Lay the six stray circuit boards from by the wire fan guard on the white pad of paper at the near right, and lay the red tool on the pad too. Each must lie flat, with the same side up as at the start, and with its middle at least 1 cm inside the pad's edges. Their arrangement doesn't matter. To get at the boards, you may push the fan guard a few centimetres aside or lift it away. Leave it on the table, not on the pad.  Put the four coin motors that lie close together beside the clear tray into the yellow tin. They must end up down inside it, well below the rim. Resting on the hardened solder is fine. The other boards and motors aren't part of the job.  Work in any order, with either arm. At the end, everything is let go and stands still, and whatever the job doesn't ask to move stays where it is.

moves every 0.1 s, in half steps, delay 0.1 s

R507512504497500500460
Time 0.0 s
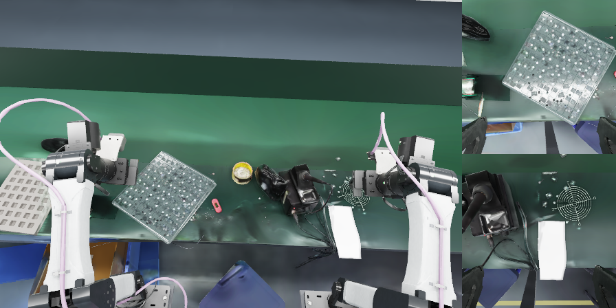C555 R601667337502589545600499497080 L424664345501588548600501496090

R513524509497498500460
R526548519494496500460
R537566528492494500473
R530552530496494502483
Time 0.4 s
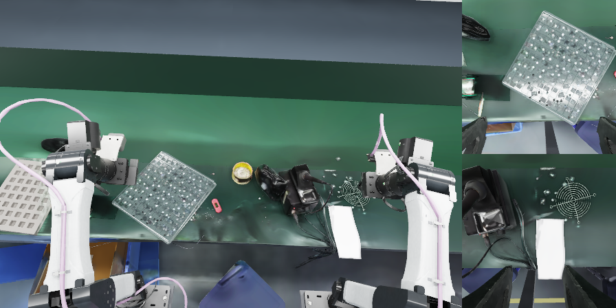C555 R605674338502592540600500496026 L424664345501588548600501496090

R528552534497492500500
R530552536500490500500
R535562535497490500500
R540570537496490502500
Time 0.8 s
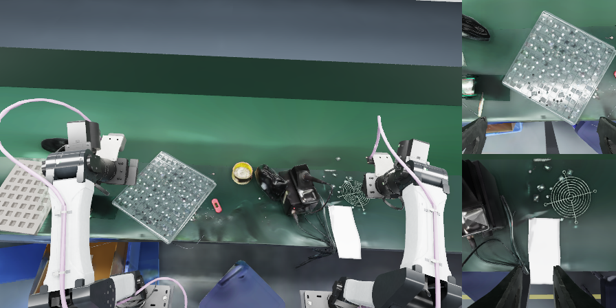C555 R609682341501593537600499498025 L424664345501588548600501496090

R540570539496488502500
R538566538497488500500
R537568540497488500500
R538570538497488500500
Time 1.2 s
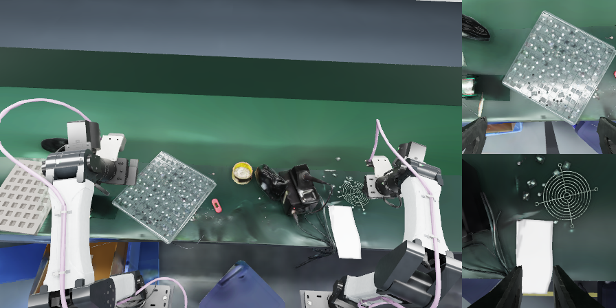C555 R616694346500595532600500501025 L424664345501588548600501496090

R538568538496490502500
R525546526499492501500
R521540522500492503500
R519532520501492501500
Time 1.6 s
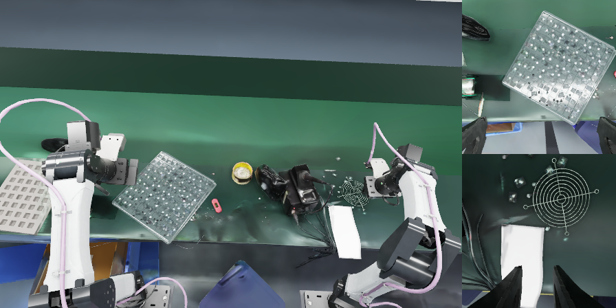C555 R622703351500596529600499504025 L424664345501588548600501496090

R521538519499494501500
R516540518497494503500
R513532515497494503500
R510524512
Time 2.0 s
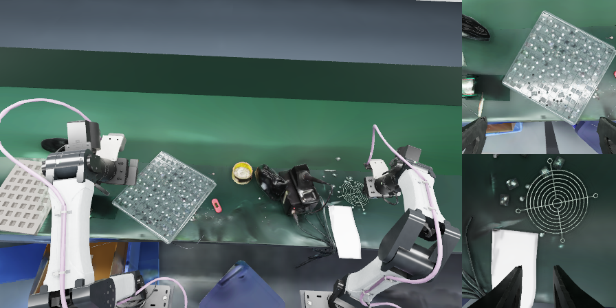C555 R624709352499596527600500505025 L424664345501588548600501496090

R512518511
R509514511
R509514511500496503500
R509516511
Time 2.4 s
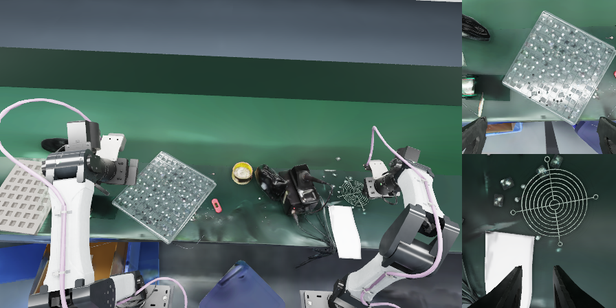C555 R626711353499596526600500506025 L424664345501588548600501496090

R507514510
R506506508
R505500510
R502498507
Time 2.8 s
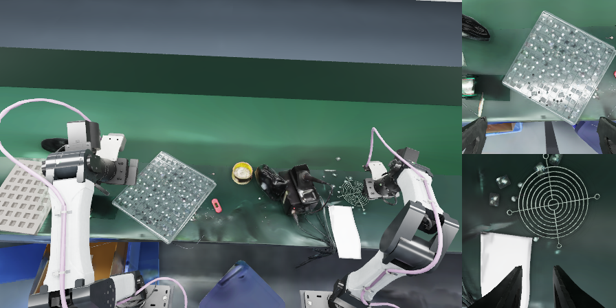C555 R627713354498597526600500506025 L424664345501588548600501496090

R502498507
R500498506
R500498506
R500498506
R499498504
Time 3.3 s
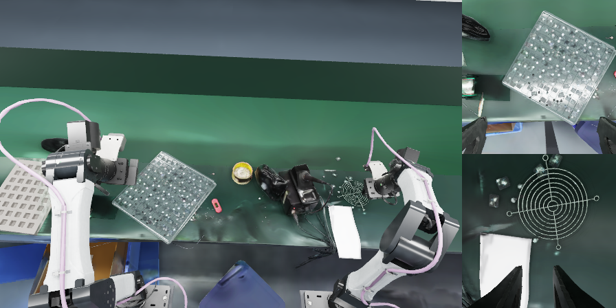C555 R627713354498596526600501507025 L424664345501588548600501496090

hold
hold
hold
hold
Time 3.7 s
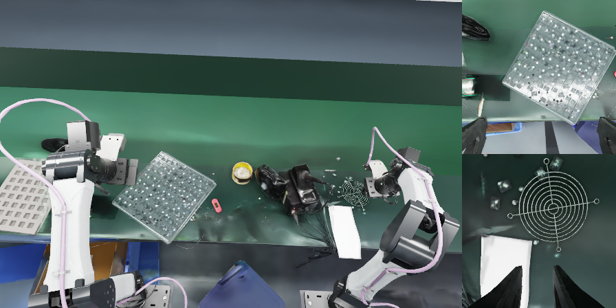C555 R627713355497596527600501507025 L424664345501588548600501496090

hold
R508514494490496499500
R517526491483490498500
R530550482472484495500
R541568470464480492500
R533552470471484493500
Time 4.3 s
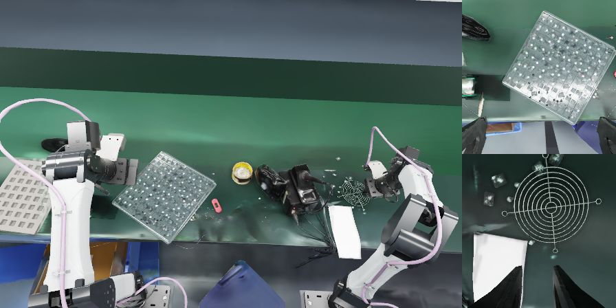C555 R631721355496599516599502514025 L424664345501588548600501496090

R531552469468482490500
R530552470466480490500
R526562478473484491500
R515568475479488494500
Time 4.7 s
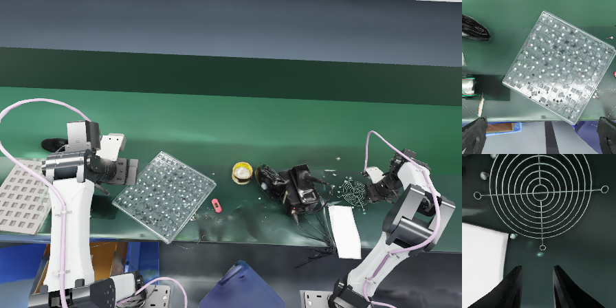C555 R635730353497600503598502522025 L424664345501588548600501496090

R506546476487494496500
R505536480493496496500
R504534484494498495500
R502540483493500496500
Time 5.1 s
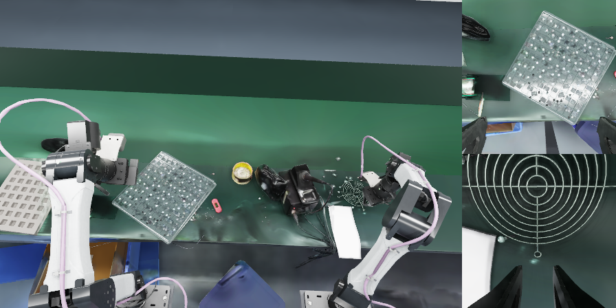C555 R636733353498600502597501524025 L424664345501588548600501496090

R501542482491500498500
R499534483493500499500
R498530482493500499500
R498528482494500497500
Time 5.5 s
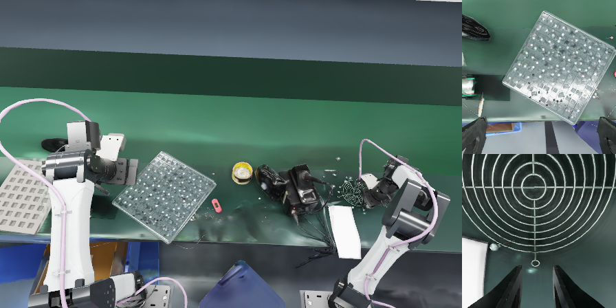C555 R636737353498600502597501524025 L424664345501588548600501496090

R498530482493500499500
R496532480493500499500
R498534482493500499500
R496532480493500499500
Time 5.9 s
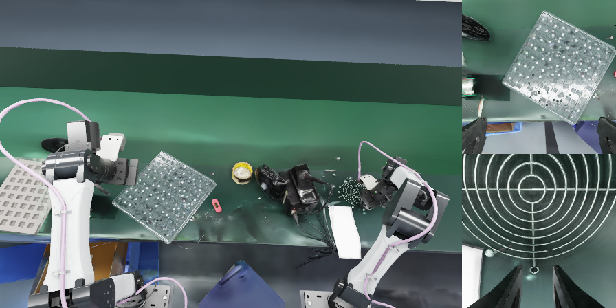C555 R636740353499600502597501524025 L424664345501588548600501496090

R498526482493500499500
R496520480493500499500
R496516480493500499500
R496516480493500499500
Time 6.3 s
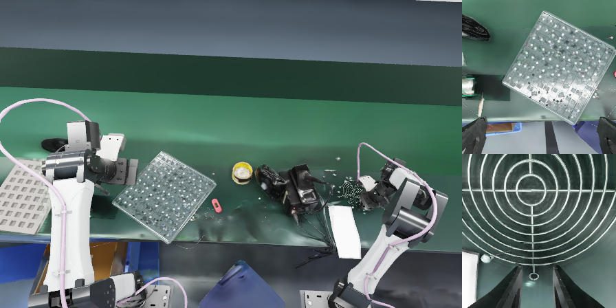C555 R636741353499600502597501524025 L424664345501588548600501496090

R496516480493500499500
R496516480493500499500
R496514480493500499500
R495514482493500499500
R495514482492500500500
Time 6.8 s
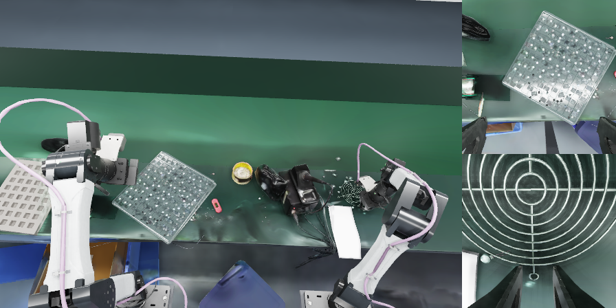C555 R636741352499600502597501524025 L424664345501588548600501496090

R495514482493500499500
R495502485493500499500
R495490485493500499500
R497476486494500500500
R495460490
R497462494
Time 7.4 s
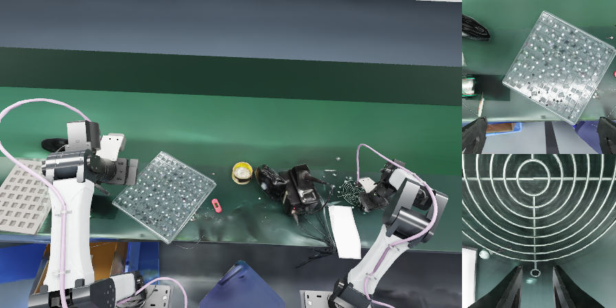C555 R636741350498600499597502524024 L424664345501588548600501496090

R500462500
R503466503
R504466504
R505466507
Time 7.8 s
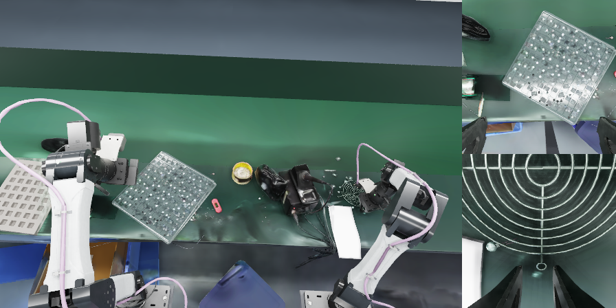C555 R635741349497600497597503524024 L424664345501588548600501496090

R505466507
R506478505
R506494503
R501508499
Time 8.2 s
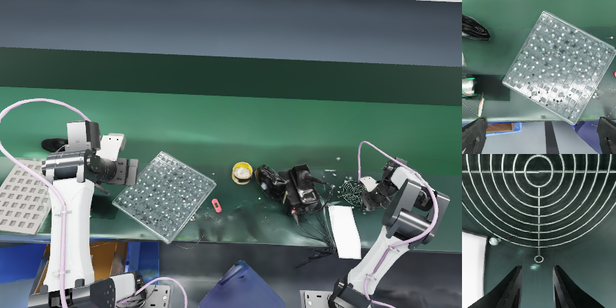C555 R636737350499600499597501524024 L424664345501588548600501496090

R501518499
R500524497
R500530497
R498536493
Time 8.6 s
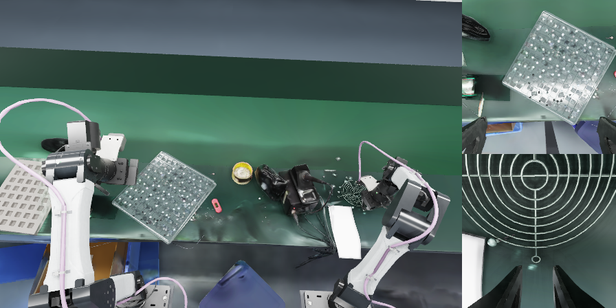C555 R636738351500600501597500524024 L424664345501588548600501496090

R497540492
R497540492
R497536492
R495534490494500503500
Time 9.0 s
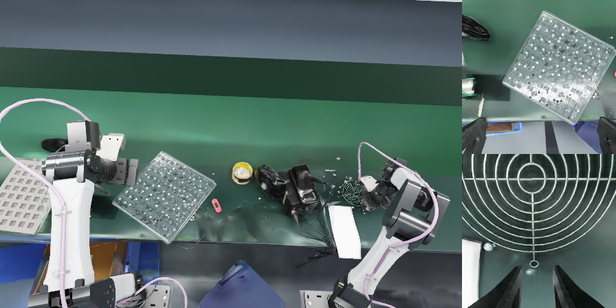C555 R637739351501600502597499524024 L424664345501588548600501496090

R495534487493500505500
R494534486493500505500
R495530487493500505500
R495520490
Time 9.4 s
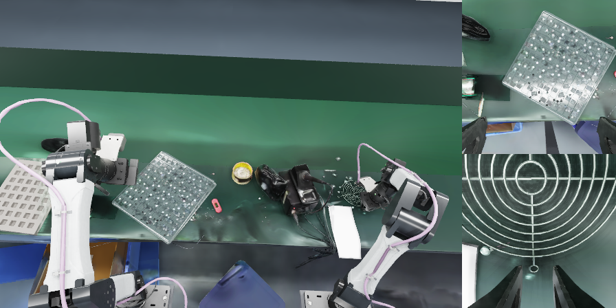C555 R636742350499600499597501524024 L424664345501588548600501496090

R500508497
hold
hold
R500504500500500500482
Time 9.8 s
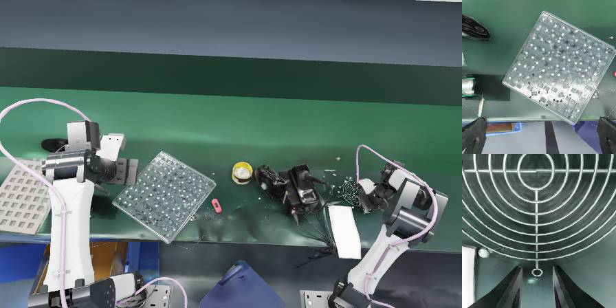C555 R636742350499600499597501524019 L424664345501588548600501496090

R500504500500500500482
R497504497500500500492
R497504497
R497504497
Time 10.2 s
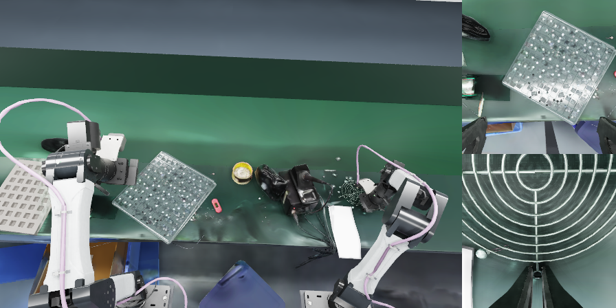C555 R636742350500600499597500524007 L424664345501588548600501496090

R497504497
R497504497
R497504497
R497504497
R497502497
R497502497
R497504497
R497504497
R497504497
R497486497
R497468497
R497446497
R497424497
R499426499
R503434508
R505448510506500497500
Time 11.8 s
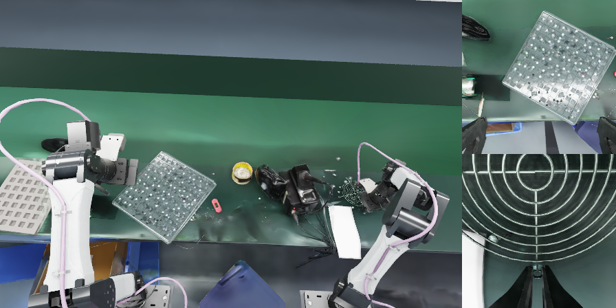C555 R635738349498600496597503524007 L424664345501588548600501496090

R505458510506500497500
R505460513507500495500
R506462514507500495500
R519464506507500495500
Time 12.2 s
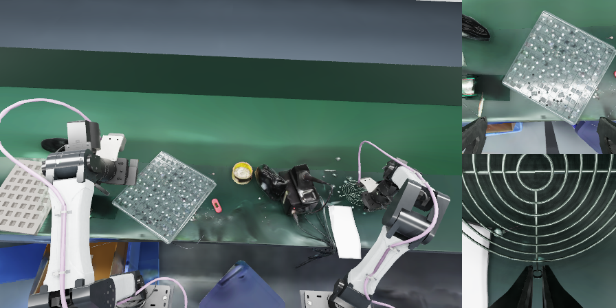C555 R636735349498600497597503524007 L424664345501588548600501496090

R531470496506500497500
R551484474
R566492458
R552496467
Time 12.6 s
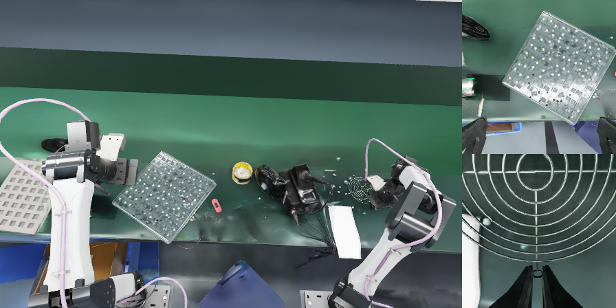C555 R644732345499600499598501521007 L424664345501588548600501496090

R554496468
R557498468500494500500
R557500465500494500500
R561512464
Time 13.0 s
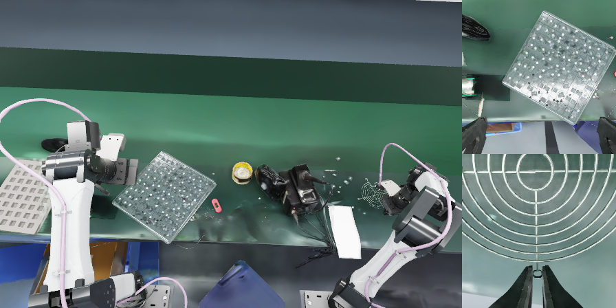C555 R654730340500600500598500521007 L424664345501588548600501496090

R551524465497494503500
R533530476496494504500
R519546485496494504500
R508556491495494506500
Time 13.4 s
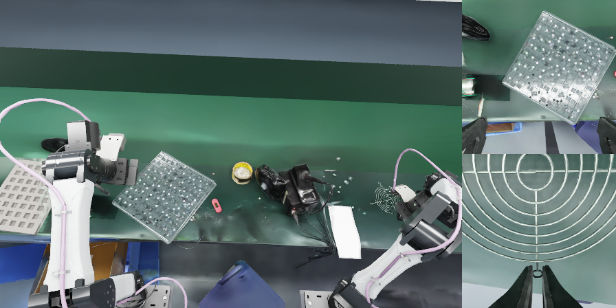C555 R660730336501600501598499522007 L424664345501588548600501496090

R505558494496496504500
R503554494496498504500
R500552494
R495552493496498504500
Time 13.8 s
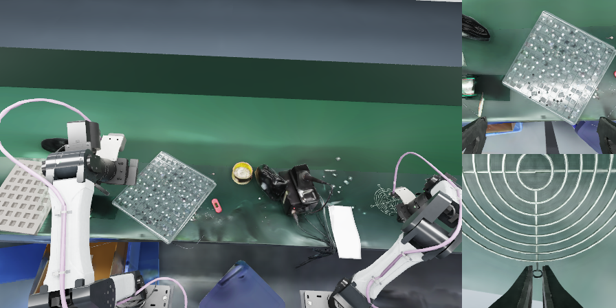C555 R662733336501600501597498523007 L424664345501588548600501496090

R494556492495498506500
R493558490495500506500
R493558490495500506500
R493554490495500506500
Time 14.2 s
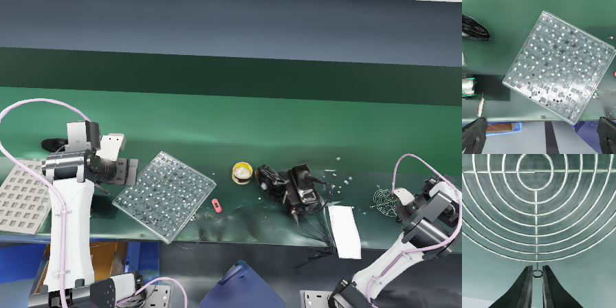C555 R662736336501600501597498524007 L424664345501588548600501496090

R493548490495500506500
R493544490495500506500
R491540489495500506500
R491540489495500506500
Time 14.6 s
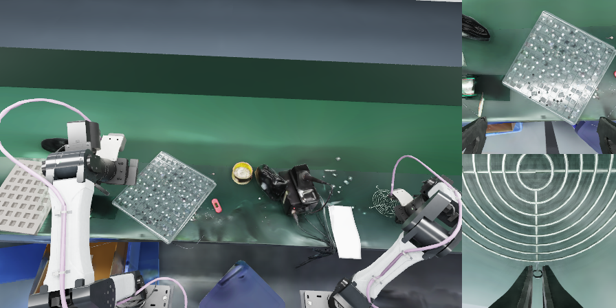C555 R662737337502600501597498524007 L424664345501588548600501496090

R490540488495500506500
R490538488495500506500
R491532489495500506500
R496518496
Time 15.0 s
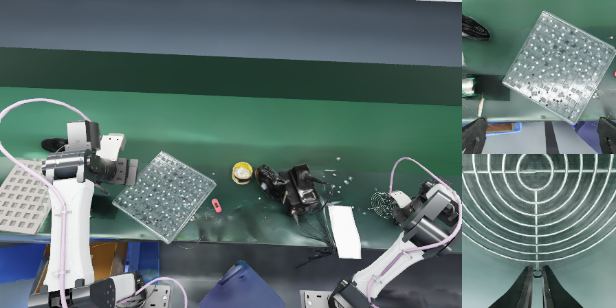C555 R661741335499600499597501524007 L424664345501588548600501496090

R500506500
hold
hold
R499498499500500500519
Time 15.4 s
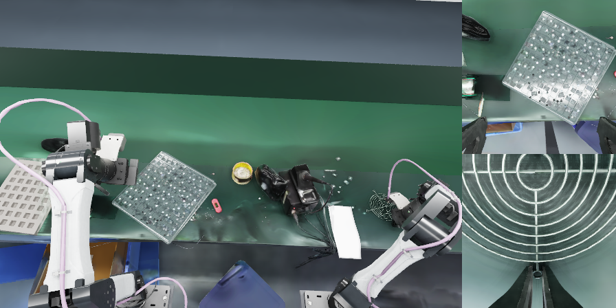C555 R661742335499600499597501524011 L424664345501588548600501496090

R499498499500500500519
R499498499500500500512
hold
hold
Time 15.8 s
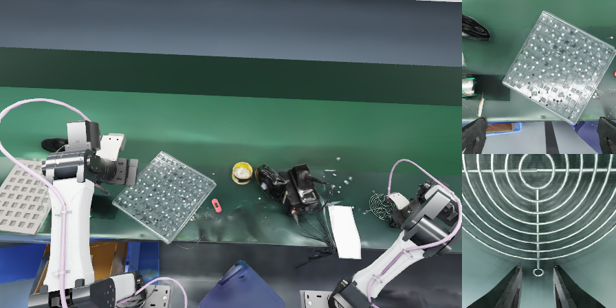C555 R661742335499600499597502524025 L424664345501588548600501496090

hold
R500480500
R500462500
R496436504
R492412512
R483404536504508496500
R469408551504518496500
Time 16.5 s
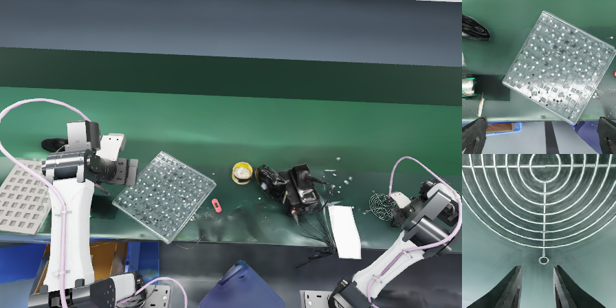C555 R660736335498600498597502523025 L424664345501588548600501496090

R447434566501524499500
R435454573500530500500
R434466572500534500500
R438472573500536500500
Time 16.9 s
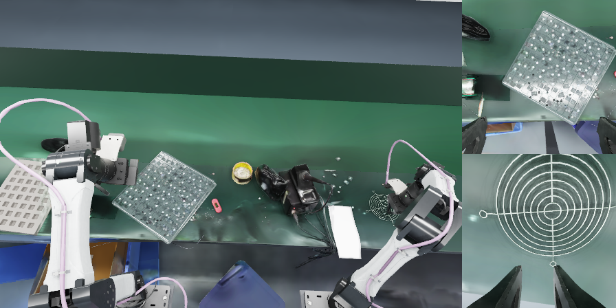C555 R652729346499600499599501515025 L424664345501588548600501496090

R441478573500538500500
R441486573499538501500
R454496550497530503500
R456500544497530503500
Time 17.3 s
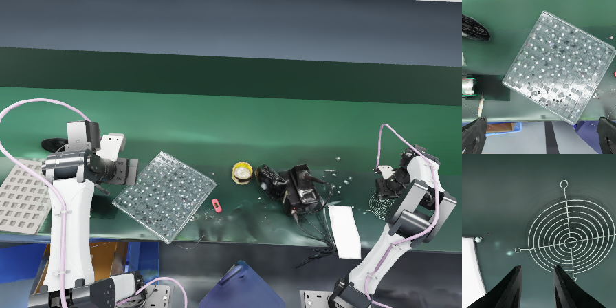C555 R643726358500600500600500502025 L424664345501588548600501496090

R461498540497528503500
R464494545499526501500
R462494544499522501500
R466496537499518501500
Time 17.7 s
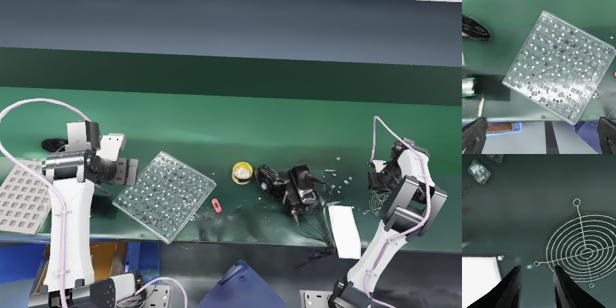C555 R638725363500600500600500492025 L424664345501588548600501496090

R477498522499514501500
R482500519499514501500
R482500519499512501500
R481500523500510500500
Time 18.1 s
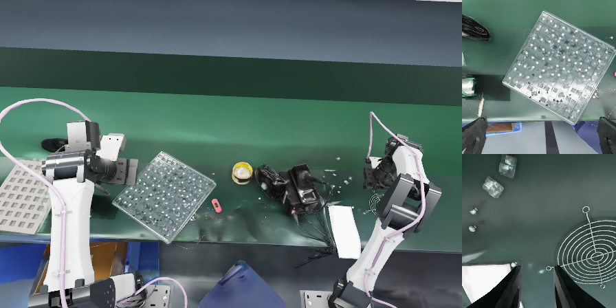C555 R636725366500600499599500486025 L424664345501588548600501496090

R478498526500508500500
R477498525500508500500
R480498525500510500500
R485500519499508501500
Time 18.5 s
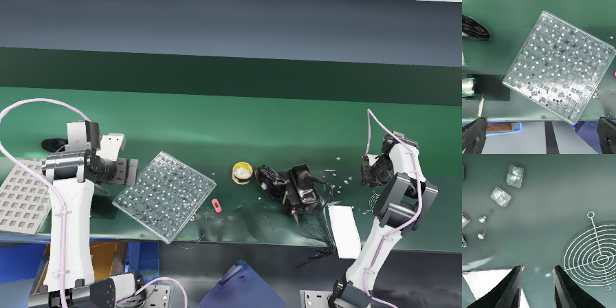C555 R634725368500600499599500483025 L424664345501588548600501496090

R489500515499506501500
R491500510
R490500507
R491500510
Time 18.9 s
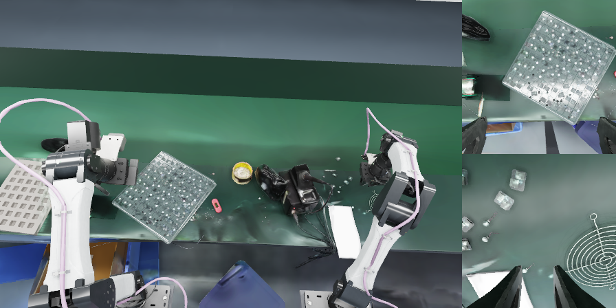C555 R634725369500600499598500482025 L424664345501588548600501496090

R491500510
R492500509
R493502505
R497500503
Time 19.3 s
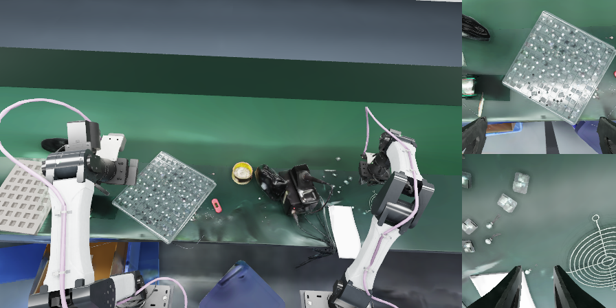C555 R633725370499600499598500481025 L424664345501588548600501496090

hold
hold
hold
hold
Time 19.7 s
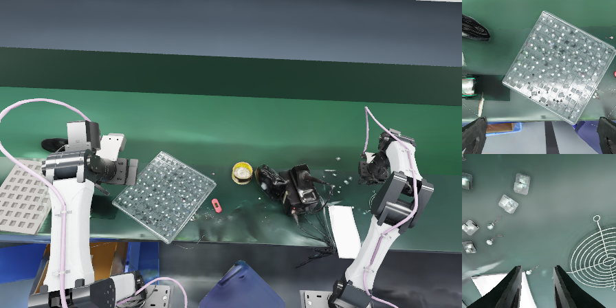C555 R633725370499600499598500481025 L424664345501588548600501496090

R498502517504508498506
R497504533508514497506
R494510560514526497500
R492514582520534494500
R496510567517528494500
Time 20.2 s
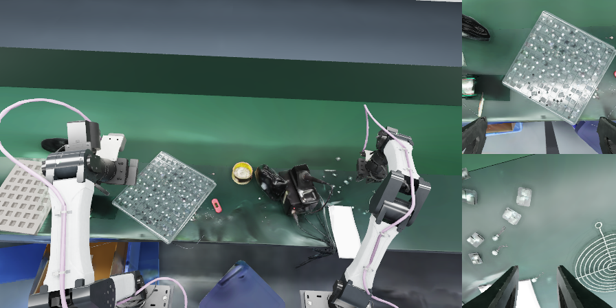C555 R632726376501600502596500472031 L424664345501588548600501496090

R498516558517528494500
R502520551517530494500
R509532541514524494500
R508544532511516494500
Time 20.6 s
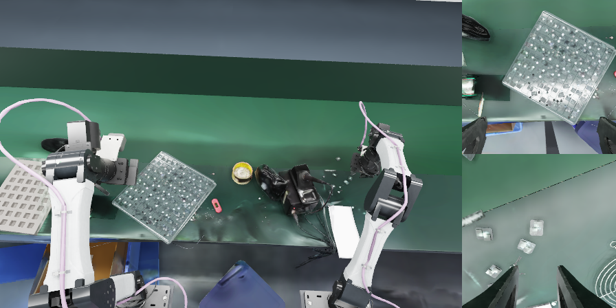C555 R630729383503600508592500460031 L424664345501588548600501496090

R508544521507508495500
R507544510504506496500
R507540507
R506538503
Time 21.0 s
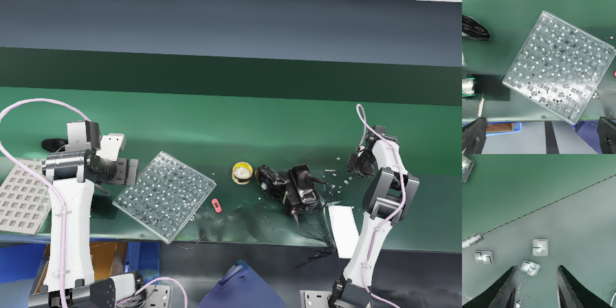C555 R630735385504599510590501457031 L424664345501588548600501496090

R506528505
R504526504
R504526504
R503526500
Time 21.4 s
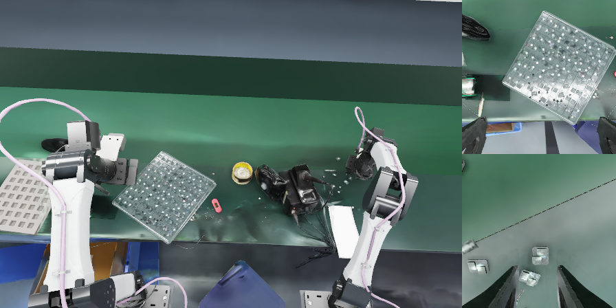C555 R630737386504599511590501456031 L424664345501588548600501496090

R503530500
R503532500
R503530500
R503524497
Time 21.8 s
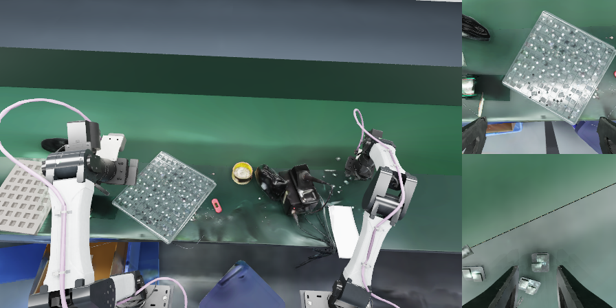C555 R630740386504599511590501456031 L424664345501588548600501496090

R503518497
R503512500
R503512500
R503512500
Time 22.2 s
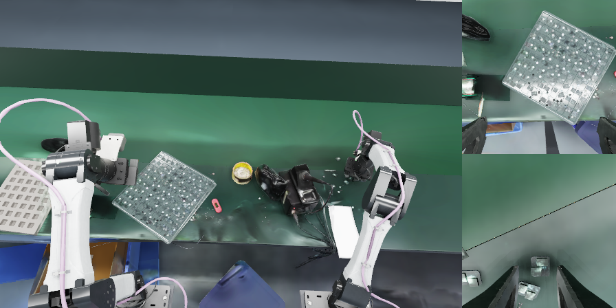C555 R630741386504599511590501456031 L424664345501588548600501496090

R501510499
R503506500
R503504500
hold
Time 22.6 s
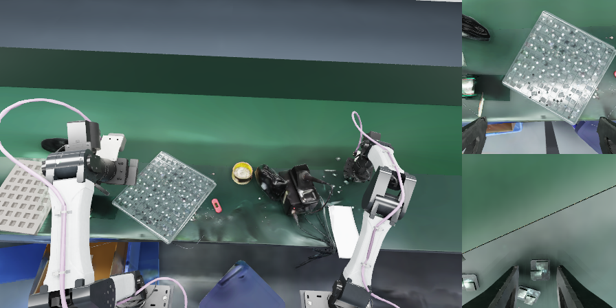C555 R630742386505599511590501456031 L424664345501588548600501496090

hold
hold
R501502499500500500480
R501502499500500500480
R503502497500500500489
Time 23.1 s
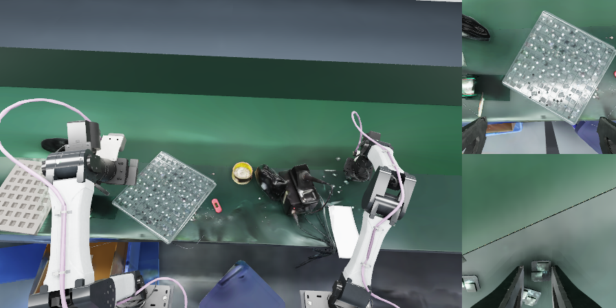C555 R630742386505599512590501456014 L424664345501588548600501496090

R504502496
R504502496
R504502496
R501502496
hold
R500484497
R500466497
R500444497
R501422499
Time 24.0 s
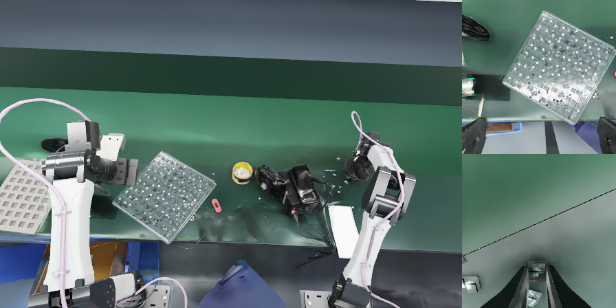C555 R630741385505599510590500456014 L424664345501588548600501496090

R502424504
R502436507
R500448506
R502450507
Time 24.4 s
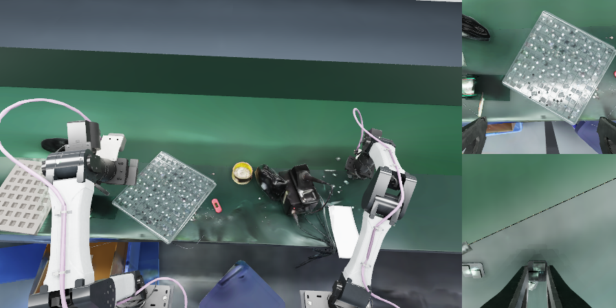C555 R630739385505600508590499456014 L424664345501588548600501496090

R502450510507500498500
R505450513508500500500
R500454497508500500500
R493464478507500498500
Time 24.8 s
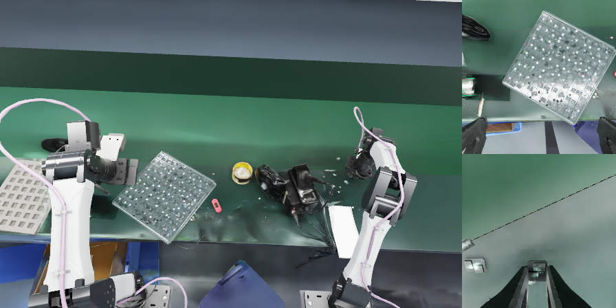C555 R630735385505599509590499456014 L424664345501588548600501496090

R484474447
R482490429
R486498441
R492498444507500498500
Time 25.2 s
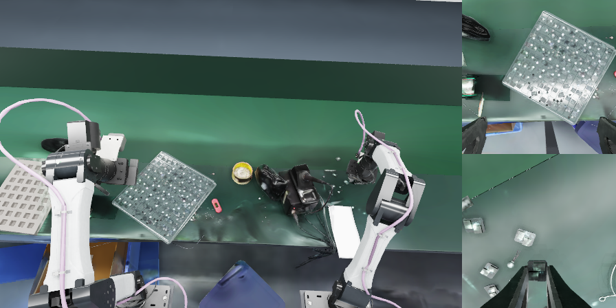C555 R626732372504600507590499456014 L424664345501588548600501496090

R492498444510498498500
R487500428507498498500
R494498454507498498500
R494498456508498500500
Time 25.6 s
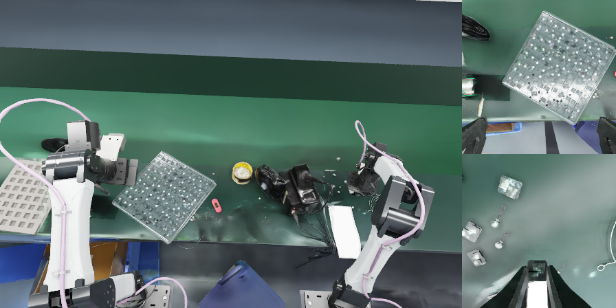C555 R624731361505600508590499455014 L424664345501588548600501496090

R492502449508498500500
R484506423
R489502447
R490500452506496500500
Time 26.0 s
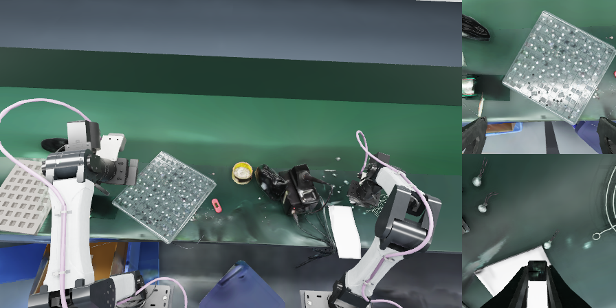C555 R622731350505599509589499455014 L424664345501588548600501496090

R487502447507496498500
R480508422
R486504444
R490508452
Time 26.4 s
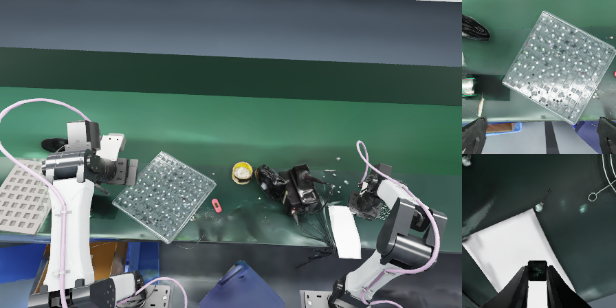C555 R619731340506599509589499455014 L424664345501588548600501496090

R490516455
R486522444
R490526458
R495530476
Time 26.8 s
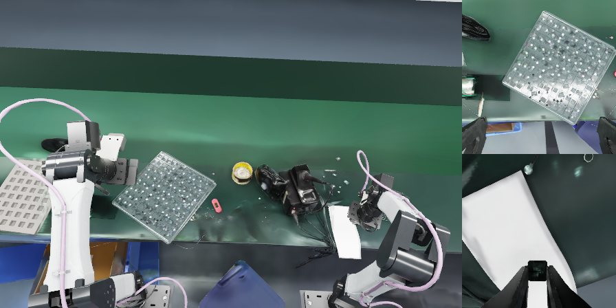C555 R617733332506599510589499455014 L424664345501588548600501496090

R495536485
R495526490
R497524497
R499524501
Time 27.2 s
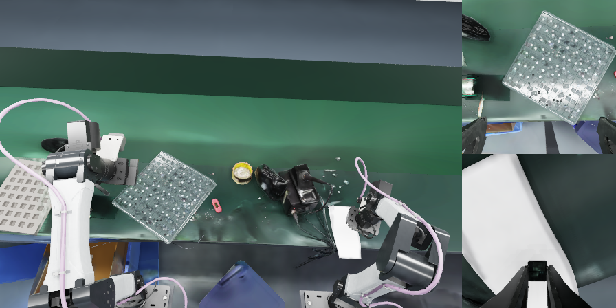C555 R617736330507599511590499455014 L424664345501588548600501496090

R497528500
R497532497
R496536496
R495538493496498504500
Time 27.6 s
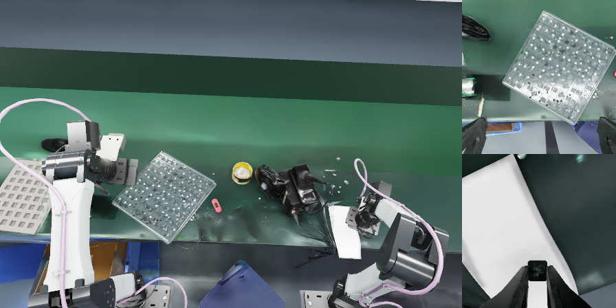C555 R618737331508599513590499456014 L424664345501588548600501496090

R494534492496498504500
R494526492496498504500
R494522492
R493522490497498506500
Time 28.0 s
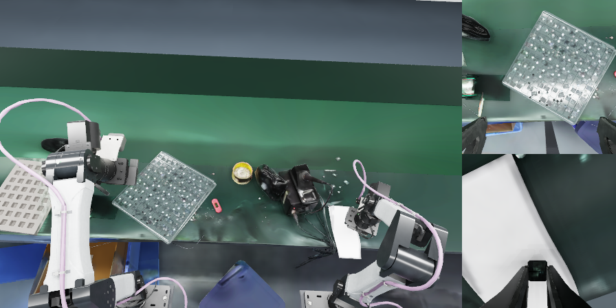C555 R618738332508599513590499456014 L424664345501588548600501496090

R493522490496498504500
R493522490496498504500
R493518490496498504500
R494510495
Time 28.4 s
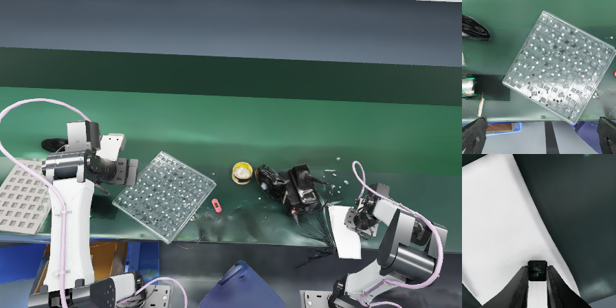C555 R617741330506599511590499456014 L424664345501588548600501496090

R499504499
hold
hold
hold
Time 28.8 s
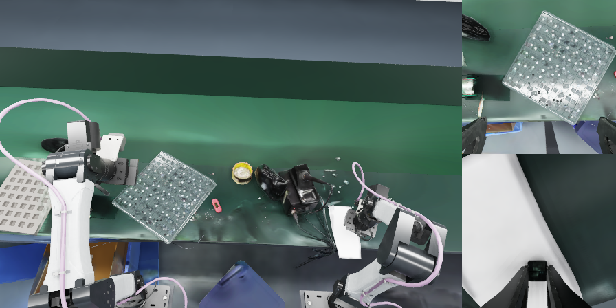C555 R617741330506599511590500456014 L424664345501588548600501496090

hold
R499500499500500500514
R499500499500500500514
R499500499500500500509
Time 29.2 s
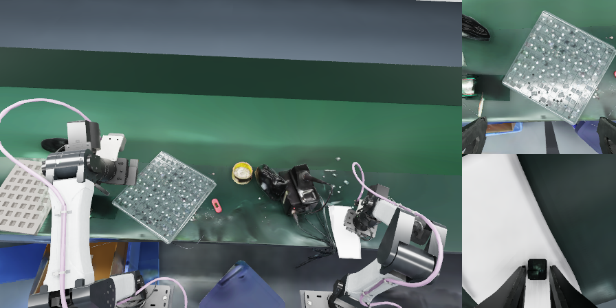C555 R617741330506599511590500456027 L424664345501588548600501496090

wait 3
R500482500
R500464500
R498444511
R498424526501496499500
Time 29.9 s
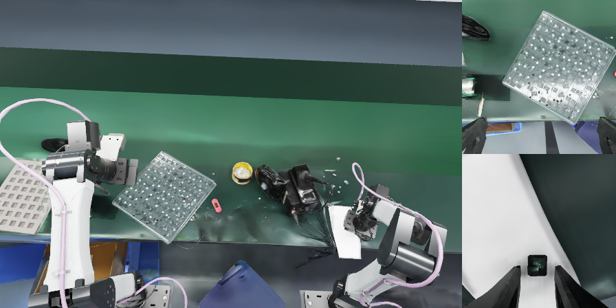C555 R616740329505599509590500456027 L424664345501588548600501496090

R492428556500490500500
R482442570496484502500
R477464558492484503500
R472484553487484505500
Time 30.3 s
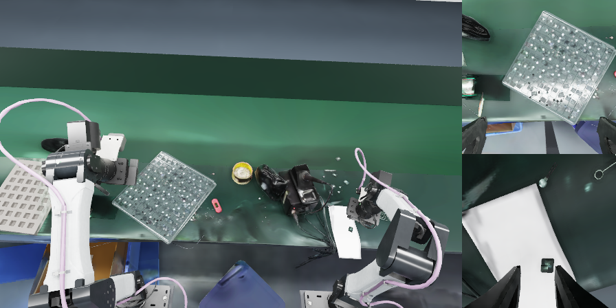C555 R616730341505599512593500463027 L424664345501588548600501496090

R472492553485484505500
R470488573486482503500
R477488558490484502500
R478486556490484502500
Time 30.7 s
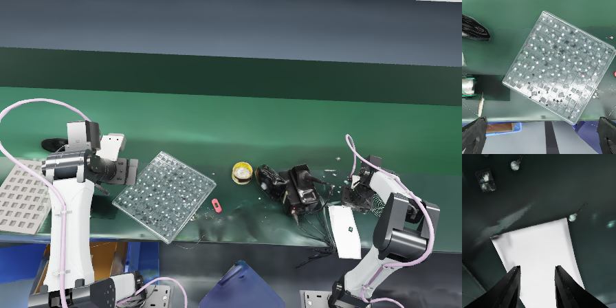C555 R612729352502600507596500471027 L424664345501588548600501496090

R477488555489484503500
R473488573487480502500
R469496575487478502500
R469502564486478503500
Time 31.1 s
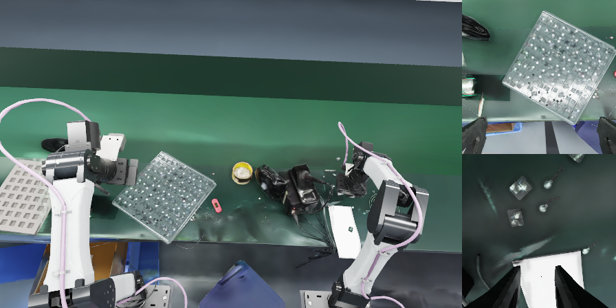C555 R610729366501600504598500480027 L424664345501588548600501496090

R476520535486484503500
R482532513489490503500
R487538496490494502500
R490536499494496500500
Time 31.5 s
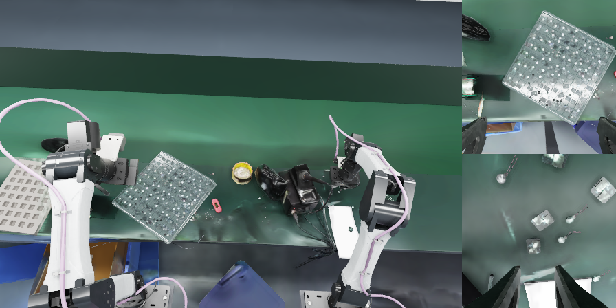C555 R608733369500600500599500484027 L424664345501588548600501496090

R492534500
R492536500
R492526500
R492524500
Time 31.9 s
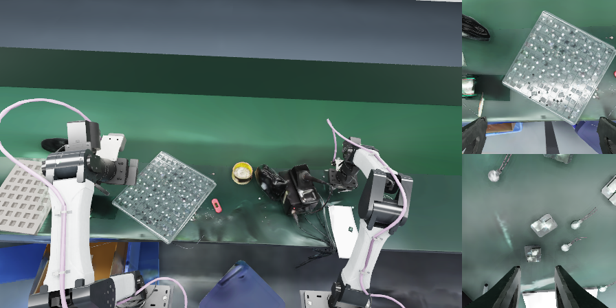C555 R608737369500600499599500484027 L424664345501588548600501496090

R492522500
R492524500
R492526500
R490528499
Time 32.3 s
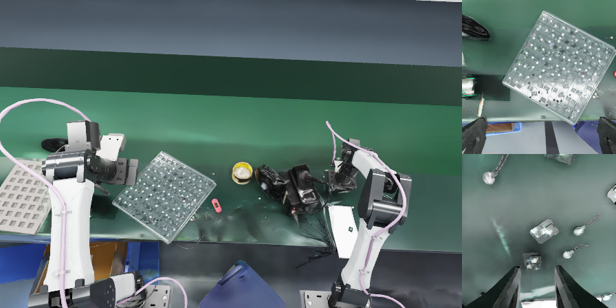C555 R608739369500600500599500484027 L424664345501588548600501496090

R491528498
R490522499
R490514499
R490510499
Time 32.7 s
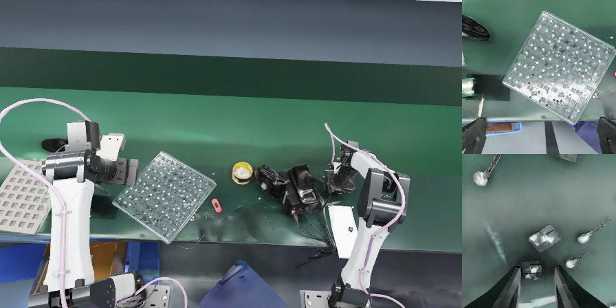C555 R608742369500600500599500484027 L424664345501588548600501496090

R491508498
R490508496
R490508496
R493508496
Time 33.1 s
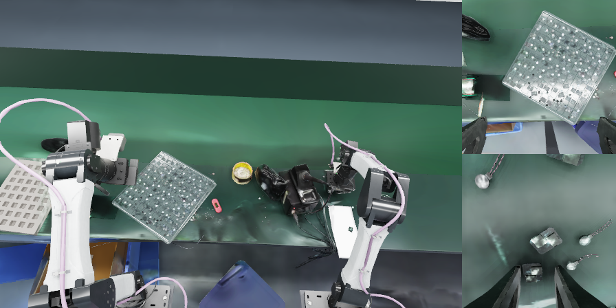C555 R607742369500600500599500485027 L424664345501588548600501496090

R496506496
R500504497
R500502497
R500502497499500501483
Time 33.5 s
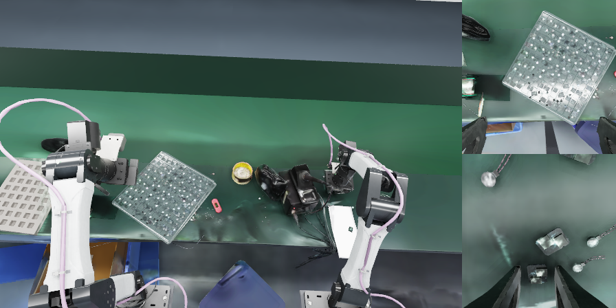C555 R607742369500600500599500486024 L424664345501588548600501496090

R500502497497500500483
R501502496497500500491
R501502496
R503502497
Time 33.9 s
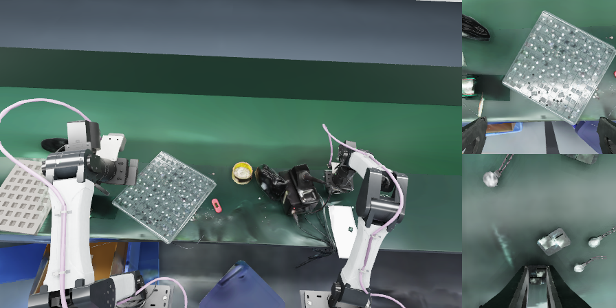C555 R607742369499600499599500486014 L424664345501588548600501496090

R501502496
R501502496
R501502496
R500484497
R500466497
R500444497
R502426504
R503434511507500498500
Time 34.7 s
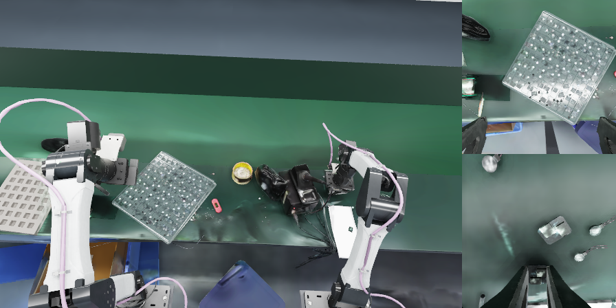C555 R606739367498600494599501486014 L424664345501588548600501496090

R503444511510500498500
R503454511511500497500
R505454515513500498500
R504454517514500497500
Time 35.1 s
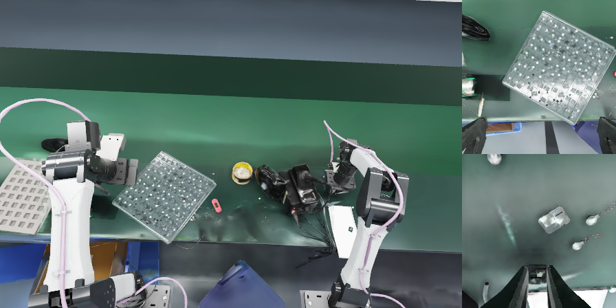C555 R606738367498600493599501486014 L424664345501588548600501496090

R505454518514500497500
R504458501514500497500
R503470479510500498500
R502488445
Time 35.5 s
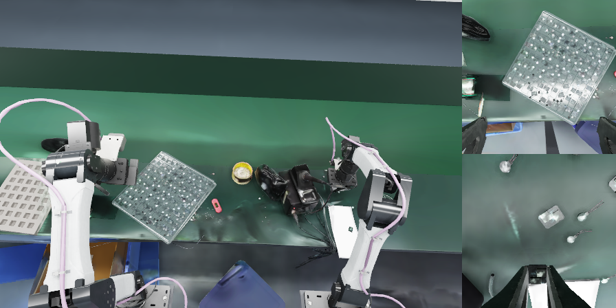C555 R606731365499600498599501486014 L424664345501588548600501496090

R501504422
R503510426
R508506429
R511504432507502498500
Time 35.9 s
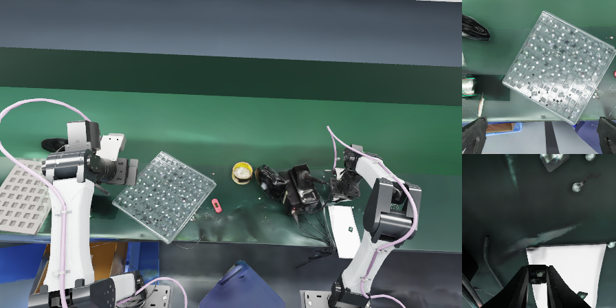C555 R605731351499600496599501487014 L424664345501588548600501496090

R508504423506502500500
R509504446
R508510447
R506516446
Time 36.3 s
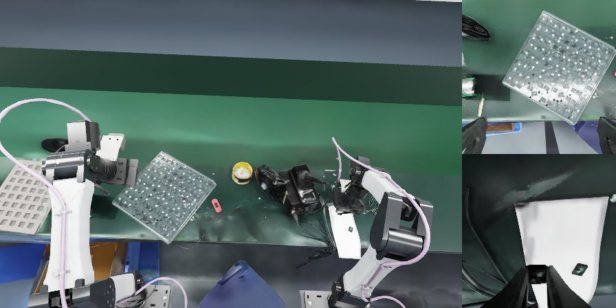C555 R605731340499600498599501486014 L424664345501588548600501496090

R505520436
R507526452
R507532471
R506538481
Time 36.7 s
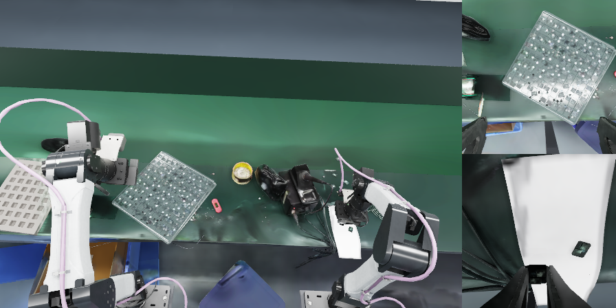C555 R605733332499600497599501486014 L424664345501588548600501496090

R505528491
R506526500
R506524503
R506530500
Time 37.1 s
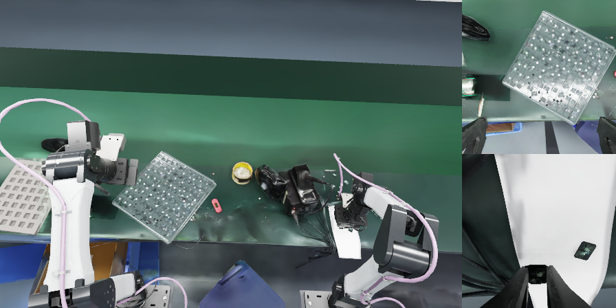C555 R606736332499600499599501487014 L424664345501588548600501496090

R504534496
R504536496
R504540493
R502536491
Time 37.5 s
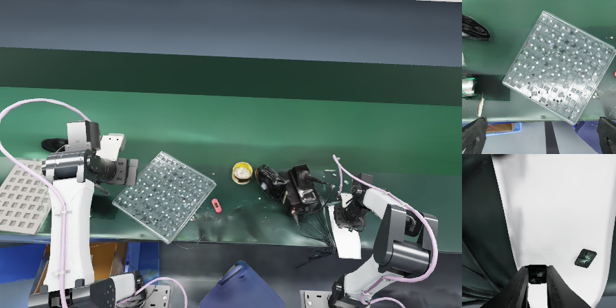C555 R606737332500600501599500487014 L424664345501588548600501496090

R502530491
R502524491
R502524489
R502524489
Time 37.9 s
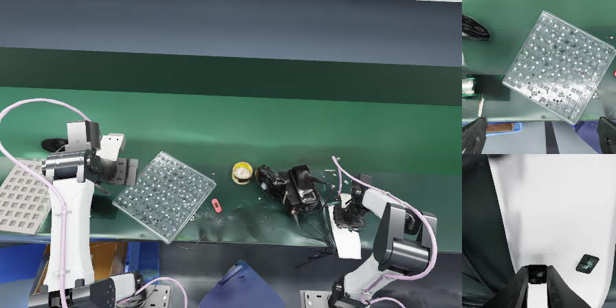C555 R606738333500600501599500487014 L424664345501588548600501496090

R501524487
R501518490
R500510494
hold
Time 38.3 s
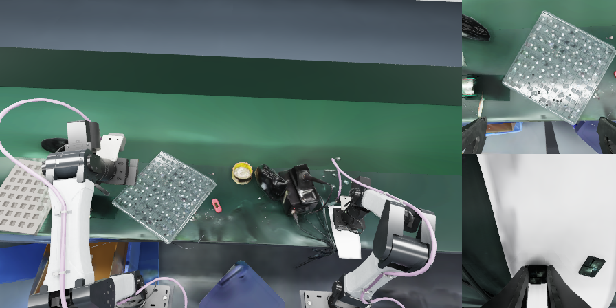C555 R606741331499600499599501486014 L424664345501588548600501496090

hold
R501502499500500500507
hold
R500500497500500500522
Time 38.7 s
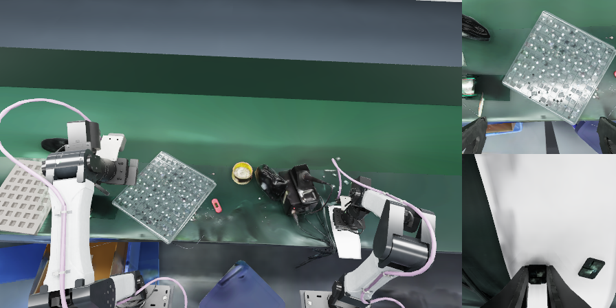C555 R606741331499600499599501486014 L424664345501588548600501496090

R499500499500498500522
R500500500500498500513
hold
hold
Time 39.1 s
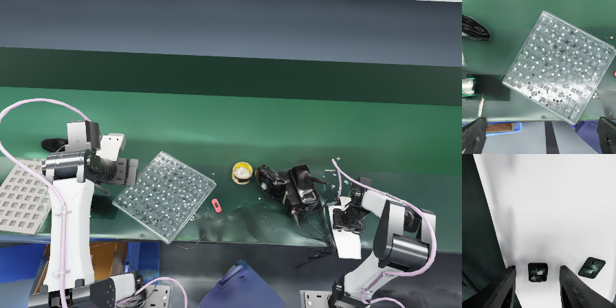C555 R606741331499600499599501487035 L424664345501588548600501496090

hold
R499480501
R499462501
R503442511500504500500
R510424528504506498500
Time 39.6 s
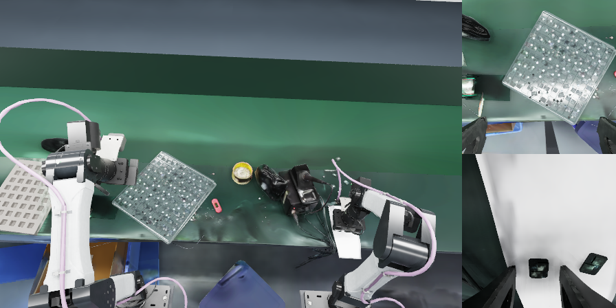C555 R606740330499600497599501487035 L424664345501588548600501496090

R519432556506518497500
R525448567503532497500
R521468554500532500500
R522488553496536502500
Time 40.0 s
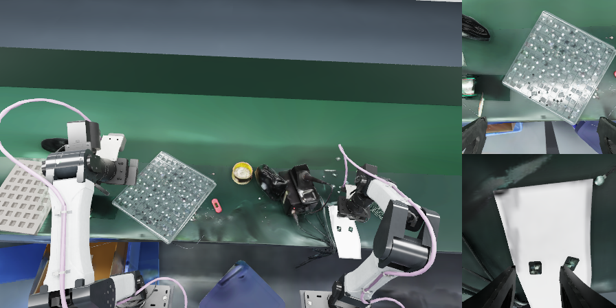C555 R610731342500600502598500479035 L424664345501588548600501496090

R523494554496540502500
R528494570497542500500
R531492578500544500500
R531492578500546500500
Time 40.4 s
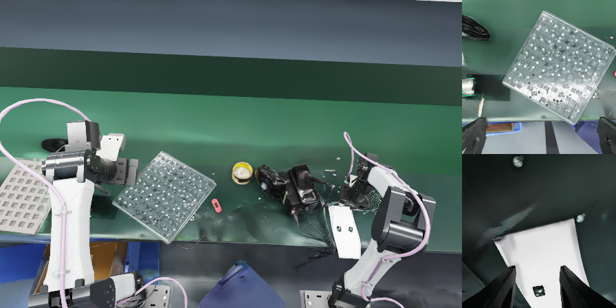C555 R613731353500600501593500463035 L424664345501588548600501496090

R531492572500546500500
R530494571499546499500
R530494571499546499500
R530494571497544500500
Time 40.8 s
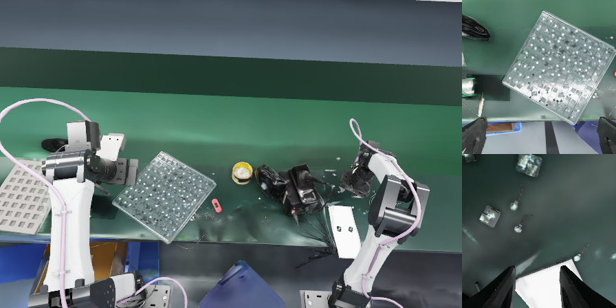C555 R618731366501600503584501446035 L424664345501588548600501496090

R531500570497546500500
R529506563497546500500
R523508546496540499500
R515520528494532500500
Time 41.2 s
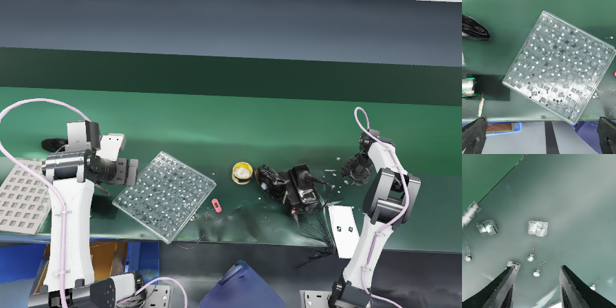C555 R623733379501600504573502431035 L424664345501588548600501496090

R511526515494524500500
R510530509496518499500
R507522507496512499500
R507516507500510497500
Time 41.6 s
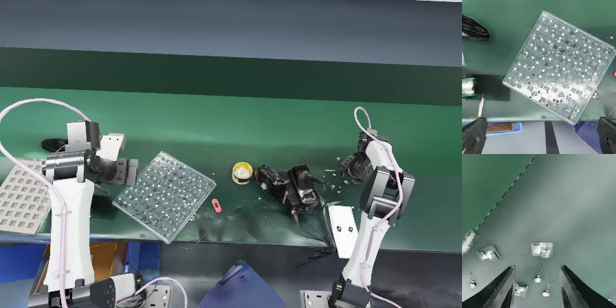C555 R624738381500600500567500426035 L424664345501588548600501496090

R509512508501508496500
R507512507501506496500
R507518504500506497500
R506524503
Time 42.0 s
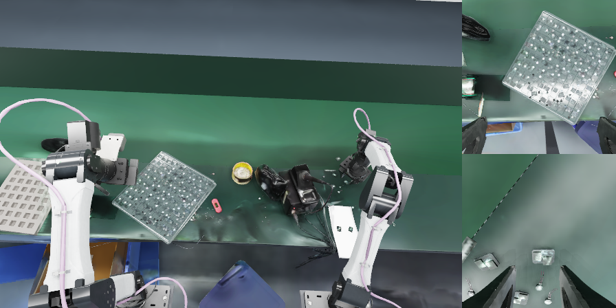C555 R624739382501600502567501425035 L424664345501588548600501496090

R506528500
R504526498
R504520496
R504514498
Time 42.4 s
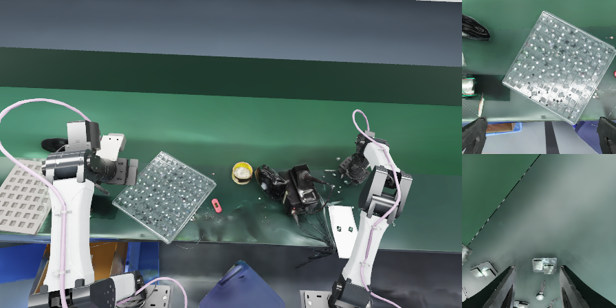C555 R624741382501600502567501425035 L424664345501588548600501496090

R504510498
R504508498
R504508498
R504508498
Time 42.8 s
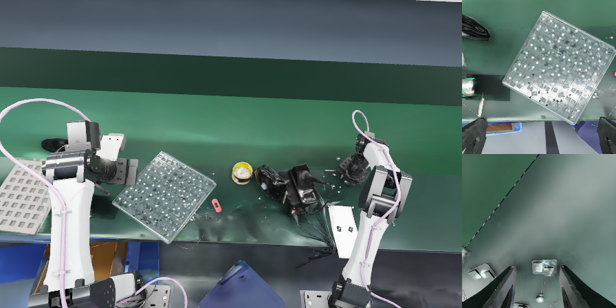C555 R624742382501600502566501425035 L424664345501588548600501496090

R504508498
R504506498
hold
hold
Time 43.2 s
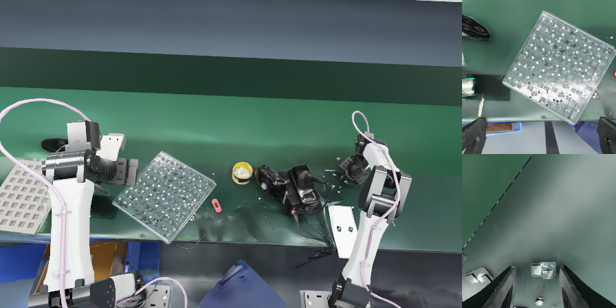C555 R624742382501600501565500424035 L424664345501588548600501496090

R503502500501500499480
R503502500501500499480
R503502497499500499489
R501502496
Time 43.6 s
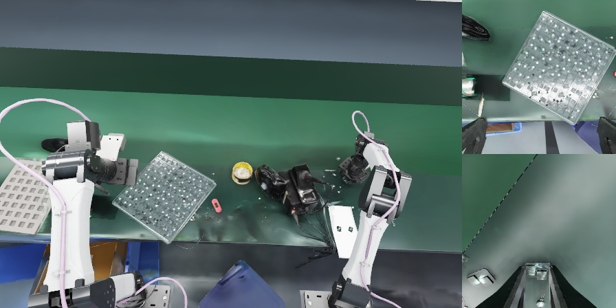C555 R625742382501600502565500424018 L424664345501588548600501496090

R501502496
R501502496
R501502496
R501502496
R501484496
R501466496
R500444497
R500424500
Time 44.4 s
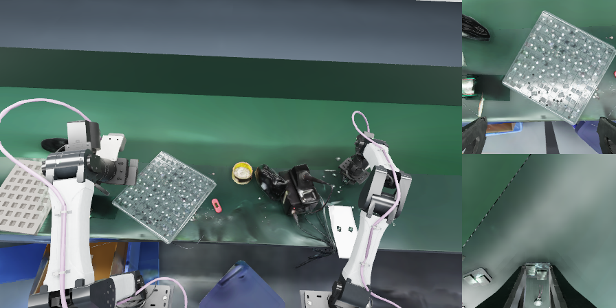C555 R625741381502600499565498424018 L424664345501588548600501496090

R499430510
R498446509507500501500
R495458506506500503500
R496462507507500501500
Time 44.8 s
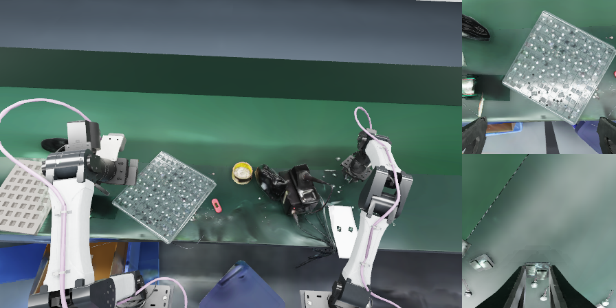C555 R625737381502600498565497424018 L424664345501588548600501496090

R496462510507500501500
R496462513510500501500
R493462499510500501500
R491464483510500501500
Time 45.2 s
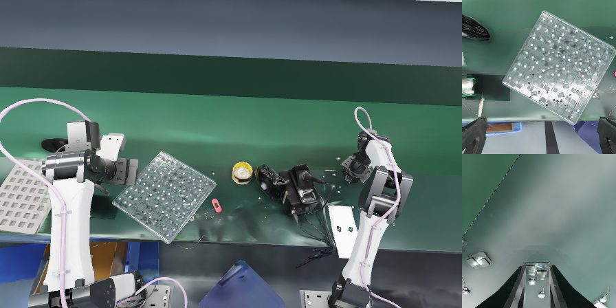C555 R625735379502600498565497424018 L424664345501588548600501496090

R485472454507500501500
R483484438507500501500
R487494450507498501500
R488496454510498501500
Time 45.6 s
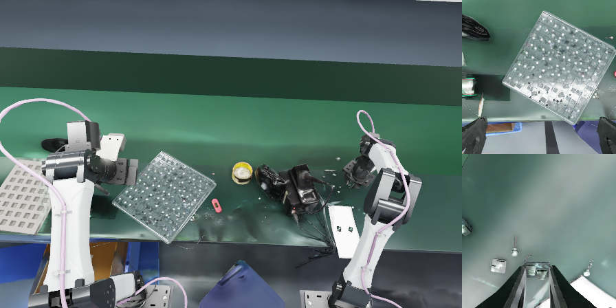C555 R622733368502600496564496423018 L424664345501588548600501496090

R490496452511498500500
R485496437510496501500
R483494433510496501500
R483494436511494500500
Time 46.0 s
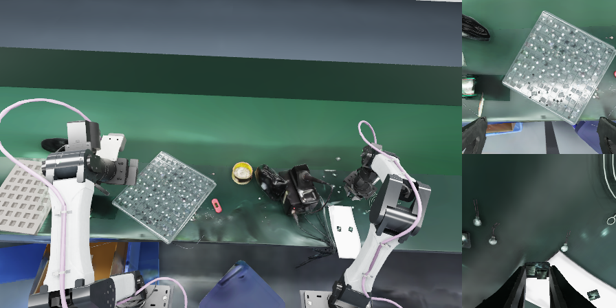C555 R620732356502600497563496422018 L424664345501588548600501496090

R483496438510494501500
R483506441508494500500
R487512450508494500500
R488514459507494501500
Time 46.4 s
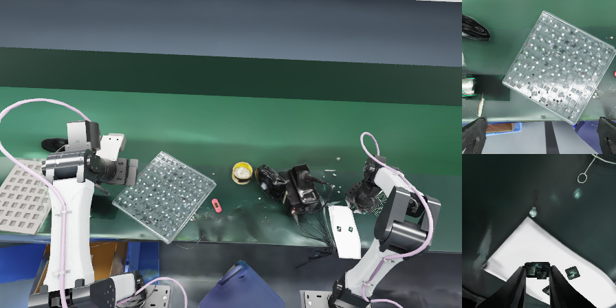C555 R618732344502600498563497422018 L424664345501588548600501496090

R492522476507494501500
R495528490507494501500
R494532495507494501500
R494522500507494501500
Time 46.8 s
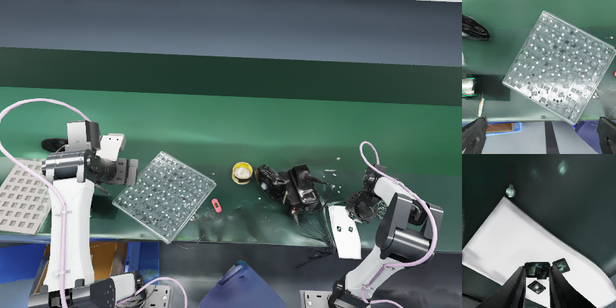C555 R617736339503600499563497422018 L424664345501588548600501496090

R497520506507496501500
R498518509507496501500
R496522507504496501500
R494526503503496503500
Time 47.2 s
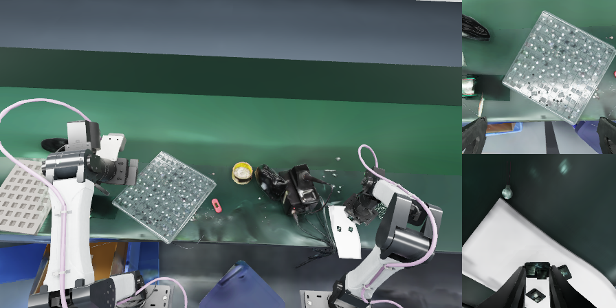C555 R617737340504600501563499422018 L424664345501588548600501496090

R493530502502496504500
R493532499499496504500
R493530499499496504500
R491528498499496504500
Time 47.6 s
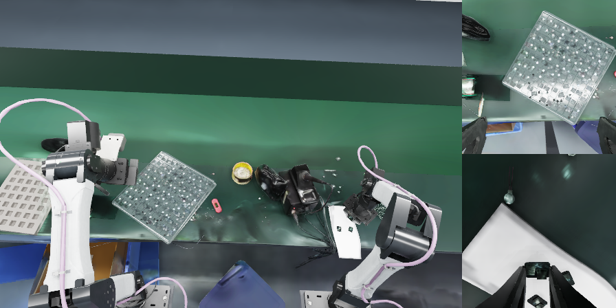C555 R618738340504600502563499422018 L424664345501588548600501496090

R491524495499496504500
R491522495497496506500
R491520495497496506500
R491520495497496506500
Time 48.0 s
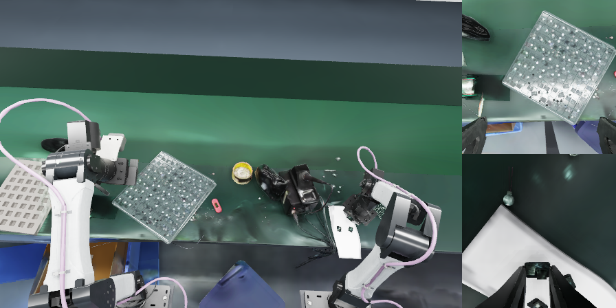C555 R618739340504600502563499422018 L424664345501588548600501496090

R493518496497496503500
R494512497
R497504500
hold
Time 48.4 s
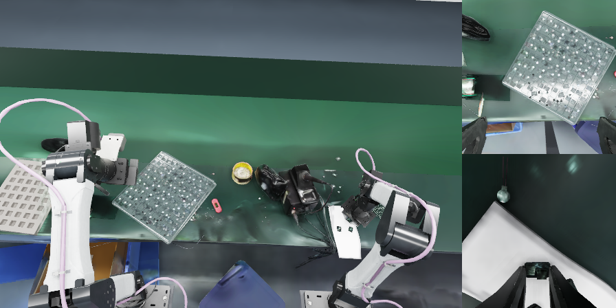C555 R617741340503600501564499423018 L424664345501588548600501496090

hold
hold
hold
R499500499500500500518
R499500499500500500518
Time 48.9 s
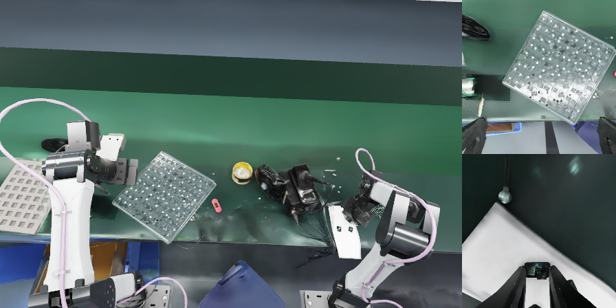C555 R617741340503600501564499423025 L424664345501588548600501496090

R500500500500500500510
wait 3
R501482501
R501466501
R500446508
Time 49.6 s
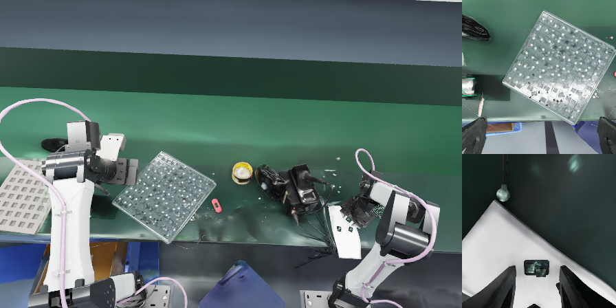C555 R616741338502600499564498423035 L424664345501588548600501496090

R502428521
R502426551507490498500
R499438569508484497500
R491460581506478497500
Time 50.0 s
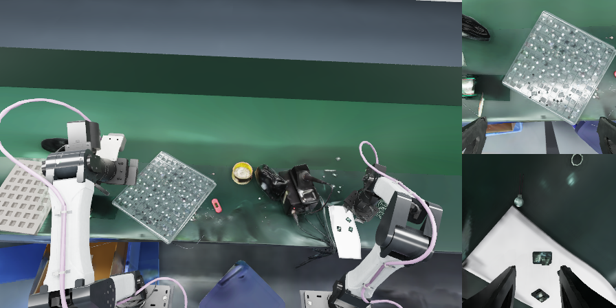C555 R618732345504600504566500425035 L424664345501588548600501496090

R488484584501476499500
R489500580499476499500
R491502581499476499500
R492496585501476496500
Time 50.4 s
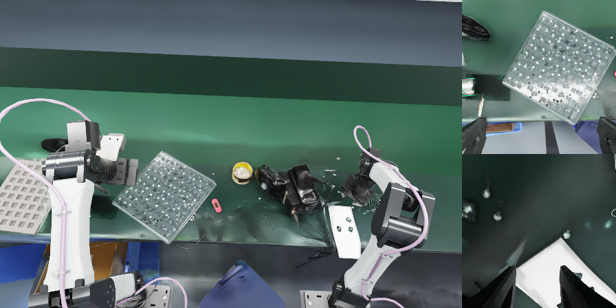C555 R617731359504600506575501433035 L424664345501588548600501496090

R492494591501474496500
R492494558500480497500
R494496557500482497500
R494498560500480497500
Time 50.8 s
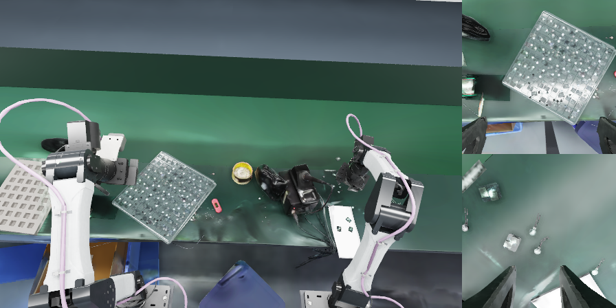C555 R616731371504600508581501442035 L424664345501588548600501496090

R493498581501478496500
R491508584501474496500
R489514571501476496500
R493514548498480496500
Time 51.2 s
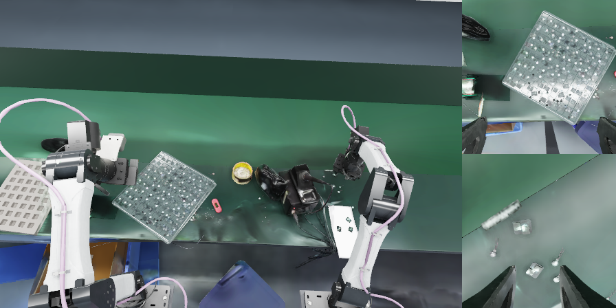C555 R616732386505599512588502452035 L424664345501588548600501496090

R495524528497486497500
R496526519497492497500
R496530516
R496522516
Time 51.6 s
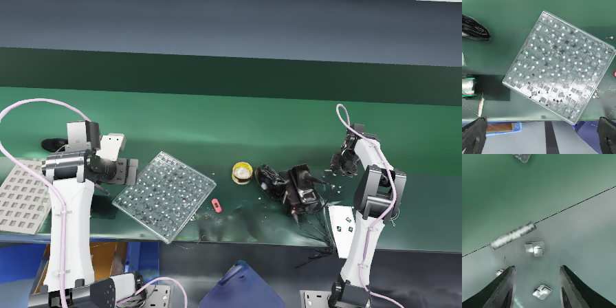C555 R615736388504599510589501455035 L424664345501588548600501496090

R496518513
R498514514
R499514516
R498520511
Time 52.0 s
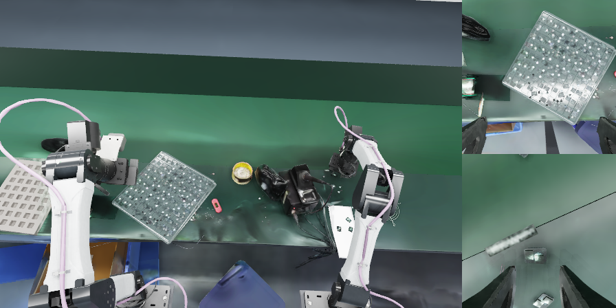C555 R615739389504599511589501455035 L424664345501588548600501496090

R496526507
R496530504
R496526502
R496520502
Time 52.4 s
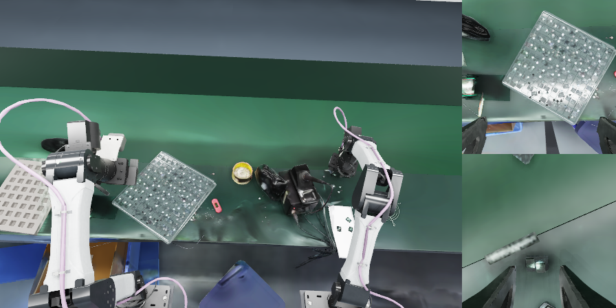C555 R615741390505599511589501455035 L424664345501588548600501496090

R496514502
R496512502
R496512502
R497512500
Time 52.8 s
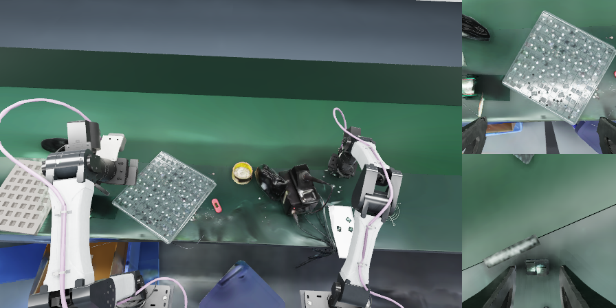C555 R615741390505599511590501455035 L424664345501588548600501496090

R499508499
hold
hold
R501502499500500500480
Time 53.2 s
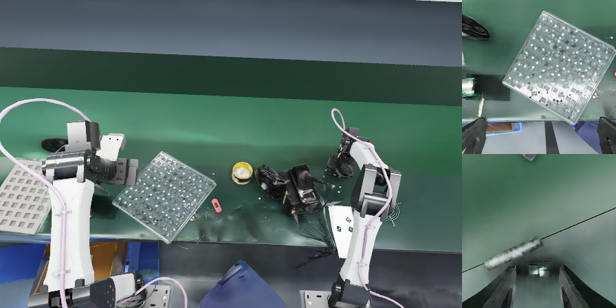C555 R615742390505599511590500456035 L424664345501588548600501496090

R501502499500500500480
R503502497499500499489
R504502496
R504502496
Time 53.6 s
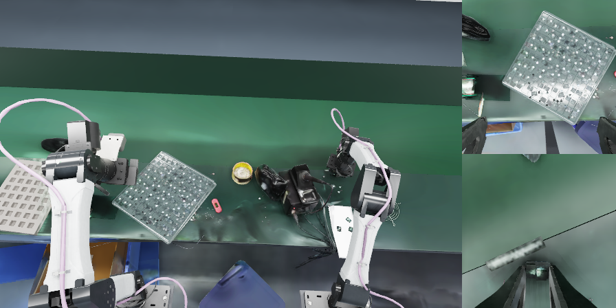C555 R614742390505599512590501456019 L424664345501588548600501496090

R503502497
R503502497499500499507
R503502497
R503484497
R503466497
R503444500
R501424501
R502428510
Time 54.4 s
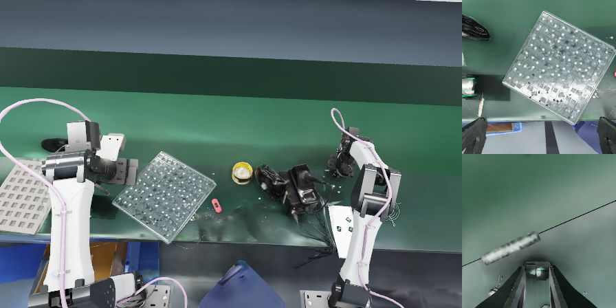C555 R615739389506599508590498456018 L424664345501588548600501496090

R499442510507500501500
R498454509506500503500
R498456511509500502500
R499456516511500502500
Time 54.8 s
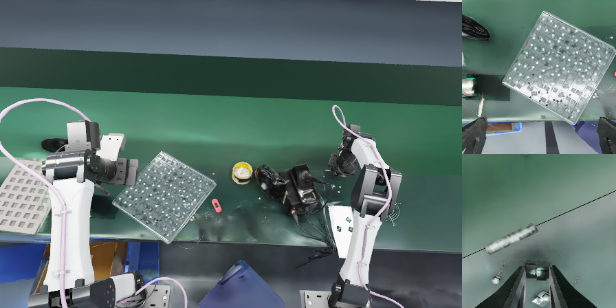C555 R615738388506600506590497456018 L424664345501588548600501496090

R501458517511500502500
R496458499511500502500
R491460481510500501500
R487470450507500501500
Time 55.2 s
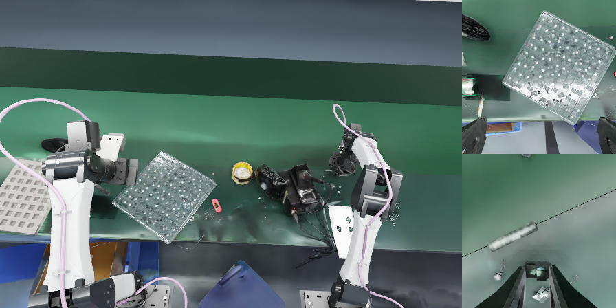C555 R615735387506599508590498457018 L424664345501588548600501496090

R485484431507500501500
R486496433507500501500
R487496434507500501500
R489494438510500501500
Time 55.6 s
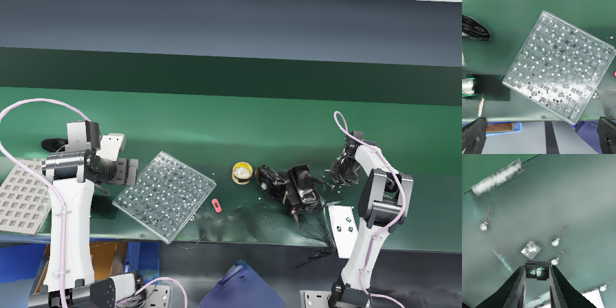C555 R611733371506600506590497457018 L424664345501588548600501496090

R489496430510500501500
R492496449510502501500
R492496449510502501500
R492500447510502501500
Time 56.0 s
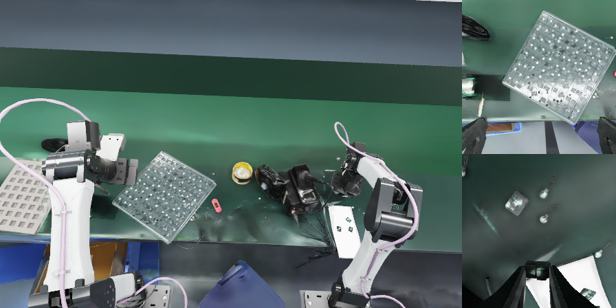C555 R609732361506599509590498457018 L424664345501588548600501496090

R488502424506502503500
R492500441
R492504444507500501500
R489510444507500501500
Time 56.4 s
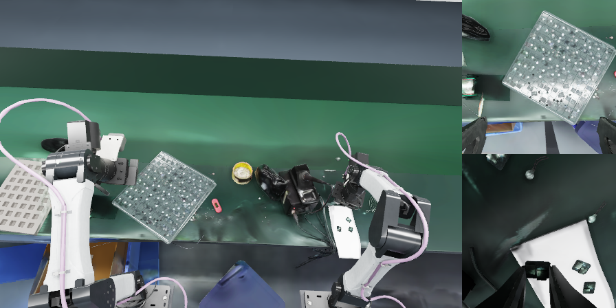C555 R608731349507599510590498457018 L424664345501588548600501496090

R487514434
R493508458
R496518478
R498528485
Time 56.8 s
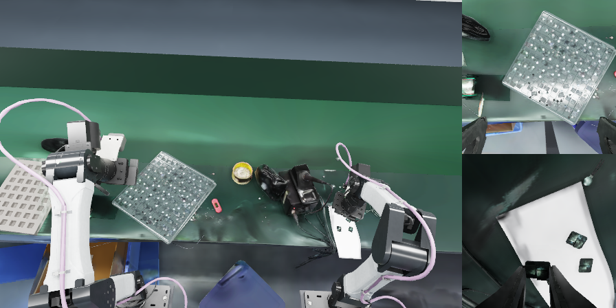C555 R606732342507599510590498457018 L424664345501588548600501496090

R496536478
R498526485
R498520496
R499518504
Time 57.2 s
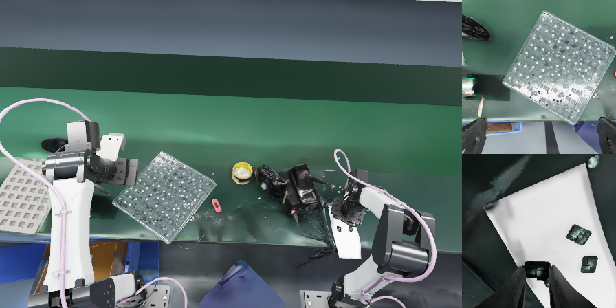C555 R606736339507599510590498457018 L424664345501588548600501496090

R499522501
R497526497
R497532494
R495534493
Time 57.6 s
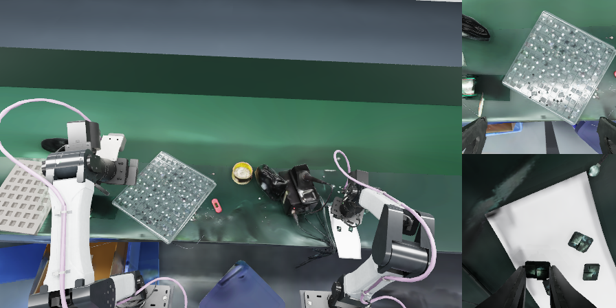C555 R606737340507599512590499457018 L424664345501588548600501496090

R497534492
R497530492
R495524490
R495522490496502504500
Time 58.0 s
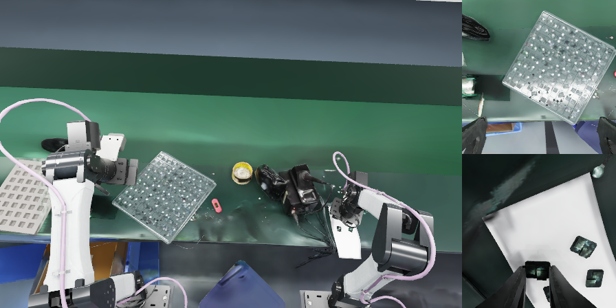C555 R606738341508599513590499457018 L424664345501588548600501496090

R495522487496502504500
R495522487496502504500
R497518489496502504500
R497510494
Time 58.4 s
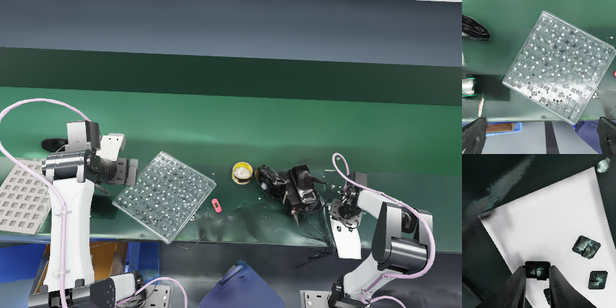C555 R606741339506599511590499457018 L424664345501588548600501496090

hold
hold
hold
hold
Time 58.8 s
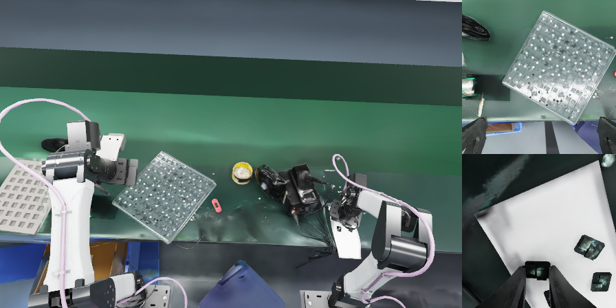C555 R606741339506599511590500457018 L424664345501588548600501496090

hold
R500502497500500500514
R500502497500500500510
R500500500500500500505
hold
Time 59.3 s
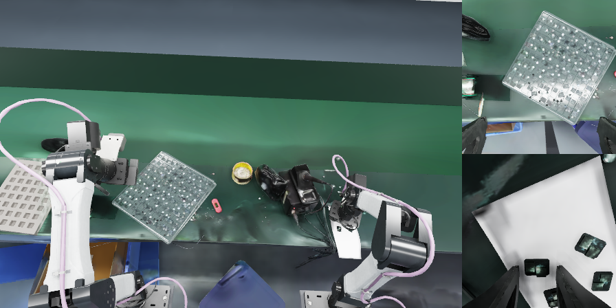C555 R606741339505599511590500457029 L424664345501588548600501496090

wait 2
R501482501
R501464501
R503444511
R505426524503502500500
R508426548501518501500
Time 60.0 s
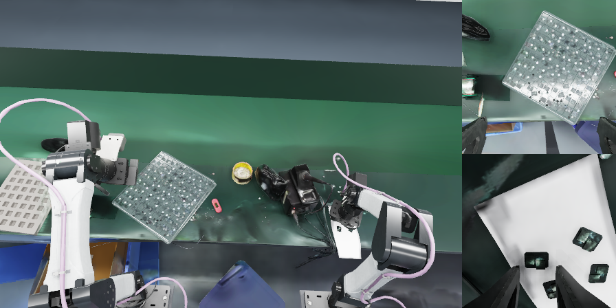C555 R606735341505599511590500456029 L424664345501588548600501496090

R508438559496532504500
R507460569492544506500
R506484568486548509500
R499496540485538508500
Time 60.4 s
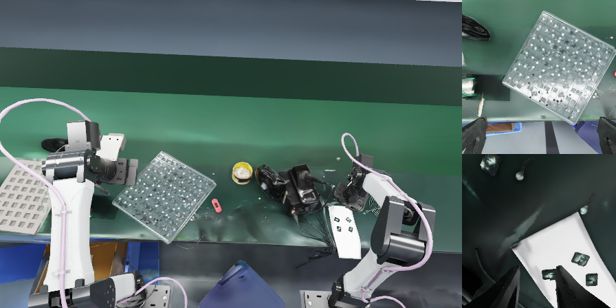C555 R609729354505599511581502442029 L424664345501588548600501496090

R496494543488538508500
R496490551488540508500
R496490545492532506500
R496492551492534506500
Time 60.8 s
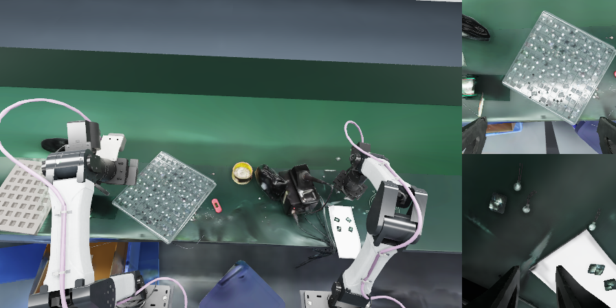C555 R611729365504600507569502428029 L424664345501588548600501496090

R495492550488536508500
R495492547489530506500
R493504540489532506500
R490512523485534508500
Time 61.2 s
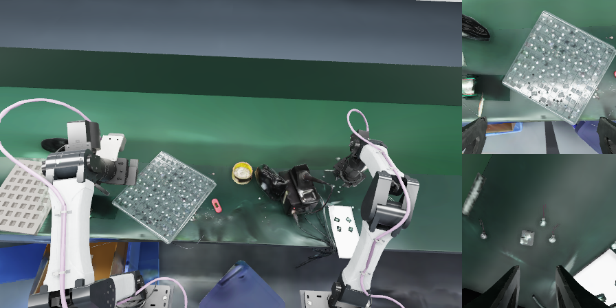C555 R612728375501600504555503416029 L424664345501588548600501496090

R491526519487526505500
R490540507490516505500
R488540492492506503500
R488536495494502500500
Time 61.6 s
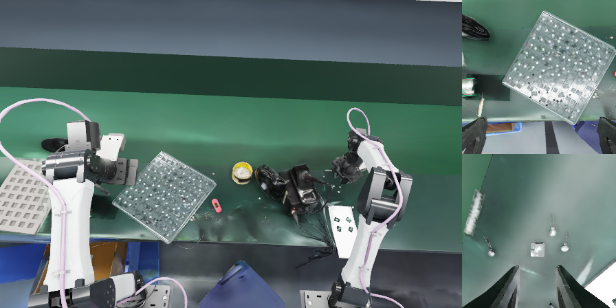C555 R612733377499600501547501412029 L424664345501588548600501496090

R491536495
R490538496
R490530496
R491526498
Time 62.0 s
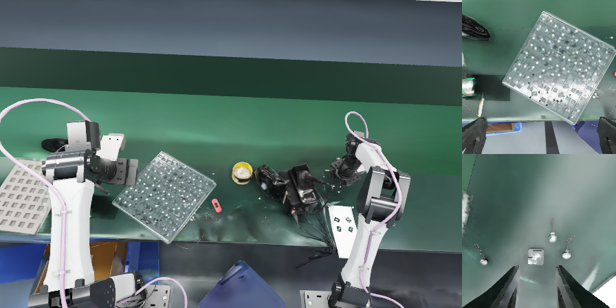C555 R612737377499600500547500412029 L424664345501588548600501496090

R491524498
R493526496
R491530495
R491530495
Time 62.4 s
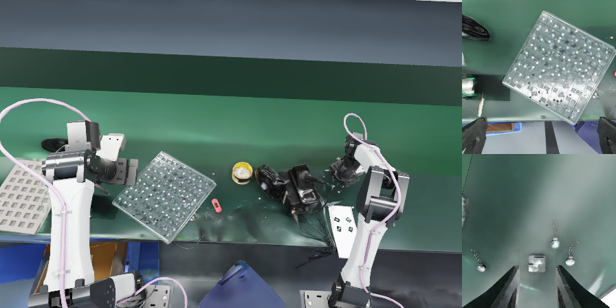C555 R612739377499600501547501412029 L424664345501588548600501496090

R491528495
R491522495
R491516495
R491514495
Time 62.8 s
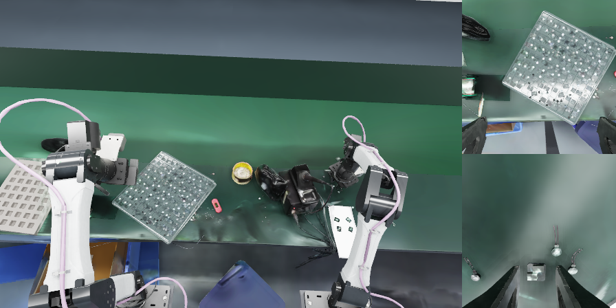C555 R612741377499600501547501412029 L424664345501588548600501496090

R491512495
R491512492
R493510493
R497506494
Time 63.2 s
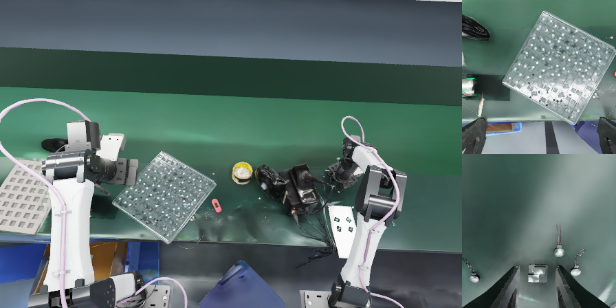C555 R611742377499600500547500412029 L424664345501588548600501496090

R500502497
R500502497
R500502497497500500482
R501502496499500499482
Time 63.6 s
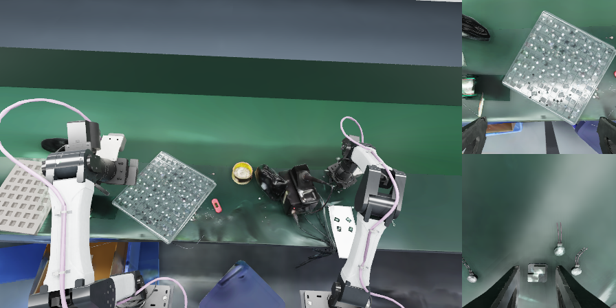C555 R611742377499600500547500412020 L424664345501588548600501496090

R503502494497500500490
R503502494
R503502494
R503502494
R503502494497500500507
R503502494
R503484494
R503466494
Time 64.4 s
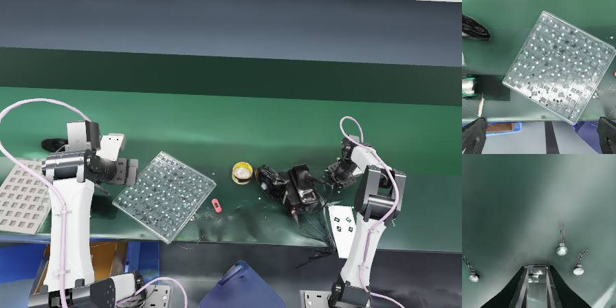C555 R610742376499600499547499412014 L424664345501588548600501496090

R501446496
R503424506
R505432513507500498500
R505446513508500497500
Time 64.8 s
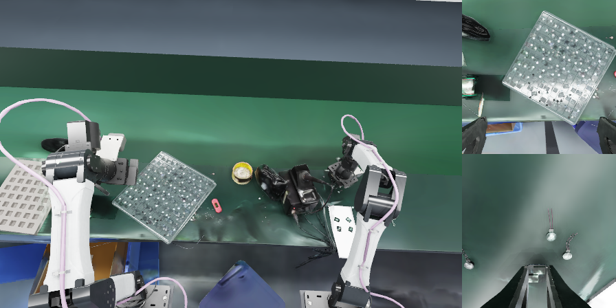C555 R610738375498600495547496412014 L424664345501588548600501496090

R505456510508500497500
R506458514511500497500
R506458517511500497500
R508458518511500497500
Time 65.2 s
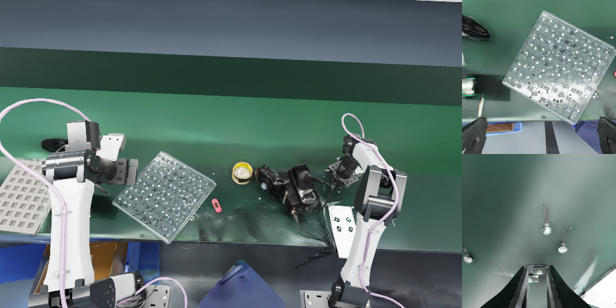C555 R610738374498600493547495412014 L424664345501588548600501496090

R509458505511500497500
R512464490511498497500
R517476455507494498500
R523494428503492500500
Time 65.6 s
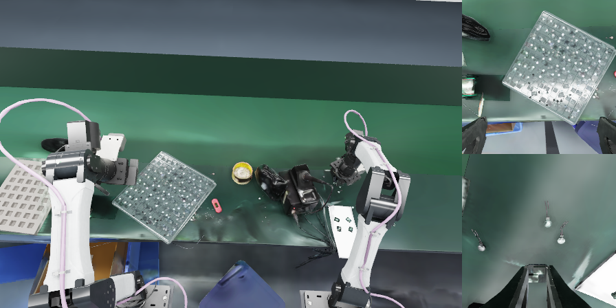C555 R611732370499600497548498412014 L424664345501588548600501496090

R522506447503494500500
R525504449504492498500
R522504450507488498500
R519504438504488498500
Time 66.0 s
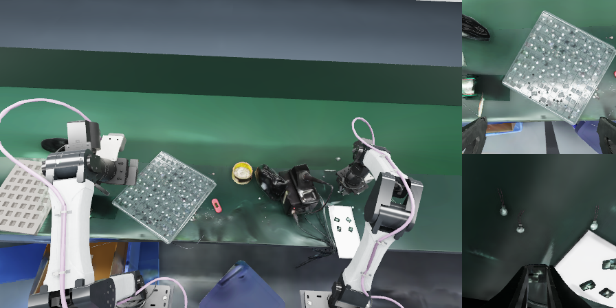C555 R613732361499600496549498413014 L424664345501588548600501496090

R523508442506488500500
R522514455507488498500
R517520467506488500500
R512528478504490498500
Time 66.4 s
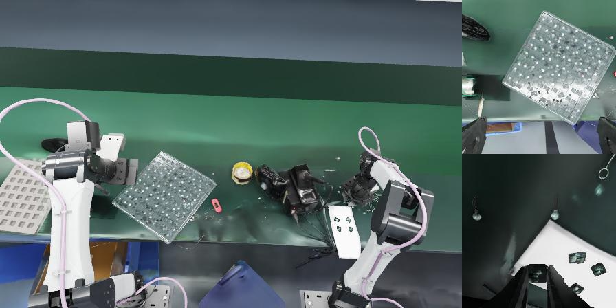C555 R616732351499600497552498415014 L424664345501588548600501496090

R508532491506492500500
R507534495504494498500
R507526498504496498500
R507524501
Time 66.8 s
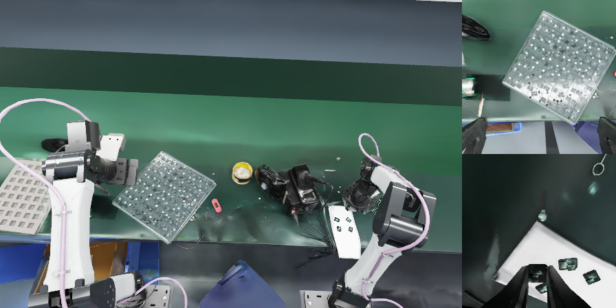C555 R617735349499600498554499416014 L424664345501588548600501496090

R506526500
R504530498
R503534497
R501538496
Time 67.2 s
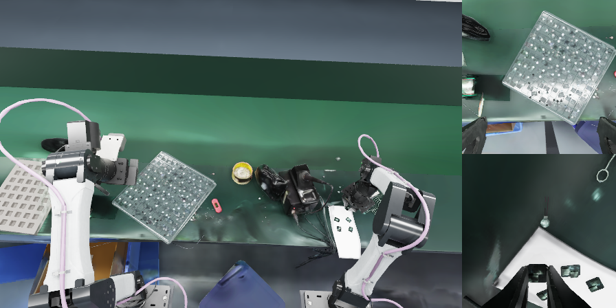C555 R617736350500600500554500416014 L424664345501588548600501496090

R501536493
R501534493
R500532492
R501530490
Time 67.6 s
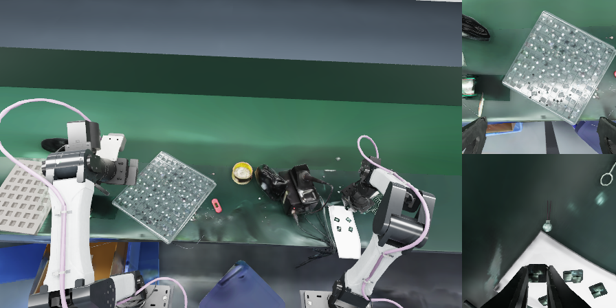C555 R617737351501600501554501416014 L424664345501588548600501496090

R500530489494498503500
R500530489494498503500
R500526489494498503500
R498516493
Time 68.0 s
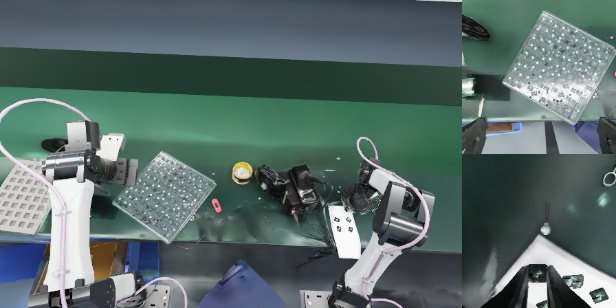C555 R617740349500600499554499416014 L424664345501588548600501496090

R500506500
hold
hold
hold
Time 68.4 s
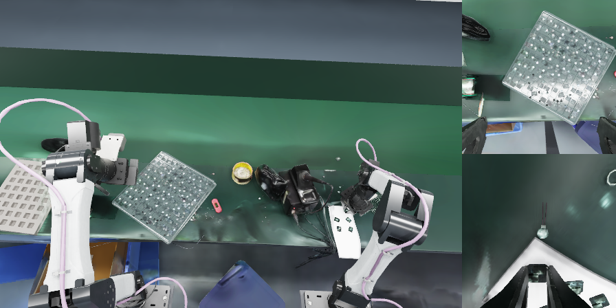C555 R617741349500600499555499416014 L424664345501588548600501496090

hold
R499500499501500501522
R499500499500500500522
R499500499500500500513
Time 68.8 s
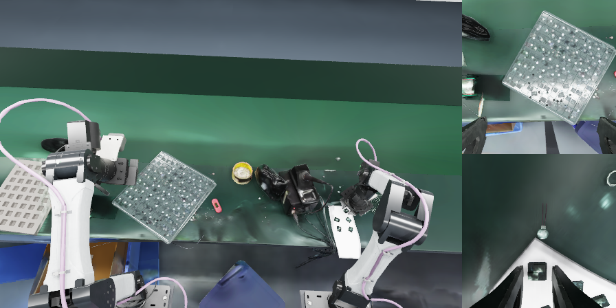C555 R618741349500600499555499416035 L424664345501588548600501496090

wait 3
R499482501
R499464501
R499446507
R501428520
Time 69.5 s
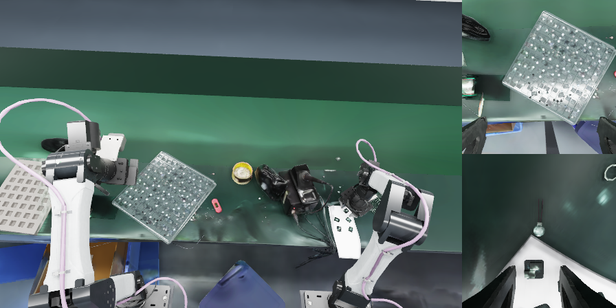C555 R617740348499600496555498416035 L424664345501588548600501496090

R504426539514484497500
R506434549521472495500
R505450559524460495500
R504460575525454493500
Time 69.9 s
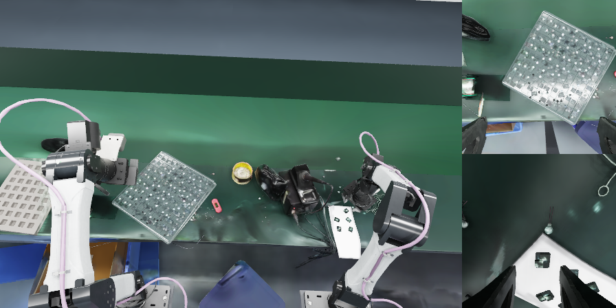C555 R619734353500600502564501423035 L424664345501588548600501496090

R505466589529450492500
R505474595529448492500
R502486595528446493500
R502494592528446493500
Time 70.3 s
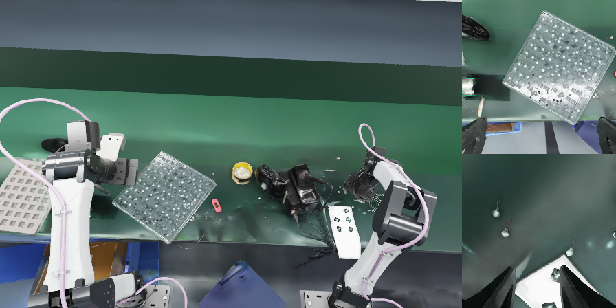C555 R620731363502599513578507438035 L424664345501588548600501496090

R501492593528446493500
R501488596529446492500
R501484602532446492500
R500484600532446492500
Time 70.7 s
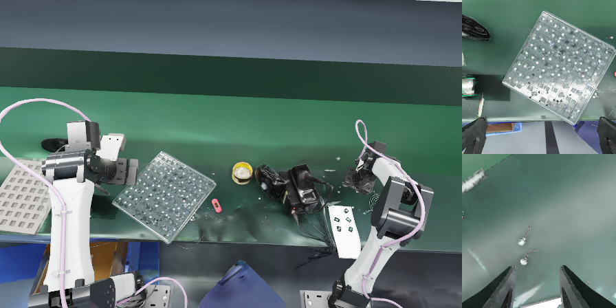C555 R622732375499597525592510462035 L424664345501588548600501496090

R498484599532446492500
R498484599531446493500
R498484599532446494500
R498484599534446493500
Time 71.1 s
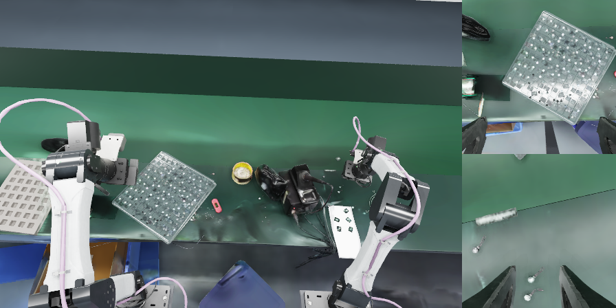C555 R623733387495594535599511486035 L424664345501588548600501496090

R500484595534446493500
R500482595532446494500
R501482596532446494500
R502482595532446494500
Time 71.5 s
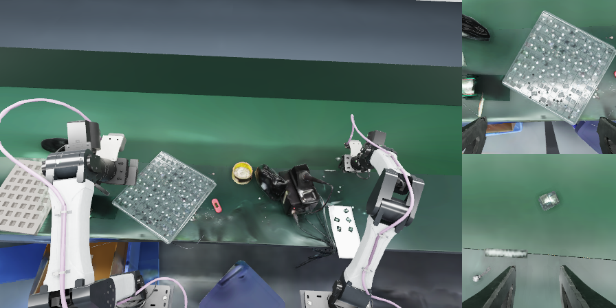C555 R623733400487589544599508513035 L424664345501588548600501496090

R500492579530446495500
R497502568528446496500
R493516548521460498500
R493522534516474501500
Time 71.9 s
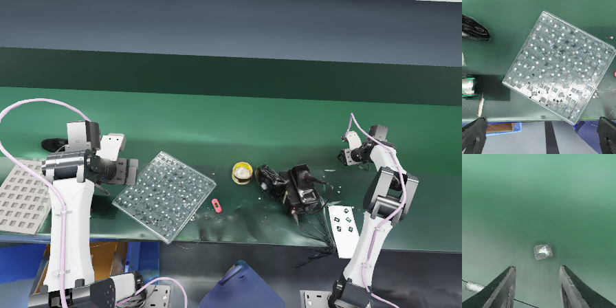C555 R624736408480585549594503534035 L424664345501588548600501496090

R493520526511484502500
R497506527513490501500
R500498527513492501500
R501496525513494501500
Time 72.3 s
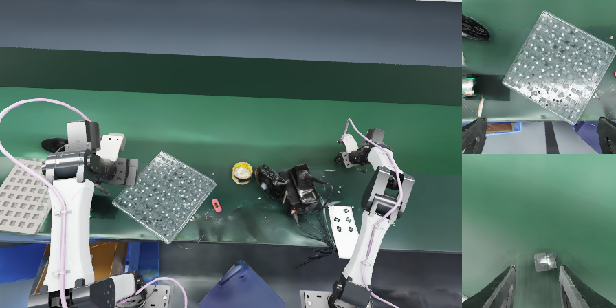C555 R623740409477585548592503538035 L424664345501588548600501496090

R500500524513496501500
R499504521511496502500
R498508520510498501500
R496514516509498502500
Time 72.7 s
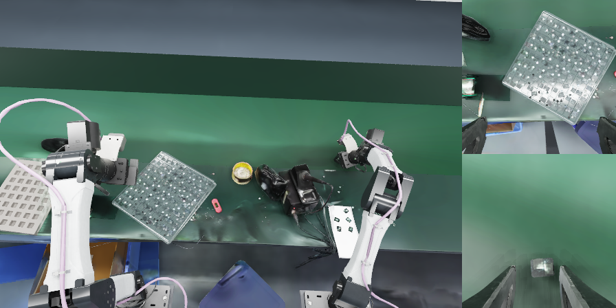C555 R624741410478583551592501538035 L424664345501588548600501496090

R496514513506498503500
R496512510504498504500
R496506510504498504500
R496504510504498504500
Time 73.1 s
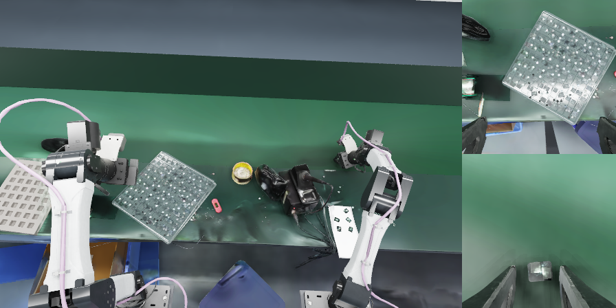C555 R624742410478583551592501538035 L424664345501588548600501496090

R496504510504498504500
R496504510504498504500
R496504507
R497504506
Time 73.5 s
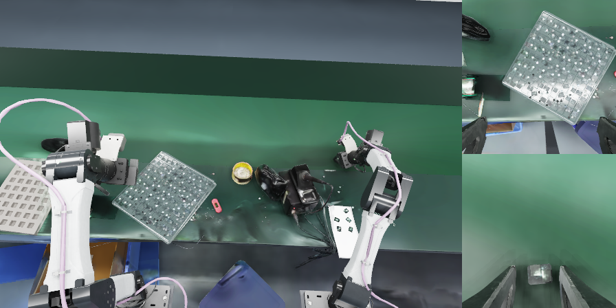C555 R624742411476582552592501539035 L424664345501588548600501496090

R497504503
hold
R499504499
R500504497
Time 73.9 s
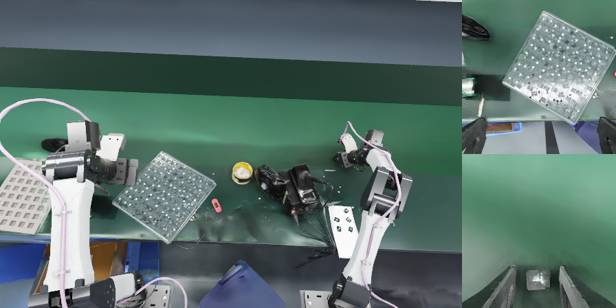C555 R624742412476581553592502540035 L424664345501588548600501496090

R498504496
R498506496
R500508497
R500508497
R498508496
R500506497
R498508496
R500506497
R500508497
R500506497
R500506497
R500506497
R500506497499500499480
R500506497499500499480
R497506494497500500489
R501506493
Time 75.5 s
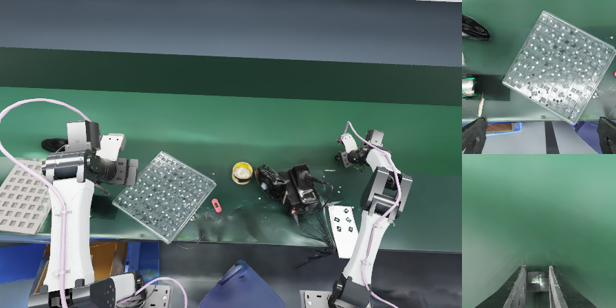C555 R624742412476581553592501540018 L424664345501588548600501496090

R500506494
R500506494
R500506494
R501506493
R501488493
R500470494
R500448494
R500426497
R501428501
R503430508507500498500
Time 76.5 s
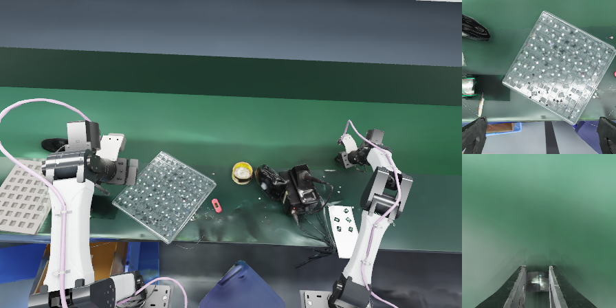C555 R623741409475584548592505539018 L424664345501588548600501496090

R506432517513500495500
R507430522515500495500
R507430522515500495500
R508430524515500495500
R503430508515500495500
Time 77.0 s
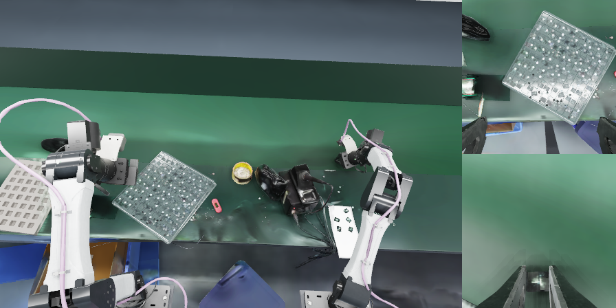C555 R623741408474585546592507539018 L424664345501588548600501496090

R498434493515500495500
R489446462513498495500
R482468443511498497500
R487484452510500498500
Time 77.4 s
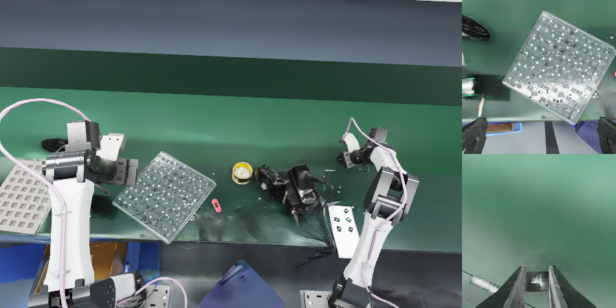C555 R620734400475584548592505539018 L424664345501588548600501496090

R490488452511500497500
R491484451514500497500
R488482437511498497500
R486476435513498495500
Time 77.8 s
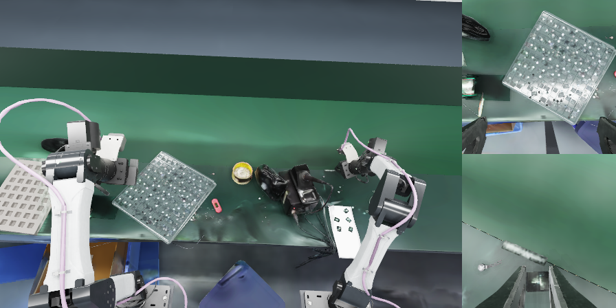C555 R616735390475585547592506538018 L424664345501588548600501496090

R486476438515498495500
R483480436514498497500
R485484434513498498500
R485486434513498498500
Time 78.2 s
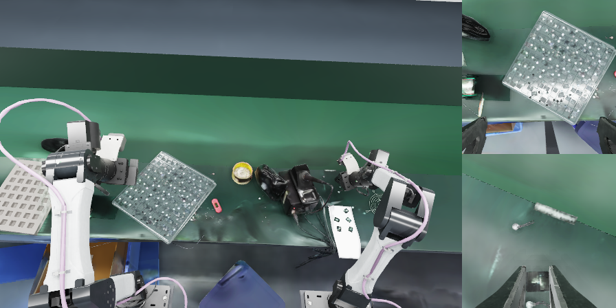C555 R613733375476584548592504538018 L424664345501588548600501496090

R483488433513496498500
R479488431513496498500
R476488432511496500500
R476488432511496500500
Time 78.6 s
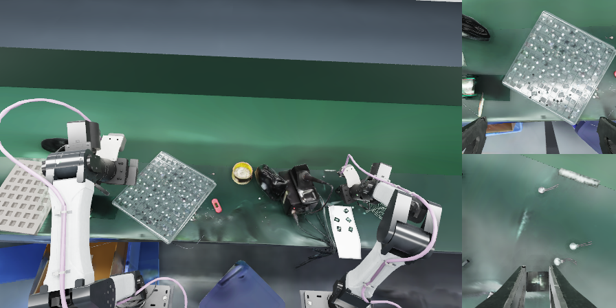C555 R609733361477584549593503537018 L424664345501588548600501496090

R476496437510496501500
R481502444510496501500
R483506457507494501500
R486516471507494501500
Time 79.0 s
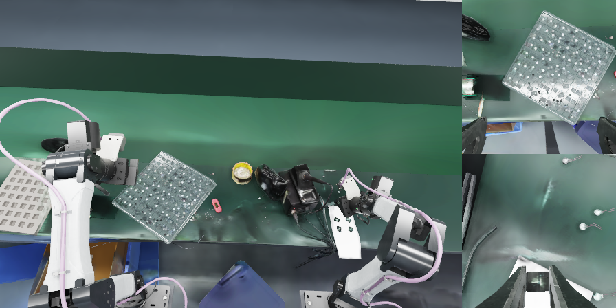C555 R607733351477584550593503538018 L424664345501588548600501496090

R489520485510494501500
R490524491510496501500
R494514497509496502500
R496512504509496502500
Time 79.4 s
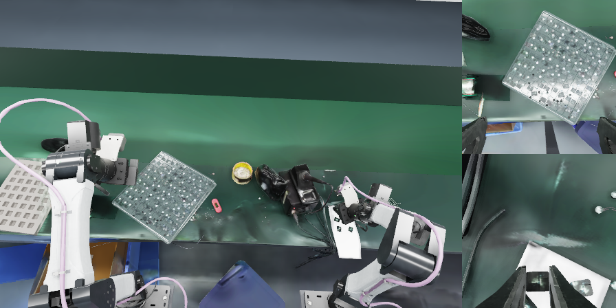C555 R606736349478583551592502538018 L424664345501588548600501496090

R497516506507496501500
R496524502506496503500
R493530496
R491532495
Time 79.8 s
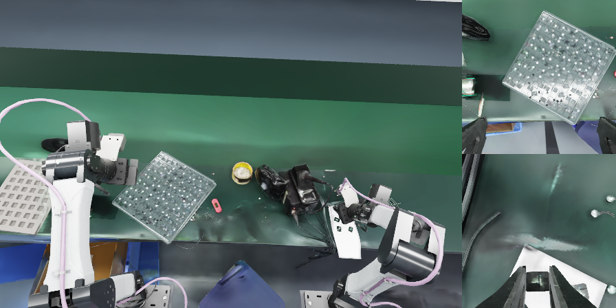C555 R606737350478583552592500538018 L424664345501588548600501496090

R491528498
R493522499
R491516498
R491514498
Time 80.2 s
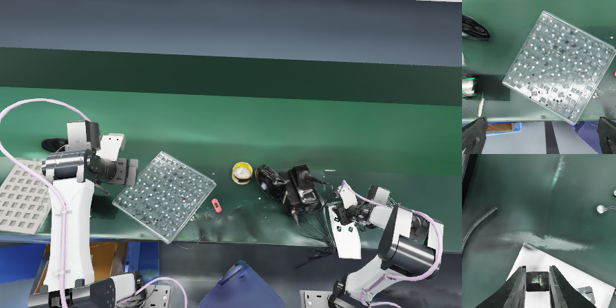C555 R606739350478582552592500538018 L424664345501588548600501496090

R491514495
R490514493
R490514493500498506500
R491512495
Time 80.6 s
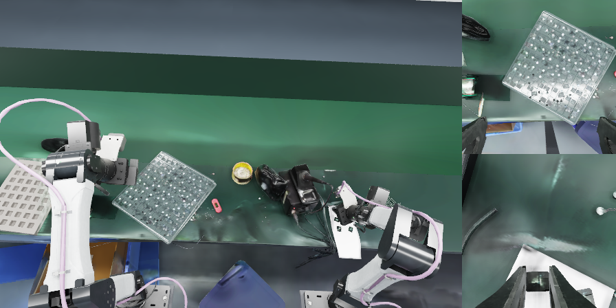C555 R606740350477582553592501539018 L424664345501588548600501496090

R496506499
hold
hold
hold
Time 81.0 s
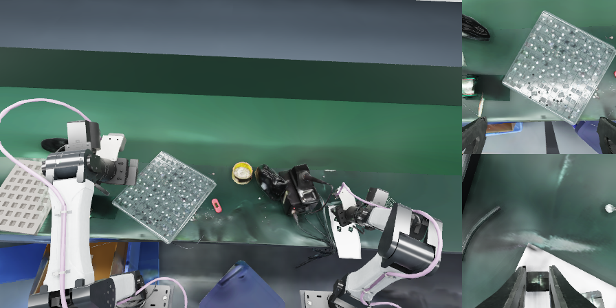C555 R605741350476581553592501539018 L424664345501588548600501496090

hold
R500502497499500499520
R500502497499500499520
R501500499500500500512
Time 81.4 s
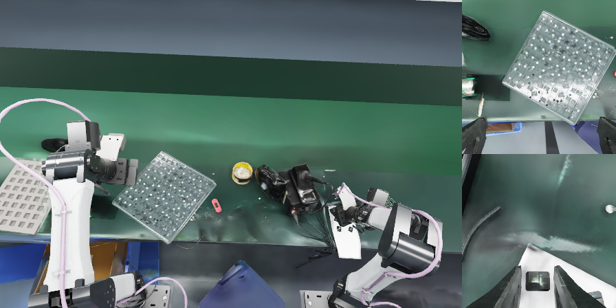C555 R605741350476581553592502539037 L424664345501588548600501496090

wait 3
R501484499
R501466499
R506428500497500500500
R512394505
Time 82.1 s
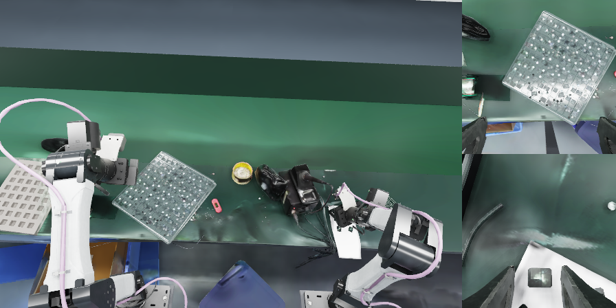C555 R605739348475582551592503539037 L424664345501588548600501496090

R520360513498500496500
R519350506494500495500
R511354494486498498500
R506360481482500499500
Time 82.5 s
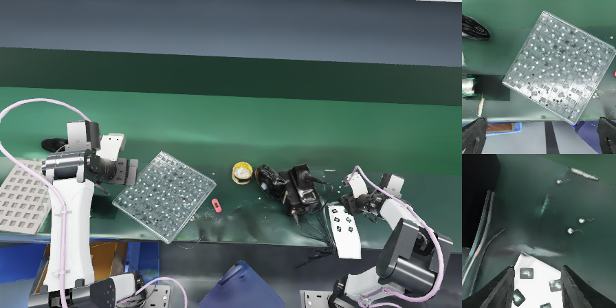C555 R609716354478581554592498540037 L424664345501588548600501496090

R500364476479500499500
R493364472479500499500
R483360474480500498500
R475360474480500498500
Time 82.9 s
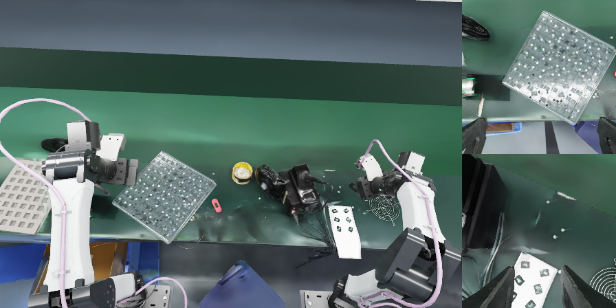C555 R611693356479583551592499540037 L424664345501588548600501496090

R459366476479500497500
R448378477476502500500
R430394476476504500500
R420402475479506499500
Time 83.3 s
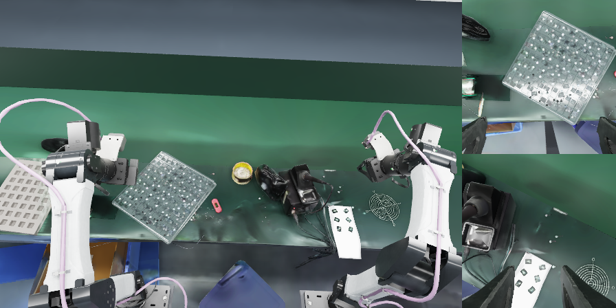C555 R603667358480585549590496543037 L424664345501588548600501496090

R414426472483508501500
R417446475489510500500
R426464478489512500500
R426474483493512499500
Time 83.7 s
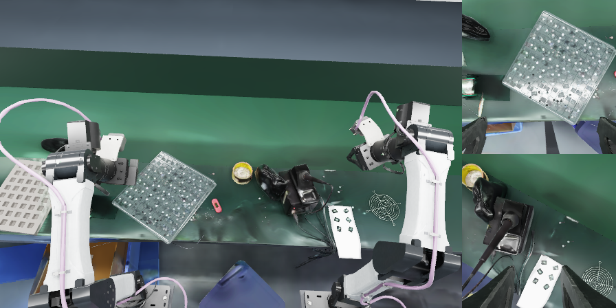C555 R589658356479587545589498545037 L424664345501588548600501496090

R423476492499512499500
R422484493499512499500
R449484494500512500500
R452490496499514499500
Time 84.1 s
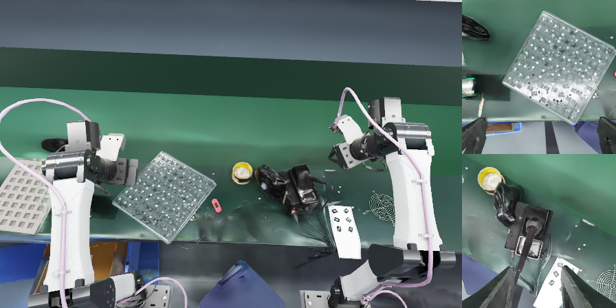C555 R576658356479588542589499546037 L424664345501588548600501496090

R445496498496514496500
R426502500493512496500
R442500501494510497500
R450510501493512496500
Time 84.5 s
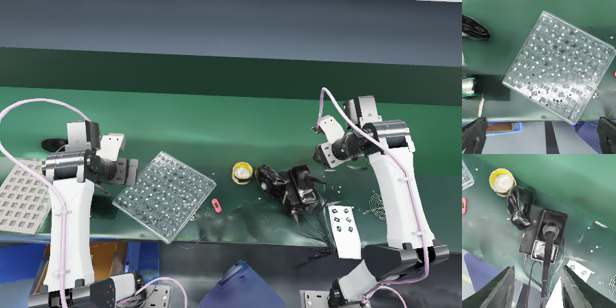C555 R565659355479590539589501546037 L424664345501588548600501496090

R449514499494512495500
R433520498493510493500
R448512498496508496500
R452518502496512496500
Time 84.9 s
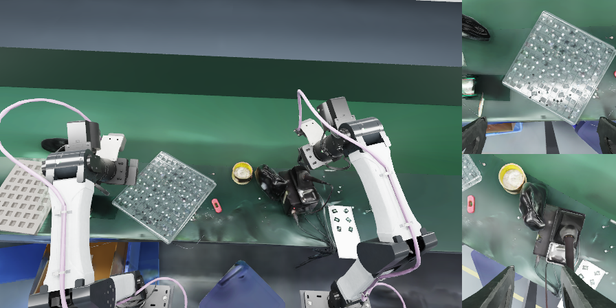C555 R554664355481593532589502546037 L424664345501588548600501496090

R451520503497512494500
R436528504495510493500
R446522505497508494500
R449524508500510494500
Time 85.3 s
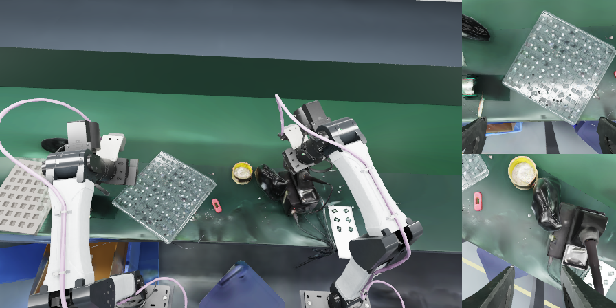C555 R545670354483595527589503546037 L424664345501588548600501496090

R451524509503510497500
R438532508504508496500
R451528506501508496500
R449538508501508496500
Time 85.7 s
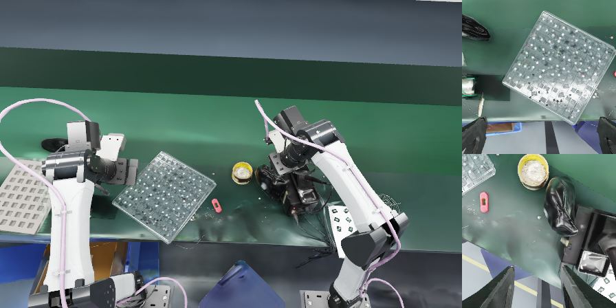C555 R536675353485596525589502545037 L424664345501588548600501496090

R451542509501510496500
R439550507501508496500
R451536506503506497500
R452540508503506497500
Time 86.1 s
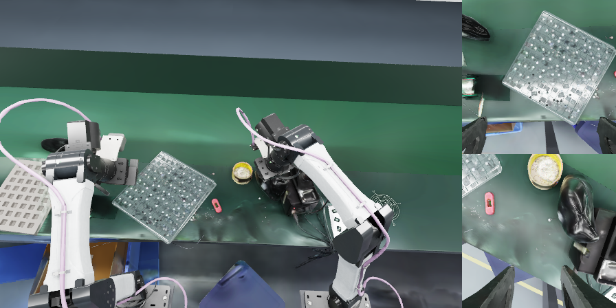C555 R528683353486597522589502545037 L424664345501588548600501496090

R452542508504508496500
R439552507503508494500
R452544505503506494500
R454548506501506496500
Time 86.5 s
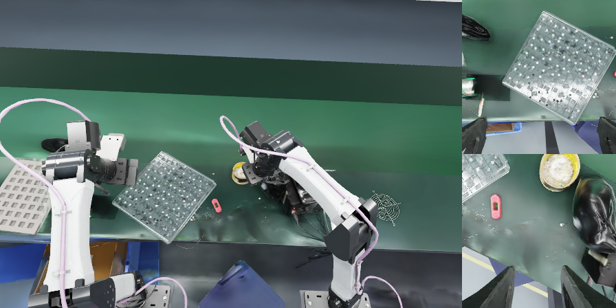C555 R519692353488597520589502545037 L424664345501588548600501496090

R455548507503508497500
R445556506503506497500
R455546505503506494500
R456550503503506494500
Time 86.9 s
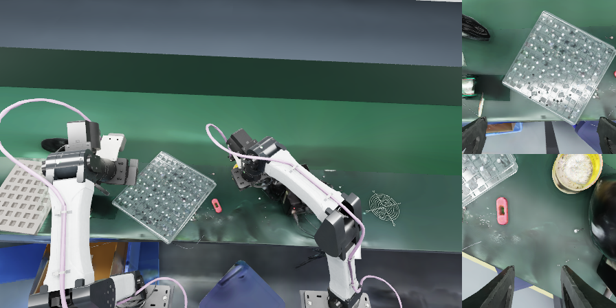C555 R512700353488598518589502545037 L424664345501588548600501496090

R455550505504506496500
R448556506503506497500
R458544505503504497500
R456548506503506497500
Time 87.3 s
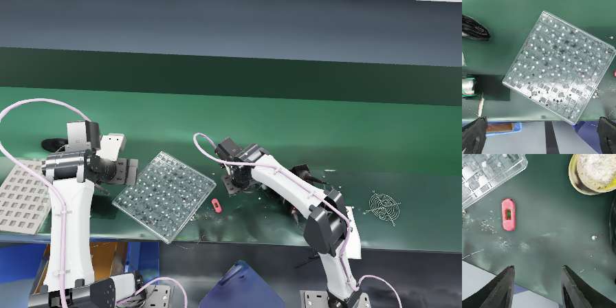C555 R506710352491598515590501544037 L424664345501588548600501496090

R454546509504506498500
R445554509506504500500
R455540507506504500500
R459538506506504500500
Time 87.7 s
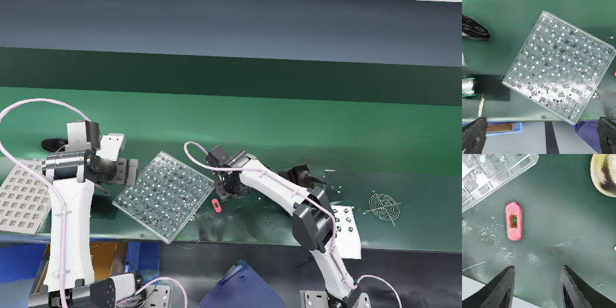C555 R500720352493599513590501544037 L424664345501588548600501496090

R464528510506504500500
R462528511507504501500
R466530507506504500500
R472524504504504498500
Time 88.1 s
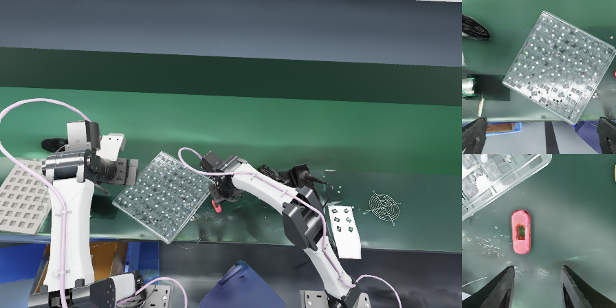C555 R496727352493599512590501544037 L424664345501588548600501496090

R476518505506504500500
R478510507506504500500
R482508505506502500500
R480510504
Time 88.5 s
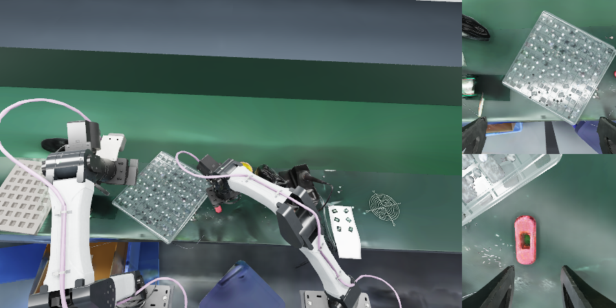C555 R495730352493599512590501543037 L424664345501588548600501496090

R480512504
R480510504
R482504502
R485498502506504500500
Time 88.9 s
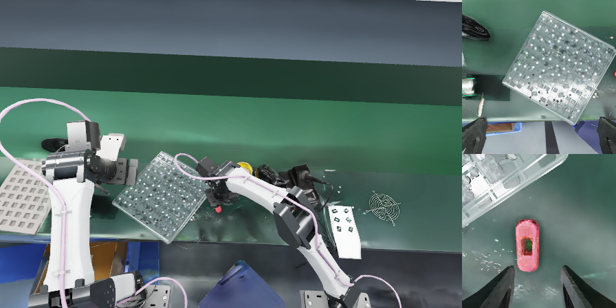C555 R494733352493599512590501544037 L424664345501588548600501496090

R486494503506504500500
R487492505506504500500
R489494503
R490494502
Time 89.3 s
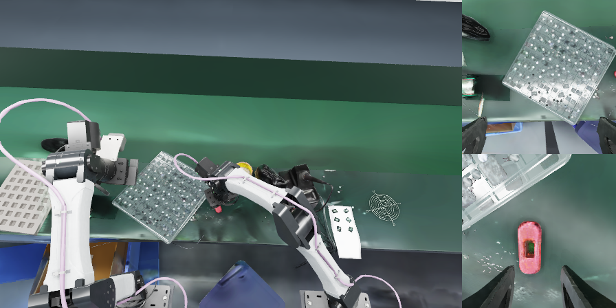C555 R493733352492599512590502543037 L424664345501588548600501496090

R493496502
R497498503
hold
R506500503
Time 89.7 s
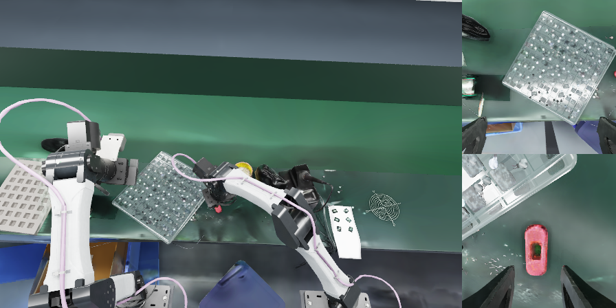C555 R491732353493599514591501542037 L424664345501588548600501496090

R504500501
hold
hold
hold
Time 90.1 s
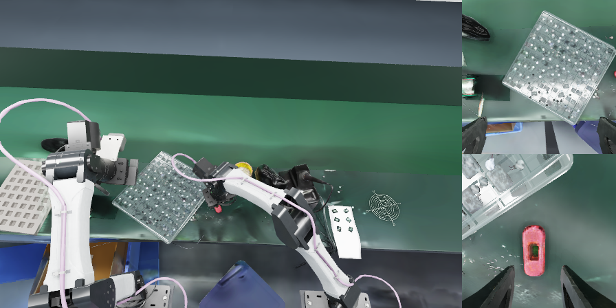C555 R492732353493599515591500542037 L424664345501588548600501496090

R498516496499500499507
R494528495499500499507
R493536493
R491536495
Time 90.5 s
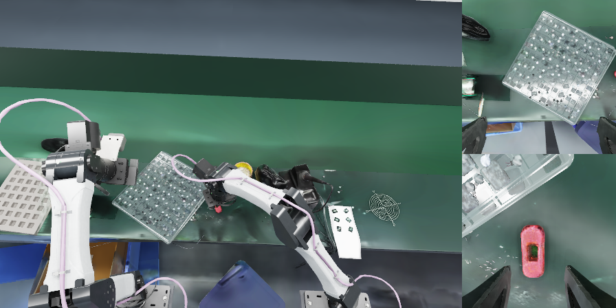C555 R492735352495599514591499542044 L424664345501588548600501496090

R491532495
R496530496
R500530494
R500532494
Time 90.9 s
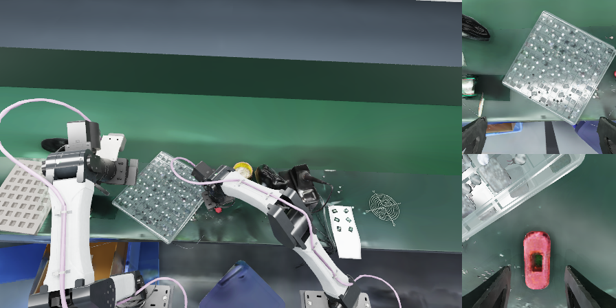C555 R491738352494599514591500542044 L424664345501588548600501496090

R500530494
R500528494
R501522493
R501518493
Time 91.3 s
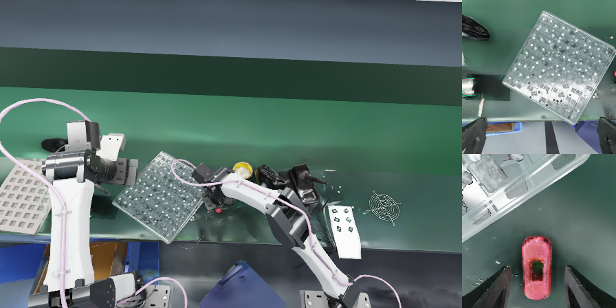C555 R491741353494599514591500542044 L424664345501588548600501496090

R501514493
R501514493
R502514491
R502512491
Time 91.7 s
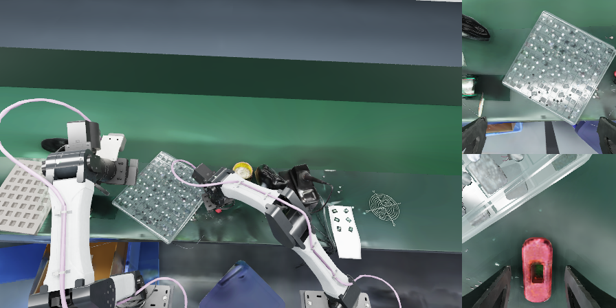C555 R491741352494599514591500542044 L424664345501588548600501496090

R501510493
R500506494
R501506496
R501506496500500500475
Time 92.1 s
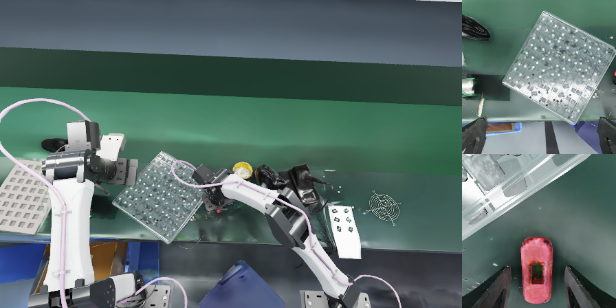C555 R491742352494599514591500542044 L424664345501588548600501496090

R500506494500500500475
R504506496499500499486
R507506495
R507506495
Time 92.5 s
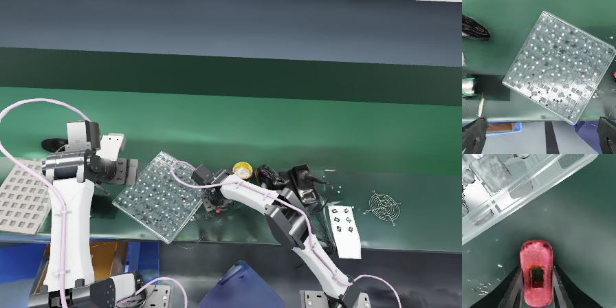C555 R490742352493599515591500542023 L424664345501588548600501496090

R507506495
R507506495499500499506
R507506495
R507488495
R507470495
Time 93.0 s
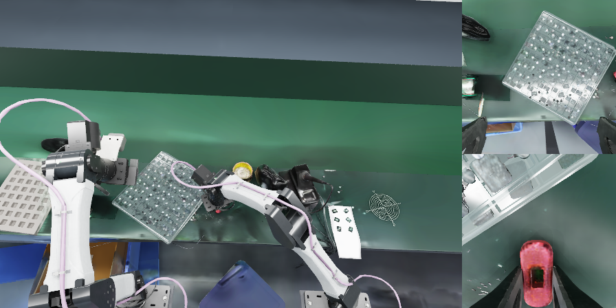C555 R490742352493599515591500542023 L424664345501588548600501496090

R507448495
R506428497
R500428503
R493436507
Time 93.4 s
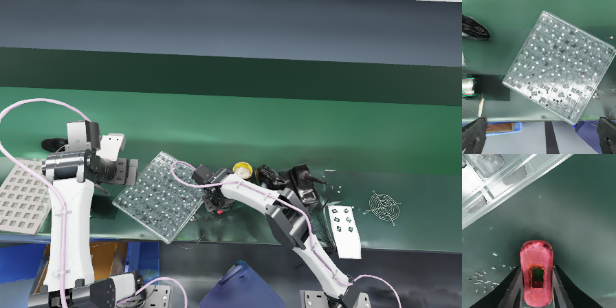C555 R492739351496599512591499542023 L424664345501588548600501496090

R493448507504500504500
R493454507506500505500
R489452512506500508500
R486454512506500508500
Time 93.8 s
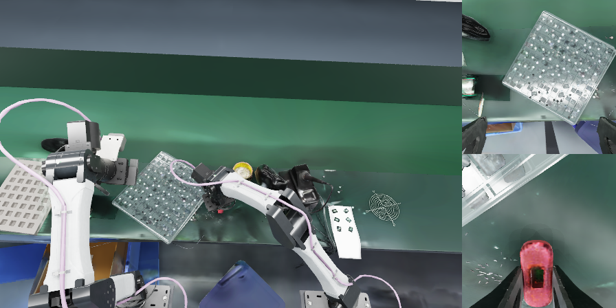C555 R492738350497599512591498542023 L424664345501588548600501496090

R495438512506504508500
R503426511506508508500
R526404507504518504500
R540390507503524503500
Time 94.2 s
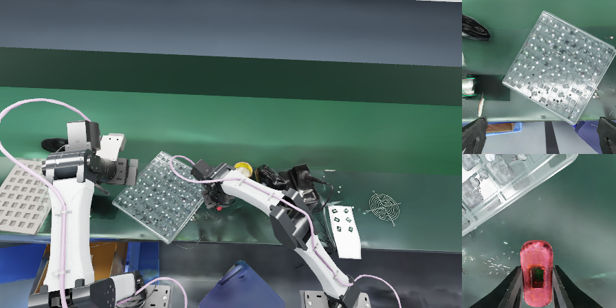C555 R492728351494599514592500539023 L424664345501588548600501496090

R563376509501532501500
R581368509501538501500
R598370509501540501500
R602374507501542501500
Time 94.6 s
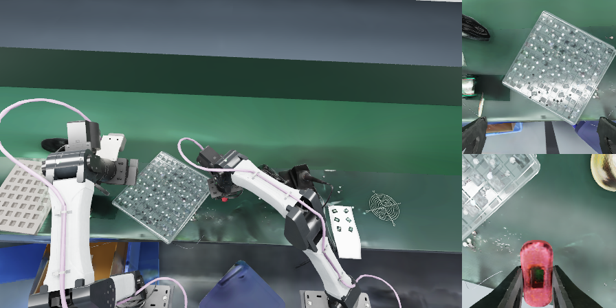C555 R500710353494598517597501525023 L424664345501588548600501496090

R606382503503540503500
R606388503504540504500
R610394501506540505500
R613398501507540507500
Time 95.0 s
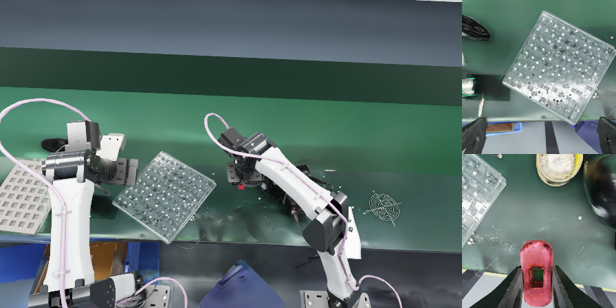C555 R516690354495598521600504505023 L424664345501588548600501496090

R618402502512538508500
R619406501516538509500
R622412498517538511500
R622422498516538509500
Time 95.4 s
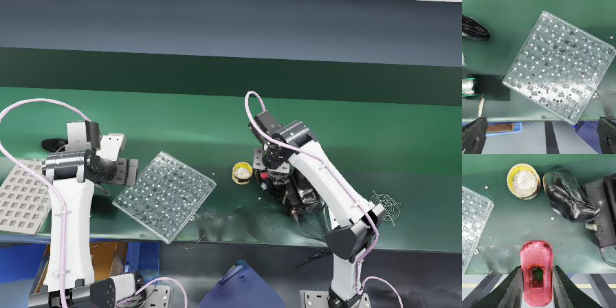C555 R534672355493595532598512486023 L424664345501588548600501496090

R623432499516536506500
R626440499514536505500
R613458498511532502500
R599468496510528501500
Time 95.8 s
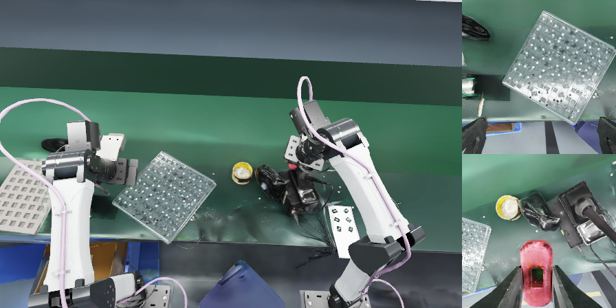C555 R556657354496590544592520467023 L424664345501588548600501496090

R588476496510524501500
R562490500507516498500
R565492500507516498500
R568492500507516498500
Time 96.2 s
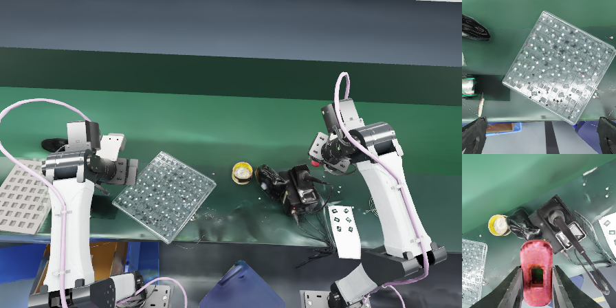C555 R568654352500588547588522457023 L424664345501588548600501496090

R584490501508520497500
R565490503508514497500
R564496502504512496500
R569504499503514494500
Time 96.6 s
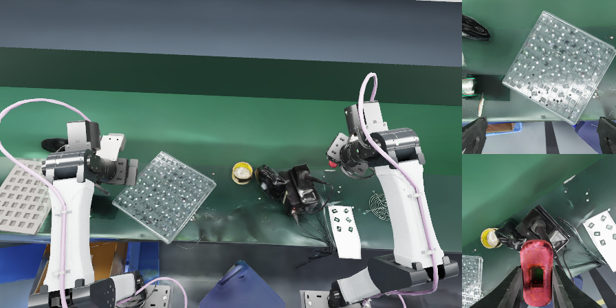C555 R578651350505587550583524450023 L424664345501588548600501496090

R585512497498518493500
R566512496500512494500
R562516495497510494500
R565528489493512496500
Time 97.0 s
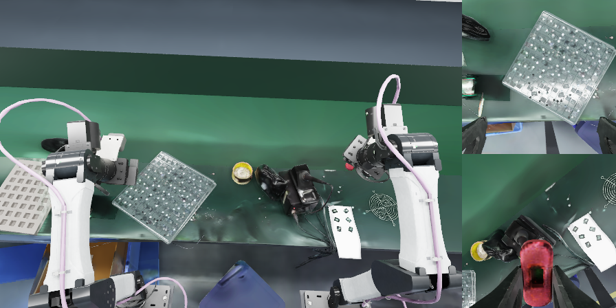C555 R589652347512587547578521441023 L424664345501588548600501496090

R577538487489516498500
R559532492491510498500
R549540491489508500500
R545550487485510502500
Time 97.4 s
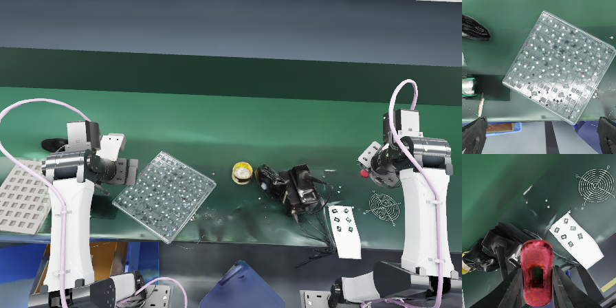C555 R602658343518590539570515431023 L424664345501588548600501496090

R553562481480514504500
R539548490486510503500
R532554489483508506500
R529564486481510509500
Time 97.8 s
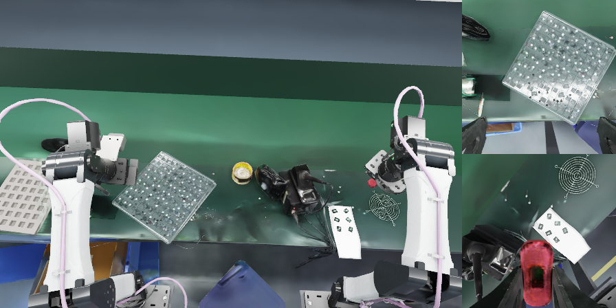C555 R608664340520593530565510424023 L424664345501588548600501496090

R533574482476512511500
R530584482475514512500
R526590483474516514500
R521592486474516514500
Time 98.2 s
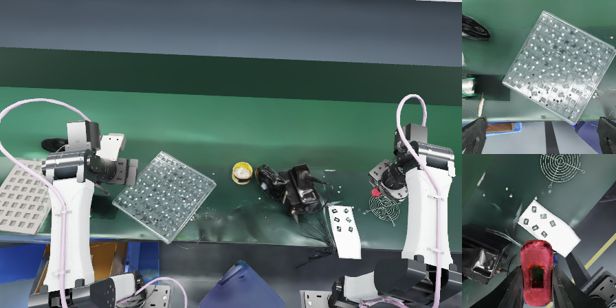C555 R613675334517597514557502418023 L424664345501588548600501496090

R519596488483518512500
R515598489493520507500
R515600487499522504500
R511566497507518501500
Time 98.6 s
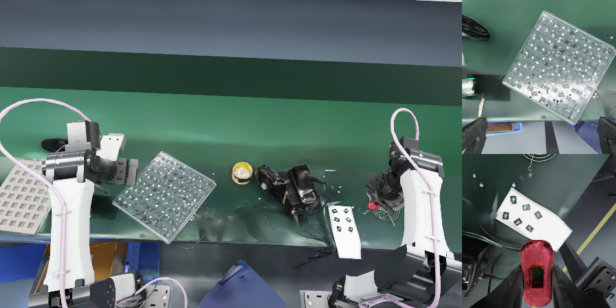C555 R615689330514599503550495413023 L424664345501588548600501496090

R511562500511520500500
R510570498510522498500
R507588490506524500500
R508572497504520501500
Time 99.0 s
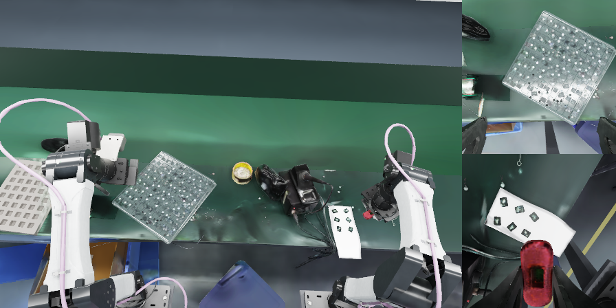C555 R615700327514599503542497409023 L424664345501588548600501496090

R508570500507520498500
R507574498508522497500
R501590490504524498500
R503570494504520498500
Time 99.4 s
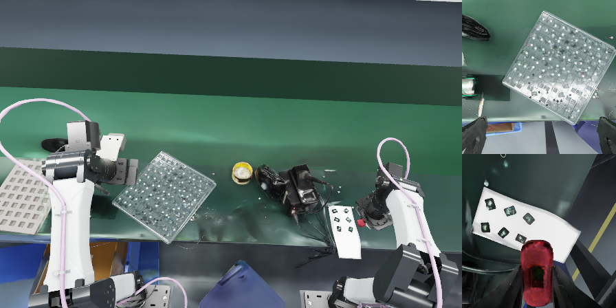C555 R614711324514599502533497406023 L424664345501588548600501496090

R503566500506520497500
R501562501507520495500
R498566496503518497500
R497560494501516499500
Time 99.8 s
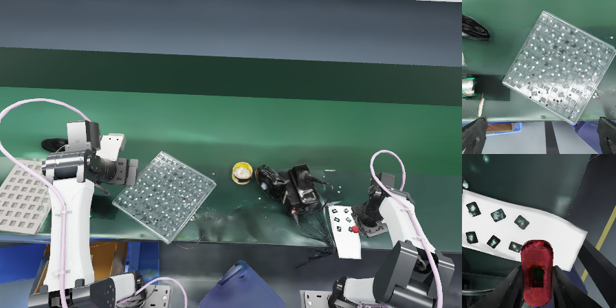C555 R614721323515599503523499403023 L424664345501588548600501496090

R499552499501514499500
R497548497500510497500
R497544494497508497500
R495540493496506499500
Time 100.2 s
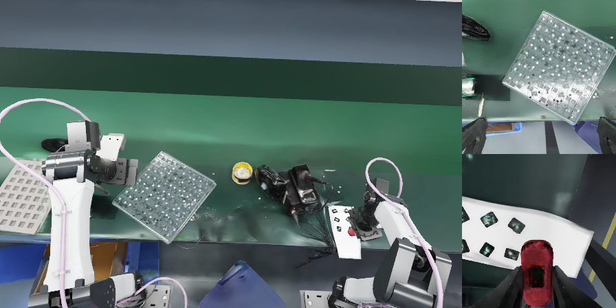C555 R613725323516599504519501402023 L424664345501588548600501496090

R498538493496506499500
R495538490496506499500
R495538487494506500500
R495534487494504500500
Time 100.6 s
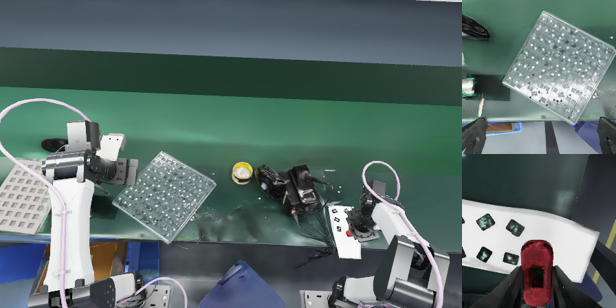C555 R613728323516599504515501401023 L424664345501588548600501496090

R498528490494504500500
R498524490494502500500
R498522490494502500500
R498522487493500499500
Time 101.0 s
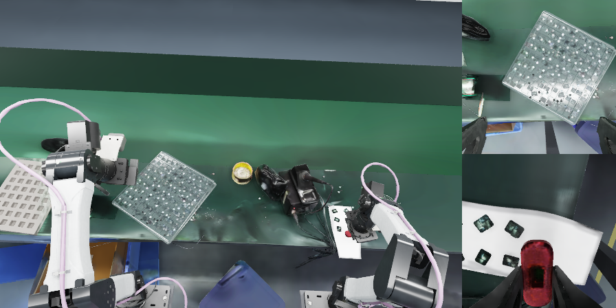C555 R613729323517599504514502401023 L424664345501588548600501496090

R497522486492500500500
R497518489493500502500
R498508493
R500502497
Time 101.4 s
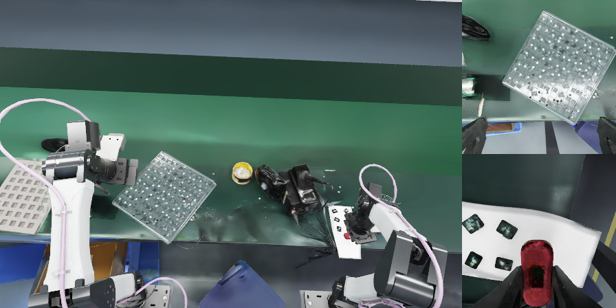C555 R612731322516599502514499401023 L424664345501588548600501496090

hold
hold
hold
R501516499
R500530500
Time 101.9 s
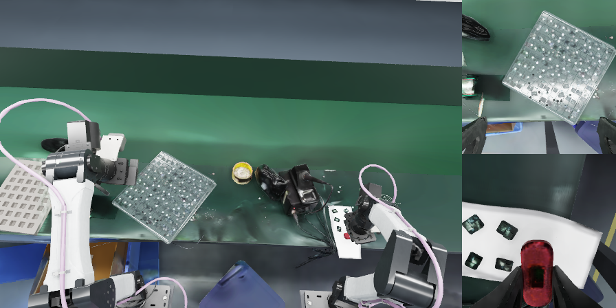C555 R612732322516599502514499401023 L424664345501588548600501496090

R500536500
R502532504
R503522508
R505518510
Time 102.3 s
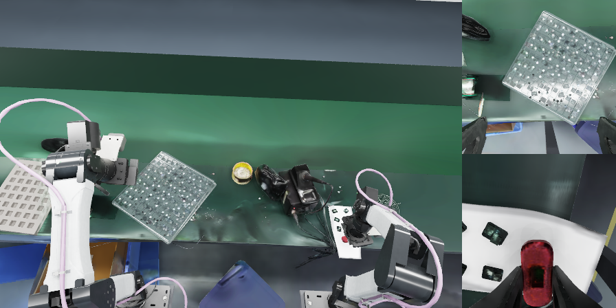C555 R612737321516599500514498401023 L424664345501588548600501496090

R503518508
R503518506
R502520504
R502516504
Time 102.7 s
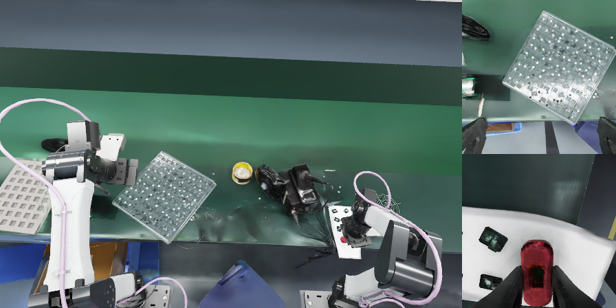C555 R612740321516599501514499401023 L424664345501588548600501496090

R502510504
R503504506
R502500504
hold
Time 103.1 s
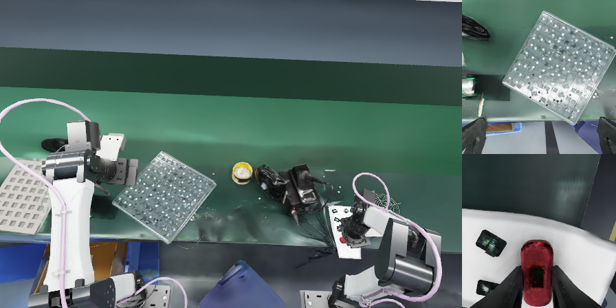C555 R612741322516599502514499401023 L424664345501588548600501496090

hold
hold
R500500500500500500514
R500500500500500500514
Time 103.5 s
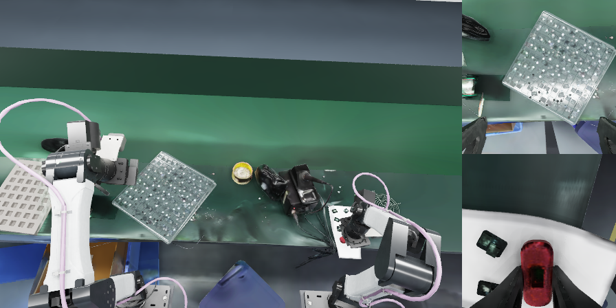C555 R613741321517599500514498401031 L424664345501588548600501496090

R500500503500500500509
R499500510
R499500510
R499500510
R499482510
R499464510
R501422514
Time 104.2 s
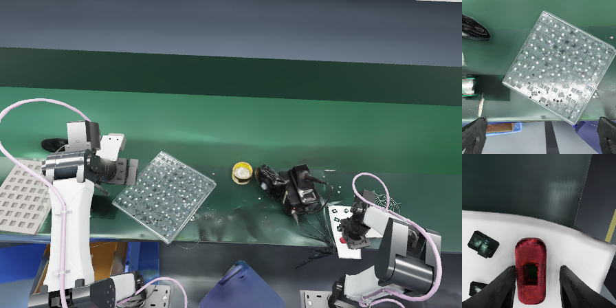C555 R613741320517599499514496401035 L424664345501588548600501496090

R504386517507500501500
R509362519503500514500
R510362509495500528500
R506392497489498536500
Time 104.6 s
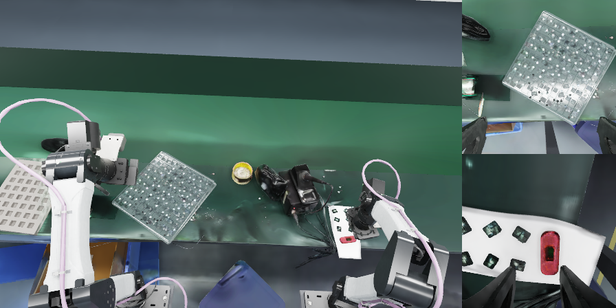C555 R616721327516599505512504401035 L424664345501588548600501496090

R495420487485494537500
R478462477484490532500
R474482478488490525500
R475490483494492516500
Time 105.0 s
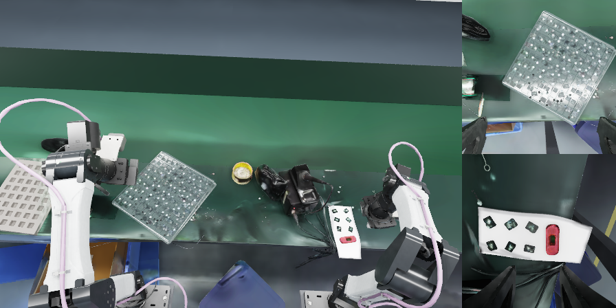C555 R617712326503600500512499401035 L424664345501588548600501496090

R484492491498494511500
R491490498499496507500
R494490500500496506500
R496492502
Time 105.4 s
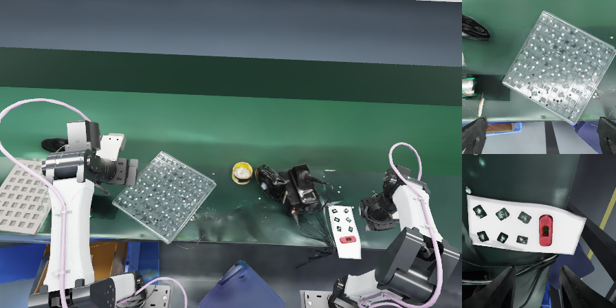C555 R616712325500600498514498401035 L424664345501588548600501496090

R499494501
hold
hold
hold
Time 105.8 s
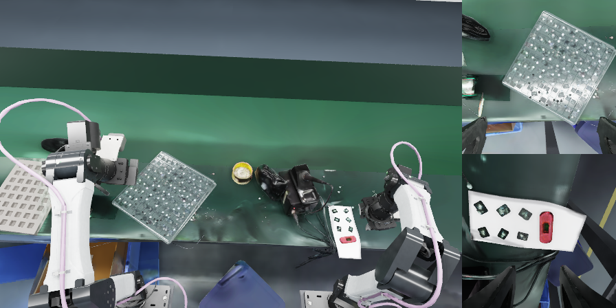C555 R616711326499600499515499401035 L424664345501588548600501496090

hold
hold
L511512500497494497460
L520526499494488497460
L538548497488476495460
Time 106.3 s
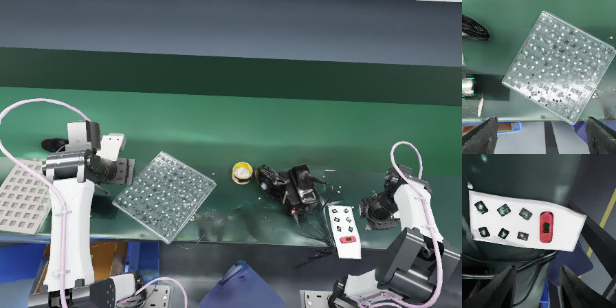C555 R616711326499600499515499401035 L427667344502589545600500497046

L545560498487464493476
L533544500491466495485
L528542502491458495500
L531548504491454495500
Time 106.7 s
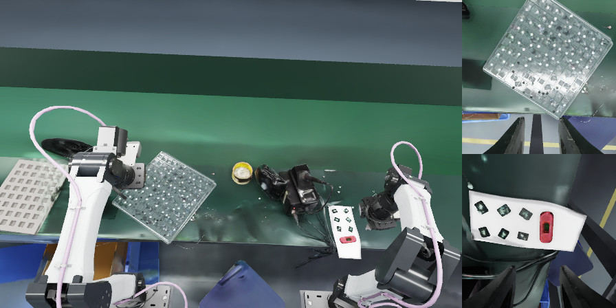C555 R616711326499600499515499401035 L434675343499592539599497510027

L530550503490460496500
L533560503488458495500
L534562504488454495500
L533554503490460496500
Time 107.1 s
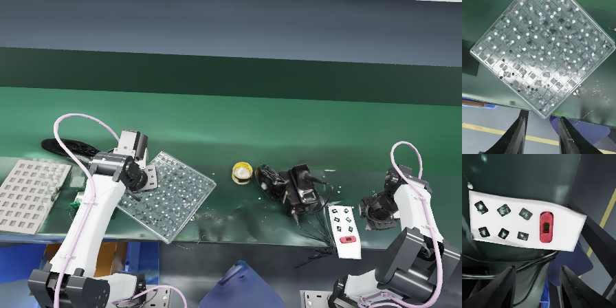C555 R616711326499600499515499401035 L441683343497595532597495524027

L535558503487458496500
L535562503486454495500
L531556502487460496500
L534562499486458495500
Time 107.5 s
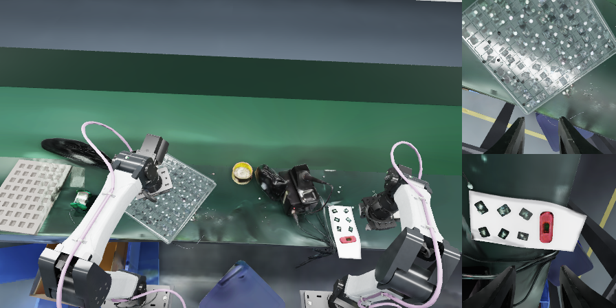C555 R616711326499600499515499401035 L448692343496597524592494540027

L540562498486456495500
L535556497487462496500
L539562496484462496500
L542566493484458496500
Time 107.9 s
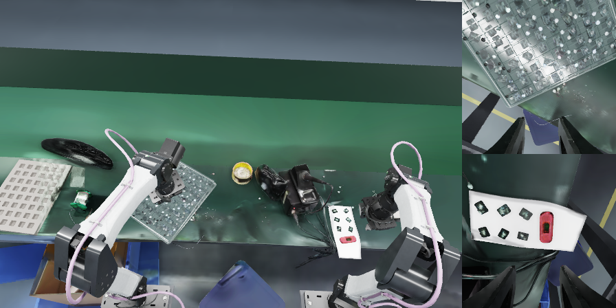C555 R616711326499600499515499401035 L454700343495598517584495555027

L538558491484464496500
L542566490483462495500
L545568490483460492500
L541560488484464494500
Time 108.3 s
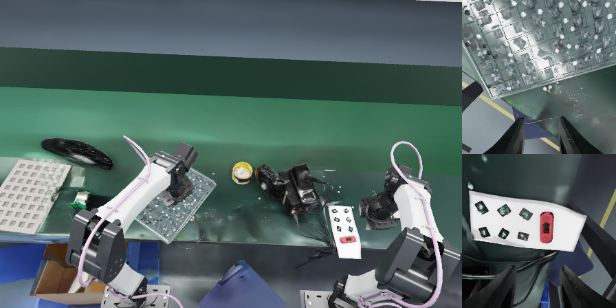C555 R616711326499600499515499401035 L461709344495599510573497568027

L540570486481462494500
L539574487480460492500
L532566486481466494500
L522568485486478498500
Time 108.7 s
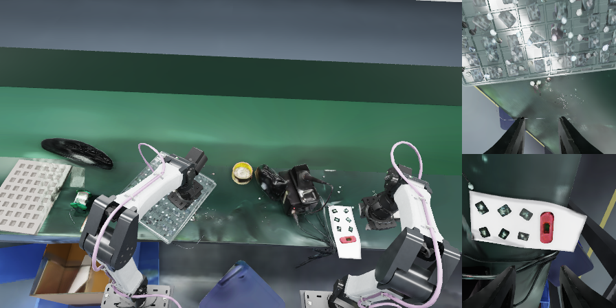C555 R616711326499600499515499401035 L468720344499600502560499580027

L514560485492486500500
L508560486493492502500
L504556487493494502500
L502546489494496503500
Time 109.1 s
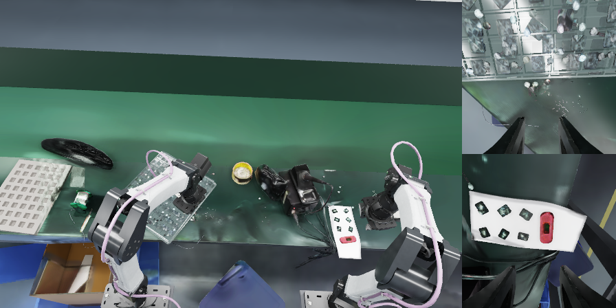C555 R616711326499600499515499401035 L470727343500600501557499582027

L500538489494498503500
L498534487494498503500
L495534485493498505500
L494534483492498503500
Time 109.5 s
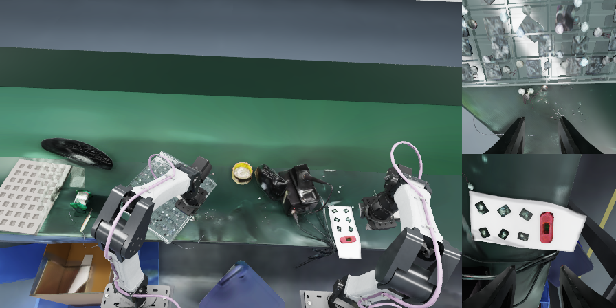C555 R616711326499600499515499401035 L471731344501600502557498582027

L494532483490498505500
L495532482490498505500
L494526480492498506500
L492522479492498506500
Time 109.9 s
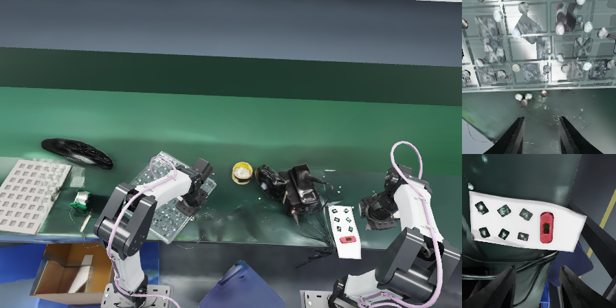C555 R616711326499600499515499401035 L471733344501600502557498582027

L492516479492500506500
L492514482492500506500
L491514481492500506500
L491514481492500506500
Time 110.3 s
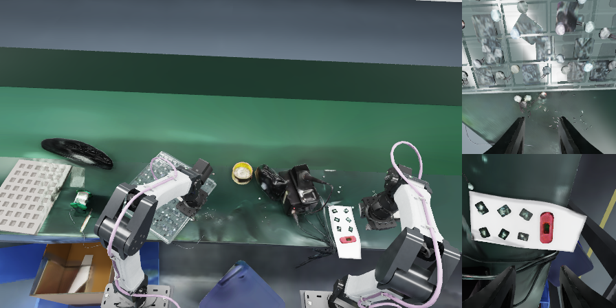C555 R616711326499600499515499401035 L471733344501600502557498582027

L491514481492500506500
L492508485493498505500
L494504489494498503500
L495500493
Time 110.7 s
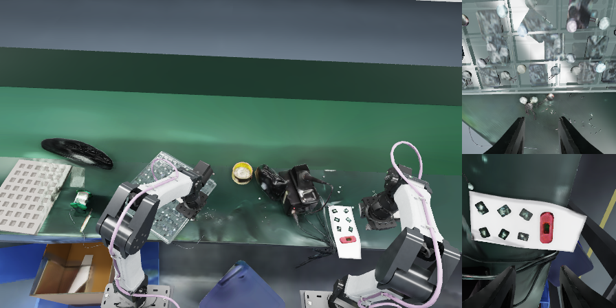C555 R616711326499600499515499401035 L470735342499600499556501583027

L496500496
hold
hold
hold
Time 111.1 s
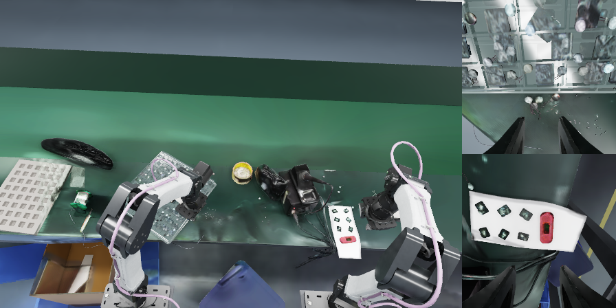C555 R616711326499600499515499401035 L470735341499600498556502583027

hold
hold
L503508511503500500486
L506516517503500500486
L508520521504500498493
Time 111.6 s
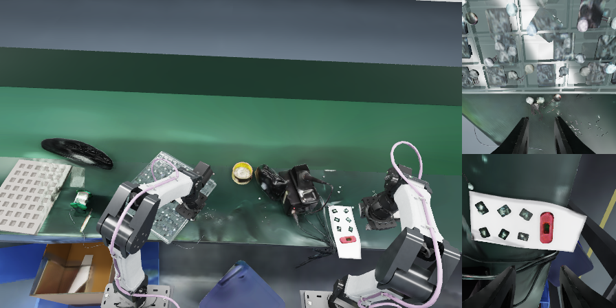C555 R616711326499600499515499401035 L470737341498600496556505583013

L511514526506500497500
L513506531510500495500
L514506532510500495500
L514506532510500495500
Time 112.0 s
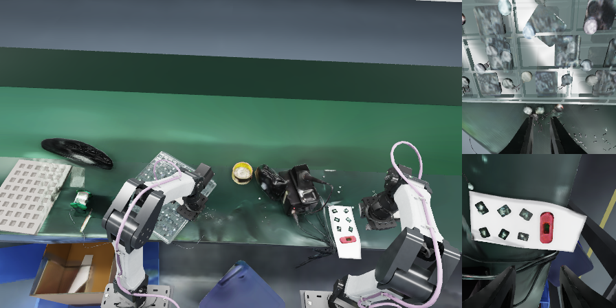C555 R616711326499600499515499401035 L470739342497600496556505583013

L514508532510502495500
L513506531510502495500
L512502528510502495500
L511498526510502495500
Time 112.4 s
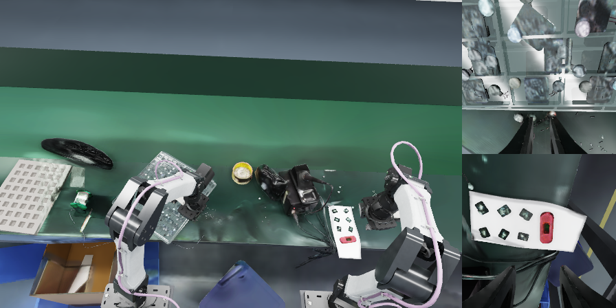C555 R616711326499600499515499401036 L471742343498600496556504583013

L511496524508500497500
L511496524508502497500
L509496522508502497500
L509496522508500497500
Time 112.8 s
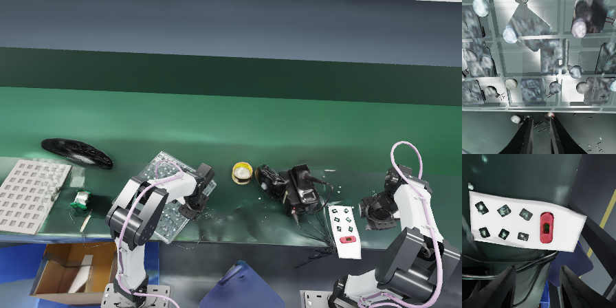C555 R616711326499600499515499401036 L471741344498600497556503583013

L506496520507500495500
L505496513
L500498506
hold
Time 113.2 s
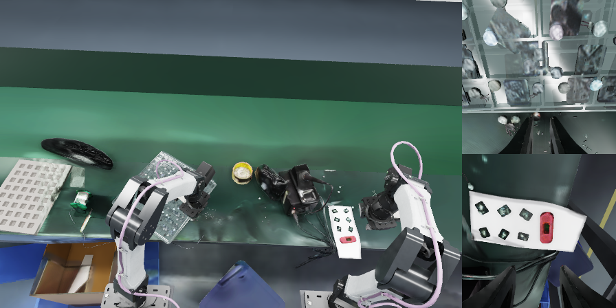C555 R616711326499600499515499401036 L472741346500600500556500583013

hold
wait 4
L498498487500502500507
L498498479500500500507
L496498472
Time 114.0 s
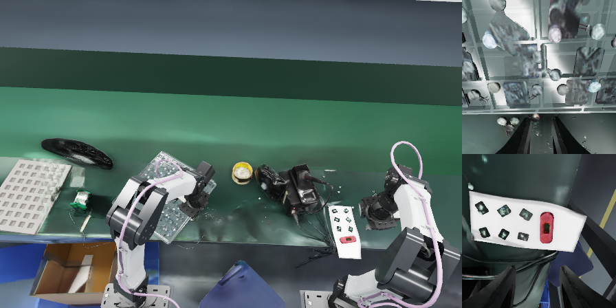C555 R616711326499600499515499401036 L472742346500600500556500583020

L497494470
L499490472
L502492472
L500494473
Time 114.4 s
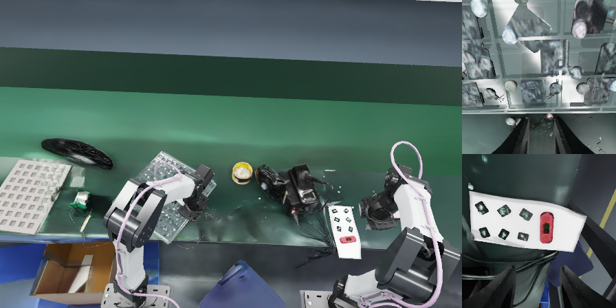C555 R616711326499600499515499401036 L471742342499600499557501582020

L500494473
L502494480
L502494486
L501494490
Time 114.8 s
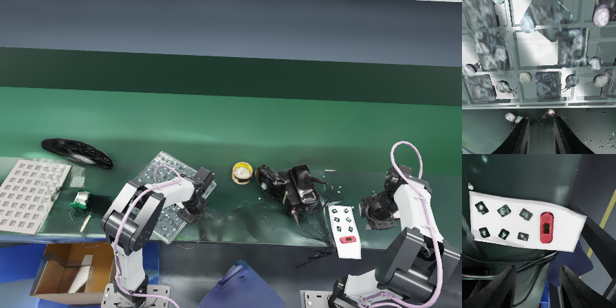C555 R616711326499600499515499401036 L471742340499600499557501582020

L501494490
L501494490
L501494490
L502494491
L501496496
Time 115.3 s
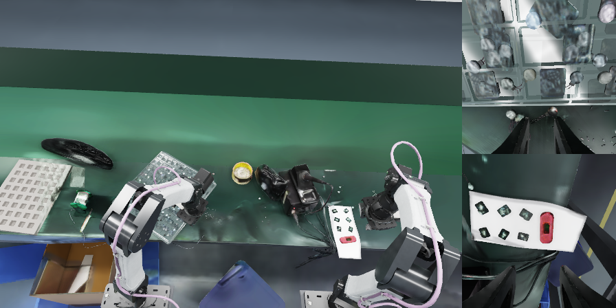C555 R616711326499600499515499401036 L471741339500600500556500583020

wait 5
L500498508
L498498514
L498496520
L499496521
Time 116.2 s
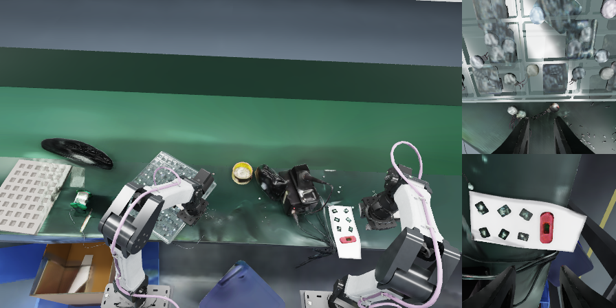C555 R616711326499600499515499401036 L471741340500600500556500583020

L498500523
L495504520
L494508516494502503500
L493512510494504503500
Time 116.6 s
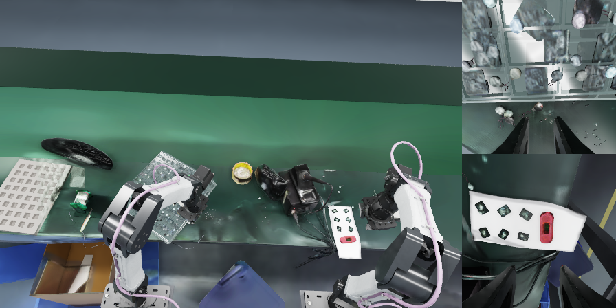C555 R616711326499600499515499401036 L472739343501600503555497583020

L493514502493504505500
L493514499493504505500
L493514499493502505500
L493514499493502505500
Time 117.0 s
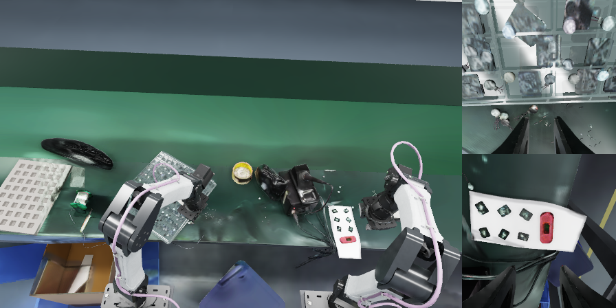C555 R616711326499600499515499401036 L471740344501600502556498583020

L494510500494502503500
L496504502
hold
hold
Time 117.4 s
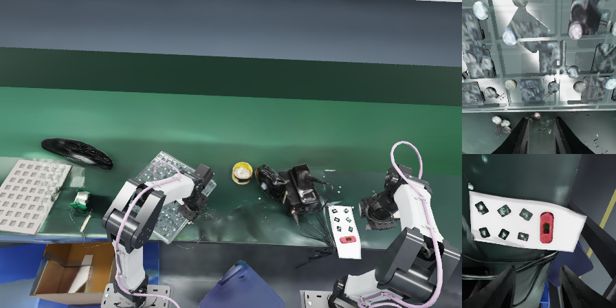C555 R616711326499600499515499401036 L471741344500600500557500582020

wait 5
L499506499
L496510496499500501500
L494516495496500502500
L494514495
L496510496
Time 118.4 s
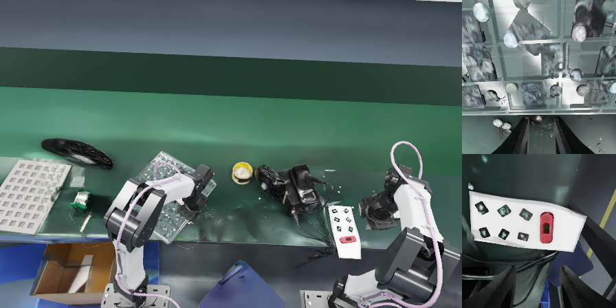C555 R616711326499600499515499401036 L470742343499600498557502582020

L498506496
L498506496
L498506496
L498506496
L498506496
L498506496
L498506496500500500486
L498506496500500500486
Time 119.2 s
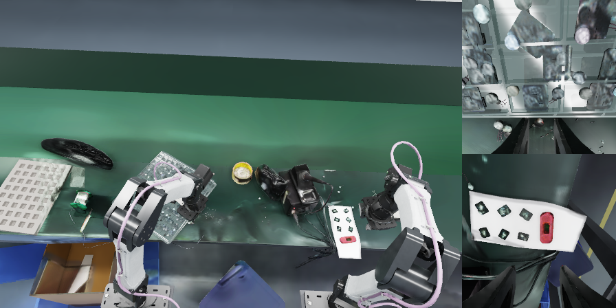C555 R616711326499600499515499401036 L470742344500600499557501582012

L495504493499500501494
L495504490
L495504490
L495504490
L495504490497500503506
L495504490
L495486490
L495468490
L495448490
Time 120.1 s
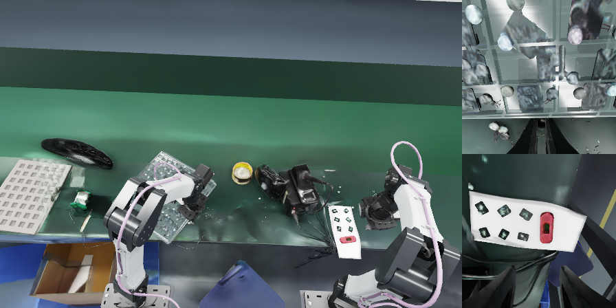C555 R616711326499600499515499401036 L470742344499600499557501582006

L495426493
L502428504
L505440510506500497500
L502460504
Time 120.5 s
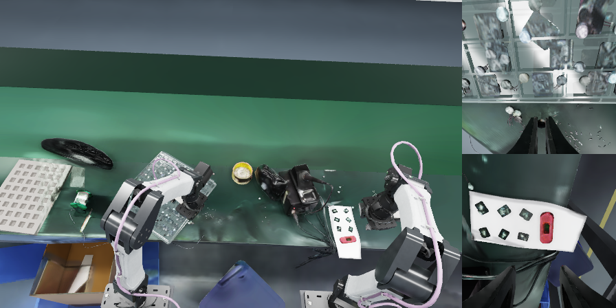C555 R616711326499600499515499401036 L470737342498600497557504582006

L501470501
L503470506
L505470507506500497500
L516468521510500495500
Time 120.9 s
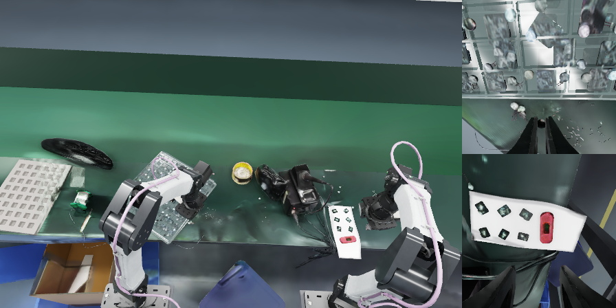C555 R616711326499600499515499401036 L469735342498600497557504582006

L527472530511500494500
L543474545512500492500
L553478554514498491500
L548488542510498493500
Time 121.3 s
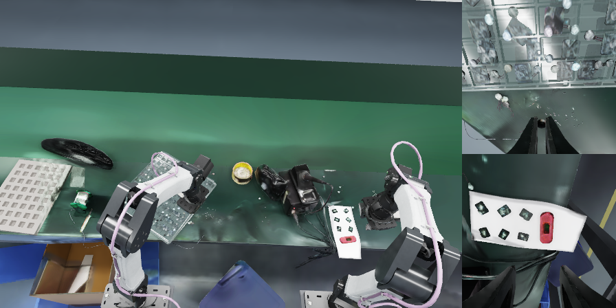C555 R616711326499600499515499401036 L474729349502600505557495582006

L550498540507498493500
L553502543507498493500
L562498554509498490500
L569492558514498488500
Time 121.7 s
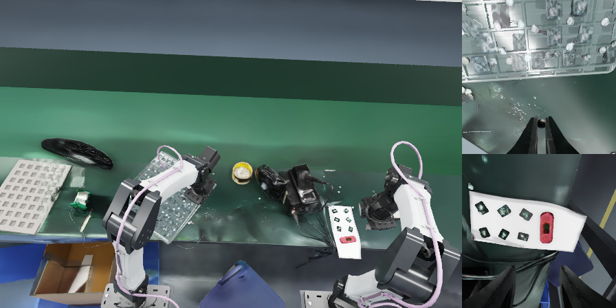C555 R616711326499600499515499401036 L482725358507599512557486581006

L572492561512498487500
L572494561512498487500
L573498565514498485500
L575502564514498485500
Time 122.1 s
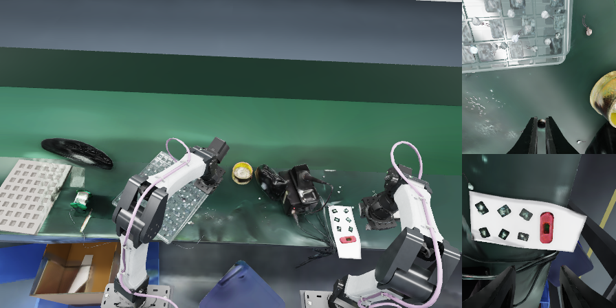C555 R616711326499600499515499401036 L491721367512597519555477580006

L576504562514500485500
L579508568515500484500
L582512570518500484500
L582516570518498484500
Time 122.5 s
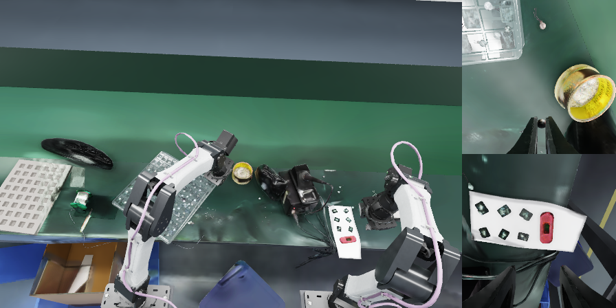C555 R616711326499600499515499401036 L500720377518595527554468578006

L563518550512498487500
L556516546511498488500
L550514543511498488500
L554514547512500487500
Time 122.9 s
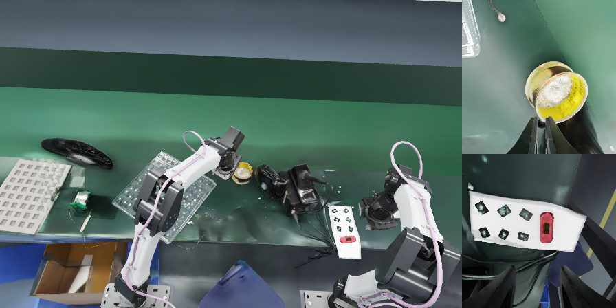C555 R616711326499600499515499401036 L506719383521593531552462577006

L551518542511500488500
L547520535509500490500
L544520529508500491500
L541518527507500493500
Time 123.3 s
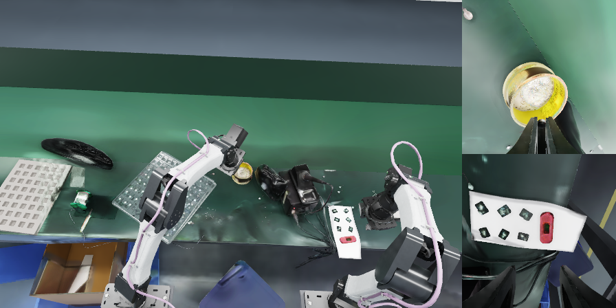C555 R616711326499600499515499401036 L510720387523591535551458575006

L539518525507500493500
L536518525507500493500
L535520524507500493500
L533520523507500493500
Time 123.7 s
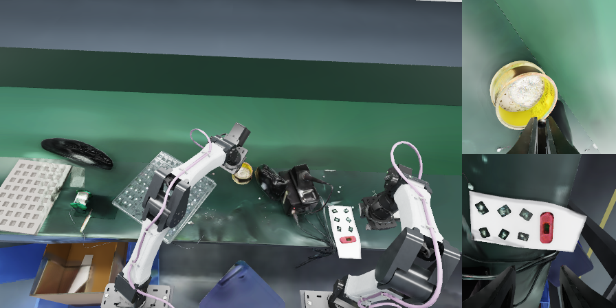C555 R616711326499600499515499401036 L512720390525590537550456574006

L529520519505500494500
L527520514505500494500
L526518513504500496500
L525520512504500496500
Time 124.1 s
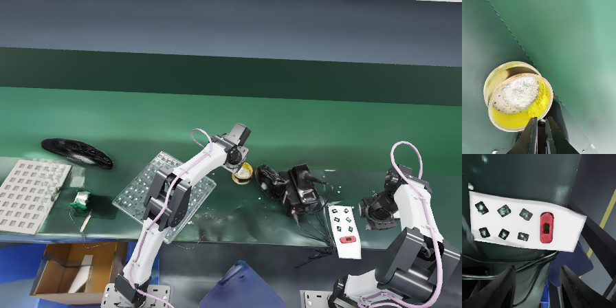C555 R616711326499600499515499401036 L513720390526589538550455574006

L525520512
L517518508
L510510507
L505500507
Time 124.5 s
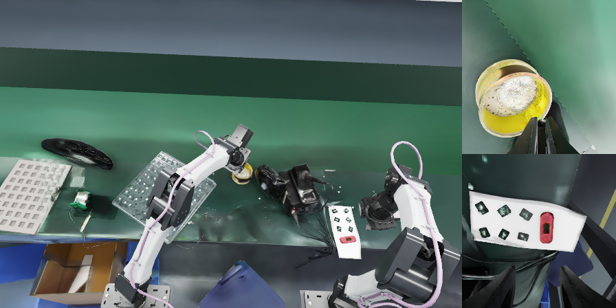C555 R616711326499600499515499401036 L516723391527589538550454573006

L503496506
L500496503
hold
hold
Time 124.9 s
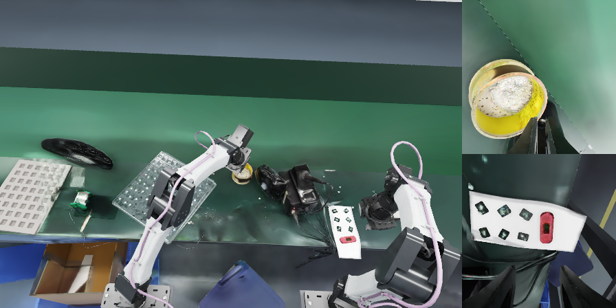C555 R616711326499600499515499401036 L516722392527588539549452573006

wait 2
L500514497
L503528494
L503544494
L502558491
L501562490
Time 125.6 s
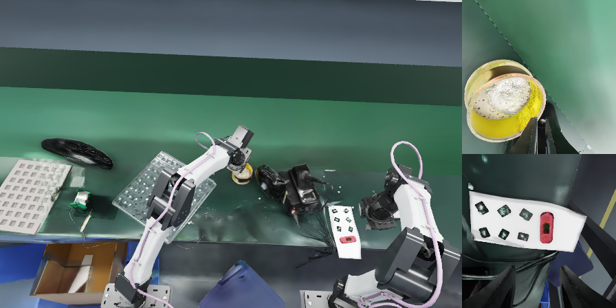C555 R616711326499600499515499401036 L517725392528587540549452573006

L501554493
L500538494
L498530496
L498528496
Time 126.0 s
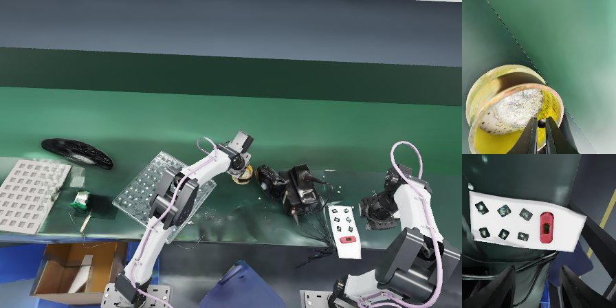C555 R616711326499600499515499401036 L517730392528588539549452573006

L497534494
L497536492
L495540490
L495534490
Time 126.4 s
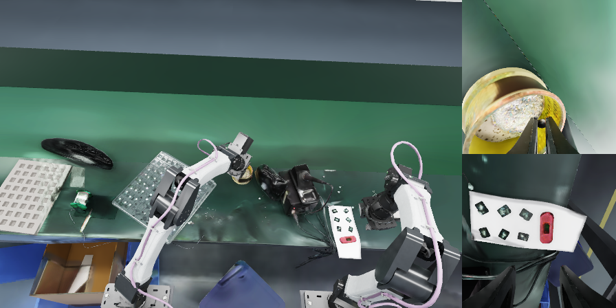C555 R616711326499600499515499401036 L517733392528587540549451572006

L495526490
L495520490
L495516490
L495516490
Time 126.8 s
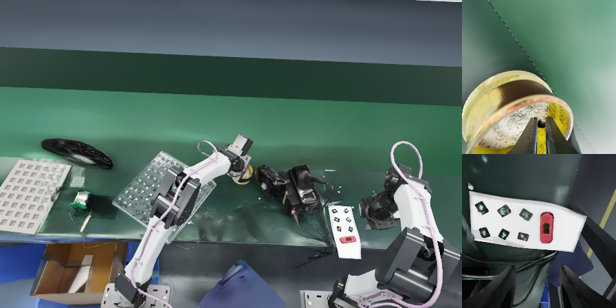C555 R616711326499600499515499401036 L517734392528587540549451572006

L495516490
L495514493
L497508494
L499504499
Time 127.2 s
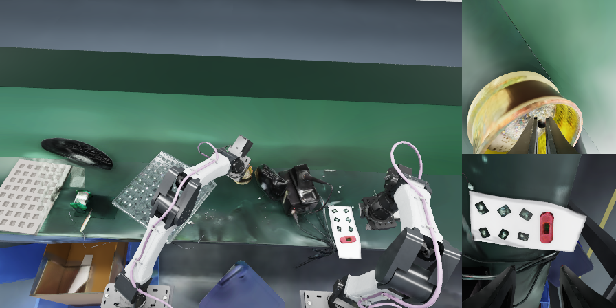C555 R616711326499600499515499401036 L517735391527588539549452573006

hold
hold
hold
L500500500499500499514
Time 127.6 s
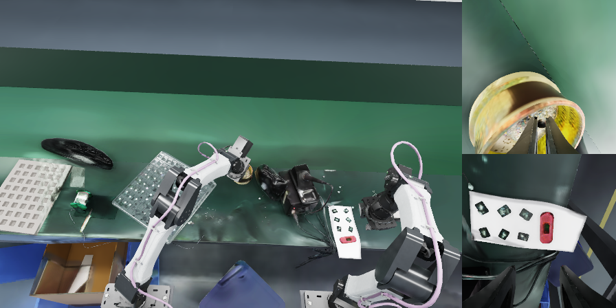C555 R616711326499600499515499401036 L517736391527588539549453573006

L500500500499500499512
L500500500499500499507
hold
hold
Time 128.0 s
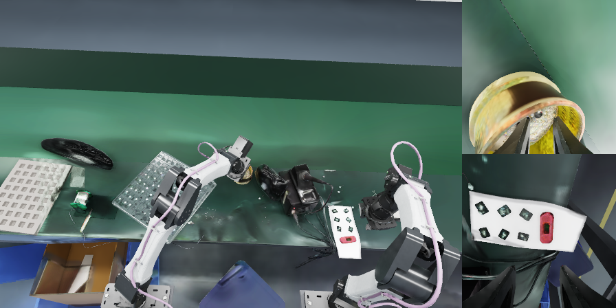C555 R616711326499600499515499401036 L517736391527588539549453573018

hold
L500482500
L500466500
L499436499
L500404500
L491394489
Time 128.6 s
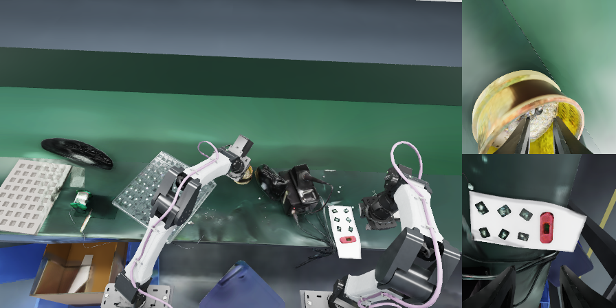C555 R616711326499600499515499401036 L517733391526589537550454574018

L482390478500500500500
L463406455494500503500
L449424440490500505500
L436450428486500509500
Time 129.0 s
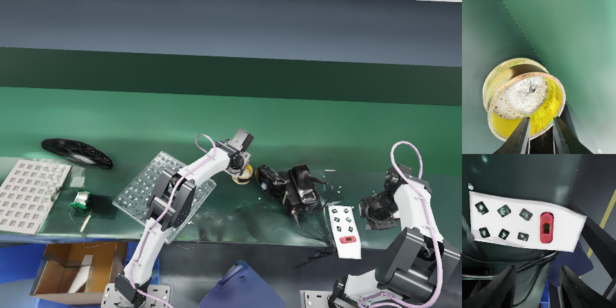C555 R616711326499600499515499401036 L513724386525590535551457575018

L435470421485502511500
L433478425486502509500
L432478426486500509500
L434474430488502508500
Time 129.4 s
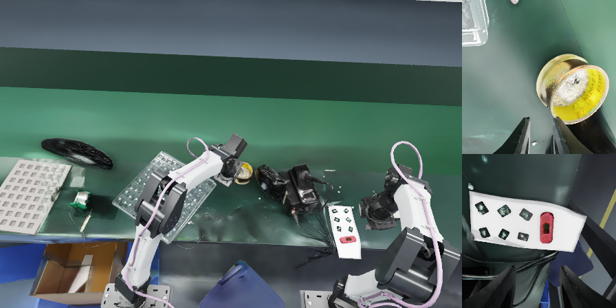C555 R616711326499600499515499401036 L503726374518595526553469579018

L436472430489502506500
L435474429489502506500
L435478426488502508500
L436478428488502508500
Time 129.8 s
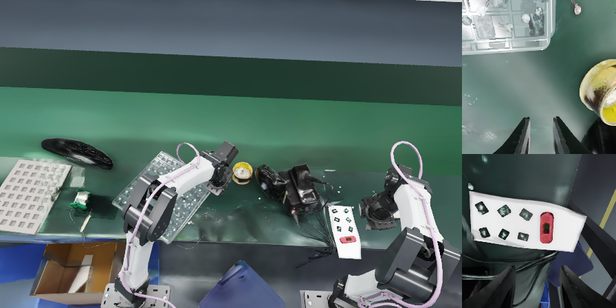C555 R616711326499600499515499401036 L494726363513597519554478581018

L435480426488502508500
L435482423486504509500
L433484422486504509500
L433488422486504509500
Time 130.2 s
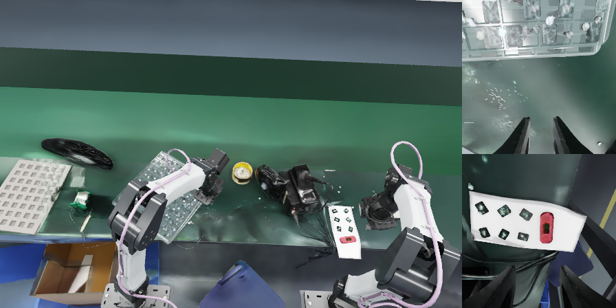C555 R616711326499600499515499401036 L485727352508599512555486583018

L432490421485502511500
L436490428486502509500
L441502434486502509500
L447512440486502509500
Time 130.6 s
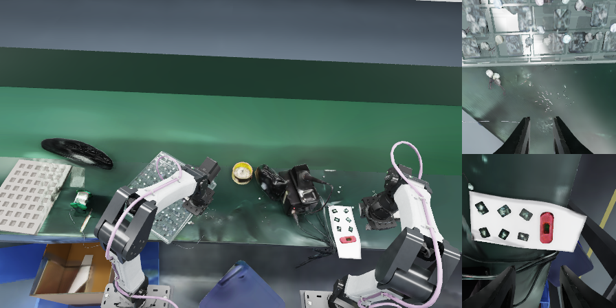C555 R616711326499600499515499401036 L475729341502600503555496583018

L461510456490502507500
L475516471496502504500
L484516485
L487522491
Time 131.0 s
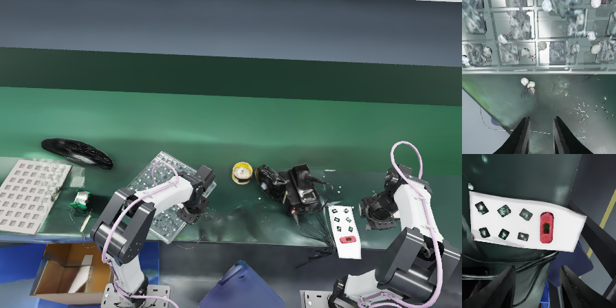C555 R616711326499600499515499401036 L471734336499600499555501584018

L490520496
L493510502
L493512502
L491514498
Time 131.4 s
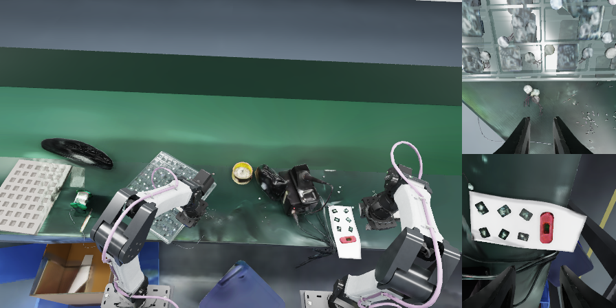C555 R616711326499600499515499401036 L471737336501600501555499583018

L490518493
L488518492
L490516496
L490516496
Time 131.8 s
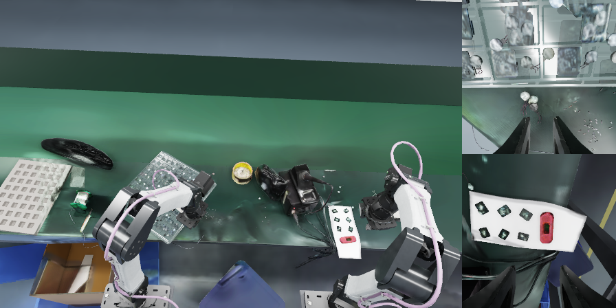C555 R616711326499600499515499401036 L471740336501600501555499583018

L490510496
L488504495
L488500495
L488498492
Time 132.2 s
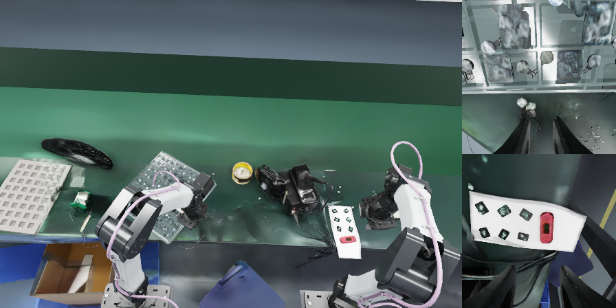C555 R616711326499600499515499401036 L471741336501600502555498583018

L488498492
L488498492
L488498492
L490498493
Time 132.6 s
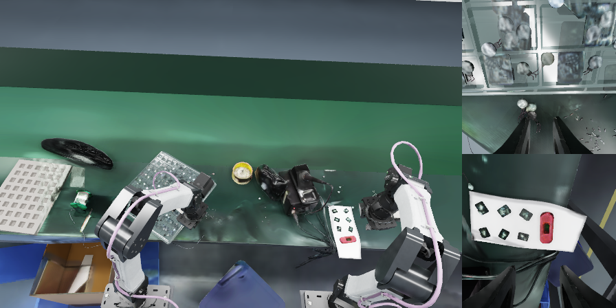C555 R616711326499600499515499401036 L471741336500600501555499583018

L493496493
L496494496
L497494497
L499494501
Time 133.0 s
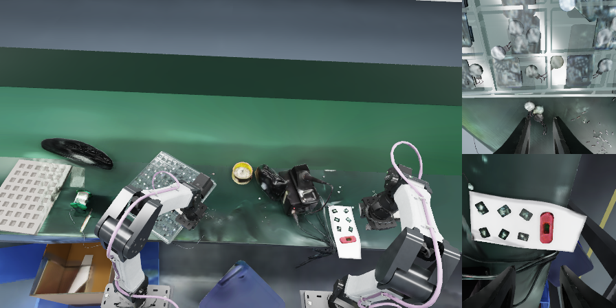C555 R616711326499600499515499401036 L470742335499600500556501583018

L500494503
L502496504
L502496504
L503498503
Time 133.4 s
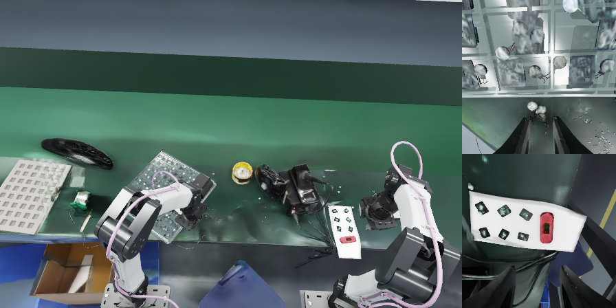C555 R616711326499600499515499401036 L470741335499600500556501583018

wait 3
L501504501499500499500
L501510499497500500500
L501514499
L501512499
L501512499
L501512499
L501512499
L501512499
L501512499
L501512499
L501508499
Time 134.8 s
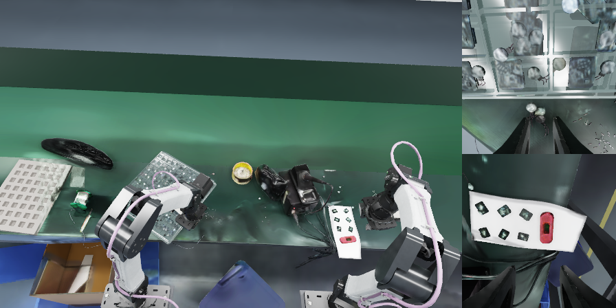C555 R616711326499600499515499401036 L470742335499600499556501583018

hold
hold
L501504499497500500488
L501504499497500500488
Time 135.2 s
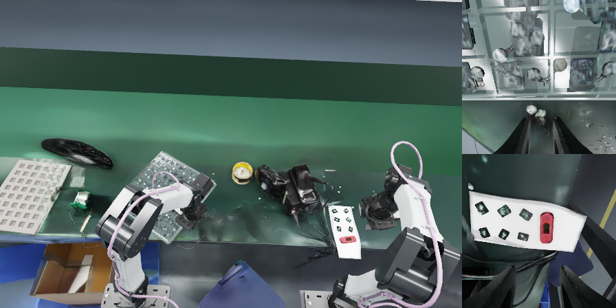C555 R616711326499600499515499401036 L470742336499600500556501583011

L500504497
L498504496
L498504496
L498504496
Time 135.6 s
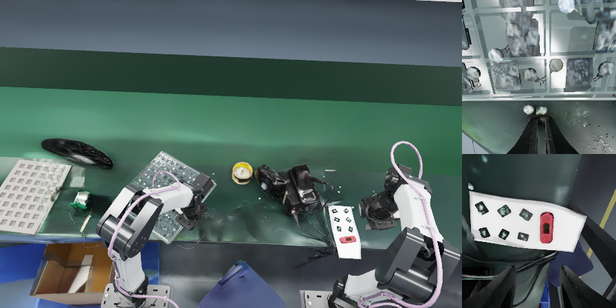C555 R616711326499600499515499401036 L470742336499600499556501583006

L498504496497500500506
L498502496
L498484496
L498468496
L498446496
L503426503
L504432504
L503446503
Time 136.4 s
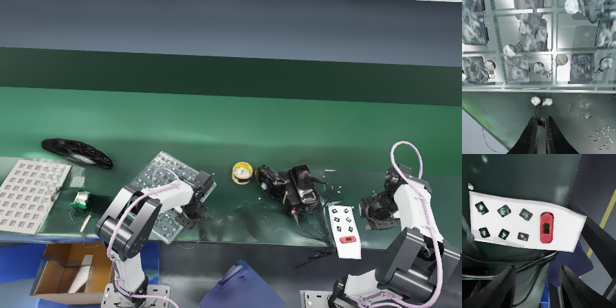C555 R616711326499600499515499401036 L470737335498600497556504583006

L501466499
L501474499
L504474504
L506476505506500497500
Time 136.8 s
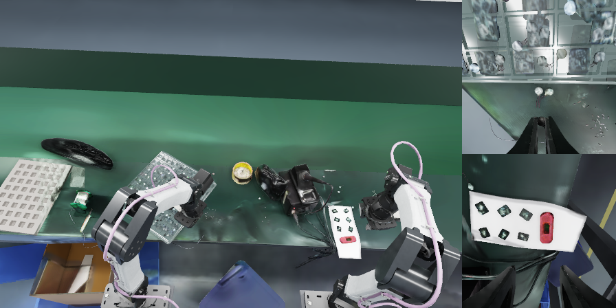C555 R616711326499600499515499401036 L469735334497600496556505583006

L518478519508500494500
L527486527508500494500
L543488545511500491500
L553488557512500490500
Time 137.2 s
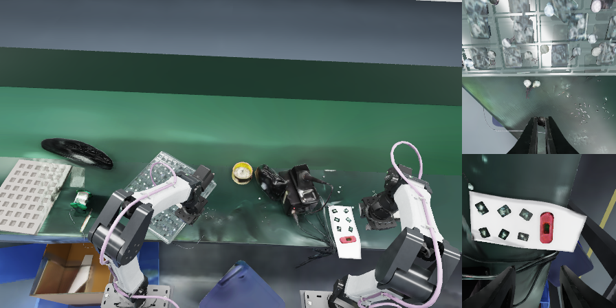C555 R616711326499600499515499401036 L472730339501600502556498583006

L553498552510500493500
L556504552510500493500
L559506554510498493500
L566502567512498490500
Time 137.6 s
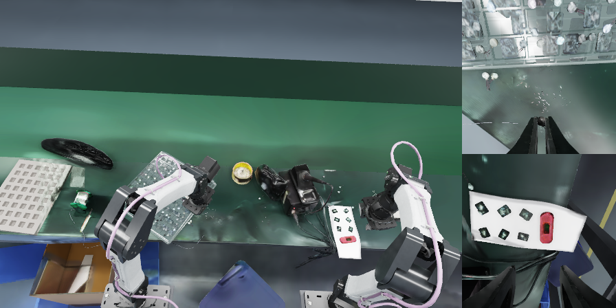C555 R616711326499600499515499401036 L481727349506599509556490582006

L552506550511498491500
L552508550511498491500
L557508553511498491500
L569504567512498490500
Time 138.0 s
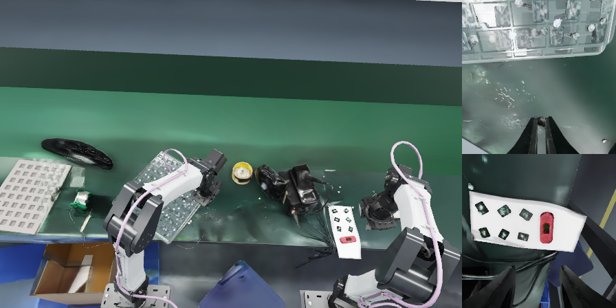C555 R616711326499600499515499401036 L487725356510599514556483581006

L556508552511498491500
L553506552511498491500
L557506556512498490500
L569504569514498488500
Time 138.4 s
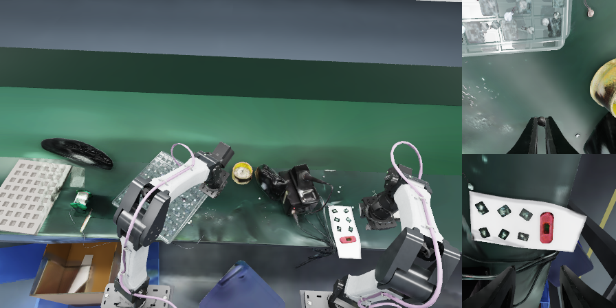C555 R616711326499600499515499401036 L494723364514597520554476580006

L556510552511500491500
L557510553512500490500
L560510556512498490500
L574504571515498487500
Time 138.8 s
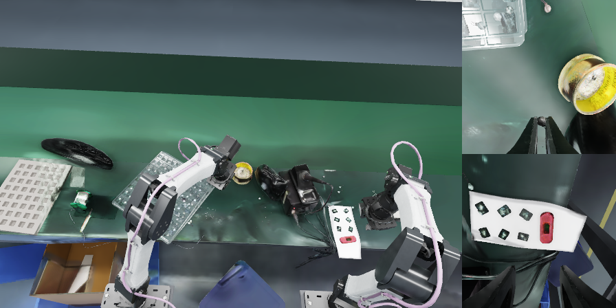C555 R616711326499600499515499401036 L503720374519595526553467578006

L560510556512498490500
L559512554512500490500
L562514557514500488500
L562514560514500488500
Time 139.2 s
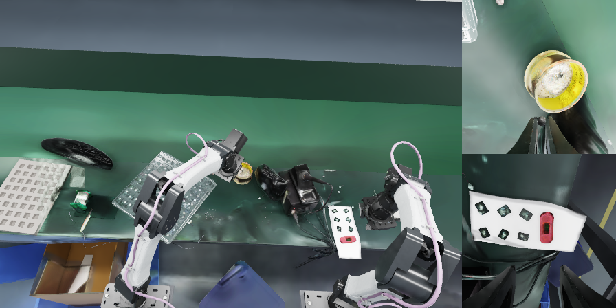C555 R616711326499600499515499401036 L509719381523592532552461576006

L560530553514498488500
L554544547512498490500
L545562536510498493500
L535568530508500494500
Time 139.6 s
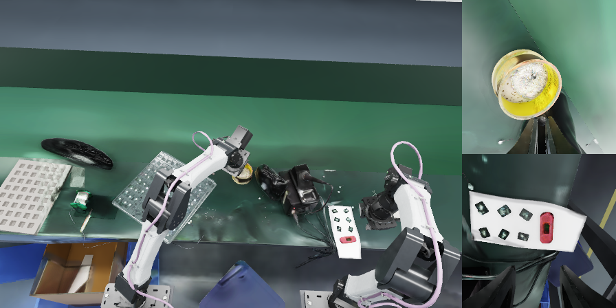C555 R616711326499600499515499401036 L515722387526590536550456574006

L528564523507500495500
L523558519507498495500
L519552512
L514556508
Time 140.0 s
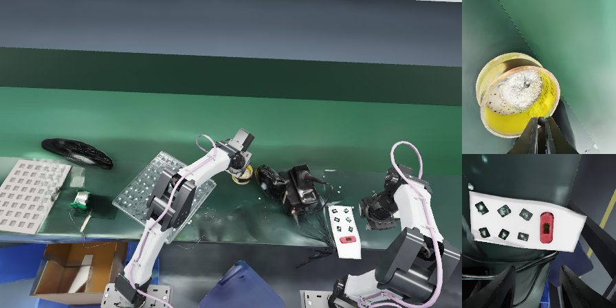C555 R616711326499600499515499401036 L517726389528588537549453574006

L513556507
L513558507
L513558504
L513560504
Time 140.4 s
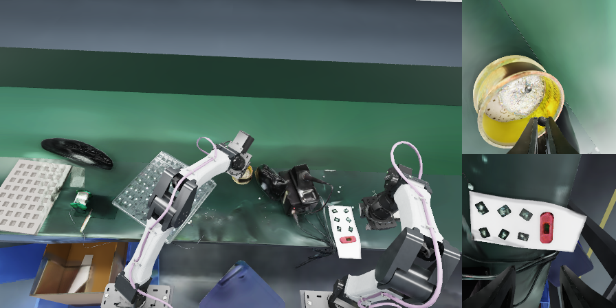C555 R616711326499600499515499401036 L517729389528588538549453573006

L513558504
L513552504
L511546502
L511542502
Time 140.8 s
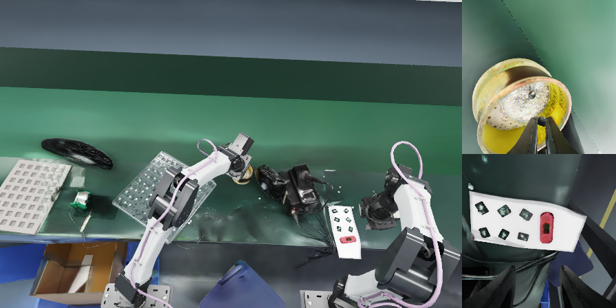C555 R616711326499600499515499401036 L517731389528588538549453573006

L511540502
L510540501
L510540501
L507536501
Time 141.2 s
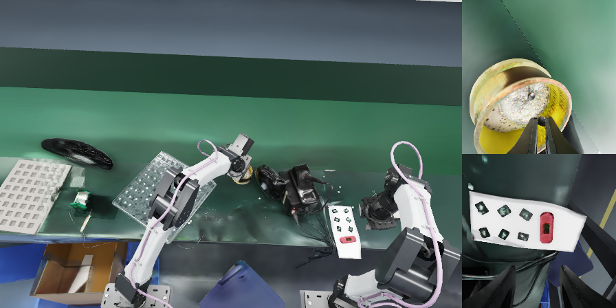C555 R616711326499600499515499401036 L518733389528588538549453573006

L506522503
L502504507
L500492508
L499492504
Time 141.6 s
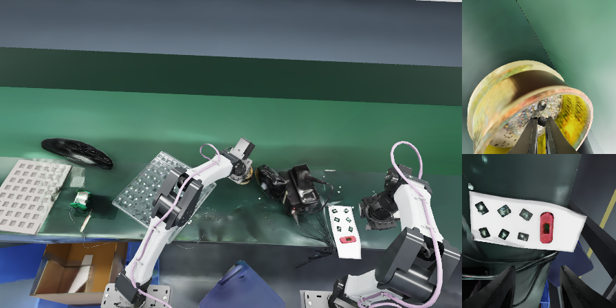C555 R616711326499600499515499401036 L519737389528588538548453573006

L499494501
L497496500
L499496499
L499496499
L500496500
L499496499
L500496500
L499496499
L500496500
L500496500
L500496500
L500496500
L500496500
L500496500
L500496500
L500496500500502500521
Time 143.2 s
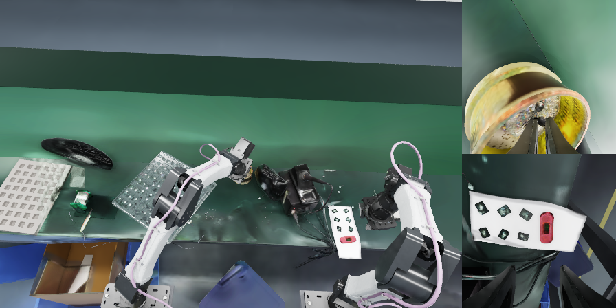C555 R616711326499600499515499401036 L519737389528588539548452573006

L500496500499502499521
L500496500499500499513
hold
hold
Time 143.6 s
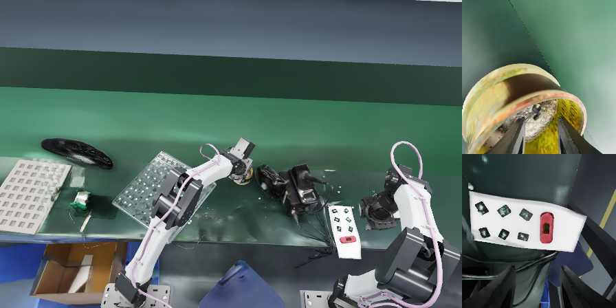C555 R616711326499600499515499401036 L519736390528588539548452573026

hold
L500482497
L500466497
L500436497
L501406499
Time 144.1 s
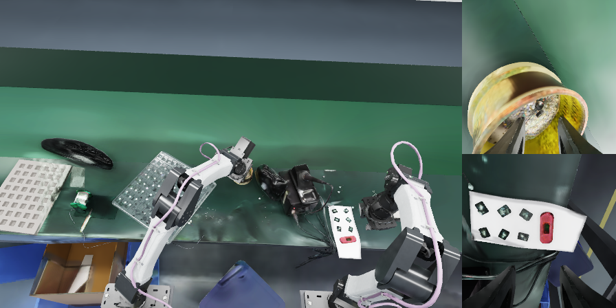C555 R616711326499600499515499401036 L518735388526589536549455575026

L495394493503502497500
L487396485504504498500
L465432465499508504500
L450464448492514512500
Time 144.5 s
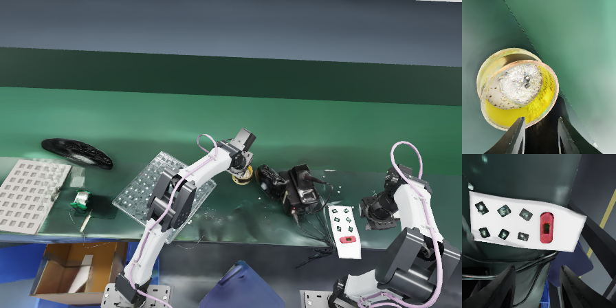C555 R616711326499600499515499401036 L516719385527589536551455574026

L435498435486516515500
L431512433485516516500
L431516433486516515500
L437510439491518513500
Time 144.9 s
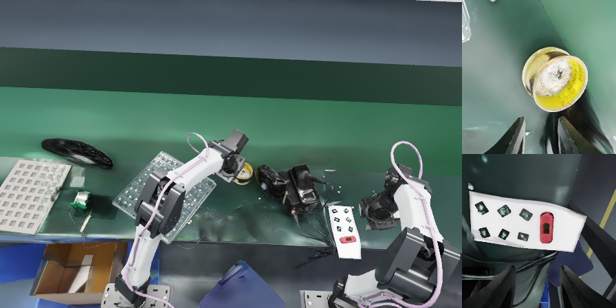C555 R616711326499600499515499401036 L506721375521594527558466574026

L440506439492518512500
L438506440492518512500
L457502461495514506500
L457506461493512507500
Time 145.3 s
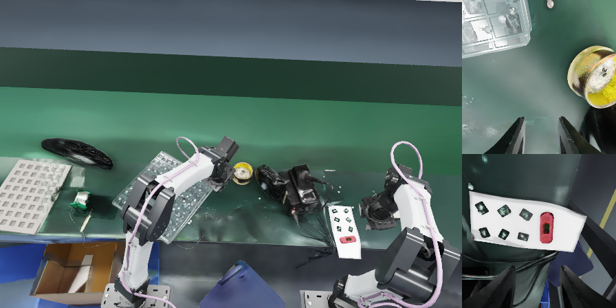C555 R616711326499600499515499401036 L496721365517597520565474571026

L453508454493514507500
L440514439489516512500
L456506456495512509500
L454506458495512509500
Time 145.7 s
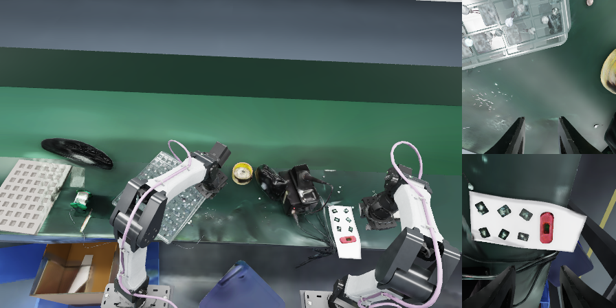C555 R616711326499600499515499401036 L488723357513598514570481569026

L450510454493514510500
L437514442491516513500
L453510459493512510500
L452510458493512510500
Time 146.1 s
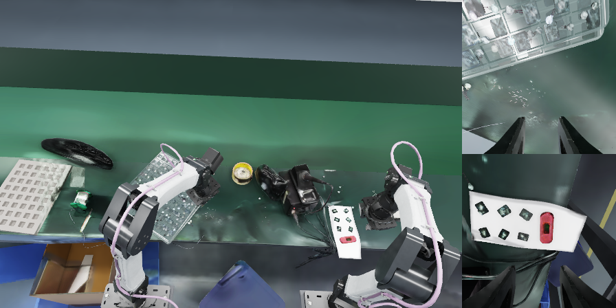C555 R616711326499600499515499401036 L481723350509599508575488565026

L447514451492514512500
L435518443492514514500
L437528444491514516500
L443536453492514514500
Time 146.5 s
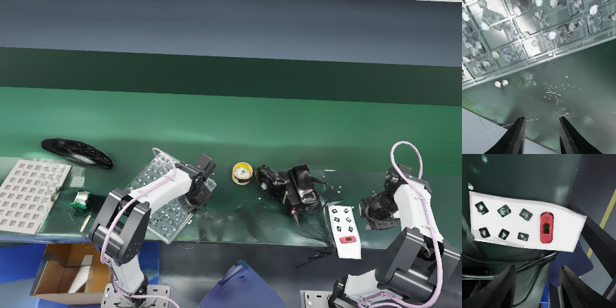C555 R616711326499600499515499401036 L473725341505600503579494561026

L458534469493512513500
L471540484498508509500
L484540499504504504500
L487548502504502504500
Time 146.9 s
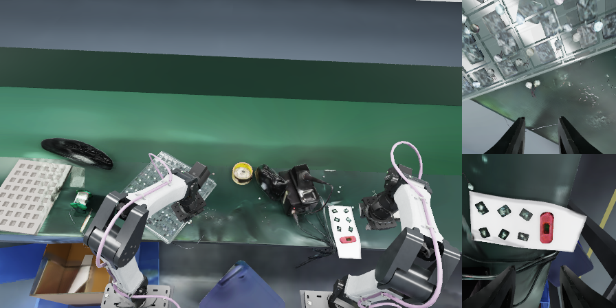C555 R616711326499600499515499401036 L469730336501600499581500558026

L487546505504502504500
L492536509
L492536509
L492538506
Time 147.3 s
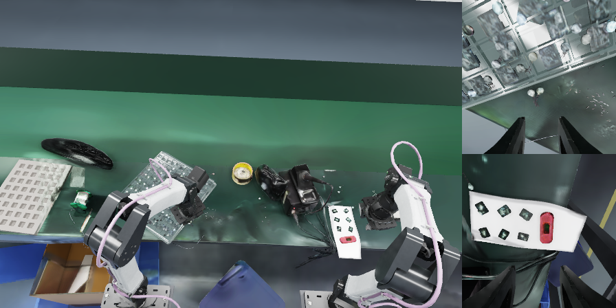C555 R616711326499600499515499401036 L469733336502600500582498558026

L492540503
L489540500
L490540502
L490540502
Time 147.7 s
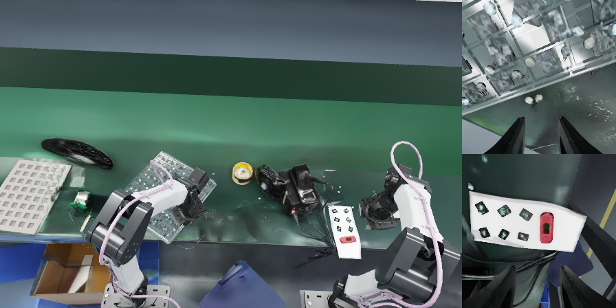C555 R616711326499600499515499401036 L469736336502600500582498558026

L490534502
L490528502
L490522502
L489520500
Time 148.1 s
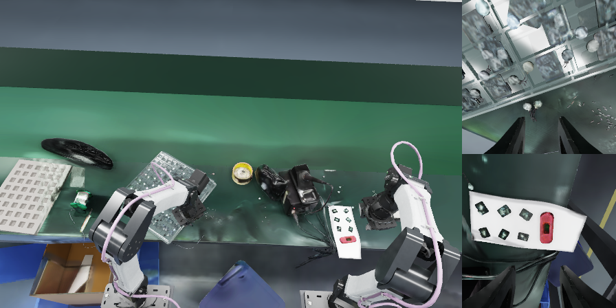C555 R616711326499600499515499401036 L469738337502600501582498558026

L487522499
L487522499
L489518498
L493510499
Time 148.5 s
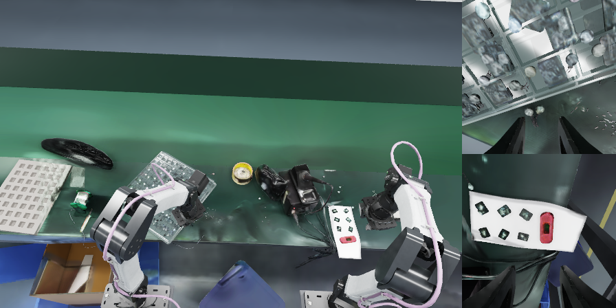C555 R616711326499600499515499401036 L468740336500600500582500557026

hold
hold
hold
hold
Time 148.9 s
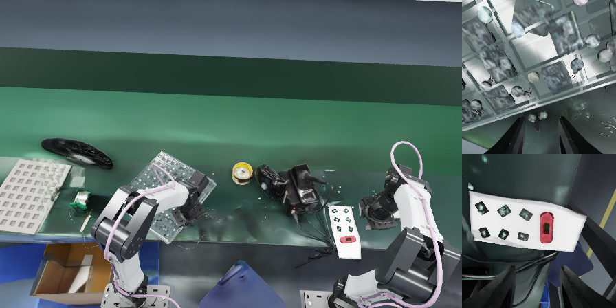C555 R616711326499600499515499401036 L467741337500600501582500557026

hold
L500500500499486499500
L499498501499474499500
L499500501499468499500
L500500503499468499500
L501500501499476499500
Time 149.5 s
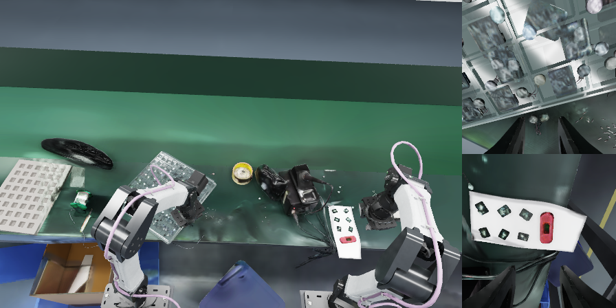C555 R616711326499600499515499401036 L467741337499600501576500565026

L501500501500484500500
L504498501501490499500
L504498501501494499500
L504498501
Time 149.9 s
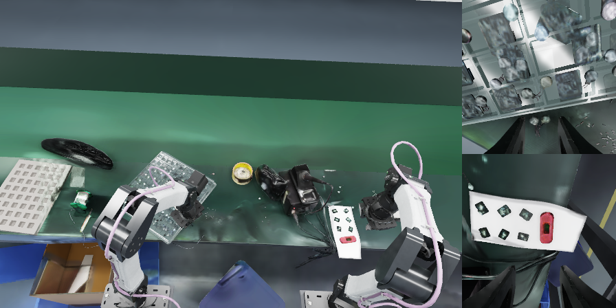C555 R616711326499600499515499401036 L467741337499600501572500569026

L503498500
hold
hold
hold
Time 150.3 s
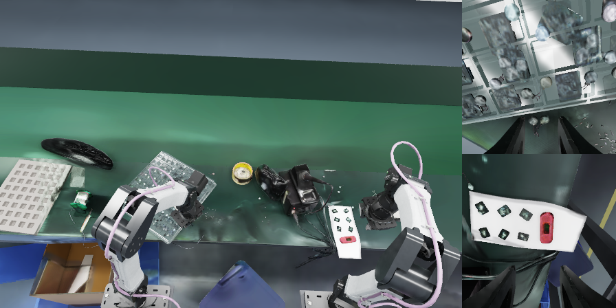C555 R616711326499600499515499401036 L467741337499600501571500571026

hold
L503498500499484499500
L504498501499470499500
L504498501499472499500
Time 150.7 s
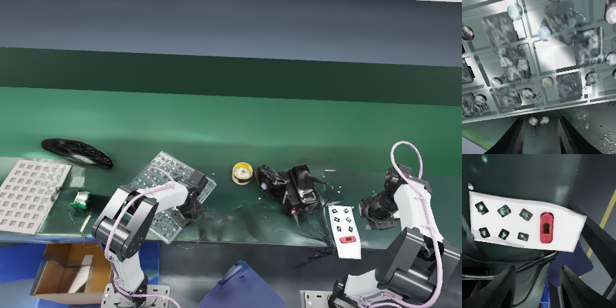C555 R616711326499600499515499401036 L467741337499600501567500574026

L504498501499482499500
L503498500500490500500
L503498500
L503498500
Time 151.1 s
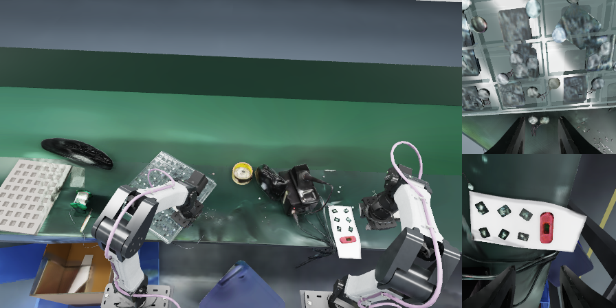C555 R616711326499600499515499401036 L467741337499600500560500580026

L503498500
L501502499497502500500
L501508496
L500512494496502502500
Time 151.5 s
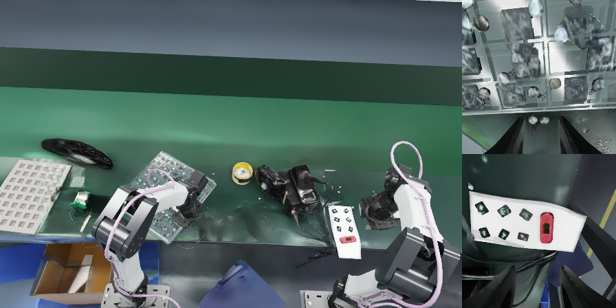C555 R616711326499600499515499401036 L466741337499600500560500580026

L500510494
L501508496
L501504499
L501504499
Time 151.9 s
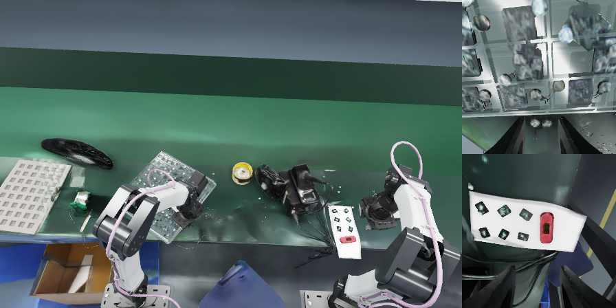C555 R616711326499600499515499401036 L466742337499600499560501580026

L501504499
L501504499
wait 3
L503502500500502500484
L503502500500502500484
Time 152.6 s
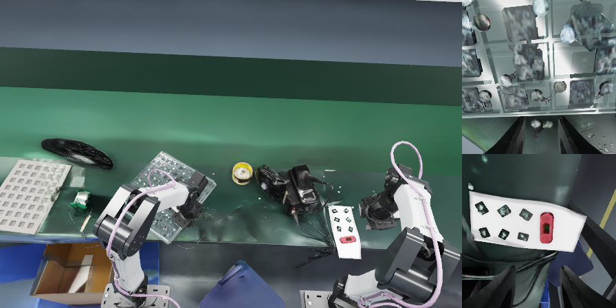C555 R616711326499600499515499401036 L467742337499600499560501580017

L500502497497502500491
L498502496
L498502496
L498502496
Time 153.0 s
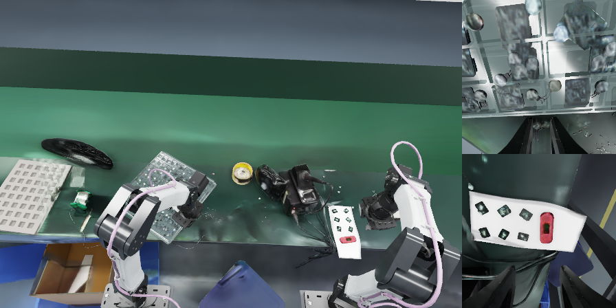C555 R616711326499600499515499401036 L467742337499600499561501580014

L498502496497500500506
L498502496
L498502496
L498502496
L497502497
L497502497
L497502497
L498502496
L497484497
L497466497
L497444497
L503424506
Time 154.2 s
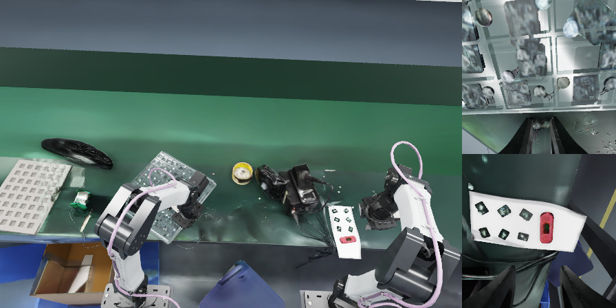C555 R616711326499600499515499401036 L466740335497600495561506579014

L505432510508498497500
L505446510510498495500
L500466506508498497500
L502474507507498498500
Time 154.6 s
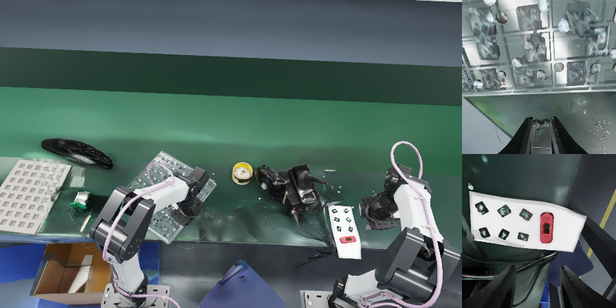C555 R616711326499600499515499401036 L466736335497600495561506579014

L503474511508498497500
L503474511508498497500
L515474525511498494500
L527476536512500492500
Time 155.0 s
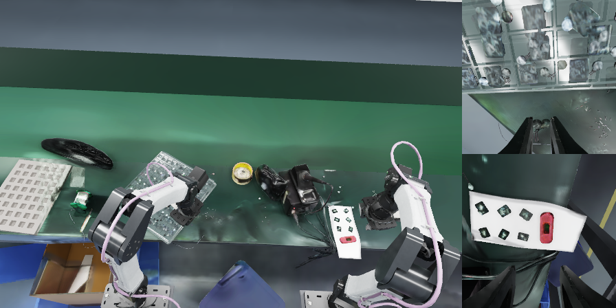C555 R616711326499600499515499401036 L467733337499600497561503579014

L545480552514498491500
L556484560515498489500
L556494554511498491500
L559500554511498491500
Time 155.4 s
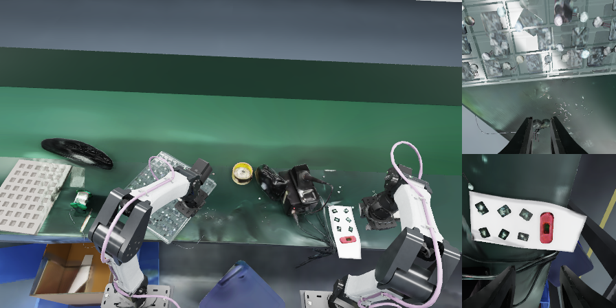C555 R616711326499600499515499401036 L474728345504600506561493579014

L560502558511498491500
L568498568514498488500
L553500554511498491500
L554502553512498490500
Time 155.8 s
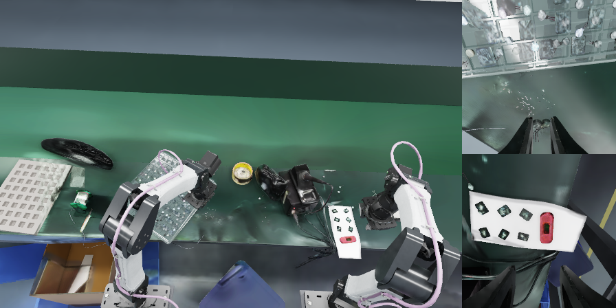C555 R616711326499600499515499401036 L482726353507599511560487579014

L559502557512498490500
L569500567514500488500
L557502556512500490500
L557502556512500490500
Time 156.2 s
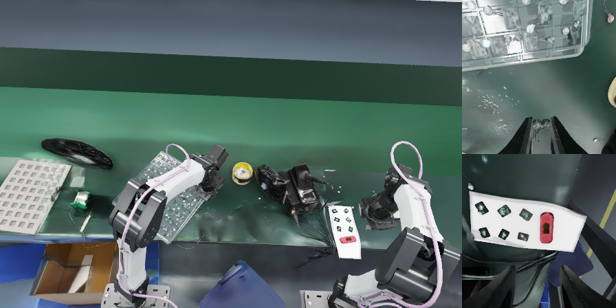C555 R616711326499600499515499401036 L489724361512598517560479577014

L560502558514498488500
L571500571515498487500
L556504554512498490500
L557502556512500490500
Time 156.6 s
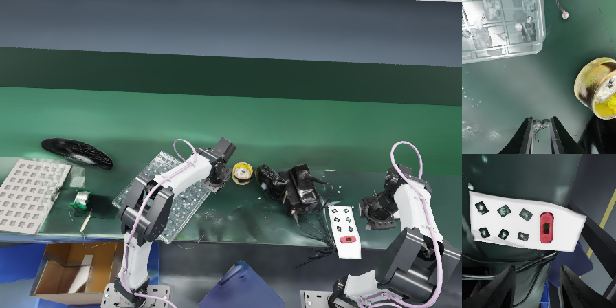C555 R616711326499600499515499401036 L497722369516596523558472576014

L562502560514500488500
L572498572517500488500
L559506554512500490500
L559506554514500488500
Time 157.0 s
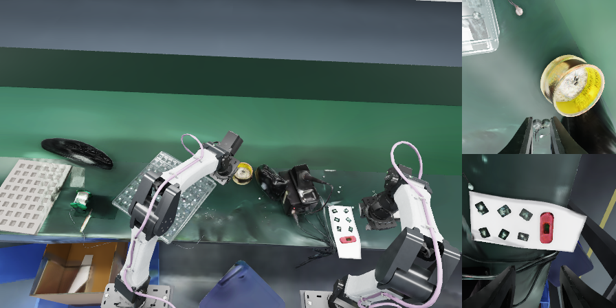C555 R616711326499600499515499401036 L506720378521593529557464574014

L562508560515498489500
L563506564517498488500
L562522560517500488500
L552536553514498491500
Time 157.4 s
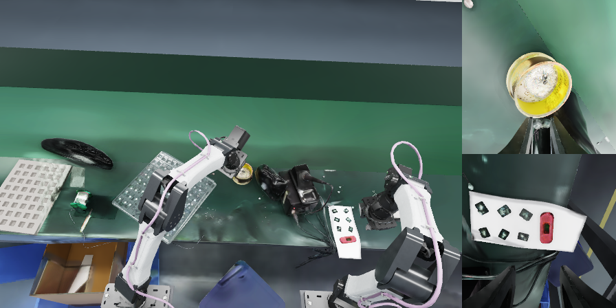C555 R616711326499600499515499401036 L512719384525591534555458572014

L541554544511498494500
L533562535508498494500
L524560525507500495500
L519554523507498495500
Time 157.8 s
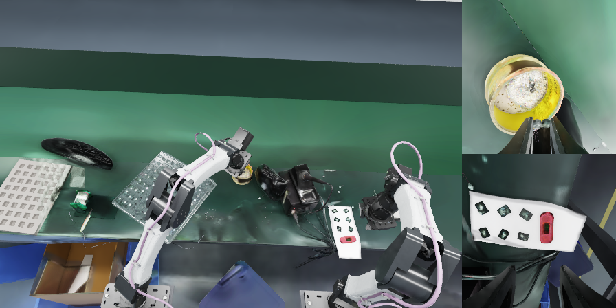C555 R616711326499600499515499401036 L516725388527589536554455571014

L515546516507500495500
L512548514
L512548511
L512546511
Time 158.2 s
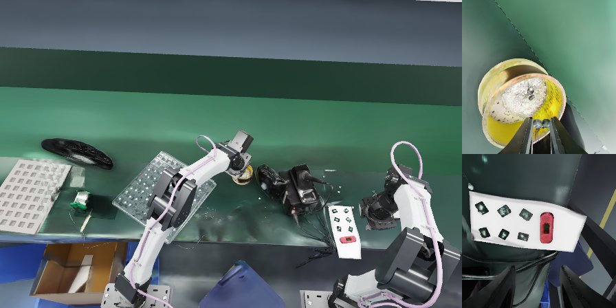C555 R616711326499600499515499401036 L516728389528589537554454571014

L510550509
L509552508
L509552508
L510546509
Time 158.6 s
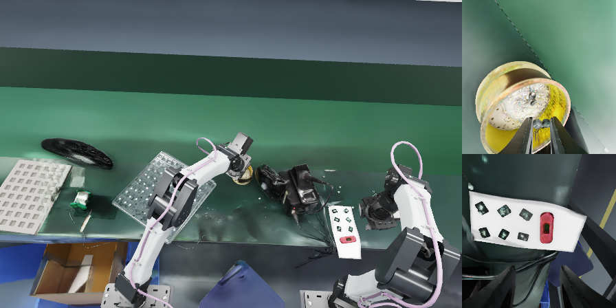C555 R616711326499600499515499401036 L517731389528589537554453570014

L509540508
L509536508
L507532507
L507532507
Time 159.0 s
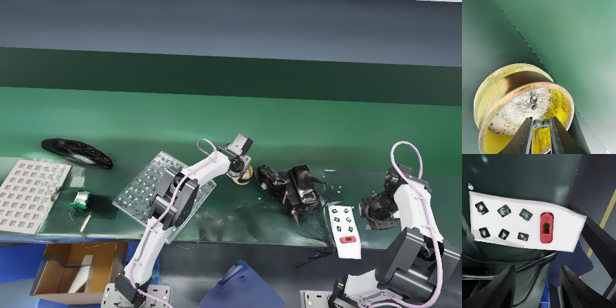C555 R616711326499600499515499401036 L517732390528588538553453570014

L507534507
L506530505
L504520501
L504504501
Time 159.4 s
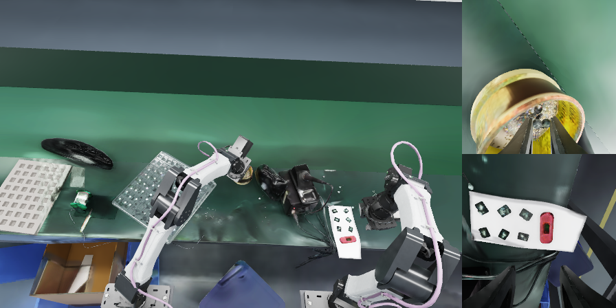C555 R616711326499600499515499401036 L517737390528589537554454570014

L504494504
L503492503
L501494501
L500494500
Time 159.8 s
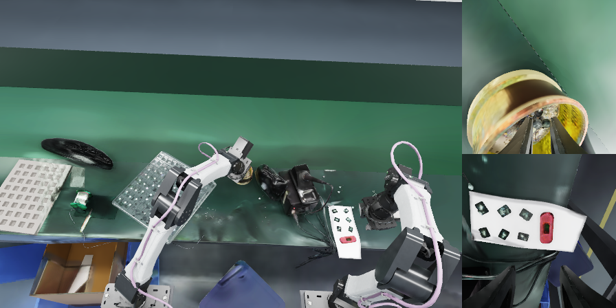C555 R616711326499600499515499401036 L518736390528588538553453570014

L500494500
L499496501
L499494501
L499496501
L499496501
L499496501
L499496501
L499496501
L499496501
L499496501
L500496500
L500496500
L500496500
L500496500500500500514
L501496501500500500514
L501494501500500500509
hold
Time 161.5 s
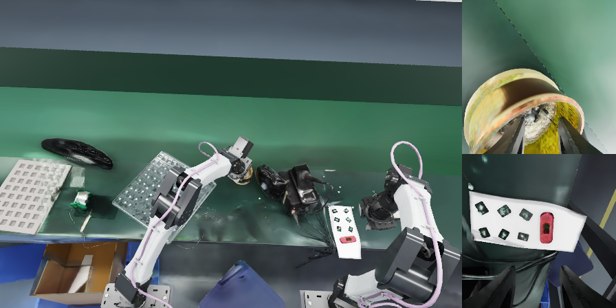C555 R616711326499600499515499401036 L518736390528588538553452570027

hold
hold
L500484500
L500470500
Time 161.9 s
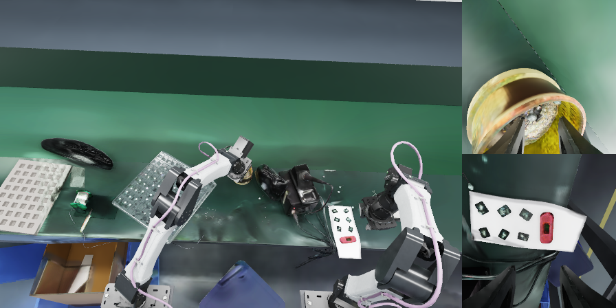C555 R616711326499600499515499401036 L517736390528588537554453570027

L501438501
L501410501
L494392495
L488384483
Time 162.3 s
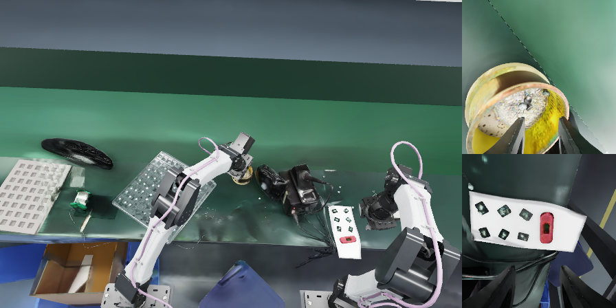C555 R616711326499600499515499401036 L518728391528588537554453570027

L472398463490500507500
L463414449479500516500
L455442440474500519500
L451470433471500522500
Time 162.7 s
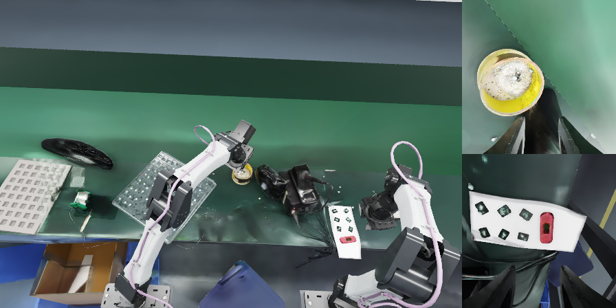C555 R616711326499600499515499401036 L516712387525590535555457572027

L451496433471500522500
L458494442478500518500
L469490457483500512500
L475484466489500509500
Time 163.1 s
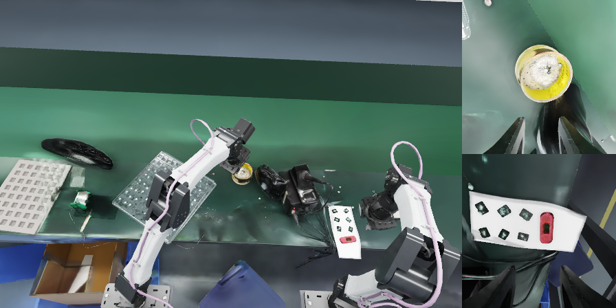C555 R616711326499600499515499401036 L509713379516596522558473577027

L480478471492500506500
L483476477493500505500
L485472478494500503500
L486472479494500503500
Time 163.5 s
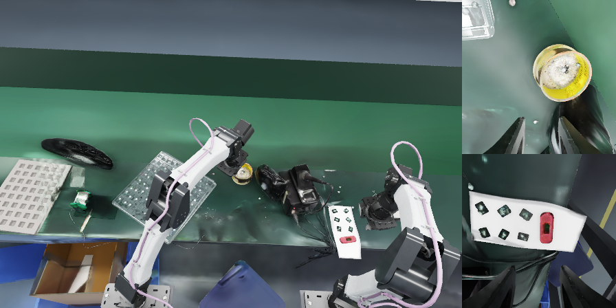C555 R616711326499600499515499401036 L507713376513598518559478578027

L486476479
L489478485
L492480488
L495484490
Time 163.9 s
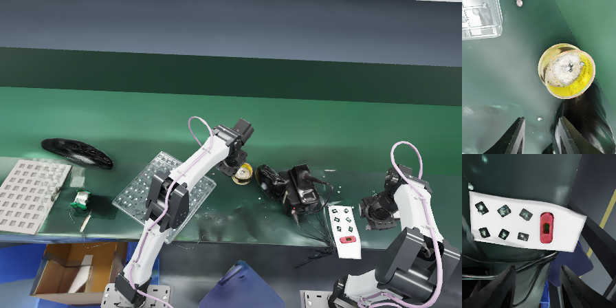C555 R616711326499600499515499401036 L507711375512598517559479578027

L494486492
L494486492
L494486492
L495488493
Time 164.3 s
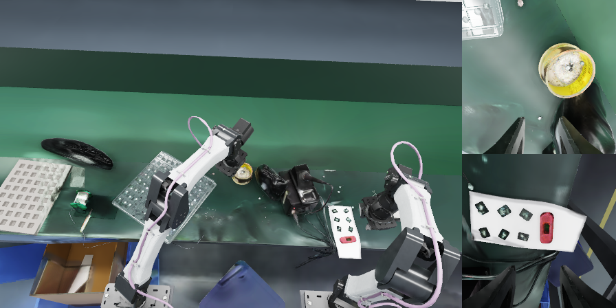C555 R616711326499600499515499401036 L506710375512598517559479578027

L497492494
L497502494
L498508496
L500508497
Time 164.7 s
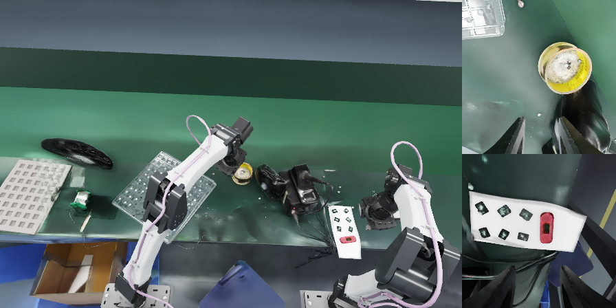C555 R616711326499600499515499401036 L506709374512598517559479578027

hold
hold
hold
hold
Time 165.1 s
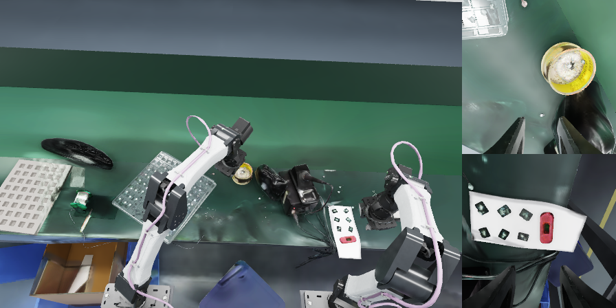C555 R616711326499600499515499401036 L506709374512598516559480578027

hold
hold
hold
hold
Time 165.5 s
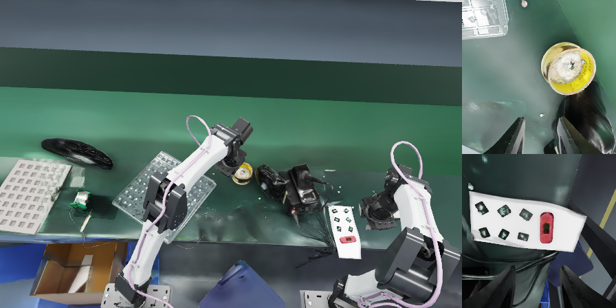C555 R616711326499600499515499401036 L506709374512598516559480578027

hold
hold
hold
hold
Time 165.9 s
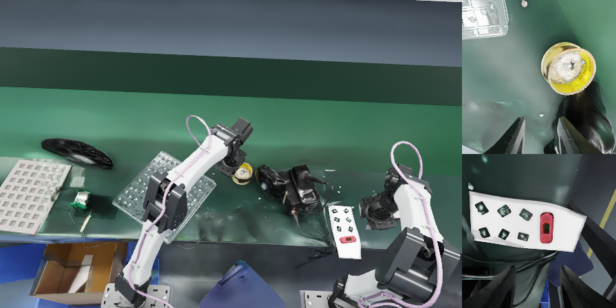C555 R616711326499600499515499401036 L506709374512598516559480578027

hold
hold
hold
hold
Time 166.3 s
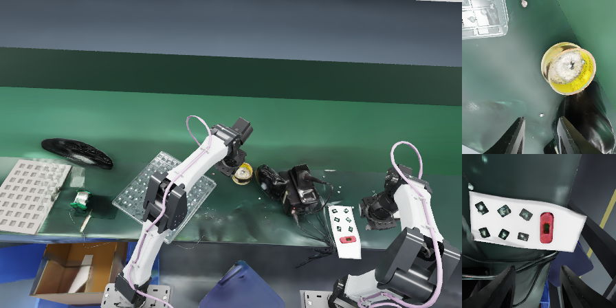C555 R616711326499600499515499401036 L506709374512598516559480578027

done
